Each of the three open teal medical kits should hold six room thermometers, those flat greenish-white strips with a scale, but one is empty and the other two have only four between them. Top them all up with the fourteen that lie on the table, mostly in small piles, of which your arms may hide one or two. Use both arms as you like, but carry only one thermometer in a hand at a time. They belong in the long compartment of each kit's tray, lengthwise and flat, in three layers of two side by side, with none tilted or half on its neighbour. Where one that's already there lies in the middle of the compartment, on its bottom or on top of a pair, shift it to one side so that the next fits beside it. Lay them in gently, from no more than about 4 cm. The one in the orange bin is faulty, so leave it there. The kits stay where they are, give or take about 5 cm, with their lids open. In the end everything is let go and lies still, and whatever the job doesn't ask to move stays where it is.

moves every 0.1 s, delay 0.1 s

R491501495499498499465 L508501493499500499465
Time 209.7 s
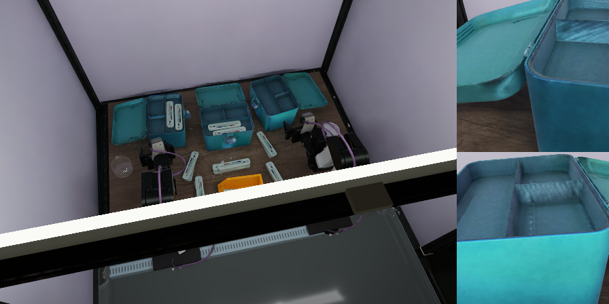C559 R577791470463511592593508536088 L427792436461518590592506538088

R482503489498495499465 L515502486498501499465
R475503485496490498477 L524503475492502497477
R473502483495485496500 L530501470489502494500
R480500487495487496500 L523502474488501494500
R478502486494483495500 L522513470482500493500
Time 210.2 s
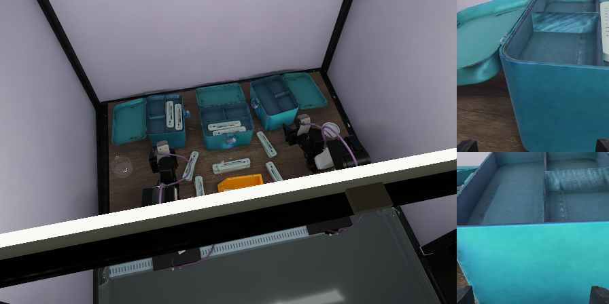C559 R571792466455516588589508545054 L437787430468520592595504532053

R474504486493480494500 L522530467473500492500
R476501489495482495500 L519529471475500493500
R475499489495480494500 L521517471477500494500
R475500487495478493500 L521515469476499494500
R478498489496481494500 L519513473479500495500
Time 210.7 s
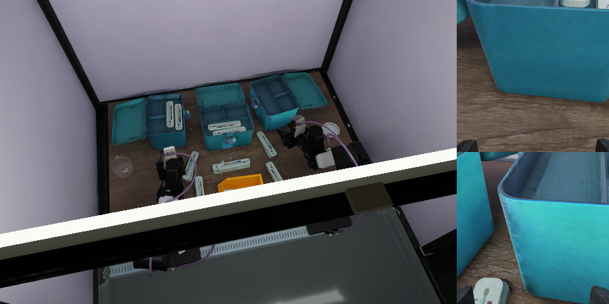C559 R565794462441525577581508559054 L445793421474542587596503527053

R477498487496479494500 L520509469479500495500
R475500484495478493500 L518510466478499495500
R479499487496481494500 L515507471481498496500
R477498485497480493500 L519504469481499496500
R475499482497478493500 L519505466480498497500
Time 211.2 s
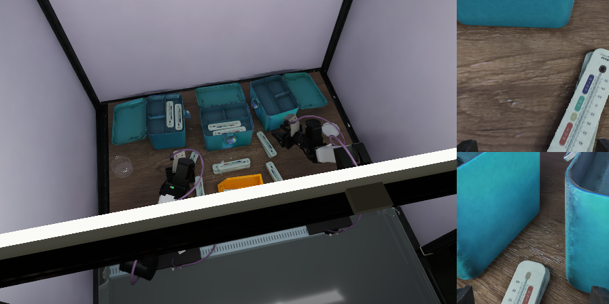C559 R558796459429535561567508574054 L456795412483563576598502520053

R477497484498480494500 L516503471483498498500
R476497483498478493500 L518503469482499498500
R475501482497477492500 L516505467480498498500
R478502483497480493500 L513503472483498499500
R476504481496478492500 L518501470484499498500
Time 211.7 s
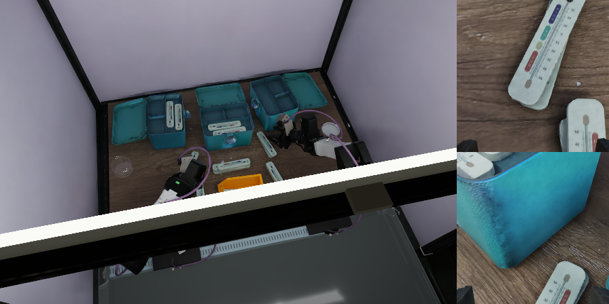C559 R550795455421543544550505586054 L466797402490578562599501515053

R476505478496476491500 L520502468485498497500
R472504477496473490500 L521501469488499498500
R471504475497471489500 L518499474492497498500
R472506472497471488500 L507498484495495499500
R473507471497470488500 L500497492497494500500
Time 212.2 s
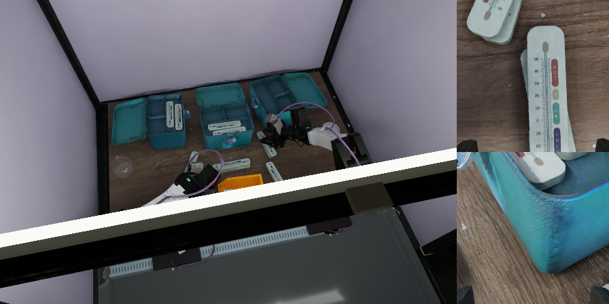C559 R541796451419554521527502596054 L475799392493587549599501511053

R474506470497470488500 L496494498499495501500
R476506471497471488500 L497494499500497501500
R484504475497478492500 L497493500
R487503476498482493500 L497493500
R490503478498486495500 L498494501
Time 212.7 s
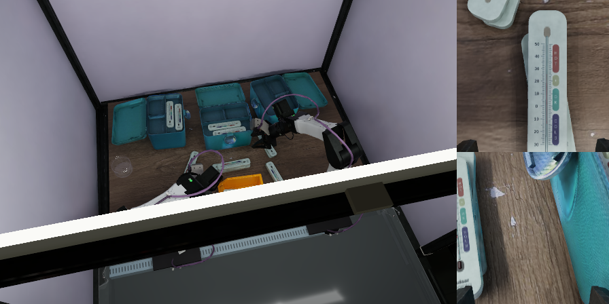C559 R531798445424565496496501600054 L475799391492588547599501515053

R487501481499487495500 L498496501
R487501485499489496500 L497499500
R492501490499492496500 L497500501
R494501492499495497500 L498500501
R494500492499496498500
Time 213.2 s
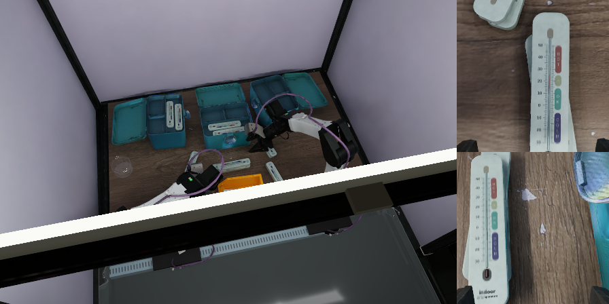C559 R527799440428569487484502599054 L474798391491588547599501516053

R492500491499496498500
R490499491499496499500
R490499493499497499500
R493499495
R495498497
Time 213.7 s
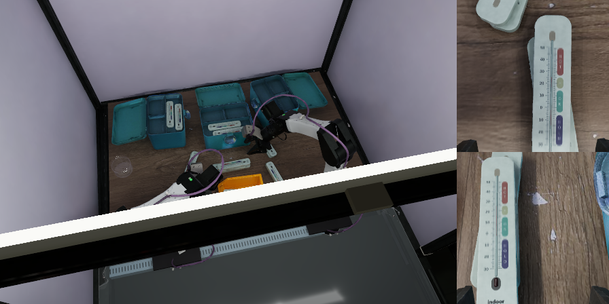C559 R525800438430570485481502598054 L474798391491587548599502516053

R496498498
R497497499
R496497499
R497498499
R498499498
R500500497
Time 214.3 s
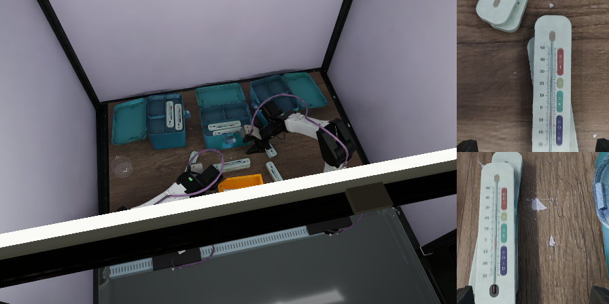C559 R524799438430570484479501598054 L474798391491587548599502516053

R501501498
hold
hold
hold
hold
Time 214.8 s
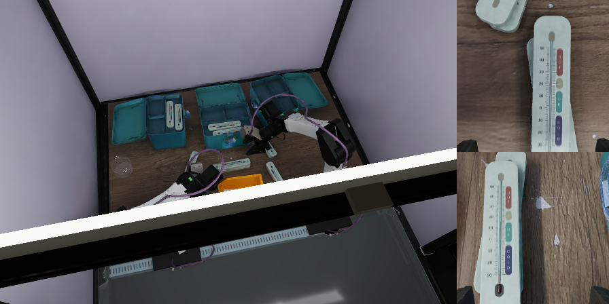C559 R524799437431570483480503598054 L474797391491587548599502516053

hold
R492506492501499495500 L503514501
R485513484503498490500 L505528502500502500500
R479518477504497486500 L507540502
R480521477504498485500 L509541503500503500500
R488517487504500487500 L511529505501503499500
R496519498503503491500 L511519507502503498500
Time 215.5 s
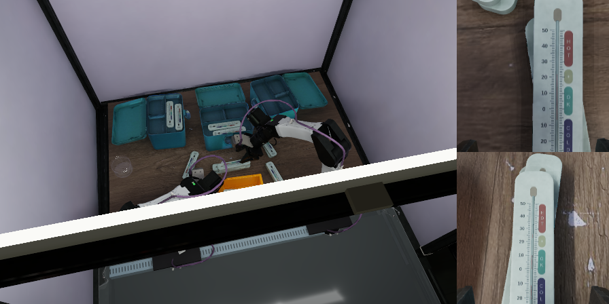C559 R517804429440577481474504596054 L474809390489588546599504515053

R502520504503503495500 L510512506502502497500
R503521506502503497500 L507511504501502498500
R503519504502502499500 L504510501
R503519503 L503509500
R503517502 L502508499
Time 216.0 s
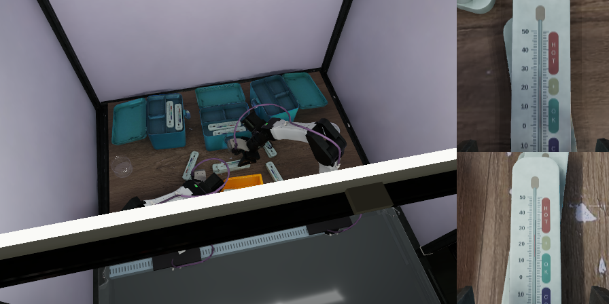C559 R516809428444581482475504597054 L476813392492587549599501514053

R502516503 L501508498
R503515502 L501508498
R503515502 L501507497
R504515501 L501505497
R504512502 L500505497
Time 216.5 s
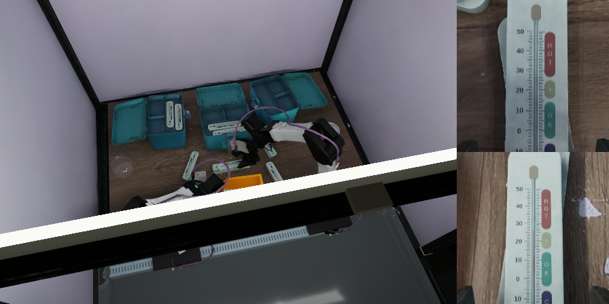C559 R516813428444581483476504597054 L476815393492587549599501514053

R504510501 L500504497
R504507501 L500504497
R504507501 L500504497
R504507501 L500503497
R505507501 L501502498
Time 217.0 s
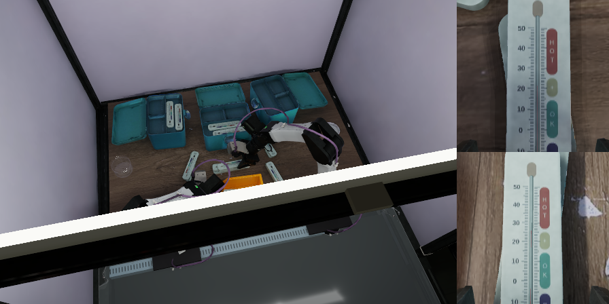C559 R516814429443581483476503597054 L476815392492587548599502514053

R504506501
R502503501
R501501502
hold
hold
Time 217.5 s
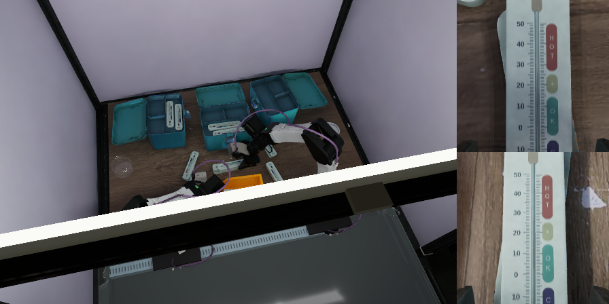C559 R517816429444581484476503597054 L476816392492587548599502513053

hold
hold
R500500499500500499464 L500500500500500500464
R500500499500500499464 L500500500500500500464
R500500499500500500477 L500500500500500500477
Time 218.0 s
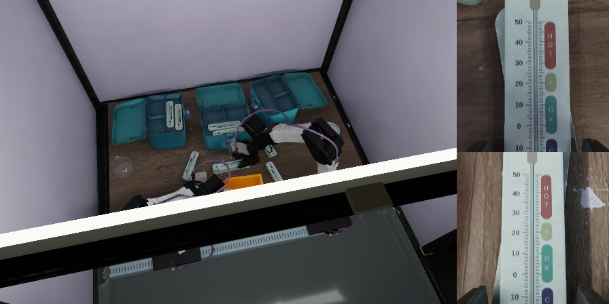C559 R517816429444581484476502597035 L476816392492587548599502513035

R501500500500500500489 L500500500500500500488
R501500500500500500489 L500500500500500500488
R500500500500500500489 L500500500500500500488
R500489499 L500488500
R500479500 L500477501
R500458502 L498455505
R500437504 L498435511
R497420511501501502490 L492427521
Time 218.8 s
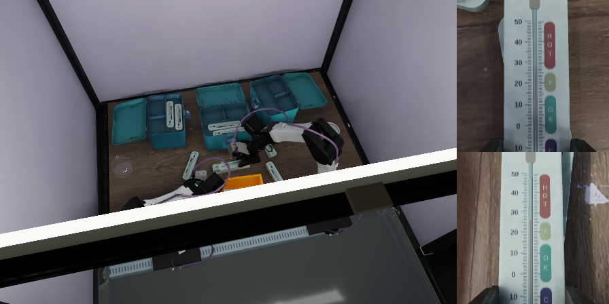C559 R517811429446582483476505597030 L478807393494587549599500512030

R497414516502502502490 L483431527
R501425526 L475446535497500504490
R504439532498502498490 L474456542496502504490
R505462536497501497490 L478470543496504504490
R504486535495500496490 L483477542497505502490
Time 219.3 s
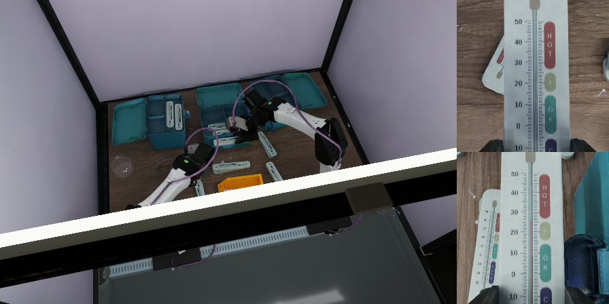C559 R513783441441580491481498598030 L471787408491587549598500518030

R504500531494498496490 L487480541499506501490
R502501518495497498490 L493483530501505499490
R499495517497496500490 L492483534502504499490
R498491516498496502490 L491484538504504498490
R495489523499496503490 L488483548504502498490
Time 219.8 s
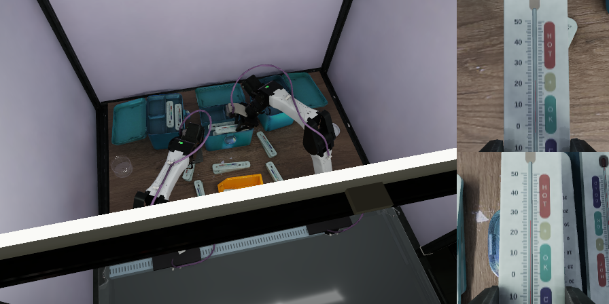C559 R514784454446583489484503599030 L465783420490589544599503515030

R496492517499497503490 L489485540505501498490
R499495511498497502490 L491485540505502498490
R499494504498497502490 L491485542506502498490
R497491506499496503490 L487484550506501498490
R496492504499496504490 L488486542506501499490
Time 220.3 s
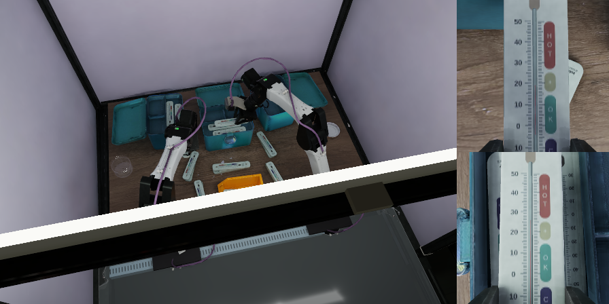C559 R513783462446583489484503599030 L461783433491590543599503515030

R497493501499497503490 L488487541505501499490
R498494498498497503490 L488486542505501498490
R497492496499497503490 L485485550506501498490
R497492497499497504490 L487488539505500499490
R497492497499497504490 L487489538504501499490
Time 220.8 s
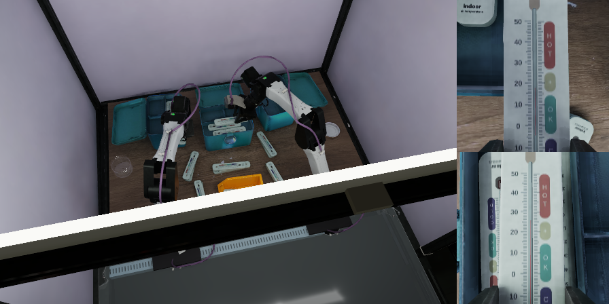C559 R513783463446583489484503599030 L455783448491590544599503515030

R497493497499497503490 L487487540505501499490
R498494499500498502490 L484485547505500498490
R499498499 L485489536504500499490
L487491530
R501502500 L490491524
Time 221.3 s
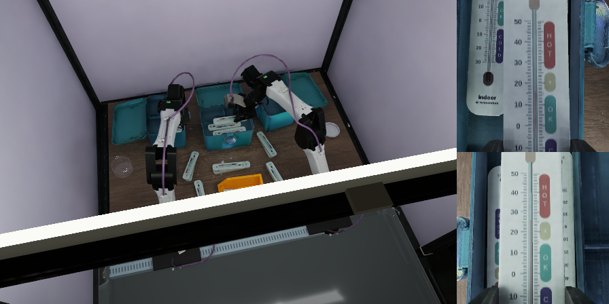C559 R512781463443581487481502598030 L450783463491589545599502515030

R501502500 L490488525
R501502500 L489489522
R501502500 L490491517
R501502500 L492491513
R500502500 L493491511
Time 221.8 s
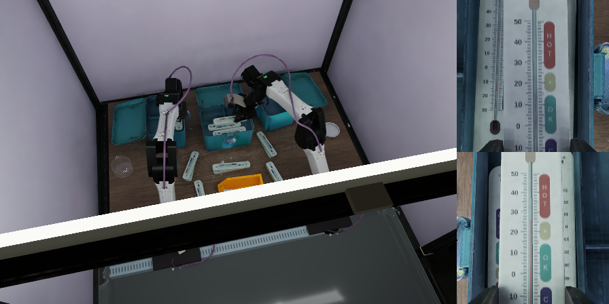C559 R512781463443581487481503598030 L448783470491588546599502514030

R501502500 L493491510
R500502500 L492491511
R500502500 L492490512
R500502500 L492491511
R500502500 L493491508
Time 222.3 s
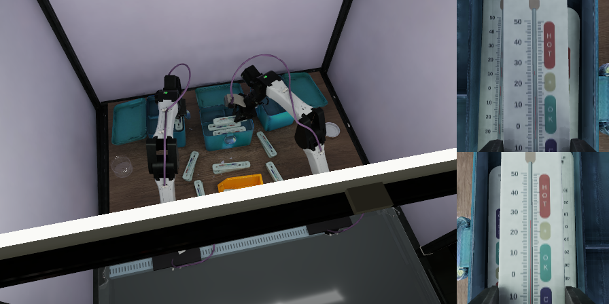C559 R512781463443581487481503598030 L447783474492588546599502514030

R501502500 L495491505
L496490503
L496490503
L496490504
R499499501 L496490504
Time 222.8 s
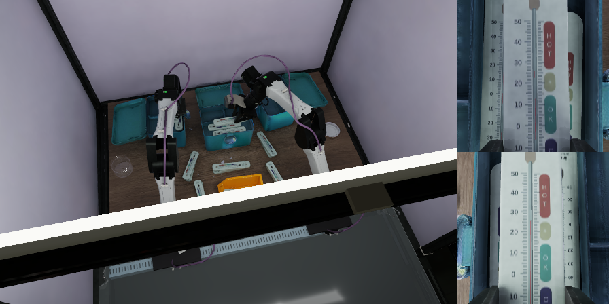C559 R513782462444582486481504598030 L447783474492589545599502514030

R499499501 L496491504
R500499501 L497495502
hold
hold
hold
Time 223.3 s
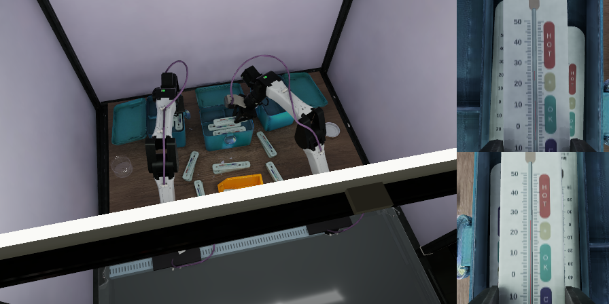C559 R513782462444582486481503598030 L445781475492588547599501515030

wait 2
R495504505 L505504500
R492507509 L509507501500502500490
R489510511 L512509501
R489509512 L512510501500503500490
R491505510 L513512501
R493501507 L512513500
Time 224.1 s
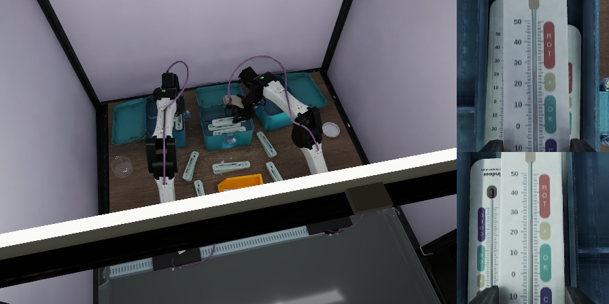C559 R511786465445582485481505598030 L446781475493588547599501514030

R495501505 L508514500
R497502503 L506513500
R497505502 L505511501
R498507500 L505509502
R499504500 L505507502
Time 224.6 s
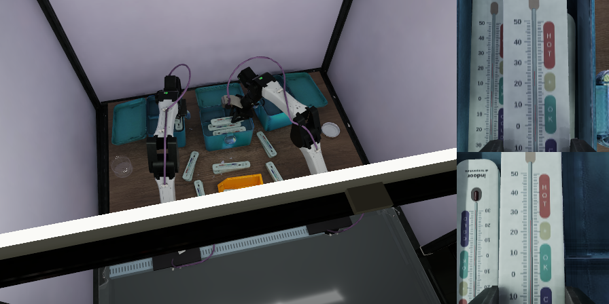C559 R510788467444582486481503598030 L448785475493588546599501513030

L505505501
R498497500 L505504501
R498496500 L505503500
R499497500 L505504500
R499497499 L505504499
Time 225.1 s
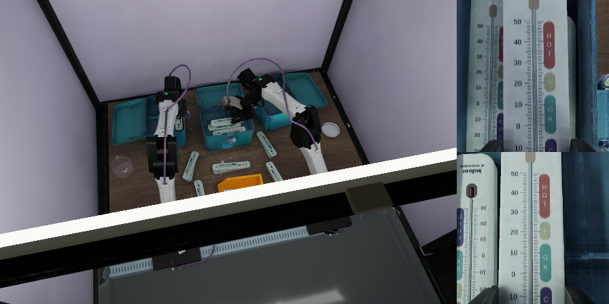C559 R509789467444582486481503598030 L448786475493588547599501513030

R499497499 L505502499
R499497499 L504498500
R499497499 L501495501
R499497499 L499495501
R499497499 L499495500
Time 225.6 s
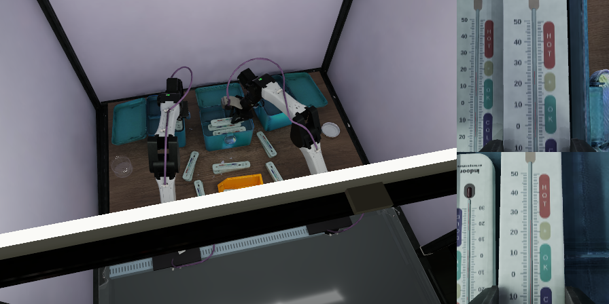C559 R509789467444582487482503598030 L449788475494588547599501511030

R499497499 L499496499
R499497499 L499496499
R500497499 L499496499
R500497500 L499496499
R500497500 L499496499
R500497500 L499496499
R500497500 L499497499
R500497500 L499498499
R500497500
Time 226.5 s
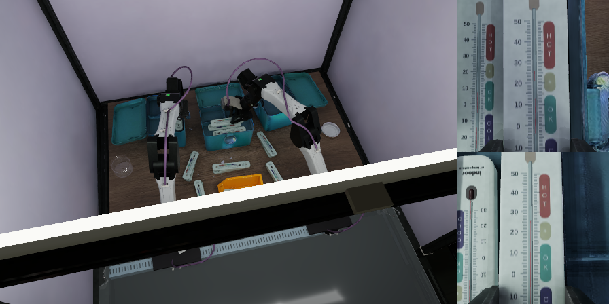C559 R509789467444582487481503598030 L449787475494588548599501511030

R500497500
R500497500
R500497500
R500498500
R500497500
R500497500500499501524 L500501499499500500523
R500498500500500501524 L500501499499500500523
R501498500500500501520 L500501499499500500520
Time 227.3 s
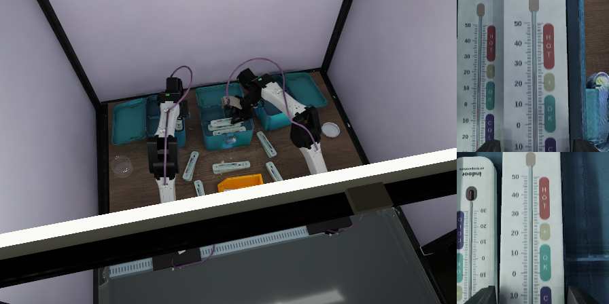C559 R509789467444582487481503598042 L449787475494588548599501511041

hold
R501502499
R501505499
R501506500
R501496499 L500492500
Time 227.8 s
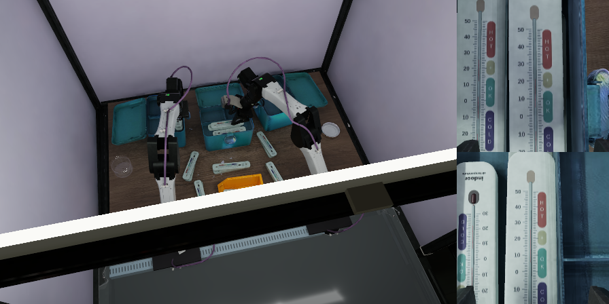C559 R509788467443582487481502598053 L449787475494588547599501511052

R502485500 L501483499
R511482496500503500500 L504480485500502500500
R520481492500507499500 L507478473501503500500
R524489489498508498500 L507483467500503500500
R524491493500513498500 L510489460499506500500
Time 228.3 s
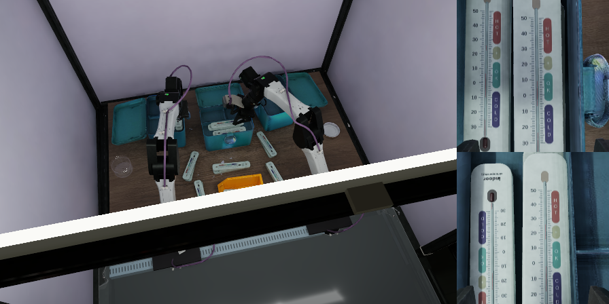C559 R512784463444582487483504598053 L449783470494588546599501511052

R521495500502516498500 L513495460499509500500
R522502500501519497500 L515505455497511500500
R515503505501515497500 L513505469498510500500
R514502507502516498500 L513503472500510499500
R516503508502518498500 L514504471500511499500
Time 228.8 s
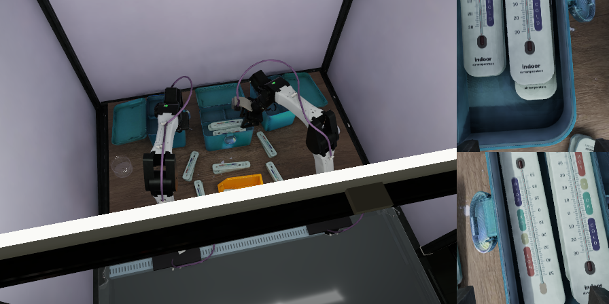C559 R520781459444583495498505600053 L452780454497589545600501505052

R521507503501520496500 L515509461499512500500
R516503505502516497500 L514505471500510500500
R515500507503517498500 L514505473501510500500
R516503507502518498500 L513509472500511499500
R521508503501520496500 L514517463498512500500
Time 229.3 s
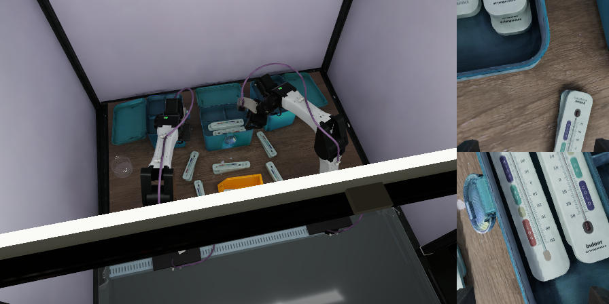C559 R526781456446584505515504599053 L456780440501590544600501495052

R516506505501516497500 L512513472498510500500
R516505506502517497500 L513515474500510500500
R517506506501518497500 L512521474499511499500
R521509503501520496500 L513531466497512500500
R516506505501516497500 L511523476498510499500
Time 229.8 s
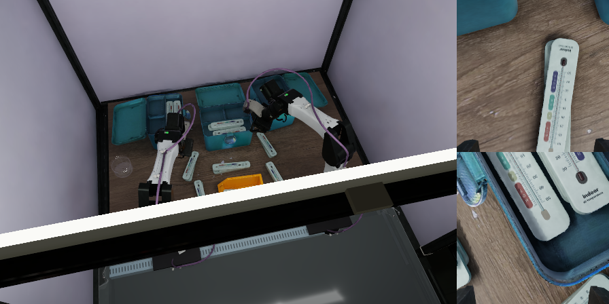C559 R533782453451586514534504594053 L459787425506592540599500485052

R518506505501519497500 L511525485500510499500
R521509504501521497500 L510532490501509499500
R521512502500520497500 L508535490500508500500
R524513501500523496500 L508531495500507500500
R525512502501526496500 L507522503503506499500
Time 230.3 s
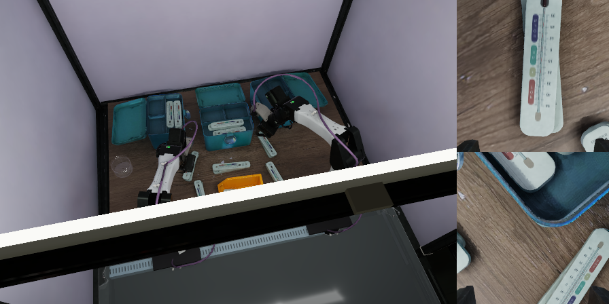C559 R540784450456587521550504587053 L461797417508593536597500478052

R528519501500530496500 L506514507504505499500
R530522500500532496500 L505511506502504499500
R526525502500532496500 L505505506502503499500
R522527503500531496500 L505504505501503499500
R514521506501524497500 L505505504
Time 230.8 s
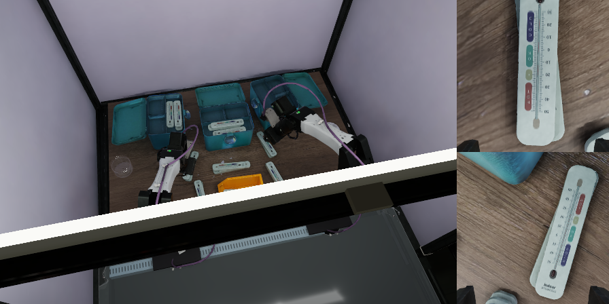C559 R550790446467589530574504567053 L461800418509592539597501476052

R511520508501521497500 L504505503
R508518509502517498500 L504505502
R507518508502515498500 L503506501
R506518507502513497500 L502506499
R504513508503510497500 L501504498
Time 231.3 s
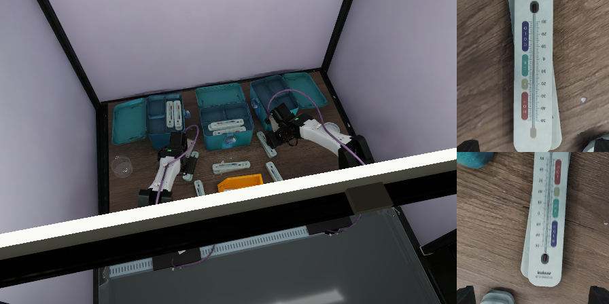C559 R554797445476591534587504549053 L462801419511591539596500473052

R502512509503508497500 L500502498
R503513508503506497500
R503515507502505497500
R503517506502505497500
R502516507502504497500
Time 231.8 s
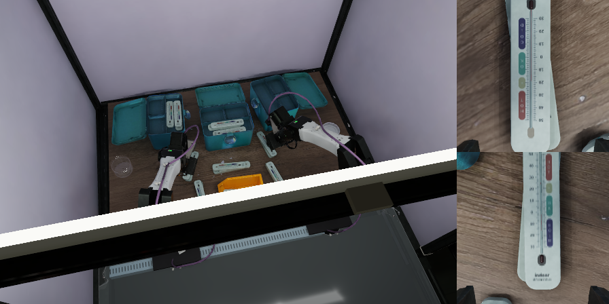C559 R555800445478590536589504545053 L462801419511592539596500473052

R502513507502504497500
R501510507502503496500
R502509507501503496500
R502510506501502496500
R502510507501502496500
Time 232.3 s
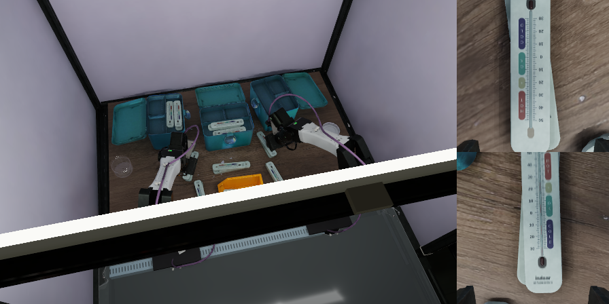C559 R555801446477590537590505544053 L462801419511592539596500473052

R502510507501502496500
R503509505500502496500
R502506503500502497500
R501501502
hold
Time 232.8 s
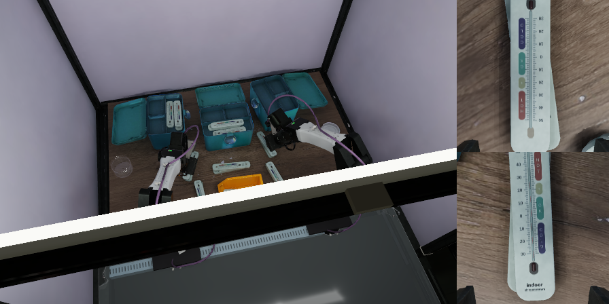C559 R555803447482591538591501542053 L462801419511592539596500473052

hold
hold
hold
R496511506500498501500 L500512506
R494521512500497501500 L500523512
R494522512500497501500 L501524513
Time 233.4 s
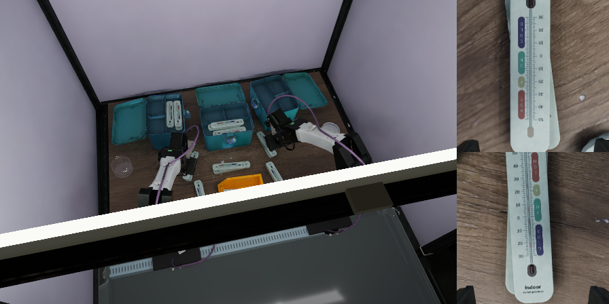C559 R555804448482591538591501541053 L462803418511592538596500473052

R495524511500496501500 L501523517
R495520510501495501500 L502515520505501499500
R494518510501495502500 L502513521506501499500
R495518509500495501500 L502514519505501499500
R497513506500495502500 L502509516504501499500
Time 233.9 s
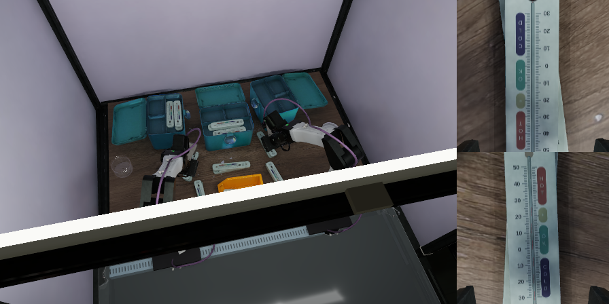C559 R552813452482591538590500543053 L462812421511593535596499473052

R499511503500496502500 L501507513504501499500
R500510501500497502500 L501506510504501499500
R500512499499497501500 L501507508504501499500
R500513498499497501500 L501509507503501500500
R501512498498497501500 L501508507503501500500
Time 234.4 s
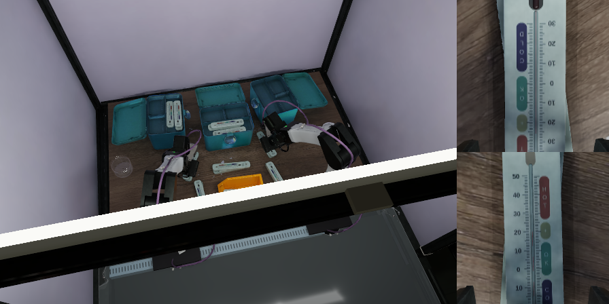C559 R552816454481590539590500544053 L463816423511593536596500473052

R501511497499497501500 L501507507503501499500
R500508498499497501500 L501504507503501499500
R501506498499497501500 L501502507
R501505498498497500500 L501500507
R501504497498497500500 L501500506
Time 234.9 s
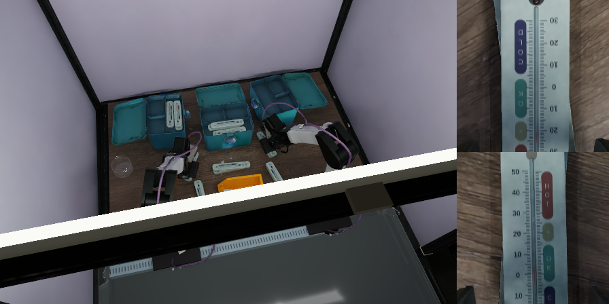C559 R552819454481590539590500544053 L463818423511592537596500473052

R501504497498497500500 L501500505
R501503497498497501500 L501500505
R502503498 L500500504
R502502498 L500500503
R501502498
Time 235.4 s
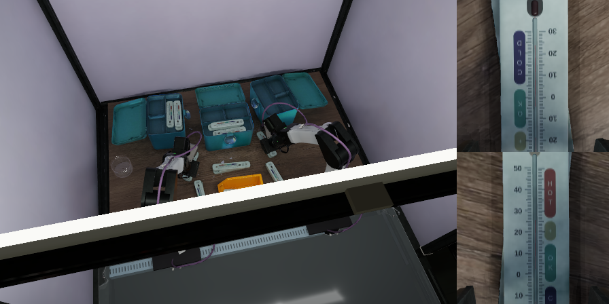C559 R552820453480591537589501546053 L463818424512592538596499472052

hold
hold
hold
hold
hold
R500499500501501500465 L500501499500500501465
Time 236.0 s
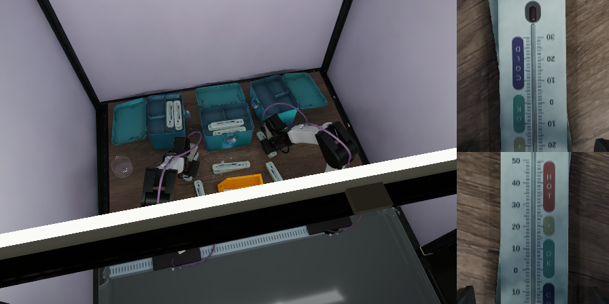C559 R552820453479591537588501547053 L463818425512591539596499471052

R500499500501501500465 L500501499500500501465
R500499500501501500477 L499500499500500501477
R500499501500501500489 L498500499500499501488
R501499500500501500489 L498500499499499501488
R501499501500501500489 L499500499499499501488
R501486500 L498489499
R500474500 L499479499
R500451495 L499457498500498500490
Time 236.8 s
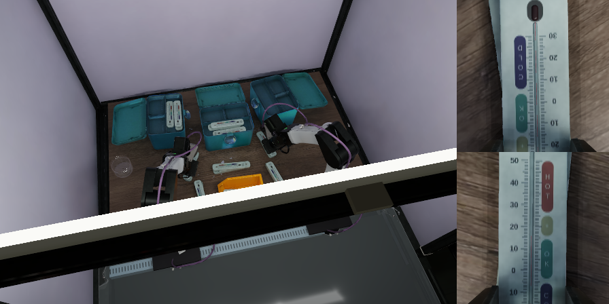C559 R552820453479591536588501547030 L463818425512592538596499471030

R499429493 L500437498500496500490
R498415493 L500421502502493500490
R500413490 L500417501502490500490
R504427497497502497490 L496425502499488500490
R508441505495504495490 L492433503496487501490
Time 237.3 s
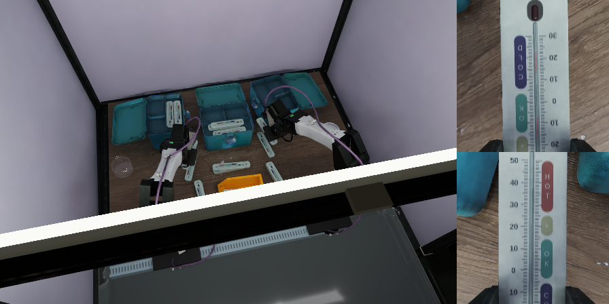C559 R550793454475588541588503547030 L464795427511590542597500475030

R510465518495505495490 L487451512495487501490
R511486529494505494490 L483469519495488501490
R512502534494505494490 L482487521494490501490
R508505538495504495490 L478495526495490501490
R503500541498502498490 L479492532499490500490
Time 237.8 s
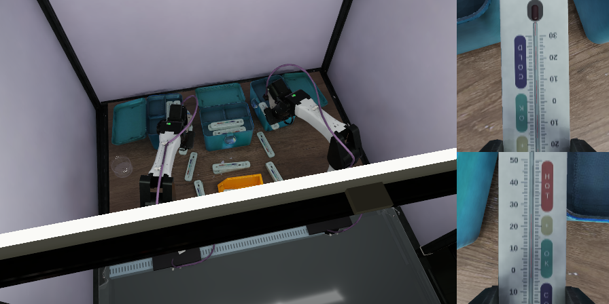C559 R551781464480590539591502540030 L460781435506592540599500485030

R501495544500501499490 L479490538501490500490
R500495535 L483490531502492500490
R500497534499500499490 L483490532502492500490
R499498535 L482490534502492501490
R499497542499500500490 L480488540502491501490
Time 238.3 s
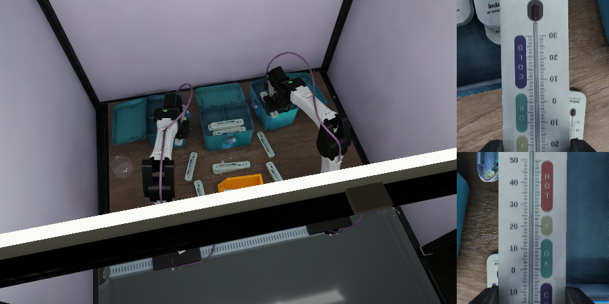C559 R552781481484590540593501536030 L454781448503592538600499494030

R501499533 L482490533502492501490
R502501527498500499490 L481492531501491500490
R501499523 L480492532501491500490
R499496527 L478489539502490500490
R500502521 L478492539502491501490
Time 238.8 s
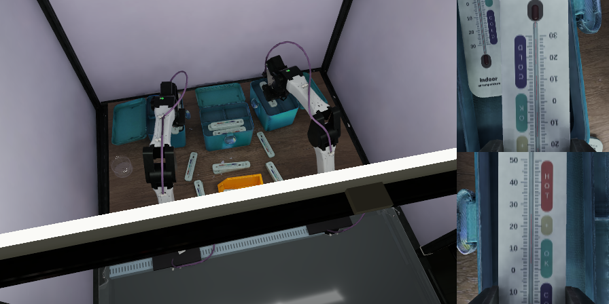C559 R552780494485590541594501534030 L449781461500592539600499501030

R503508512 L480494532500491501490
R503510503497499499490 L484493524500493501490
R500505501 L487497516500494501490
L489502509500494501490
L490505505500495500490
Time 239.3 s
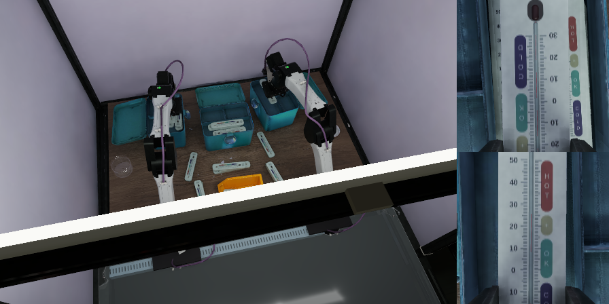C559 R552783499485590540594501533030 L444782472498592539600500506030

L491504507501495500490
L492502506502496500490
L493502506502496501490
L494503506503496501490
L494506505502497501490
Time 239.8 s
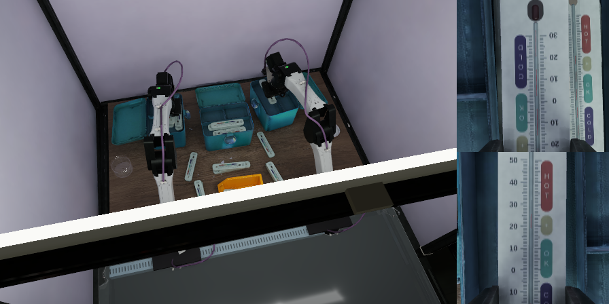C559 R552783499485591539594501534030 L443784473497592538600500508030

R501498501 L494508504502497501490
R501498500 L495504505503497501490
L494500505503497501490
L495496505503497501490
L495493505503497501490
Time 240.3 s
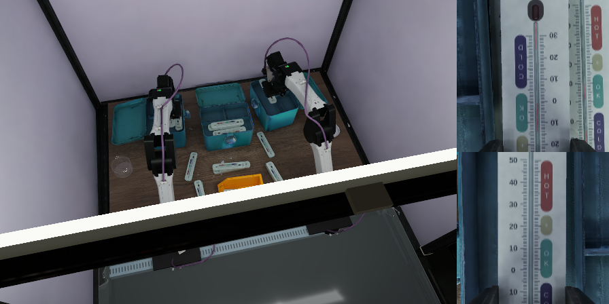C559 R552783499485591540594501534030 L443788473497593537600500508030

L495493505503497501490
L495493505503497501490
L495493505503497501490
L496494504503498500490
L497494503
L498495503
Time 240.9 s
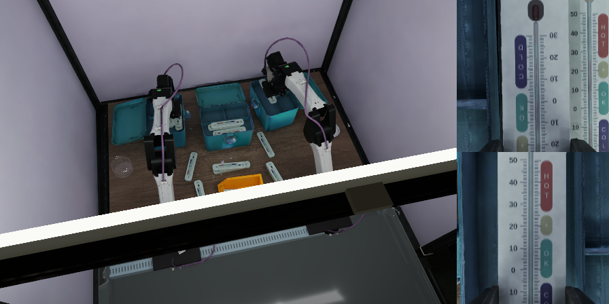C559 R552783499485591539594501534030 L442788474496592538599500511030

L499495501
L501495501
L501496501
L501496501
L501497500
L501498500
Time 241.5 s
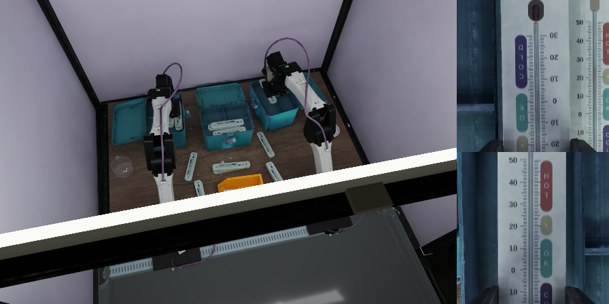C559 R552783499485591539594501534030 L441787474496592539599500511030

L501498500
L501498500
L501498500
L501498500
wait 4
R494503497
R489506495500499500490
R486507494
R483504495
R484499498502499502490
R490500501503500502490
R495502502503501501490
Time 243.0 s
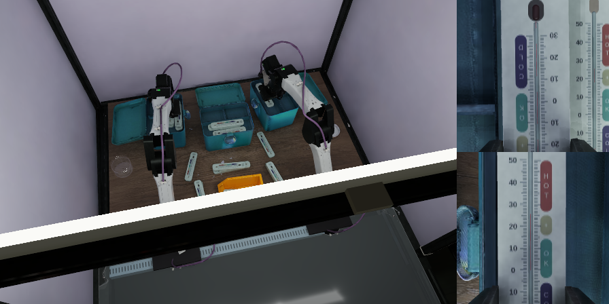C559 R548786496484592537593501537030 L441787474495592539599500511030

R497505502502501501490
R497499503503501502490
R496495504504501502490
R496496504504501502490
R496494503504501502490
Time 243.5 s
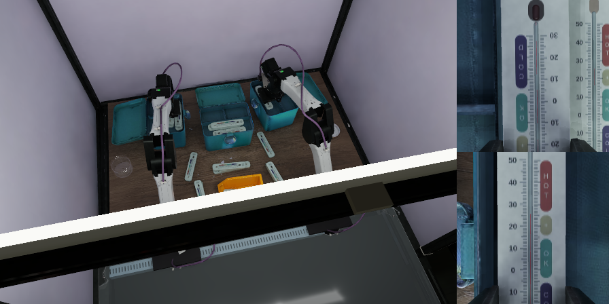C559 R549790496485592536593501537030 L441787474495592539599500511030

R497493503504501502490
R497490503504501502490
R496488503504501502490
R497488502504501502490
R497488502504501502490
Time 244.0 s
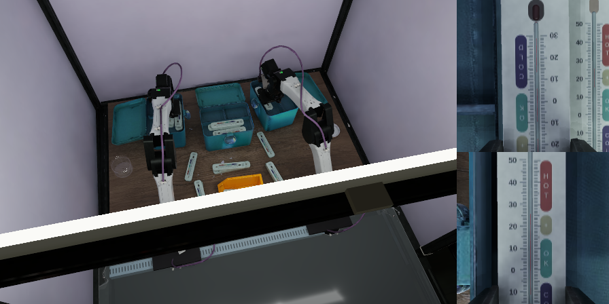C559 R548792496485592536593501537030 L441787474495592539599500511030

R497488502504501502490
R498489501503501501490
R498490500
R499493500
R500497500
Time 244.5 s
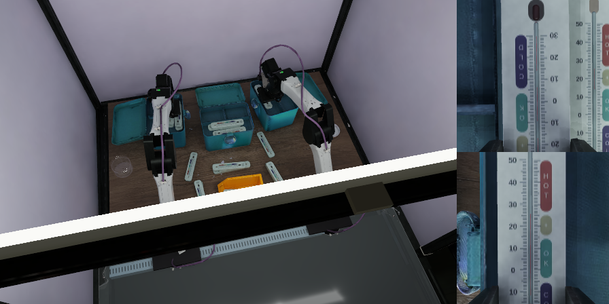C559 R547789497483591538593502536030 L441787474495592539599500511030

hold
R502500501
hold
hold
hold
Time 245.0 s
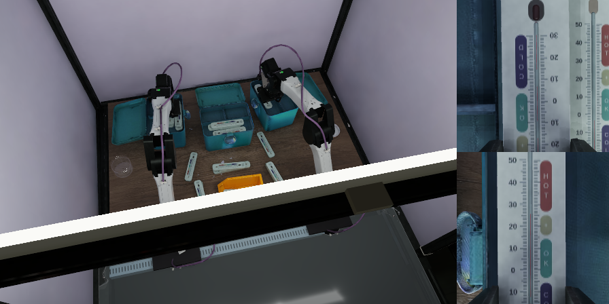C559 R548789497484591539593501536030 L441787474495592539599500511030

hold
R500500501500500500524 L500500499500500500523
R500500500500500500524 L500500499500500500523
R500500500500500500520 L500501499500500500519
hold
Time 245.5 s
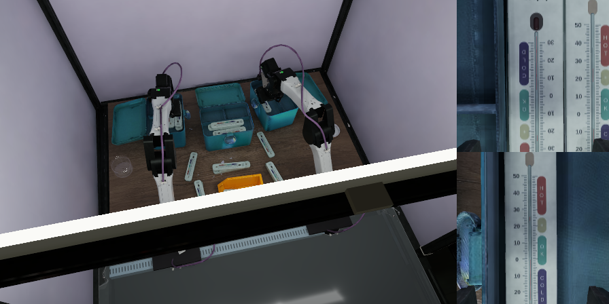C559 R548789497484591539593501536052 L441786474495592540599500511051

L500503500
L500504500
L500504500
R500492499 L500496498
R500484498 L501487497
R503481485 L507484484
R505485471 L513482471
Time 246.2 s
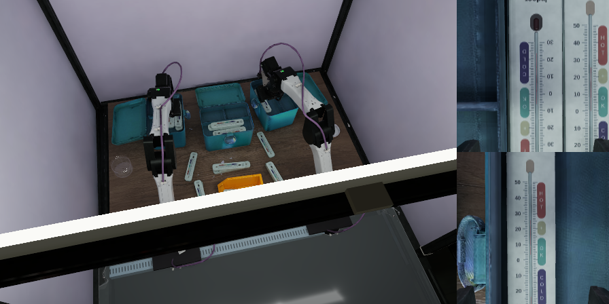C559 R547784498483590541593501536053 L441784474495591541599500511051

R507493463497500499500 L514487464
R507497458 L518493459
R506500458 L519499460
R508507456 L519508457497499500500
R504507468 L514508469498498501500
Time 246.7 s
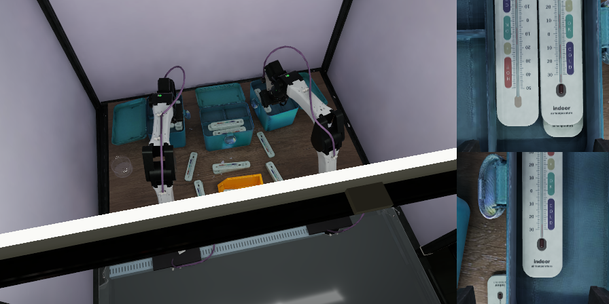C559 R551780481484591539593501537053 L448779458497592540599499510051

R503506470 L513506472
R503506469500500500500 L513507471
R506510460 L516510462
R505508468 L512508470
R505506469 L512506471
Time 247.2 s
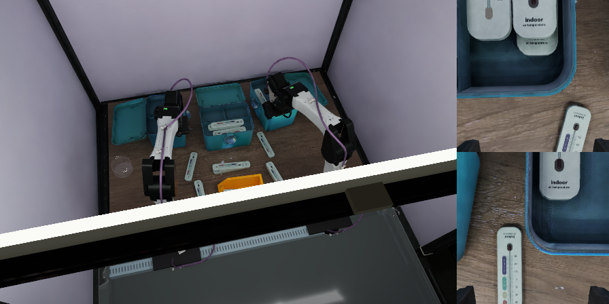C559 R553780467483590539593501538053 L454778444497591540600499510051

R505508468 L512509470
R507513460498500499500 L515515462497498501500
R505511468 L512513469497498501500
R506510468 L512512470498497501500
R506513467 L511515467497497502500
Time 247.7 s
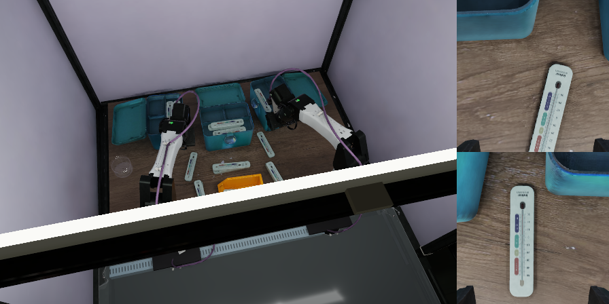C559 R554778454481589541592502539053 L460778432497590543600499510051

R508518458497501498500 L514520459496497502500
R506515467497501498500 L510516468497497502500
R508514468498501498500 L509516468497496502500
R510517466497502497500 L508519466496496502500
R511523457496501496500 L512525459495496503500
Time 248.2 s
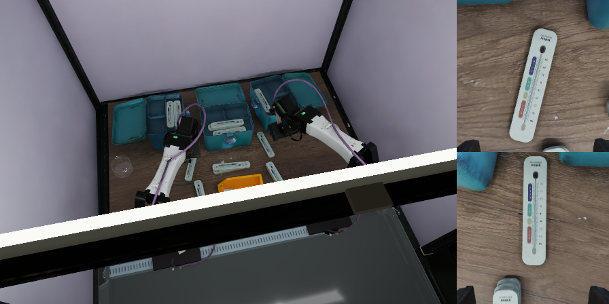C559 R556779442479588542592503540053 L465780421498590544600498509051

R509519466496501496500 L508522466495497503500
R511520466496502496500 L506523467495496503500
R512523466496503495500 L505527466495495503500
R514529458495502494500 L507533460494495504500
R513524466496502495500 L506527467495496504500
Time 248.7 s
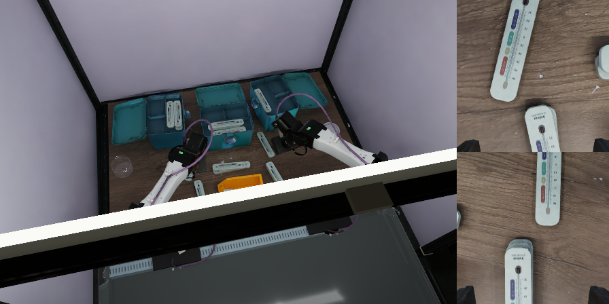C559 R557782428477588542591504542053 L472785407499590544600497508051

R513526469496503495500 L503529471496494504500
R514531470497504494500 L501534473496493505500
R514537465496503493500 L502541469496494505500
R513532472497503493500 L501533477497495505500
R513530481498505494500 L499530486499494504500
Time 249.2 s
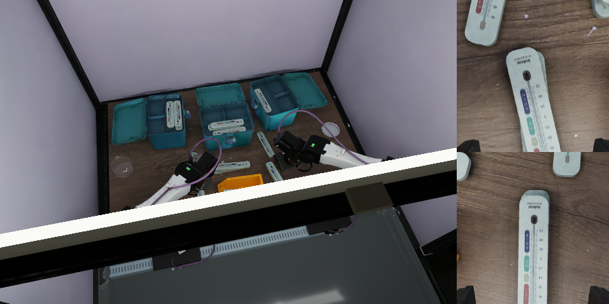C559 R559788414476589540590504544053 L476795395499591540600498507051

R511530488498505494500 L497528494500494504500
R511533490498504494500 L497531494500495504500
R508529492499503495500 L497528495500496504500
R505524494500503496500 L497523497500497504500
R504519496500502497500 L497518498500497504500
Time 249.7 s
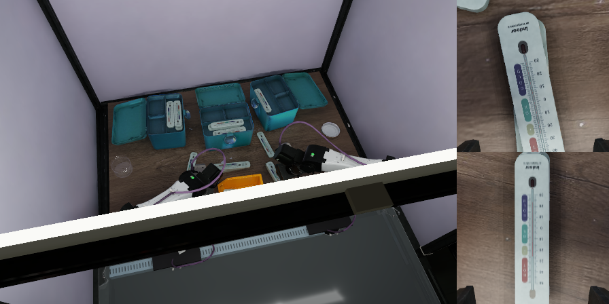C559 R562796409479590539591503542053 L478804391498592540599498510051

R504518498500502496500 L496517499500497504500
R505519500500502496500 L495517499499498505500
R505519500500502495500 L493519499499498506500
R505520499500501495500 L493519498499498506500
R505520499500501495500 L493520498499498506500
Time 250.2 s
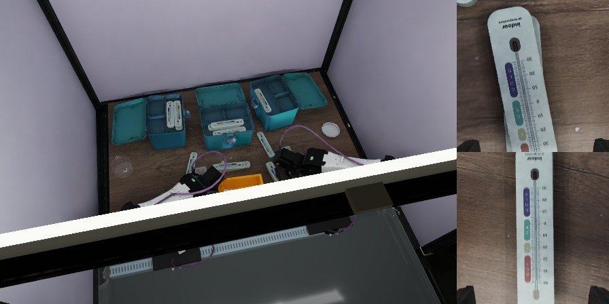C559 R561799408478589539591504541053 L478807390499591541599496511051

R505518500500501495500 L493517498498498506500
R505515500500501495500 L492513499498498506500
R505512501500501495500 L492511499498499506500
R505512500500501495500 L492510498498499506500
R506512500499501495500 L491511498498499507500
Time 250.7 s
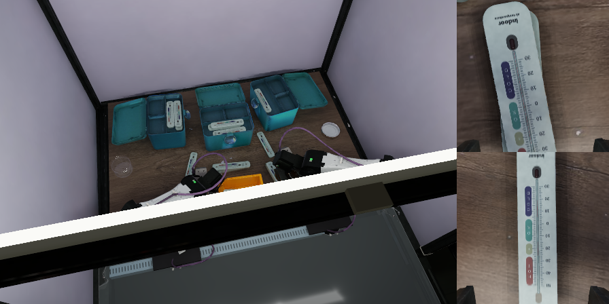C559 R561800408478589540591504541053 L479809391499591542599496511051

R507512500499501494500 L491511497498499507500
R506511500499500495500 L491510497498499506500
R504508500500500496500 L494506498499499504500
R503504501 L497501500
R501500501
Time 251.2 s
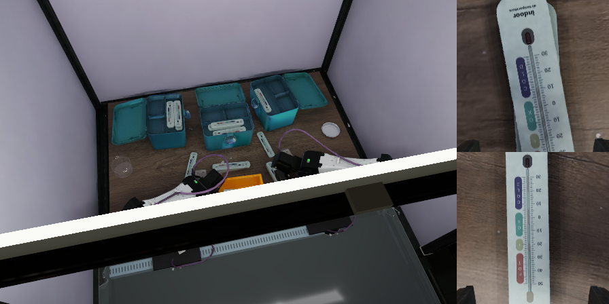C559 R563803407482590539591501540053 L477811390494591540599501512051

hold
hold
hold
R496513504 L502501498500497500500
R494524508 L503503498500494500500
R492531510500498500500 L503504497500493500500
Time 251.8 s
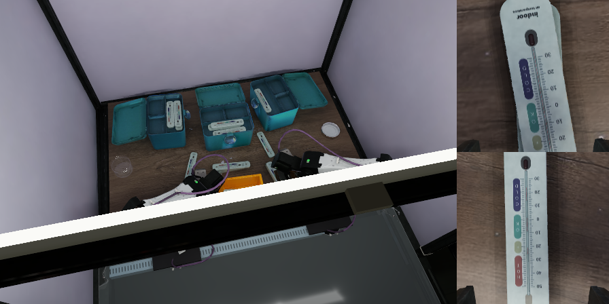C559 R562806408483590540592500540053 L477812390492591540599502514051

R490527510500497501500 L502502499500492500500
R488515507500496503500 L502500500501493499500
R487510505501496505500 L503500500501491499500
R490510501500497505500 L505501499501489499500
R494511499499497503500 L505500500501489499500
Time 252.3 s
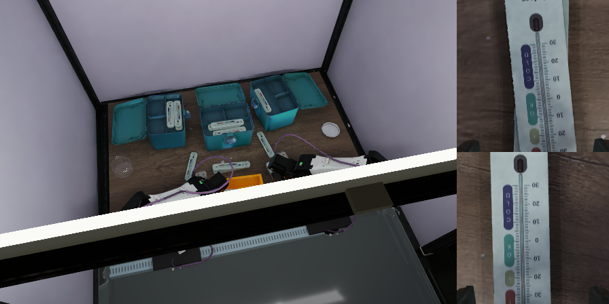C559 R561814411484590541591498541053 L477814388488592538597504522051

R495509499498498502500 L504501502502492498500
R494505499498498502500 L504500504503495497500
R495505498498498502500 L504501505503497497500
R497505497498498502500 L504504504502498498500
R498505497498498501500 L502507502
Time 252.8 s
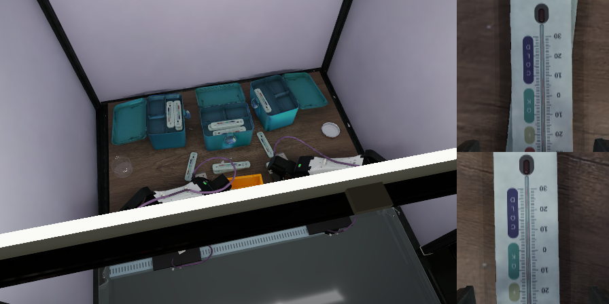C559 R561817411483590541591499541053 L478815388486591538596502529051

R498503497498498501500 L500509500
R497502497498498501500 L499507500
R498502497498498501500 L500504500
R498502497498498501500
R499502497498498501500
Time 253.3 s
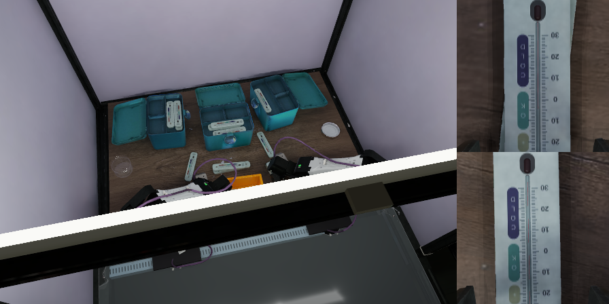C559 R560817411482590541591499541053 L479818388487591539596502529051

R499501497
L498501500
L498501500
hold
hold
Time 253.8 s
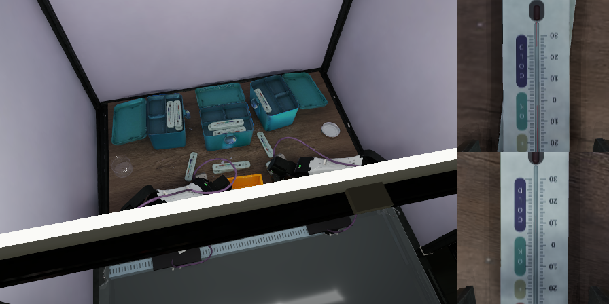C559 R560818410482590539591500542053 L479818388486591539596502529051

hold
hold
hold
hold
hold
R500500501500500499465 L500500500500501500466
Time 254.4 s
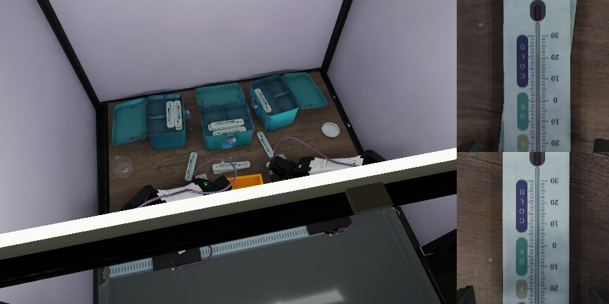C559 R560818410481590539591501542053 L479818388486591539596502529051

R500500501500500499465 L500500500500501500466
R500500501500500499477 L500500500500501500477
R500500500500500499489 L500500499500501500488
R500500500500500499489 L500500499500501500488
R500500500500500499489 L500500499500500500488
R500488500 L500487500
R500476501 L500475500
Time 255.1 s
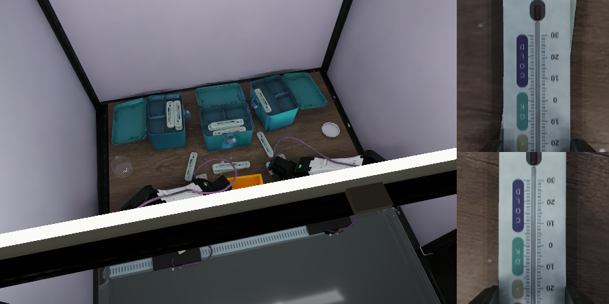C559 R560818411481590539591501542030 L479818388486591539596502529030

R500455507 L498452507500501500490
R498437514 L499433515
R500433528500501501490 L493427528500503500490
R503438535 L485432534498504502490
R506457536497499496490 L481451534495506503490
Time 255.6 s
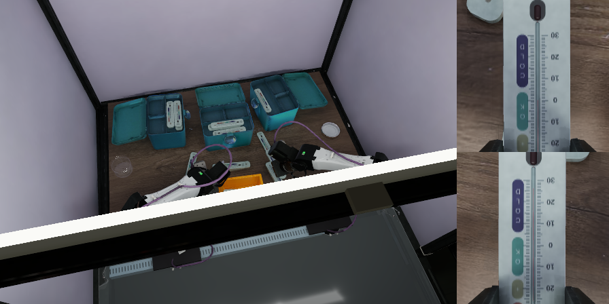C559 R558799418480588542592503539030 L478799395488590543595498531030

R504472533496496495490 L485465531494508502490
R500480530496495496490 L491475530494510501490
R498485521497494498490 L498482522495510500490
R496483525499495501490 L500482528497509498490
R495483529500496501490 L499482533498509497490
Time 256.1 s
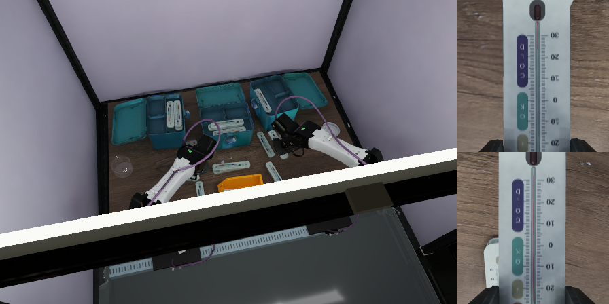C559 R560788434485591540593499537030 L470787409485591539596504527030

R494482537500497502490 L496480540499508496490
R494485532500498502490 L498482535500506496490
R493487531500497502490 L501483537501507496490
R493487533501497502490 L501483540502507495490
R492485541501497503490 L498483548502507495490
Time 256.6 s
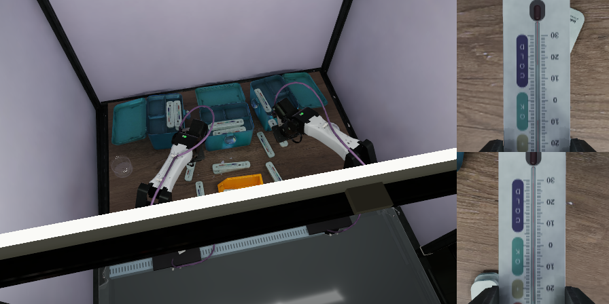C559 R559785447485591538593499537030 L465784421485592536597506523030

R494487534501498503490 L498484541503505495490
R493488534501498503490 L499485542504506495490
R492489534501497502490 L500485543504507495490
R491487542501498503490 L497484551504506495490
R494490534 L497486544504505495490
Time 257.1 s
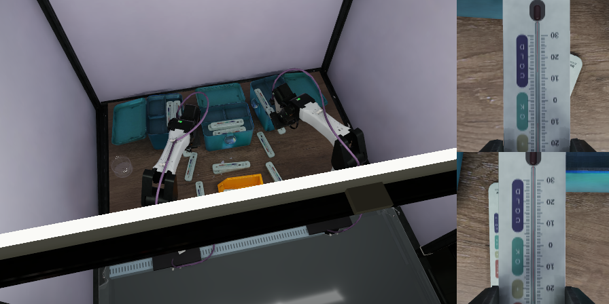C559 R558783460485591538593500536030 L461782434487592536598506521030

R496492533 L498488543504506495490
R495492533 L498489543504506495490
R493490540501498502490 L495487550504506495490
R494492533 L497489542503505495490
R495495532 L496492540502505495490
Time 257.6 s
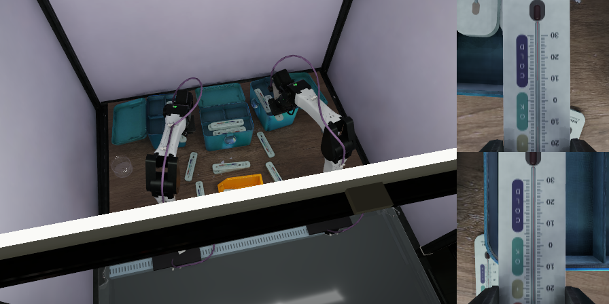C559 R557782476485591539593500536030 L456780450488592537598505518030

R495495532500499502490 L497492539502505495490
R494493540 L495491545502505495490
R495495533 L496493537502505496490
R496500526 L497499531501504496490
R496503518 L499502524501504496490
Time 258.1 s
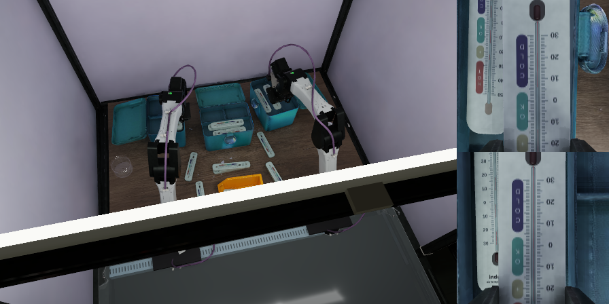C559 R556782491486591540594500535030 L451781465489592538599505515030

R495502518 L500501525502504495490
R496502517 L500501524502503495490
R496501515 L501500521502503495490
R496498511 L503497517502502495490
R496498507 L505498512503502495490
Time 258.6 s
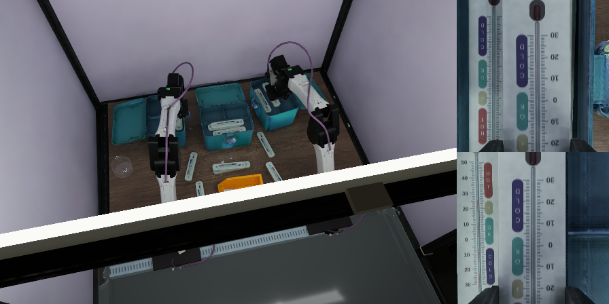C559 R556786498486591538594500535030 L449784472490592537599505513030

R496499505 L505499509503502495490
R496501503 L505500509503502495490
R496503504 L504503509503502496490
R496506505 L504506510503501496490
R497506504 L505506509503501496490
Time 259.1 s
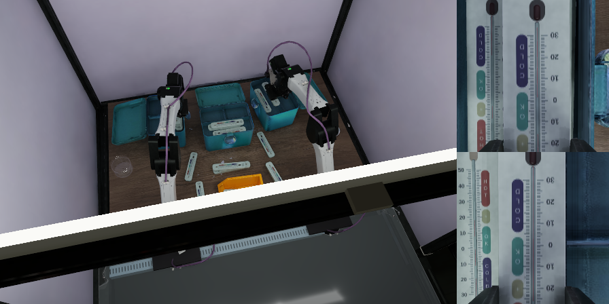C559 R556787499486591539593500536030 L449785473491592537599505512030

R497505504 L505504509502501495490
R497502503 L505502509503501495490
R496501503 L505500509503501495490
R496500503 L505499509503501496490
R496500503 L505499508503501496490
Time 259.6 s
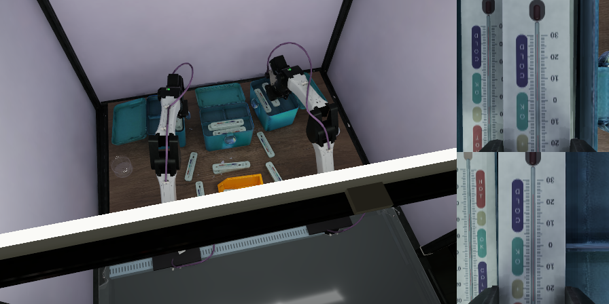C559 R556788499486591539593500536030 L449787473491592537599504512030

R496500502 L504499507502501496490
R498501501 L503498506502501497490
L502497504
L501495504
L501494503
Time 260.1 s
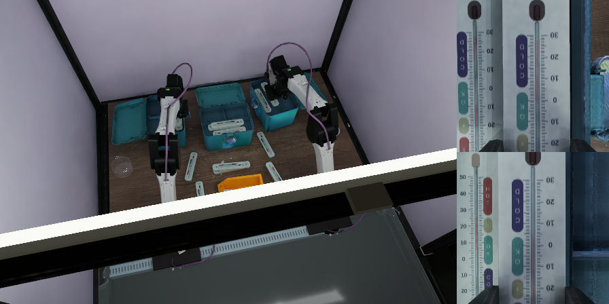C559 R555788500483591539593502536030 L450788474495592538599501511030

L500494502
L500497501
hold
hold
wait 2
R500499500500501499524 L500499499500500500523
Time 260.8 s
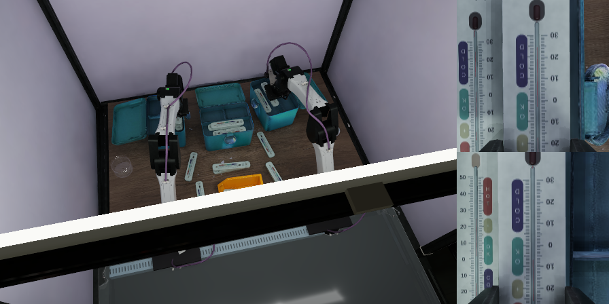C559 R555788500483591539593502536030 L450787475495592539599500511030

R500499500500501499524 L500499499500500500523
R500499500500501499520 L500499499500500500520
hold
hold
hold
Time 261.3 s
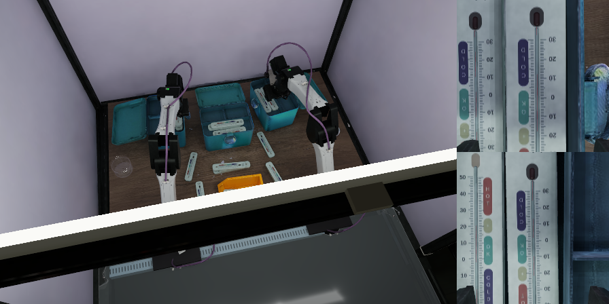C559 R555789500483591539593502536053 L450787475495592539599500511052

hold
R500489499 L501491498
R500480498 L501483496
R494479486501498500500 L506480482
R489484473500496500500 L511484467
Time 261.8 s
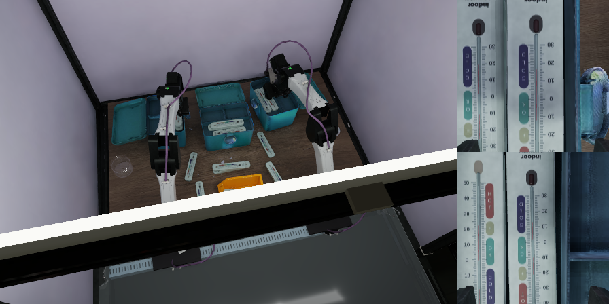C559 R555785500483590540593501536053 L450784476495591541599500511052

R486491464499494500500 L513489456497499500500
R482486461501490501500 L515488451499498500500
R482480465504487502500 L518487454502497500500
R482480467505484503500 L517493452501496500500
R484484476505486503500 L512497465501495501500
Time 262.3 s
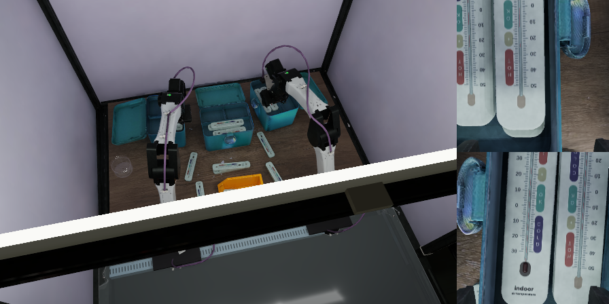C559 R551785488482592535589500545053 L455781458496592538599500511052

R482487476505484503500 L511499467502495501500
R481488475504483504500 L510501465502494501500
R480489470504480504500 L512504456501494501500
R482487475504483504500 L509500464501495501500
R481486474505482505500 L509499465502494501500
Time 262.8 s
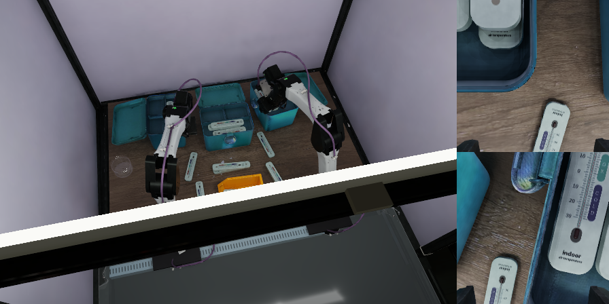C559 R546785479476592531581501559053 L461780444496592538599500513052

R480487473505482505500 L509503464501494502500
R479490469504480505500 L510509455500494502500
R481488474504483505500 L509507463500494502500
R481488474504482505500 L507506463501494502500
R482489473503482505500 L506508462500493502500
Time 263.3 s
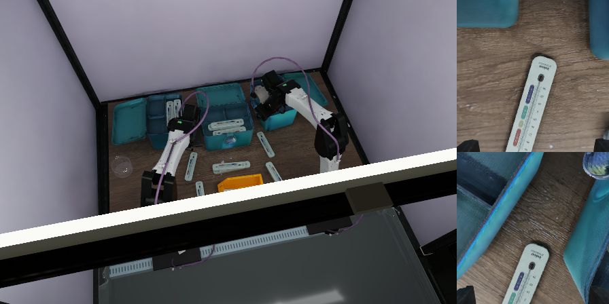C559 R542784471470591528570501571053 L466780432495592540599499515052

R481491468503480505500 L508515454499493502500
R482490472503483505500 L506512462499493502500
R482490471503482505500 L504513461499493502500
R481490471503482505500 L503516460498492503500
R481493467502480505500 L504522453497492503500
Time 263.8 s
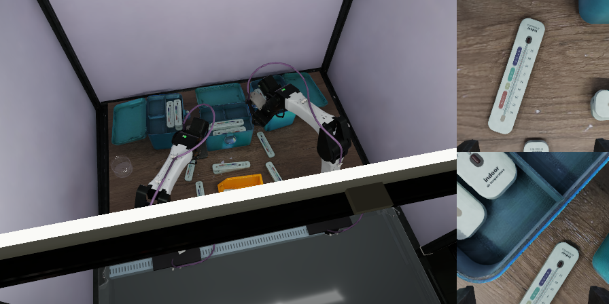C559 R537784463465591523557501582053 L471782419495591542598498517052

R483493470502483505500 L502518460497493503500
R483494470502482505500 L500519462498492503500
R483495470502482505500 L499523461498491504500
R481497467502480506500 L501530455497492505500
R484496471502483506500 L498525463497492505500
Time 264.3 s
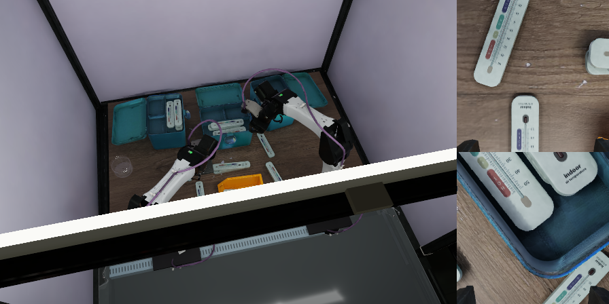C559 R532785454461590516541502591053 L477787405495591541598497519052

R484498471502482506500 L495527467498491505500
R484499471502482506500 L494532470499490505500
R482502468502480506500 L495539466499491505500
R485501472501483506500 L495532473500492504500
R484505471501481506500 L495532483502491503500
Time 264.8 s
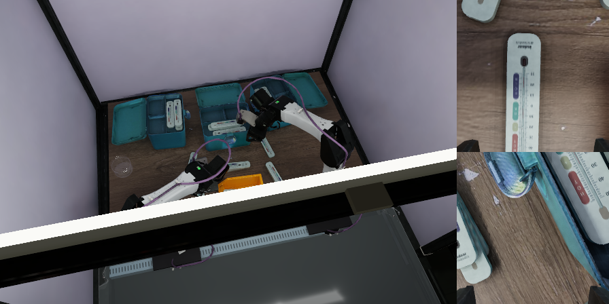C559 R527788444457590507522503597053 L480799391491593537598501521052

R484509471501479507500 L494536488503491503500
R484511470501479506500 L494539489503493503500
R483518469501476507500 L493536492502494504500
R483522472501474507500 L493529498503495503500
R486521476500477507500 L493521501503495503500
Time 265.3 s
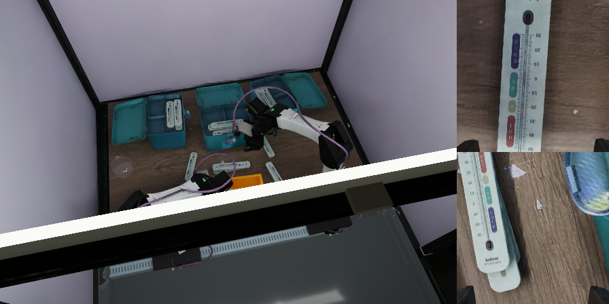C559 R523794437455589499504503600053 L481809386490593537597500526052

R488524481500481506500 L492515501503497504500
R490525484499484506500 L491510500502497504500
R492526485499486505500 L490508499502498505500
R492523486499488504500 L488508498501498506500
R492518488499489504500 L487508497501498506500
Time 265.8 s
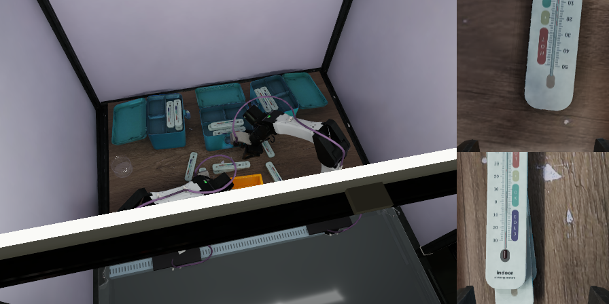C559 R521804433454588492486502599053 L482811387492592538596497528052

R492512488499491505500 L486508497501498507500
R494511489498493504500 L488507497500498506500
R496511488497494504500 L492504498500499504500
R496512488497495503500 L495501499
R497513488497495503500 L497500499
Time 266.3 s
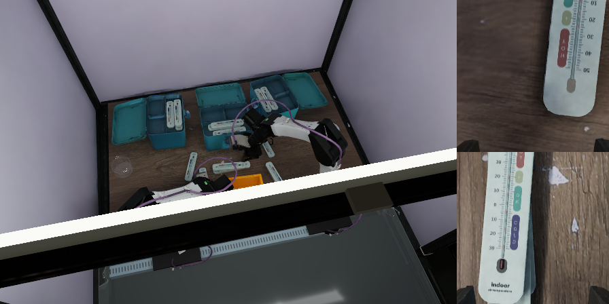C559 R520807433453588491482501598053 L480813387487591539596501529052

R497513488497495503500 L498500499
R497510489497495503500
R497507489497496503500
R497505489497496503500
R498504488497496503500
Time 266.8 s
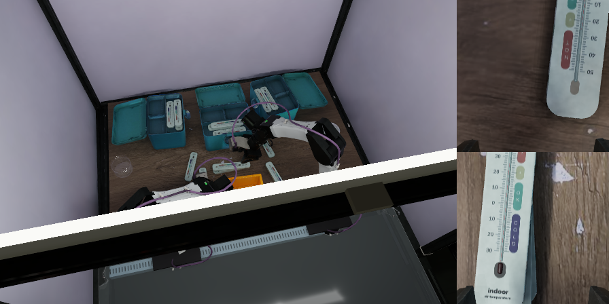C559 R520810433453588490481500598053 L479813387487591539596502529052

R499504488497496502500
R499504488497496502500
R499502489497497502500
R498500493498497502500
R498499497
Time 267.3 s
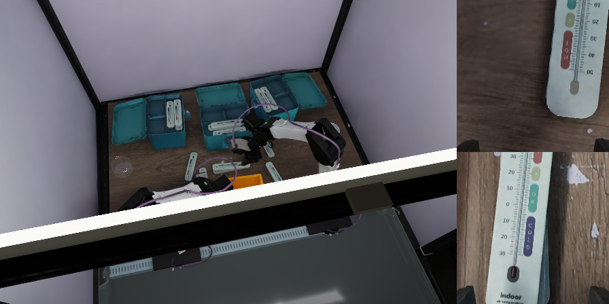C559 R520811430452587486478503597053 L479813387487591539596501529052

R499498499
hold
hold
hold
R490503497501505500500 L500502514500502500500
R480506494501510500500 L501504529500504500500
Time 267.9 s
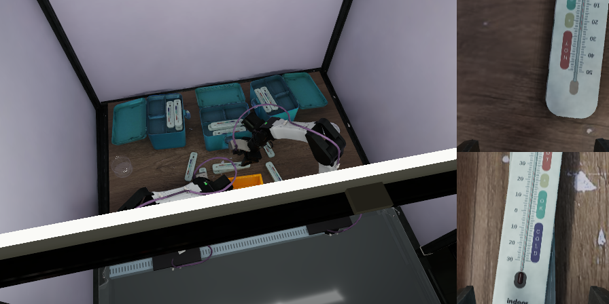C559 R519811430451586486477503597053 L479813387487591539596501529052

R471509491500515499500 L501505542500507500500
R478508497500514499500 L507504535500508499500
R488511505501513498500 L515500537501511497500
R498512512501511498500 L519496539503511495500
R501512512501509498500 L519495542503510495500
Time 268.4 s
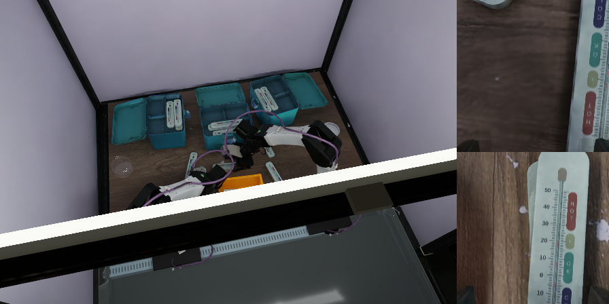C559 R511812424449585488482503598053 L475817396483592536596507527052

R503513511501507497500 L516495540503508495500
R503512510501506497500 L517494535503508495500
R503510509501505497500 L517494531504507495500
R504510509501505498500 L515497524504506495500
R504510509501505498500 L514500518504504495500
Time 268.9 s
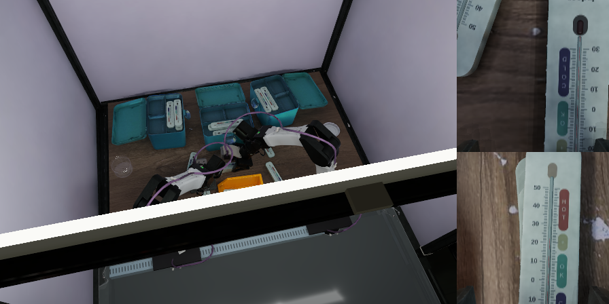C559 R510815425449585489484503599053 L476818405486592536598507521052

R504510509501505498500 L513502515503503495500
R503509508501505497500 L512504512503502495500
R503508508501505497500 L510506510502502496500
R504507508501505497500 L508507509502501496500
R504506509501505498500 L507506507501501497500
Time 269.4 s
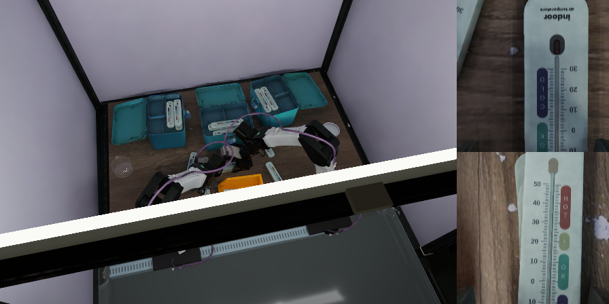C559 R511816425449585489484503599053 L478819408489592539598504519052

R504506509501505498500 L506505506501501497500
R504506509501505497500 L506502506501501497500
R503505507501505498500 L506502505501501497500
R503504505501504498500 L506502505501501497500
R502501504 L506502504
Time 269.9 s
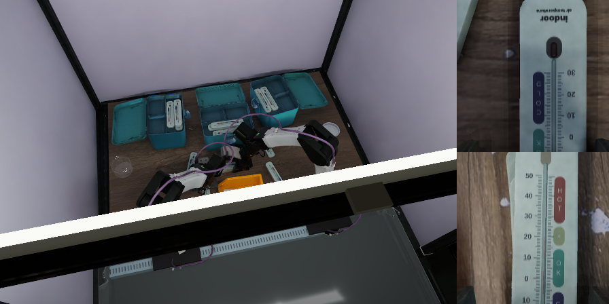C559 R511818426450586491488503599053 L478820408489591539598504518052

R501500503 L505501504
L503501503
L502501502
L501500501
hold
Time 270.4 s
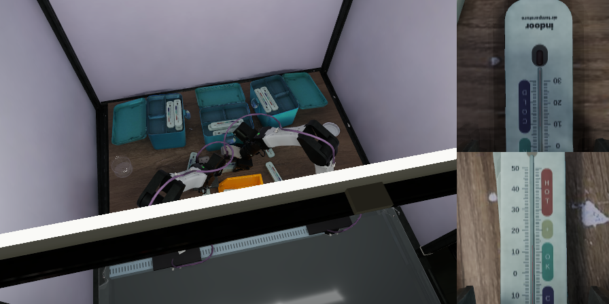C559 R512818427451587493489502599053 L480820409492591540598501518052

hold
hold
R499499499500499501465 L500499499500500501465
R499499499500499501465 L500499499500500501465
R499499499500499500477 L500499499500500501477
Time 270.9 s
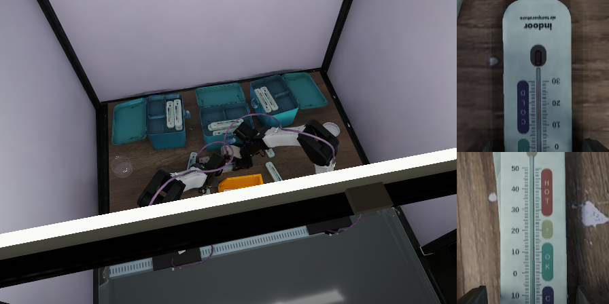C559 R512818427451587493489502599035 L480820409492591540598501518035

R500499499500499500489 L499499500500500501488
R500499499500499500489 L498499500500500501488
R500499499500499500489 L498499500500500501488
R500488499 L499487500
R500477499 L499475500
R500455501500504500490 L498452503
R500434503500508501490 L498431509
R501420509501515502490 L494421516
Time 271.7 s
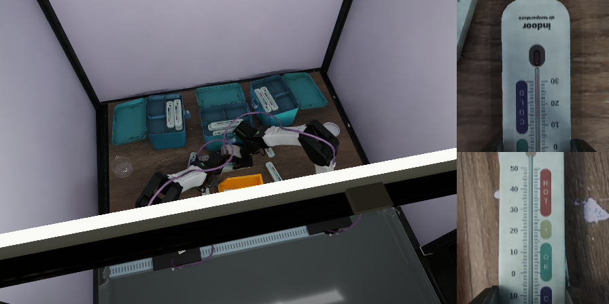C559 R512814427452587492490504599030 L480814409491592538598502517030

R506418513501522502490 L487422518500501500490
R514430519500527499490 L477434523497502502490
R521442523498530497490 L473443528495504502490
R525458529498528496490 L474460531495505502490
R526468533498526497490 L478475531494506501490
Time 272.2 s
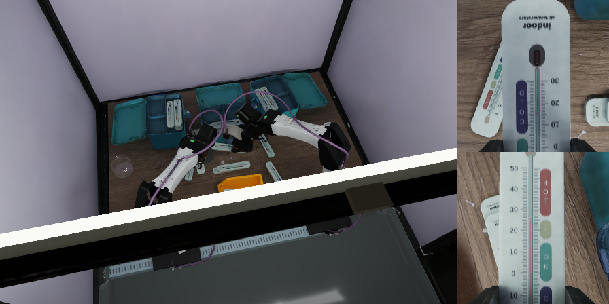C559 R512788433448585506513501599030 L473785422491590544598500521030

R526475532499523498490 L482485530495507501490
R519480524500517499490 L490489522496507500490
R517484525501516500490 L489489527499506499490
R516487528501516500490 L488490531500505498490
R518488534502518500490 L483490540501504498490
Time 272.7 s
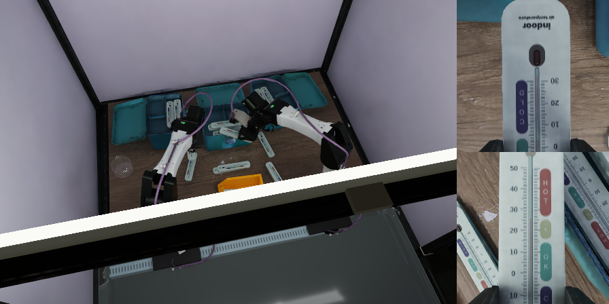C559 R520783444453587515537504593030 L465780434491592538598503517030

R515489530502515500490 L487492534501504498490
R514493530502516500490 L488493534502505498490
R514496531501516499490 L488493535502505498490
R516496536501518500490 L484492543503504497490
R513494532501515500490 L486493536502503498490
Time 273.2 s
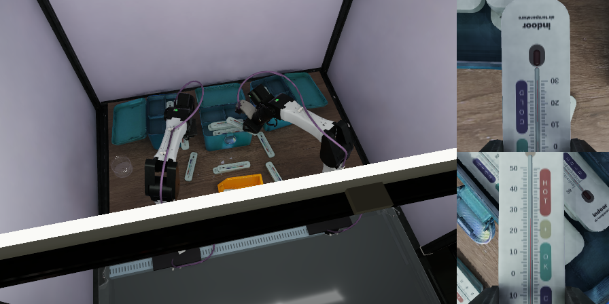C559 R526782455457587524553503585030 L457779447491592538599503516030

R515494532501516500490 L486495535502504498490
R514494533502516500490 L488494535502504498490
R517494537502518500490 L484492541502504497490
R514495531502515499490 L485494534502503497490
R516495533502516499490 L484496533501503498490
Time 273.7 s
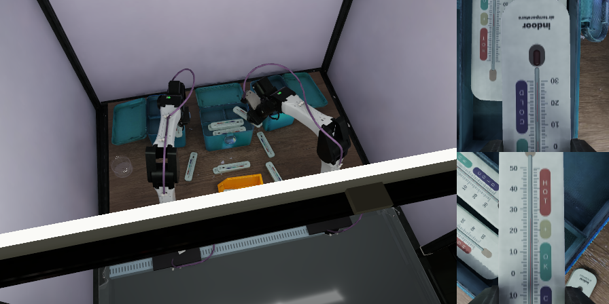C559 R531782466461587531567503574030 L449779462491592539599503515030

R515494533502517499490 L486496532501504498490
R518494537501519500490 L484494540502504498490
R516495530501516500490 L487496531502503497490
R519496533501517499490 L488504524500503497490
R520496536501519499490 L491509520500503497490
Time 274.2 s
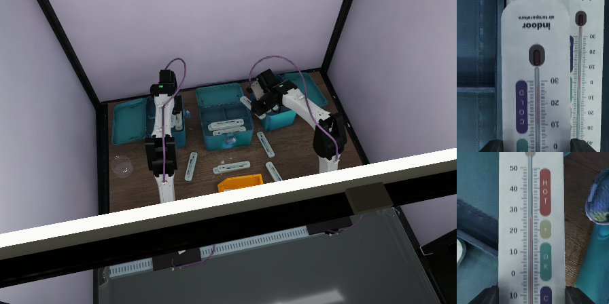C559 R537782477467587537578503562030 L442781473492592538599503514030

R519494537502519499490 L493508521501503498490
R522495540502520499490 L495511517502502498490
R524496536501518498490 L498512511502502498490
R520495533501516499490 L500509508503502498490
R517501526501513498490 L501506508503502498490
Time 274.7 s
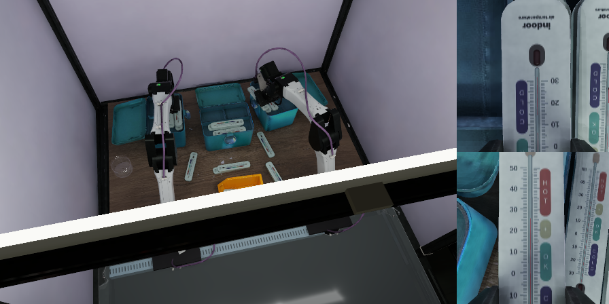C559 R542781490474587543588503548030 L440786477492593536599503513030

R514507518500510498490 L501501508504501497490
R511509513501508498490 L501496508505501497490
R509507513501507499490 L501496508504501497490
R508503512502506499490 L501497507504501498490
R506504511503505499490 L501496506504501498490
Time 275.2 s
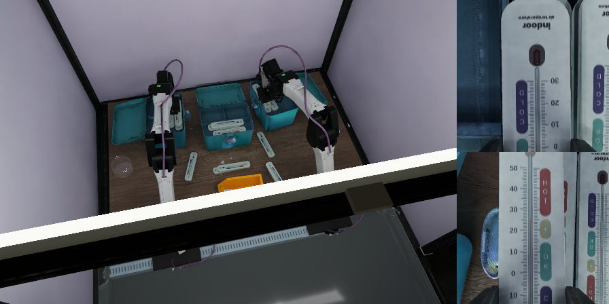C559 R546785494478588543592503540030 L440787477493593536599503512030

R504505509503504499490 L501496506503501498490
R503506508503504499490 L500497504
R503509507502504499490 L500497502
R504508507502504499490 L500497502
R503506507503504499490 L501497502
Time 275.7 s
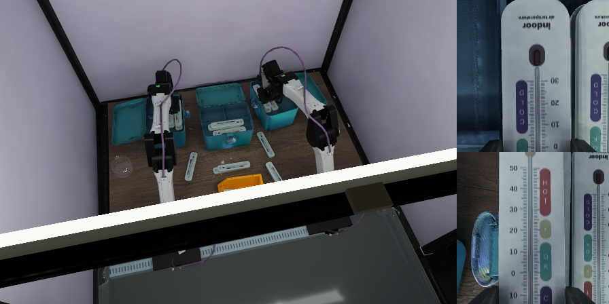C559 R546787495479588544592503539030 L440787478495592538599500512030

R504504507503503499490 L501497502
R504502506502503499490 L500497502
R503500506503503499490 L500497502
R503499506503503499490
R504499506503503499490
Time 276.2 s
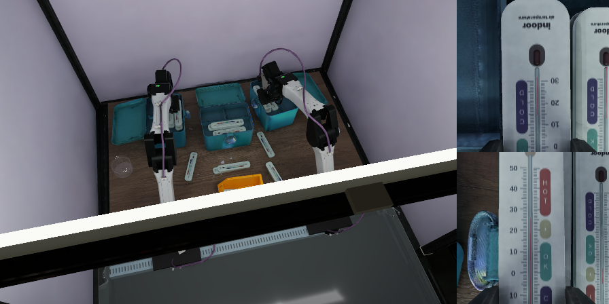C559 R546788496479587544592503538030 L440786479495592540599500512030

R503499505502503499490 L501503499
R503499503 L500503498
R502499502 L500504498
L500503498
L500503498
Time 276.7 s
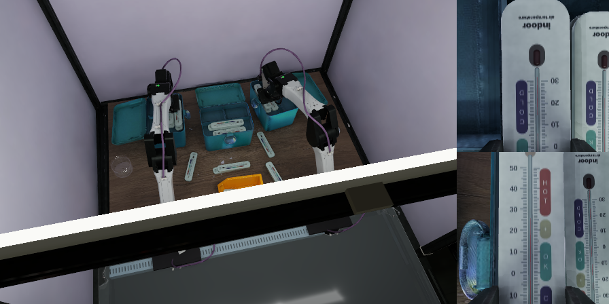C559 R547788497481587546593501536030 L440786479495592540599500512030

L500503498
L500503498
L500503499
L500503499
L500503498
L500502499
L500500498
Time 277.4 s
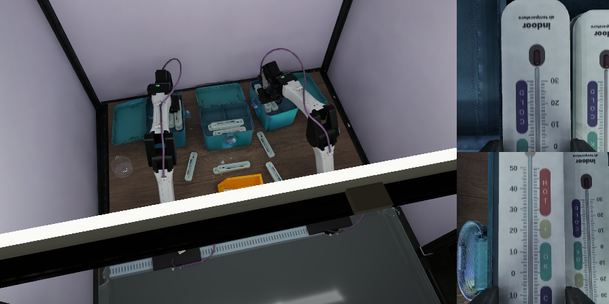C559 R547788497481587546593501536030 L440786479495592539599500512030

hold
hold
R500500500500500500524 L500500499500500500523
R499500500500500500524 L500500499500500500523
R500500500500500500519 L500500499500500500520
hold
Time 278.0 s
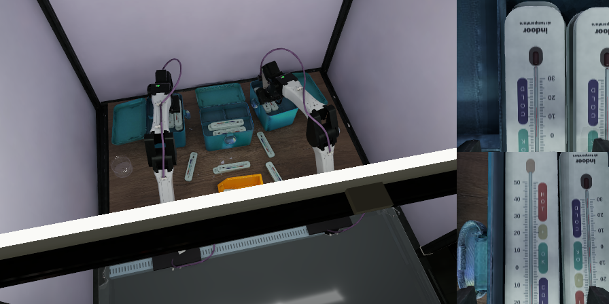C559 R547788497481587546593501536052 L440787479495592539599500512051

hold
L500498500
L500498500
R500491499 L501489499
R500482498 L501478499
R502480485 L506474486503501501500
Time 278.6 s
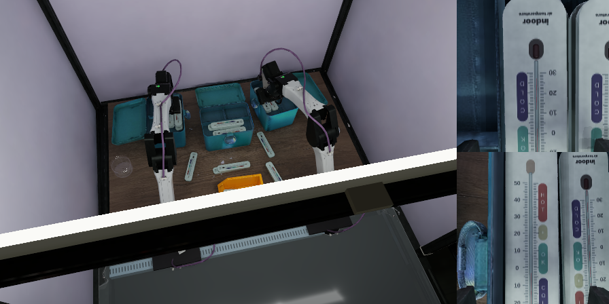C559 R547787497481586547593501536052 L440788478495593537599500512052

R504483470498499500500 L510472474504502501500
R506490463497499499500 L511479468503502501500
R507488455498498499500 L515476467507505501500
R504485452500497500500 L517475471512507501500
R503490447500496500500 L518483467512508500500
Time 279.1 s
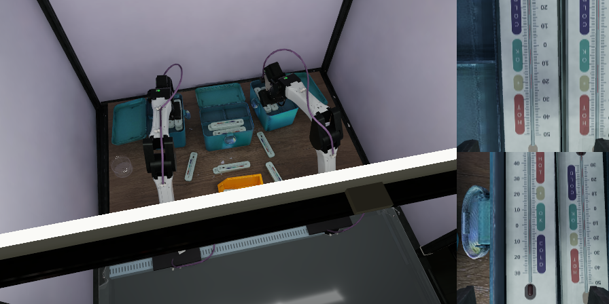C559 R550785488482588543593501536052 L443784464496593536600501509052

R501491461501497500500 L514484480511507500500
R501496465501498501500 L515485484513507500500
R502501465501498501500 L517489483513508499500
R504509456500497500500 L521497470511510499500
R502503464 L517491480510508499500
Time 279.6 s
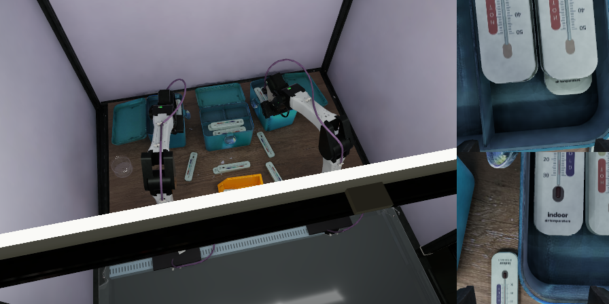C559 R551787474482590540592501539052 L447785451498591541600501502052

R500504469503497501500 L517490483512508499500
R500509472503498501500 L517494483512508498500
R503521466501498500500 L520505471510510498500
R501515472 L517500480509508498500
R500517479502498501500 L517500484511509498500
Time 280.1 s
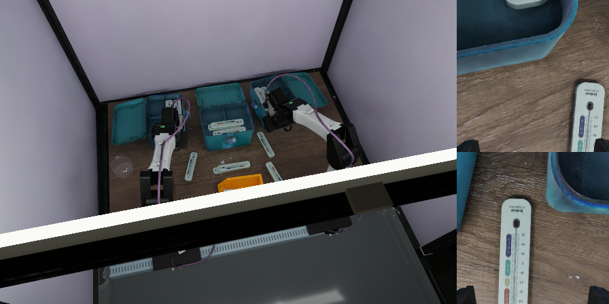C559 R553795459482591537591501542052 L453788436502588547600501493052

R499521484503498501500 L517505486511509498500
R500531481502497501500 L518516477510510498500
R500524484502497501500 L515509484508508498500
R498520490503498501500 L514510490510508497500
R496517495504498502500 L514515495511509497500
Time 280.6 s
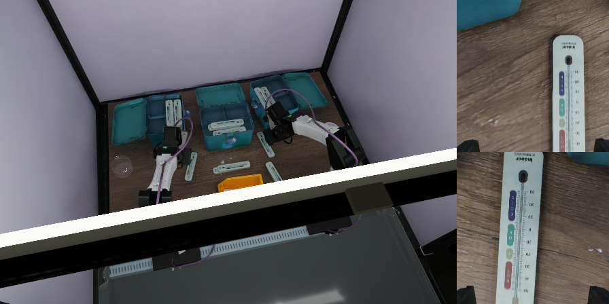C559 R554806454482592535590501544052 L457794426507585552599501485052

R496521495503498502500 L515526489510510497500
R497519494502498501500 L514519493509509497500
R497516496 L512511503510507497500
R496514497 L510507510511506497500
R498514496 L509510509509506497500
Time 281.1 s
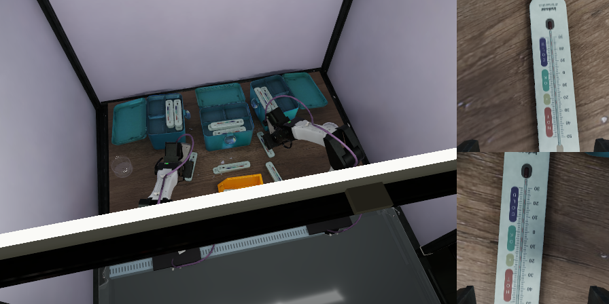C559 R554810453480591538589501545052 L459805419512583554598501478052

R499514494 L508511506508505497500
R500512493 L508507508507505498500
R499510493 L507504509507504498500
R500509493 L506502509506503498500
R500508493 L506504508504503498500
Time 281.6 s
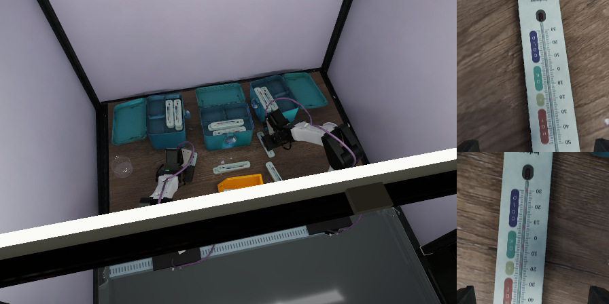C559 R553813454479590538589501545052 L460810419514580558597501475052

R501508493 L505506507503503498500
R501507492 L505507506503502498500
R501507492 L505507506503502498500
R501506493 L505503506503502498500
R501503496 L505499507503502498500
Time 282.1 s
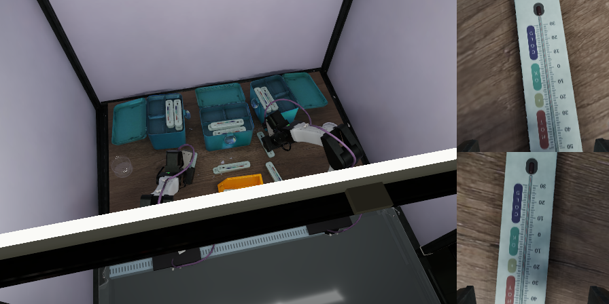C559 R553814453479590538589501546052 L460813419515580558597501474052

L505497507503502498500
L505498506502502498500
L505498505502502498500
L505498505502502498500
L504498504
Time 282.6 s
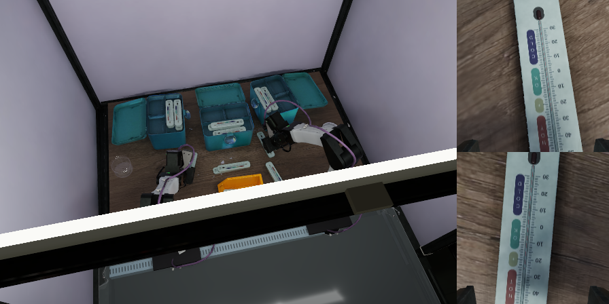C559 R553815452480591537589501546052 L460813420515579559596501473052

L503498503
L502499502
hold
hold
hold
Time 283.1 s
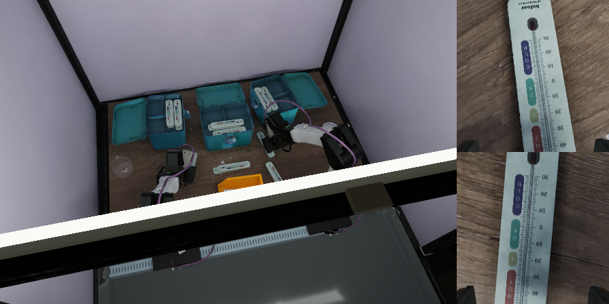C559 R553815452480591537589501546052 L461813421517578560596500472052

hold
R496503503500503500500 L503503505499495500500
R494506504500507500500 L506506510499491500500
R492509506500509500500 L506508513500487500500
R493507507500509501500 L500503515501485500500
R495505508501507501500 L494499515504486501500
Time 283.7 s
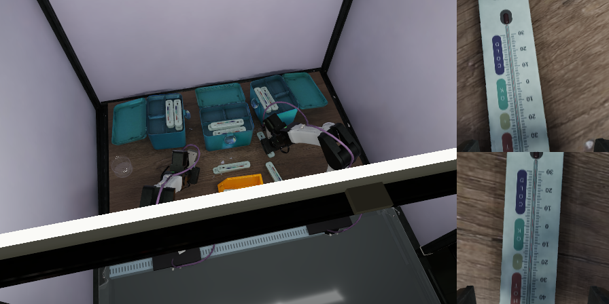C559 R552819451483592537591500541052 L466817421516580557597499474052

R495502509502504502500 L491499513504489501500
R495503508502503502500 L492500511504492501500
R496506506 L492503508503494501500
R497508505 L493505505502494501500
R498509503 L493507502501495501500
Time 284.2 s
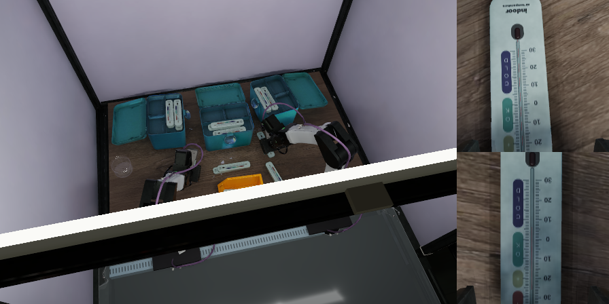C559 R552820453483591539592501538052 L465818424514579560598499479052

R500508501 L493505501501495501500
R500505501 L493503501501495501500
R500503501 L493500501501495501500
R500502501 L493500501501495501500
R500503501 L493501500500495501500
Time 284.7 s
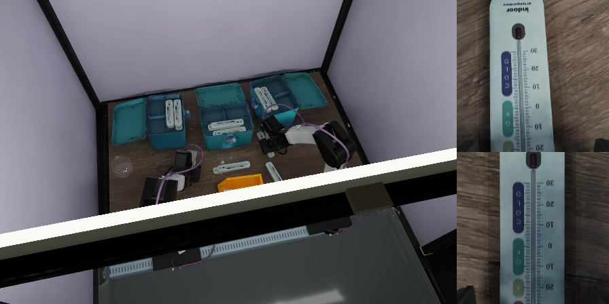C559 R551821453483590539592501538052 L465819424513578561598499480052

R500503501 L493501500500495501500
R500503500 L494501500500496501500
L495501500500497501500
L497501500
hold
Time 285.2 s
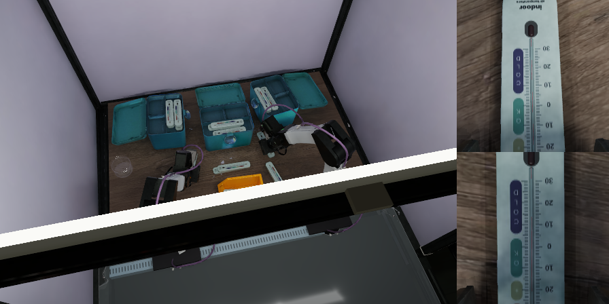C559 R551822453483591539593501537052 L464819424510578562599500483052

hold
hold
hold
R500499501500499500466 L501500500499501500465
R500499501500499500466 L501500500499501500465
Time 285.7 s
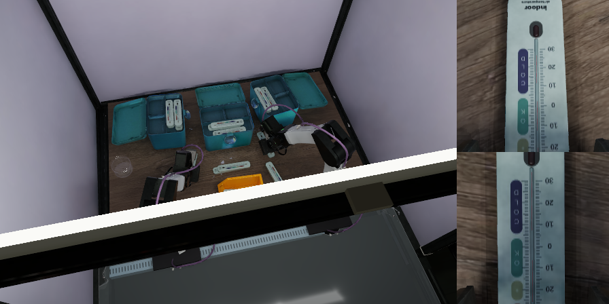C559 R551822453483591539593501537047 L464819424510578562599501484046

R500499501500499500477 L501500500500501500477
R500499501500499500489 L501500500500501500488
R500499501500499500489 L501500500500501500488
R500499500500500500489 L500500500500500500488
R500488500 L500488499
R500477500 L500475499500501500490
R499455497504500503490 L498454496500507500490
R498435494509500506490 L496434497501514500490
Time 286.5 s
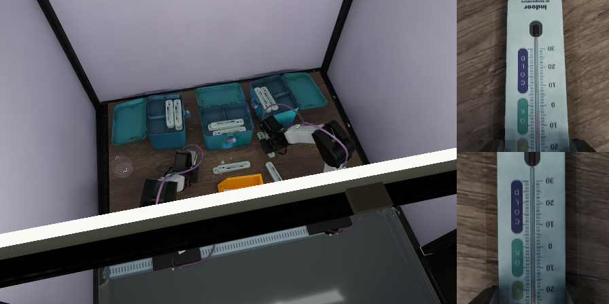C559 R551820453484591538593501537030 L463816423510579561599501483030

R498421492515500511490 L496428496501522500490
R497418491519500514490 L499435490498528500490
R500424497518502513490 L508447485494533500490
R503431501515503511490 L514452484492536500490
R506451512510503506490 L523455492494536499490
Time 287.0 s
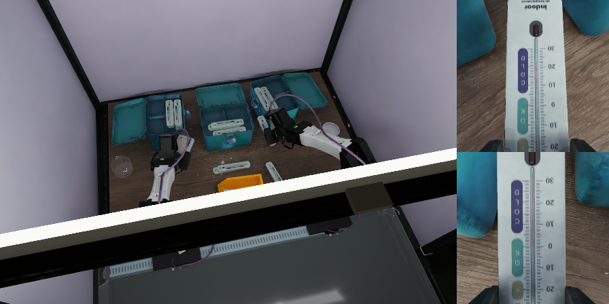C559 R550792452470577556591507540030 L459791427521576562593503465030

R505461524507503504490 L529460500495535498490
R505473525505502502490 L528474499495529497490
R506486532503501499490 L530485503496526497490
R504495535 L532491507497524497490
R503498541500498497490 L536492513498524497490
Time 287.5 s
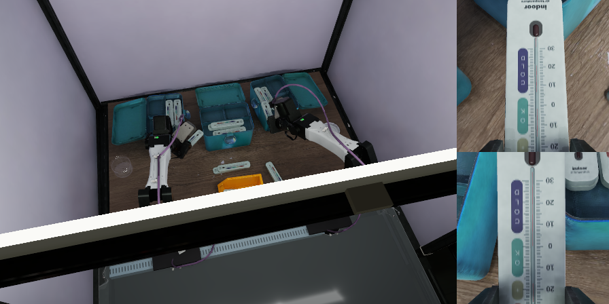C559 R551780461470571563593507536030 L465780431538579549578501437030

R503496546498498497490 L537491519500524497490
R501493546496497496490 L536490520501524497490
R500492546494497496490 L535490520501523496490
R500495529495497497490 L527490511501518496490
R502499525491497495490 L528491511501518496490
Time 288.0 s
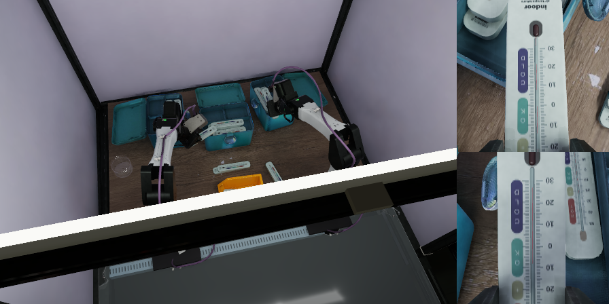C559 R553780480475575561594503534030 L475780441548580536560500420030

R504501525488497494490 L530490511500520496490
R504498534486497494490 L534488517500522496490
R507502533485498494490 L539491521500525496490
R510506523484498494490 L538493517498525496490
R508506512485497495490 L535492513498523495490
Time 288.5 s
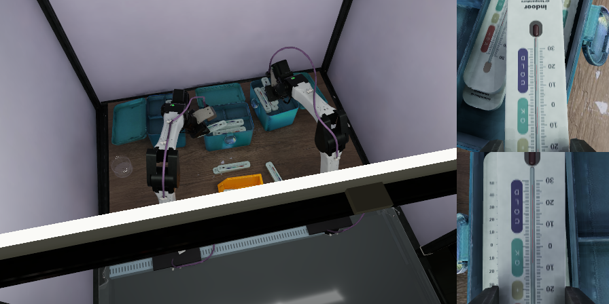C559 R554779498482584552594500533030 L486780453555580525539501408030

R505509503488497496490 L531491508498519495490
R504512497490497497490 L527491502497515495490
R504514494492498498490 L524490500497512495490
R502511497494498500490 L522490499497510495490
R502508500495499500490 L520492497497508495490
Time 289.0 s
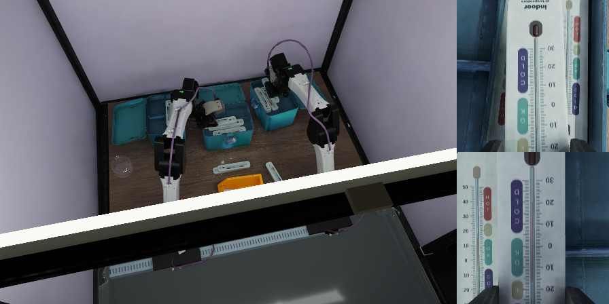C559 R555783500485589543594499535030 L493780461558579517526502403030

R501503501497499501490 L516492493496506496490
R501503501 L513493492497505496490
R501505498 L512494492497505495490
R501507498 L511496493498504495490
R501510498 L511497494498504495490
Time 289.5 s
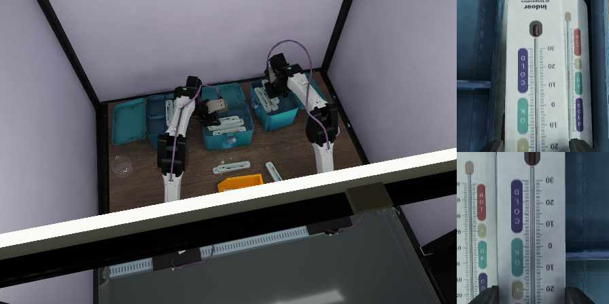C559 R555786500486590541594499535030 L495781462559580514522501402030

R501509499 L512497495498504495490
R500504500 L512496495498504495490
L511495495498504495490
R500497501 L511493494499503495490
R500497501 L510489494500503495490
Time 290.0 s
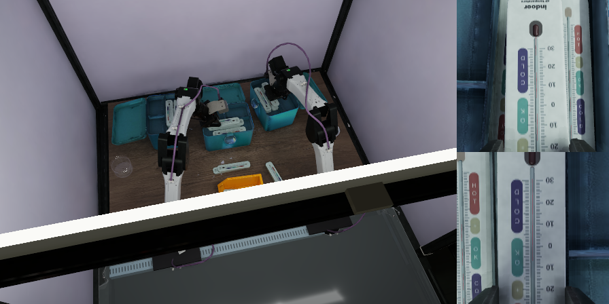C559 R556789500486591539594499535030 L496783462559580512522499402030

R500497500 L510489494500503495490
R500498500 L510489494500503495490
R500498499 L509489494500503496490
R500497499 L506490495500502497490
R499495499 L503492496
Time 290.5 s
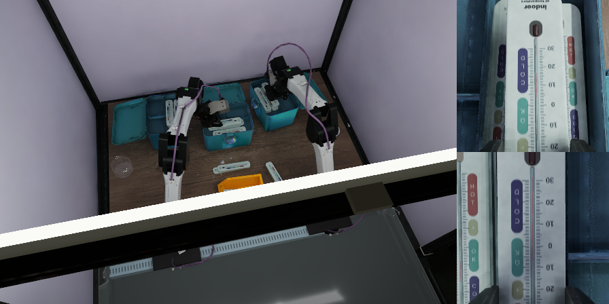C559 R556790500485591539594501535030 L498782461561578511520498402030

R500494500 L500494498
R500494500 L499496498
R500494500 L499496499
R500494500 L499497500
R500495500 L499498500
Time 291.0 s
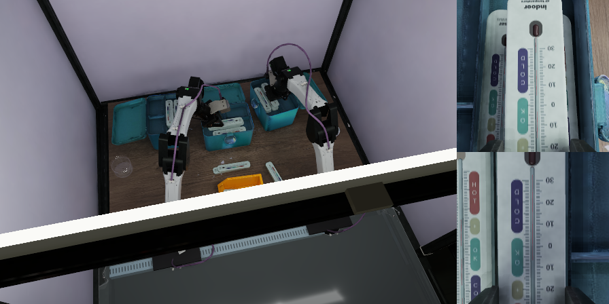C559 R556790500484591539593501536030 L498781461562577510519497402030

R500495500 L499498500
R500497500 L499498501
L499498501
L499498501
L499498501
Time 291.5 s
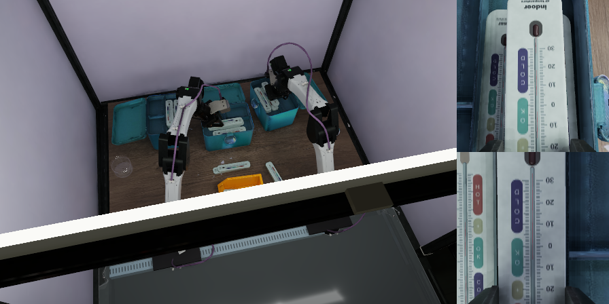C559 R556788500484590540593501536030 L498781460562577510519497402030

L499498501
L499498501
L499498501
L499498501
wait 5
L503504496500501500490
L506506493
L508508491
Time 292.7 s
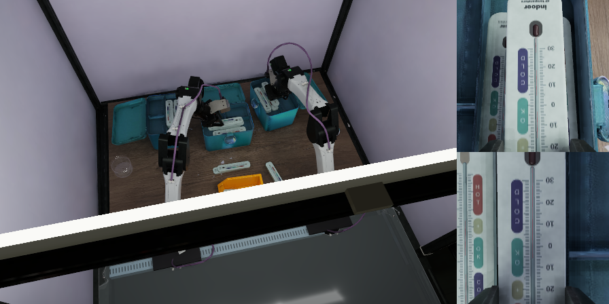C559 R556788500484590540593501536030 L498780460563577510519498402030

L509510490499502500490
L508514494
L505517497
L503519498
L502519498
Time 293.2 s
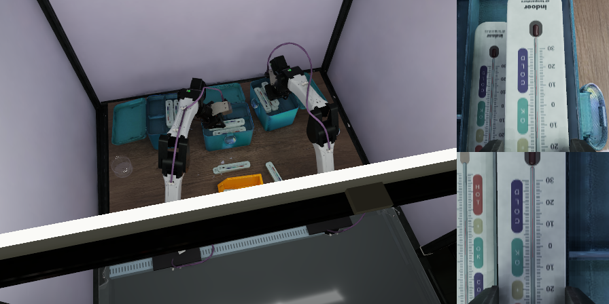C559 R556788500484590540593501536030 L500781458563577510517499401030

L502518498
L502516498
L502513498
L502510498
L502510497
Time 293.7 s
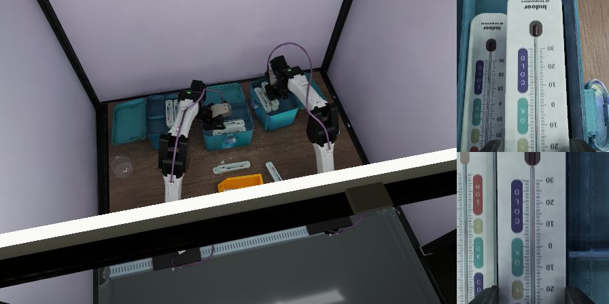C559 R556788500484590540593501536030 L500783459563577510517500401030

L502510497
L502510497
L502509497
L502506498
L501504499
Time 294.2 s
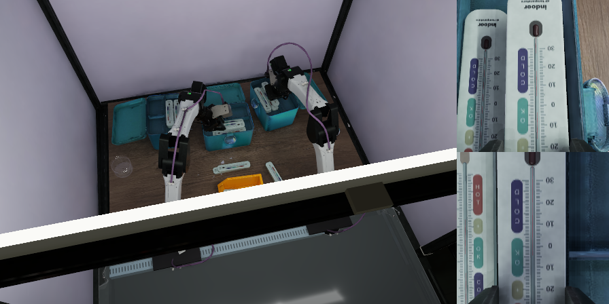C559 R556788500484590540593501536030 L501785458563577509516499401030

L500502500
hold
hold
R500500500499500500524 L500501500499500500523
R500500500499500500524 L500502500499500500523
R500501500499500500520 L500501500500500500520
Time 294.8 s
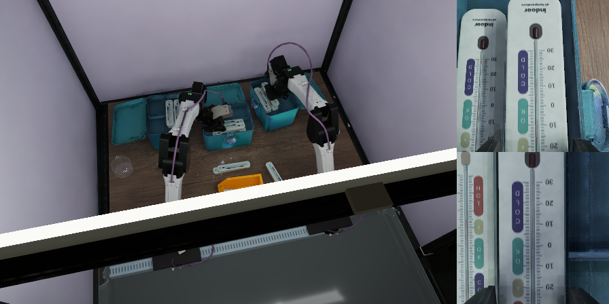C559 R555787500484590541593501536051 L501785458563577509517498401050

R501505499
R501507498
R501507498
R501507499
R501498498 L499492498
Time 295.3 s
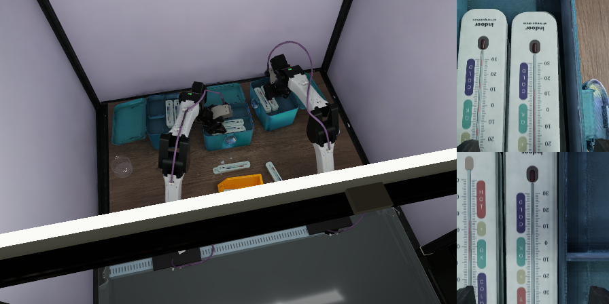C559 R556787500484590540593501536053 L501785458563577509517498401052

R501490496 L499483496
R501486482 L496482482499500501500
R501485470 L493480469500501502500
R502489463 L492481464
R502483457 L491489458501502503500
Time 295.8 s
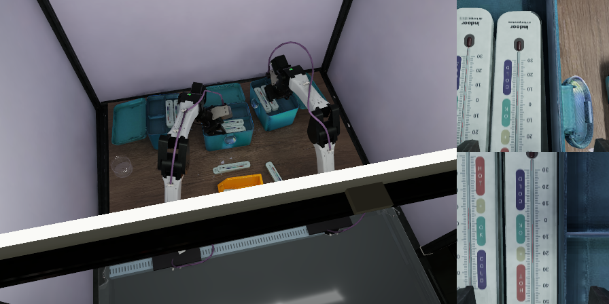C559 R557787495485592536593501536053 L500783453563578508517497401052

R498479458505499502500 L490498458501503503500
R497484455505499502500 L489510456500503504500
R497488469505500502500 L492510469501503504500
R497491471505501502500 L493516476503504504500
R499494470505501501500 L494522480505504504500
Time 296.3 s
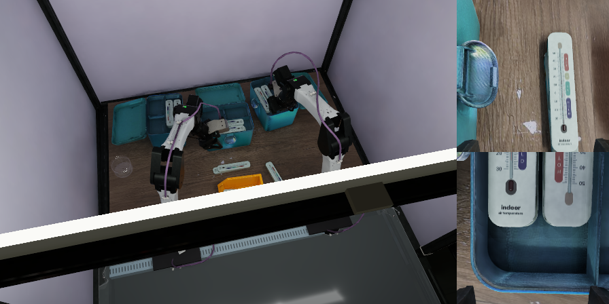C559 R558783478483592535592502538053 L497783436561579505516494401052

R501498460504501500500 L493533475504504505500
R500494469504501501500 L494525482504504504500
R500492470506502501500 L496522492506504504500
R501495470505502501500 L497524499506504503500
R502501460504502500500 L496532497505504504500
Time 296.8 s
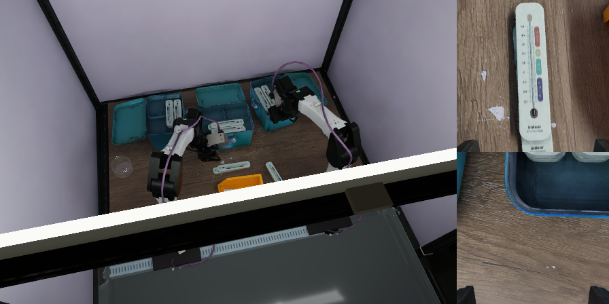C559 R558783463483592536592502539053 L495794427559581503513494401052

R501499469503502500500 L497526498504503504500
R501498470504502501500 L498520502505503503500
R503501469504502501500 L499515505505502502500
R505508460503502499500 L499517504504502502500
R503504469503502500500 L498515502502502502500
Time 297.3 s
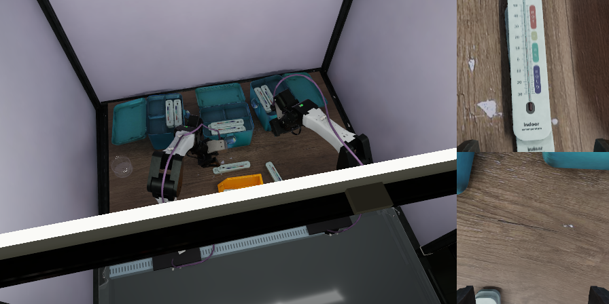C559 R559785447482592535591502541053 L495801426558581504512496401052

R502504471504503500500 L498511502502502502500
R504508469503503500500 L498508502501502502500
R505515460502503499500 L498508501500502503500
R505509470502503499500 L498508500500502503500
R505510473503504500500 L498508500500502503500
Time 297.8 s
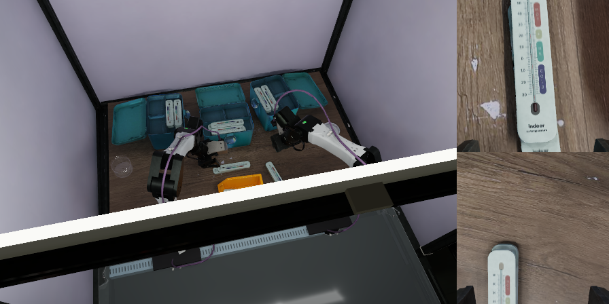C559 R558787432480591536590503544053 L495802426558581505511498401052

R506515472502504499500 L498507500
R507524463501503498500 L499506500
R505516472502503499500 L499504500
R506519477503505499500
R507524479503505499500
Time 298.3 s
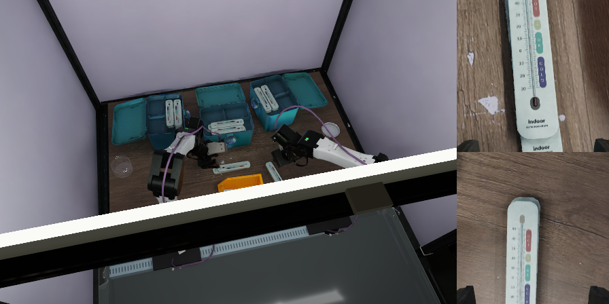C559 R559792421479591536589503545053 L495804426556583504510498400052

R507533474502504499500
R505525482503504500500
R502522491504505501500
R500520498505506502500
R500522498505505501500
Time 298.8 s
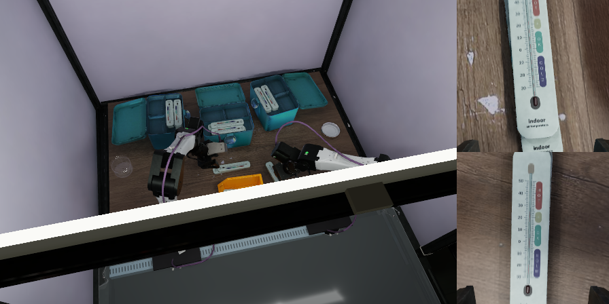C559 R561802411481592535589501545053 L495804426556583504510498400052

R500520499504504501500
R499515501504503502500
R499512503504503502500
R500511503504503501500
R500510503504502501500
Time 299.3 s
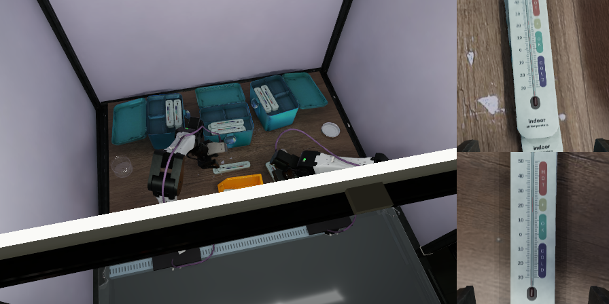C559 R561809409481592535590502543053 L495804426556583504510498400052

R500511504504502500500
R501512504504502500500
R501512503504502499500
R501509503504502499500
R501506504504502499500
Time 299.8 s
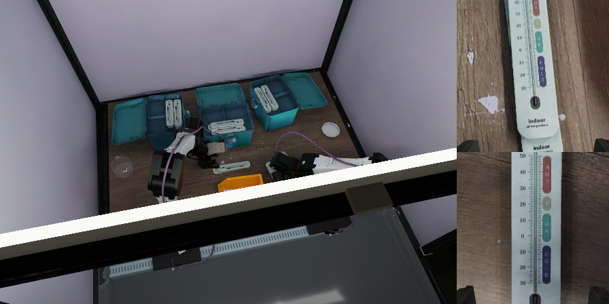C559 R561812409481591536590502543053 L495804426556583504510498400052

R502504504504502499500
R503504504503502499500
R503504504503502499500
R503504503503502499500
R503504503503502499500
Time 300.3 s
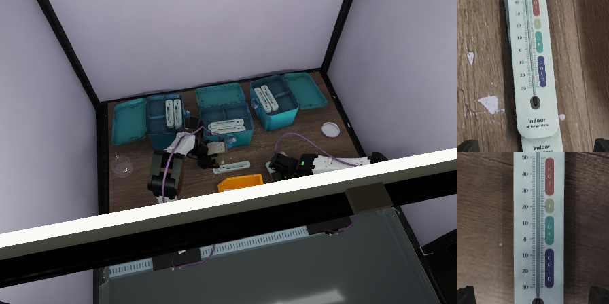C559 R561812409481591537591502542053 L495804426556583504510498400052

R502502502
R501501502
hold
hold
hold
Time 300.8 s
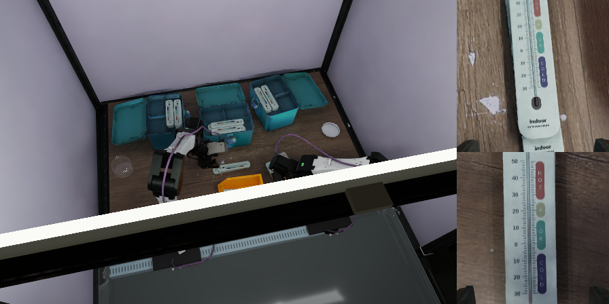C559 R561813410482590540591500541053 L495804426556583504510499400052

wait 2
R498505503 L512509501500498499500
R496510507499498500500 L523516503500496499500
R495510508 L525519503500496500500
R495510507 L524525502498494500500
R493507503499497502500 L517527503498493501500
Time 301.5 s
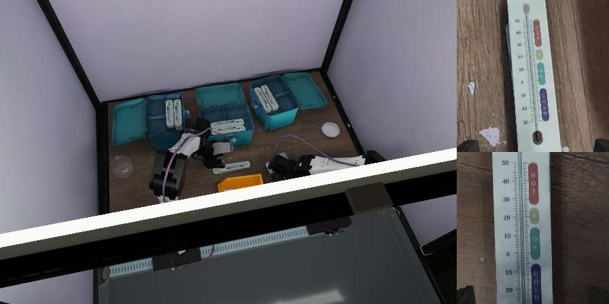C559 R561816412484590540592499540053 L503806427558582505510500400052

R494507500499497502500 L514526504498492502500
R496507499499497501500 L513524503499493502500
R496506499498497501500 L510521502499494502500
R496505499498497501500 L504521501499495502500
R496504499498498501500 L499521501499496502500
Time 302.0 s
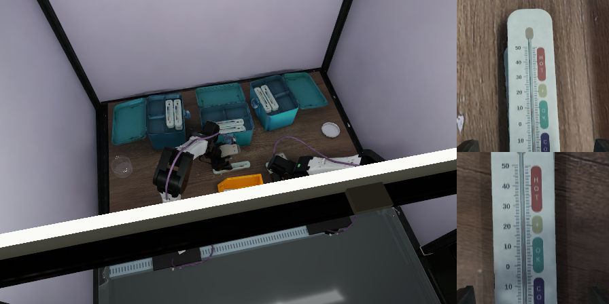C559 R561818412483590540591499541053 L508810428558581507514499401052

R497504498498498501500 L496522500499497502500
R497504498498498501500 L496522498499498503500
R498503498498498501500 L495521498499498503500
R498502498498498501500 L495521498500498502500
R498501498498498501500 L496518497
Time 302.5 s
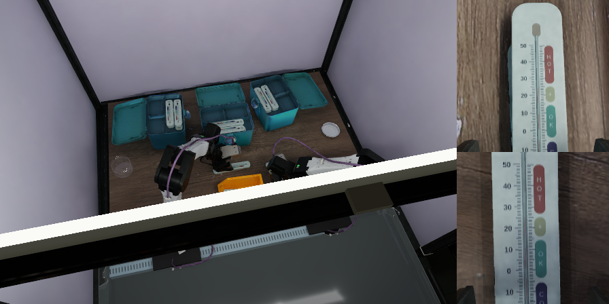C559 R560819412483590540591499541053 L509814429557582508516499401052

R498501498498498501500 L496516497
R498501498498498501500 L496513498
R498501498 L496512497
R498500499 L496512497499499502500
L496512496498499503500
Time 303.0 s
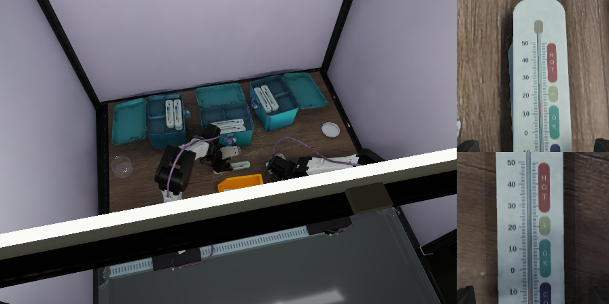C559 R560820412482590539591500542053 L509815429557581509516499401052

L496511496498499503500
L497507498
L499503499
L500501500
hold
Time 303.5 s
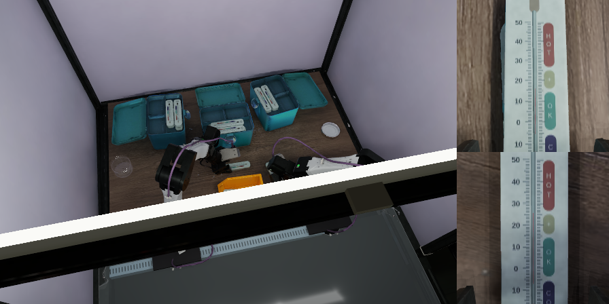C559 R560820412482591538590500543053 L507818428555583508517498402052

hold
hold
hold
R500500500501500500465 L500500499500500499465
R500499500501500500465 L500500499500500499465
R500500500501500500477 L500500499500500499477
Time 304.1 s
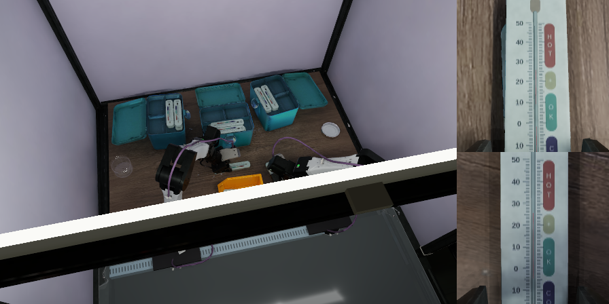C559 R560820412482591538590500543035 L507818428555583508517499402035

R500500501500500500489 L500499500500500500488
R501500501500501500489 L500499500500500500488
R500500501500500500489 L500499500500500500488
R500488500 L500488500
R500477501 L500478500
R499455506 L500456502
R498437512501501501490 L500434506
R499433523 L499417516
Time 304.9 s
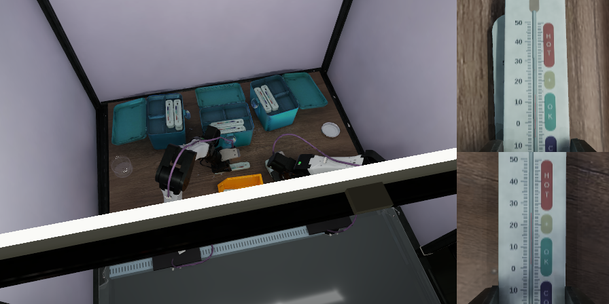C559 R558809414479589540591502541030 L507814427554584506517495402030

R503438529498500496490 L496411522503500498490
R504452538496499494490 L491421527
R502462544495497493490 L485433530
R499474542495496495490 L484454531496501501490
R496481538496494496490 L486474528494502501490
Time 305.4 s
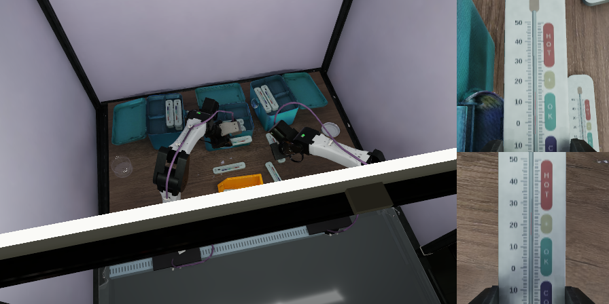C559 R557788433483589543594501535030 L506783444556582515520504402030

R493484534496494498490 L487485524493503501490
R493488522497494499490 L491488514494503500490
R492489525497495500490 L492486517496503498490
R494490529498496500490 L492487519497503498490
R492488538498497501490 L491486529498503497490
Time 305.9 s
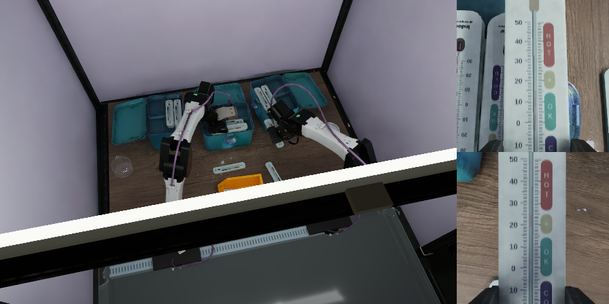C559 R555785445484590540593500537030 L503781454553584511520500402030

R493490529 L492490522499503497490
R492491528499497501490 L493499513497503498490
R492492530499497501490 L494504505497503498490
R490490539 L497504509499503497490
R493494531 L497502508500502497490
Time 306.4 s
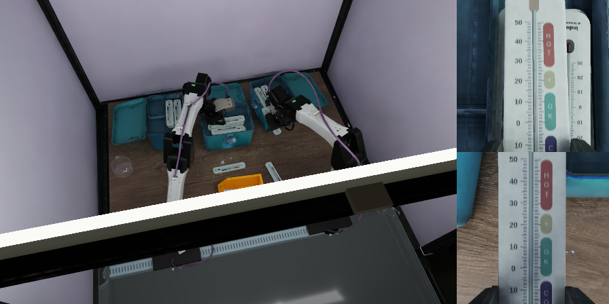C559 R553782461485590541593500536030 L501783464553584509519498402030

R494495530498498501490 L497502506500502497490
R493495530498498501490 L498500503501502497490
R491493540 L499500502502502497490
R493496530 L500499501502502497490
R495499528 L500498501502502497490
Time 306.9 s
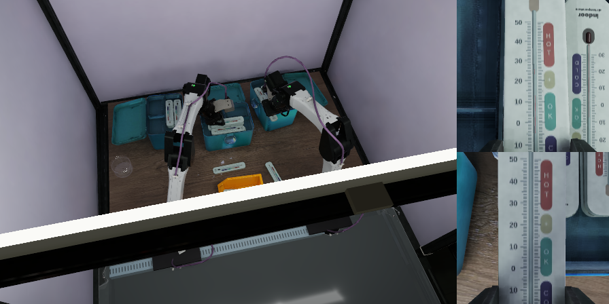C559 R551781477485590541594499535030 L500788465553584507519496402030

R493498528498498501490 L500493501502502497490
R492496537 L500491501503502496490
R494498530 L500491501502502496490
R497505523497499501490 L500491501502502496490
R497507515497498501490 L500490500502501497490
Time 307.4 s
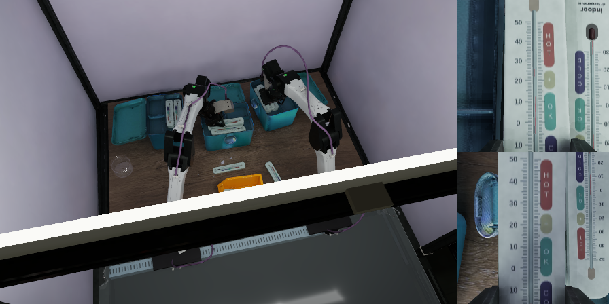C559 R549781489485590542594499535030 L500788466554584507519496402030

R495506515498498501490 L500491500
R495507514 L501492500
R496505512 L501493500
R496503509 L500493500
R497503505 L500494500
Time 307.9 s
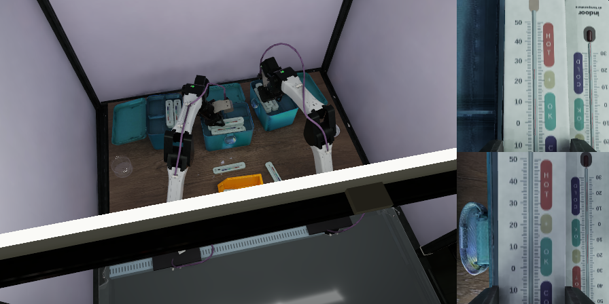C559 R548785495486590540594499535030 L500788466556583507518496402030

R498503502 L500494500
R498505502 L500494500
R498507502 L500494500
R498509503 L500494500
R497509502 L500495500
R497508501 L500496499
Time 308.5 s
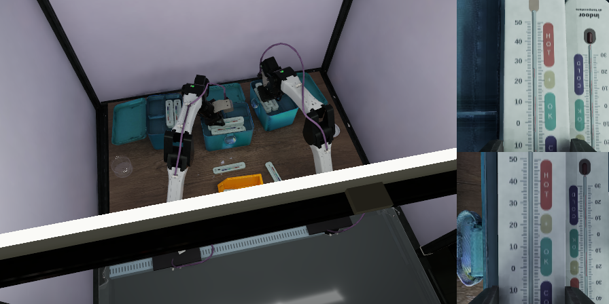C559 R548787496486590541594499535030 L500787466556583508518497402030

R497506501 L499498499
R497506500
R497506500 L499502499
R498506500 L499503499
R498505500 L499503499
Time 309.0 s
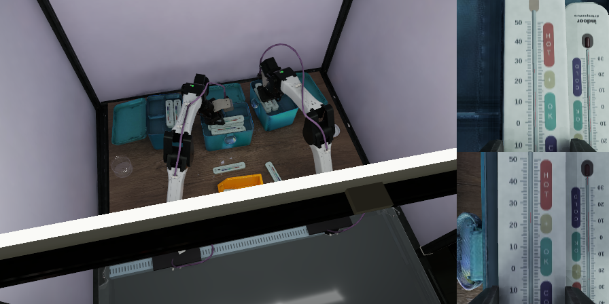C559 R548787497486590540594499535030 L500786466556582509518498402030

R499503500 L500503499
L500503500
L499503500
L500503500
L500503500
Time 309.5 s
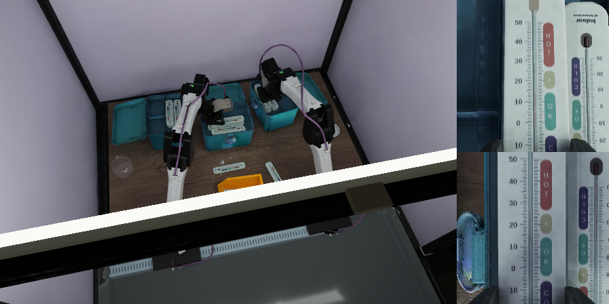C559 R547788497484591539593501536030 L500786466556582509518498402030

L500503500
L500503500
L500503500
L500503500
L500503500
L500503500
L500503500
L500502500
L500503500
L500503500
L500502500
L499502500
L499502500
R500500500500500500524 L500502500500500500523
R500500500500500500524 L500502500500500500523
R500500500500500500520 L500502500500500500519
hold
L500499502
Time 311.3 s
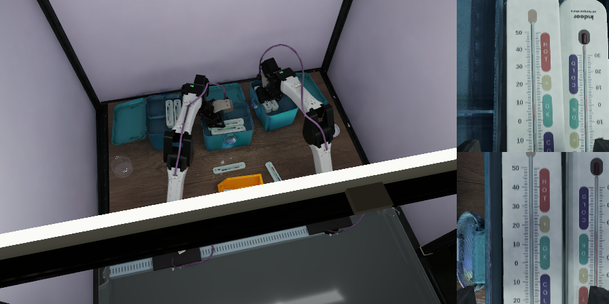C559 R547788497484591539593501536052 L500786465556583508518497402051

hold
hold
R500492498 L500490500
R500483497 L500480499
R502480483 L502479489
R504478469 L503482479
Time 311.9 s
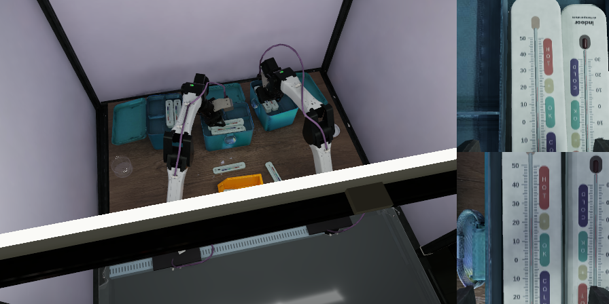C559 R548787496484591539593501536053 L500783466556582510518500402051

R505483463 L502495472496500501500
R505479458 L504491467
R501476459504500503500 L508486465503500500500
R502482454504500503500 L510487458504500500500
R500485468504501502500 L509487471505500500500
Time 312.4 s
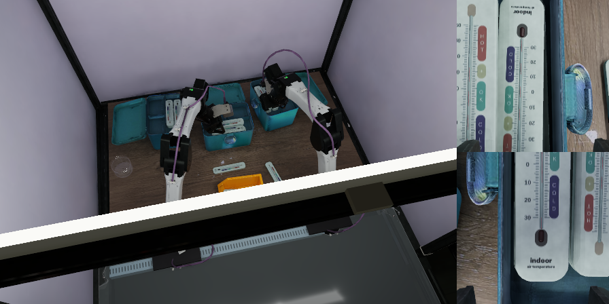C559 R551785482485592535593501538053 L500783453555583504518493402051

R500487469505501502500 L508491476506500499500
R500490469505502502500 L507499476505499500500
R504495459503502501500 L507508466
R503491469504502501500 L507503474
R502488471505502502500 L508506482504500499500
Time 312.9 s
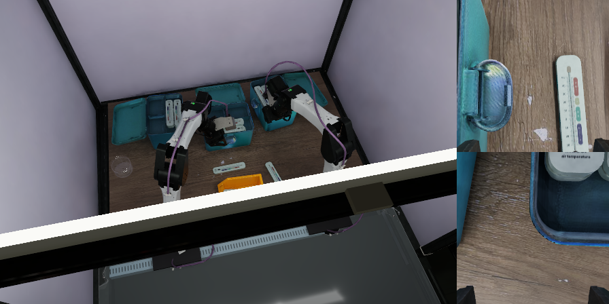C559 R553785466484593534592501539053 L502783439555583505517494402051

R504492469505502502500 L506516486504499499500
R506499460503502501500 L504531481
R504496469503502500500 L505524486
R504495471504502501500 L506522494504500500500
R505499469504503501500 L506524501506500499500
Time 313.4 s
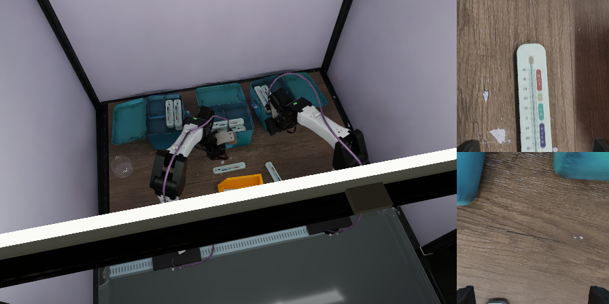C559 R554784453482592536591502541053 L503792429555583504517493402051

R508506459502503500500 L504534498505499499500
R506501469503503500500 L504527498504499500500
R505500471503503501500 L504523503505499500500
R507506470503503500500 L506520508506500499500
R509513461502503499500 L504526506504500499500
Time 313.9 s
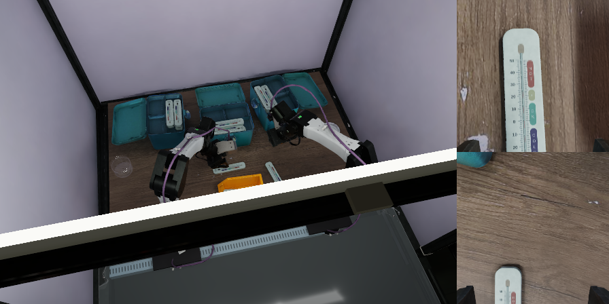C559 R556786440481591537591502542053 L504803426555583506518495402051

R507507471502503499500 L503523504
R506508474503504500500 L503520505
R507513474502505500500 L503519504
R510522464501503499500 L503521503
R508514474502504500500 L502519500
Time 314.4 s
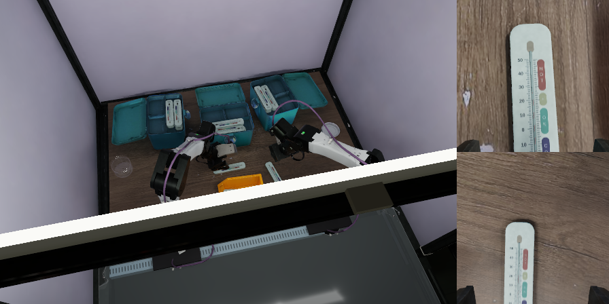C559 R557792425481591536590502544053 L504809427556582509518499402051

R506516480503505501500 L502515500
R505521483504505500500 L502510500
R506530478503504499500 L502508500
R505523484503504500500 L502508499
R502518493504505502500 L502508499
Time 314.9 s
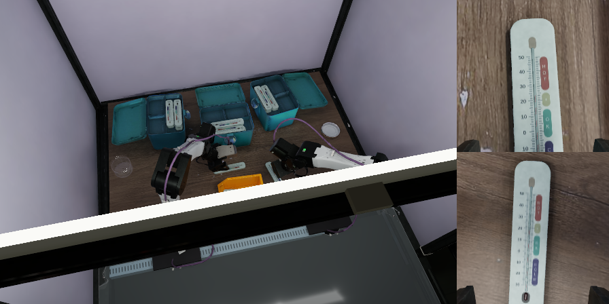C559 R560802414482592534589500546053 L504811428556582509518499402051

R501516499504506503500 L501506499
R500518499504505502500 L500502500
R500517499504504501500
R499512501504503501500
R499508503504503501500
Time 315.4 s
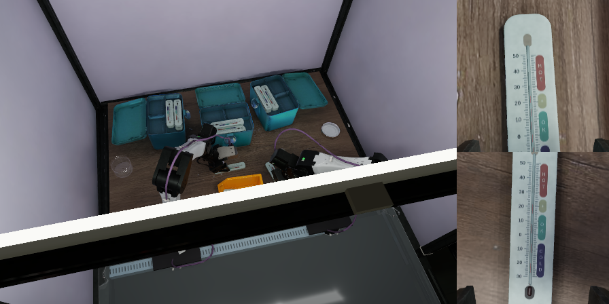C559 R561810410481592535590501544053 L505813427556583508517498402051

R500508504504503501500
R500508503503503500500
R501510503503502499500
R501509503503502499500
R501509503503502499500
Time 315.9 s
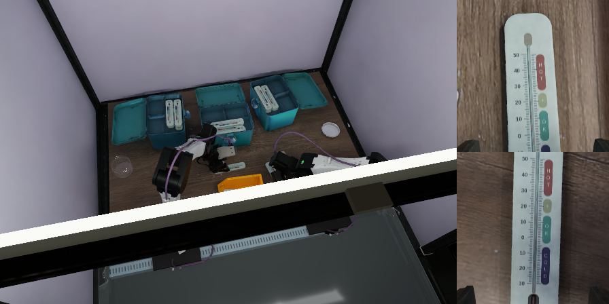C559 R560814410480591536590502544053 L505813427556583508518498402051

R501506503503502499500
R501503503503502499500
R501501503503502499500
R502501502503502499500
R502501502503502499500
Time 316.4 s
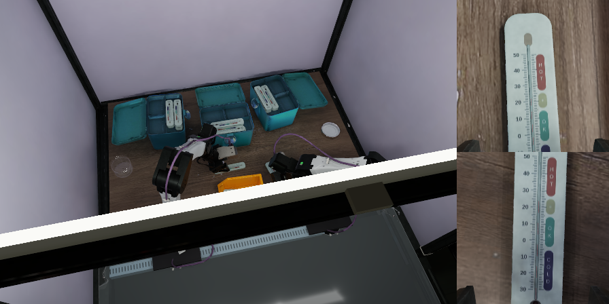C559 R560815410480591536590502544053 L505813427556583508518498402051

R503501502503503499500
R503501503502503499500
R502500502
R501500502
hold
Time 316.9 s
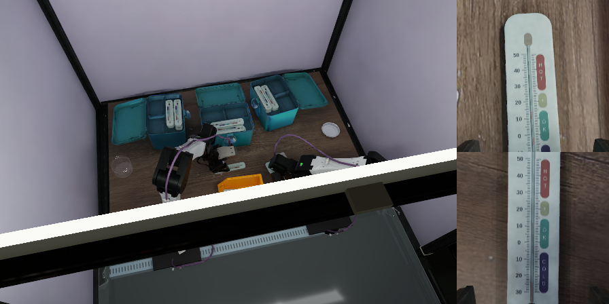C559 R561815411481590539591501542053 L505813427556583508518498402051

hold
hold
hold
R498504504 L497504500501498500500
R496508507 L494507500501496500500
R495510508500501500500 L493510500501495500500
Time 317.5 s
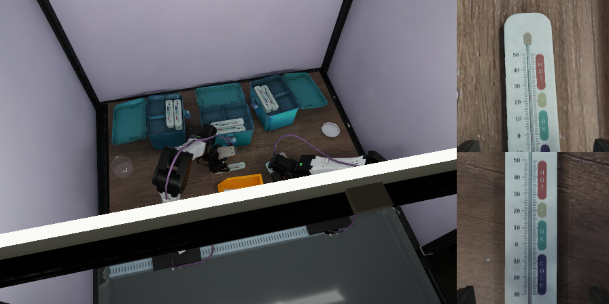C559 R560816411482590539591500541053 L505813427556583508518498402051

R496511506 L494512499501496500500
R496509503 L496511500501497500500
R497509502 L497511502502497500500
R498508502 L497512502
R499508502 L497514500
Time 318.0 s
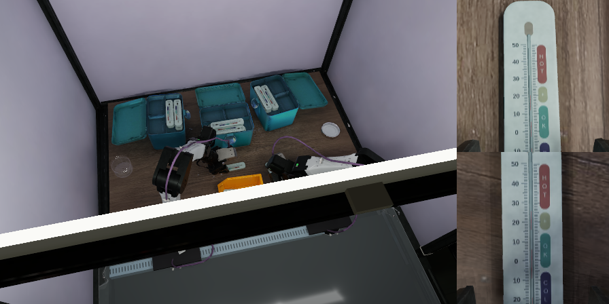C559 R560820413483590539592500540053 L504816427555583510520498402051

R499508502 L497515500
R499505502 L498513499
R499503501 L497513498
L497511498
L497511497
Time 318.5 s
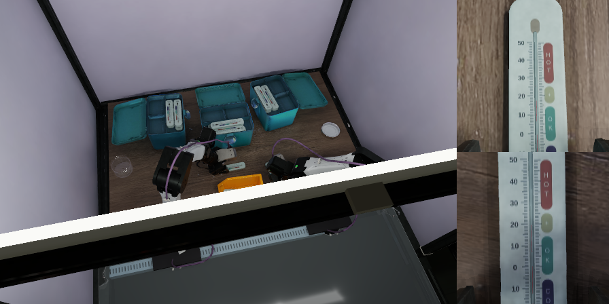C559 R559822413483590540592500540053 L504817428555582512521500402051

L497510497
L497511497
L497509497
L498506499
hold
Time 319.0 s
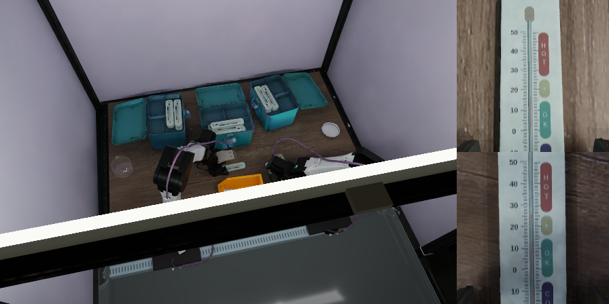C559 R559822413483590540592500540053 L503820427555583511522498402051

hold
hold
hold
hold
hold
R499500499499500501465 L500500499499500500466
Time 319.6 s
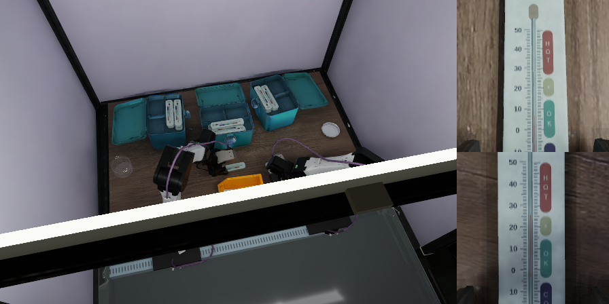C559 R560822413483590540591500541053 L503820427555583512522499402051

R499500500499500501465 L500500499499500500466
R499500500500500500477 L500500499499500500477
R499500500500500500489 L500500499499500500488
R500500499500500500489 L500500499499500500488
R500500500500500500489 L500500499499500500488
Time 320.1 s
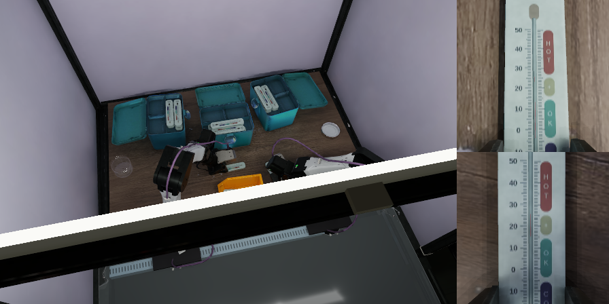C559 R560822413482590539591500541030 L503820427555583512522499402030

R500488500 L500490499
R500476500 L500479499
R500453505 L500458501
R497434512 L501438504501501499490
R499428524 L501421512503502499490
R505434531498500496490 L501414515504503498490
R509449540497499494490 L500420519502503499490
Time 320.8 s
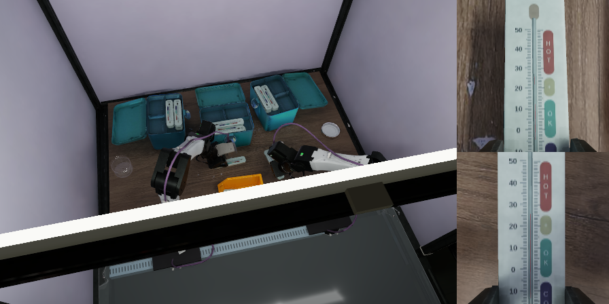C559 R557802419478588542592505539030 L503806430554583511523497403030

R507458546496498493490 L498429518500504500490
R504470544496496494490 L498446520498505500490
R500476540497495496490 L498464522496505500490
R497480537498494498490 L498479522495505500490
R497485526498495499490 L500487512495505500490
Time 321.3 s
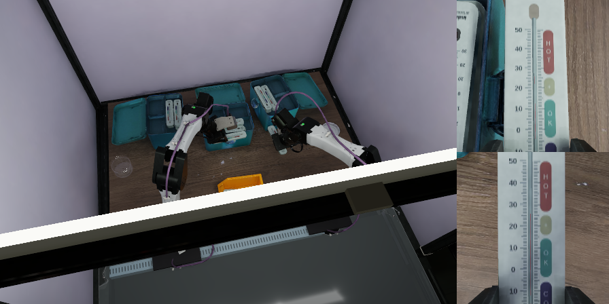C559 R559787440484590540594501535030 L502782445554583513523500403030

R496486529499496499490 L502486513497505498490
R496487532499496500490 L503486516499505498490
R496485541 L503486524500505497490
R496488534 L503489519501505497490
R496489533500498500490 L503497511500505497490
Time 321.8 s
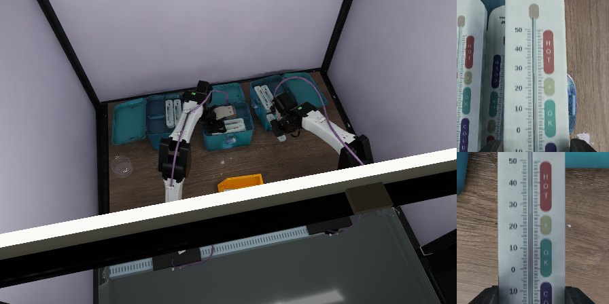C559 R558784454484591539593501536030 L501781455553584511522499402030

R495489534 L505502505500505497490
R494488542 L506504508501505496490
R497490535 L507502509502504496490
R498493534 L506501507503504496490
R497493534500499501490 L506499506504503496490
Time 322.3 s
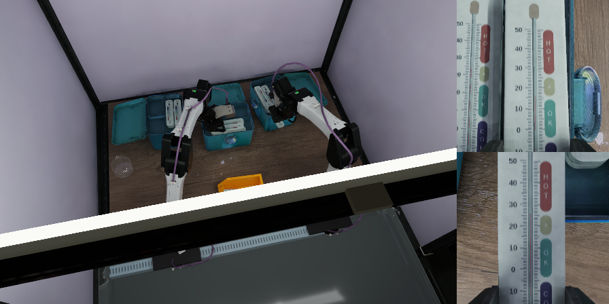C559 R558782467485591539593500536030 L500786456552585506521495402030

R495491543 L507498505505503495490
R497493535 L507499504504503495490
R497495533 L506499502503503496490
R497496533 L505496501503503497490
R496494540 L505496500503503497490
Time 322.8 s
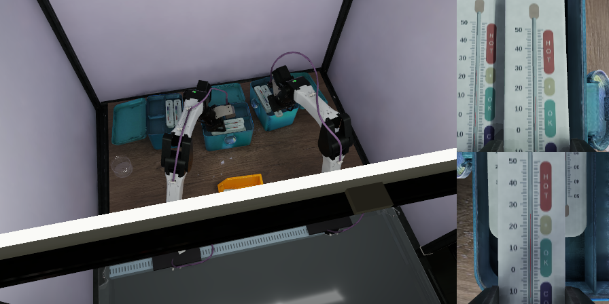C559 R557782481485591540594501535030 L501787458553584508520496402030

R498497534 L505496500503503497490
R499503527 L504496500503503497490
R498505519 L503496500502503498490
R497505519 L503495499
R497505518 L502495499
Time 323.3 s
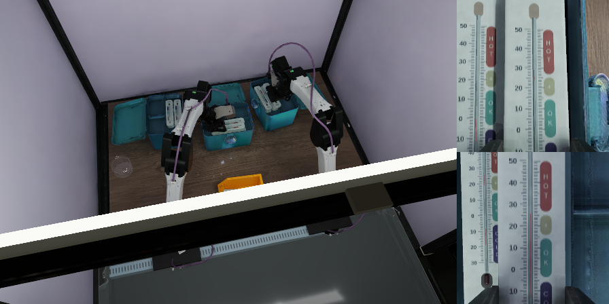C559 R556783494485591540594501535030 L501787458555583508518497402030

R499504516500500500490 L502495499
R499501512 L502495499
R498500508 L501496499
R499501505 L501496499
R499503505 L501496499
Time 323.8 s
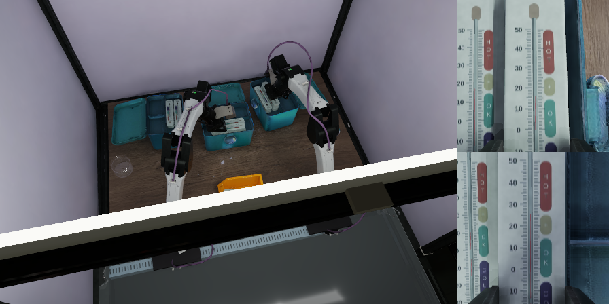C559 R556786498485591539594501535030 L502787458556583508517497402030

R499505505 L500496500
R499508506 L500496500
R499508506 L500496500
R499507505 L500496501
R499505504 L500497501
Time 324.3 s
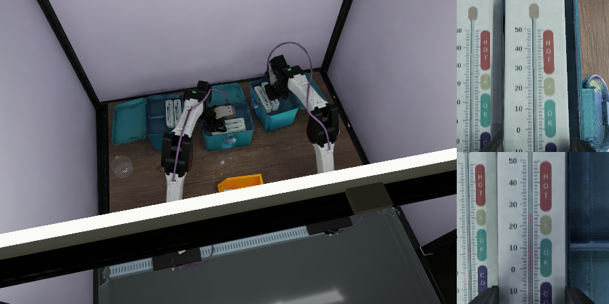C559 R556787499485591539594500535030 L502787458556583507517497402030

R499504504 L500497501
R500503503 L500498501
R500503503
R500503503
R500503502
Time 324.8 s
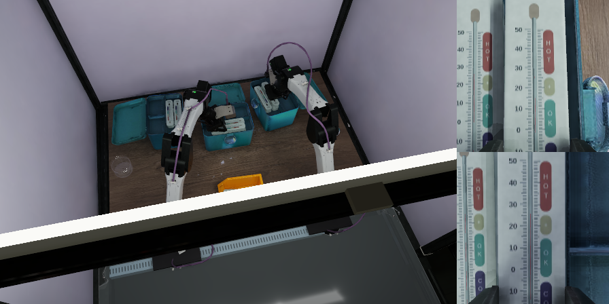C559 R556788499485591540594500535030 L502787458556583507517497402030

R499502501
hold
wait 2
L500499499501499500490
L501498498
L501499498
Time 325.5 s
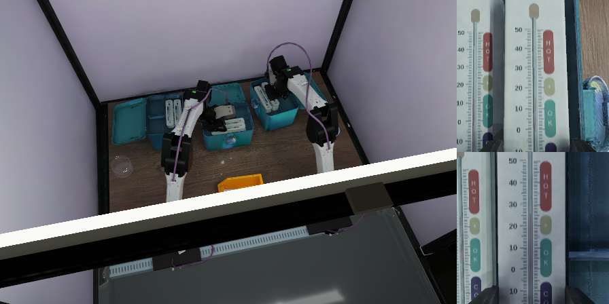C559 R556789500485591539594501535030 L502786458556583508517497402030

hold
L500504498
L499507498
L499508498
L499507499
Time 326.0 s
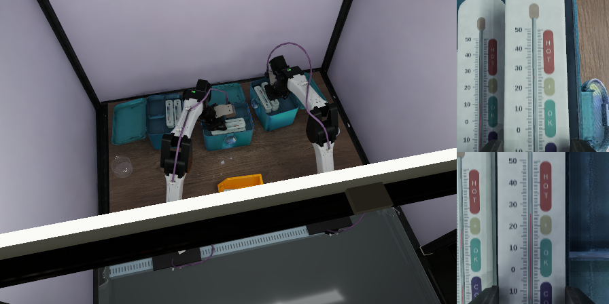C559 R556789500485591539594501535030 L502785458556582509517499402030

L500503500
hold
hold
hold
hold
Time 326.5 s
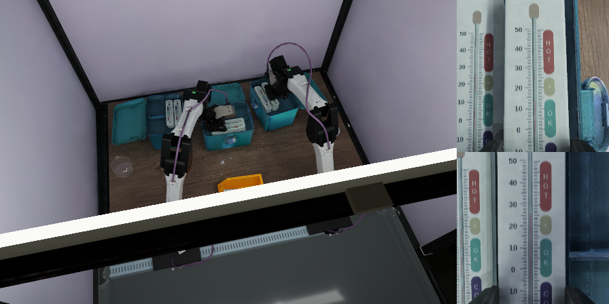C559 R556789500485591539594501535030 L502786458556582509518498402030

R500499500500500500524 L499501500500499500523
R500499500500500500524 L499501500500499500523
R500499500500500500520 L500501500500499500519
L500499500
hold
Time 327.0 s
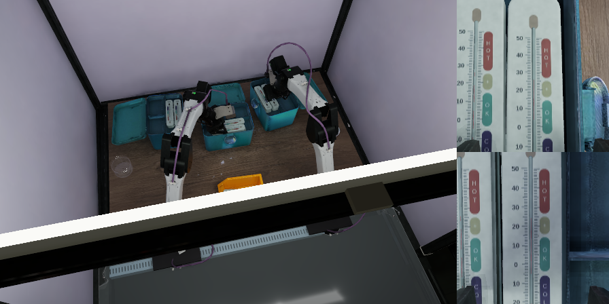C559 R556789500485591539594501535053 L502786458556582509519498402051

hold
hold
R499488494502500501500 L491490500500500499500
R498477489504500502500 L483480501501500496500
R496461481508500504500 L473463502501501492500
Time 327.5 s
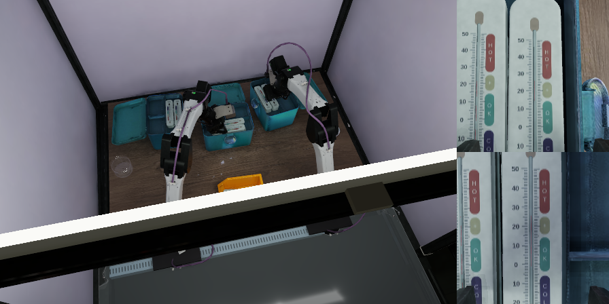C559 R556788500485591539594501535053 L501786457556582509520498402051

R495445474512500505500 L464448504503501487500
R493441475513500506500 L469448503503502487500
R492446481513501506500 L479463497500504489500
R495468490508502504500 L494485491496505493500
R499490494503503502500 L504500490494506495500
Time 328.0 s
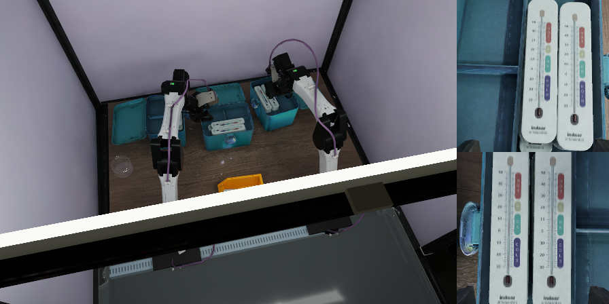C559 R554771492478584550592501538053 L487765461563575519524505403051

R501501497 L507513493493505497500
R501501497 L505514497494504497500
R500500498 L505514499495504497500
R500499498 L505514500495503497500
R500498498 L504512501495503498500
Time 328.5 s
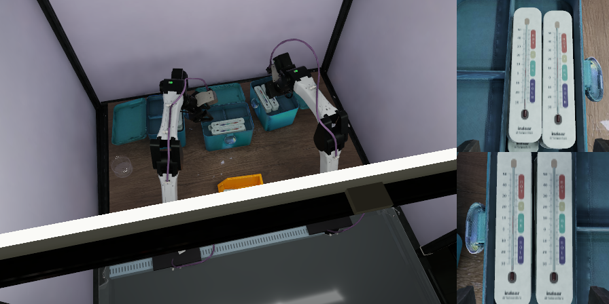C559 R554772492479585549593502537053 L488767460565574515521501402051

R500495499 L503506501497502499500
R501492500 L502499500
R501492500 L501496498
R501494500 L501496498
L501496499
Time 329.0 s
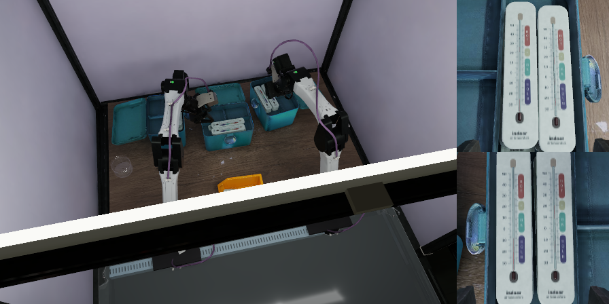C559 R554771492479584550594502535053 L488770460566574511519497402051

R500502500 L501496499
R500503500 L500496499
R500503500 L500496499
R500503500 L500496499
R500503500 L500496500
R500503500 L500497500
R500503500 L500497500
R500503500 L500497500
R500503500 L499497500
R500503500 L499497500
R500503500 L499498500
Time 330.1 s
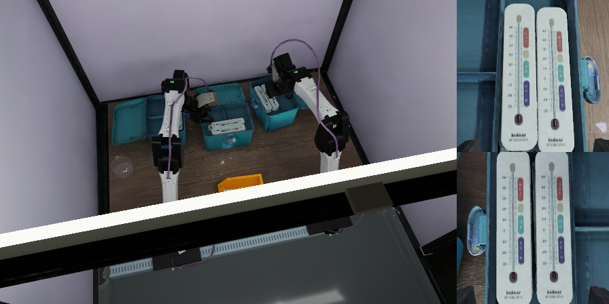C559 R554770492479583551594502535053 L489769460567574511519498402051

R500503500
R500503500
R500503500
R500502500
R500502500
R500502500
R500502500
R500502500
R500502500
R500502500
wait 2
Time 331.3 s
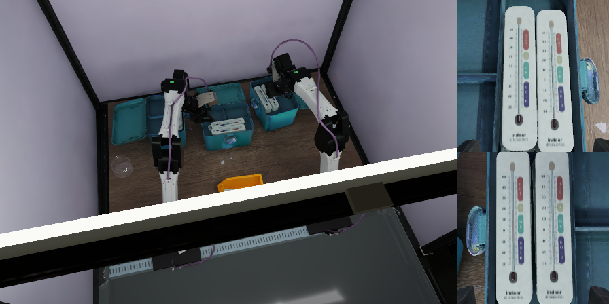C559 R554771492479584551594502535053 L489769460567574511519498402051

hold
hold
hold
hold
hold
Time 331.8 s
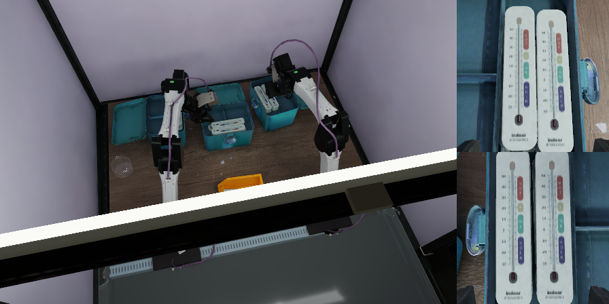C559 R554771492479584551594502535053 L489769460567574511519498402051

done
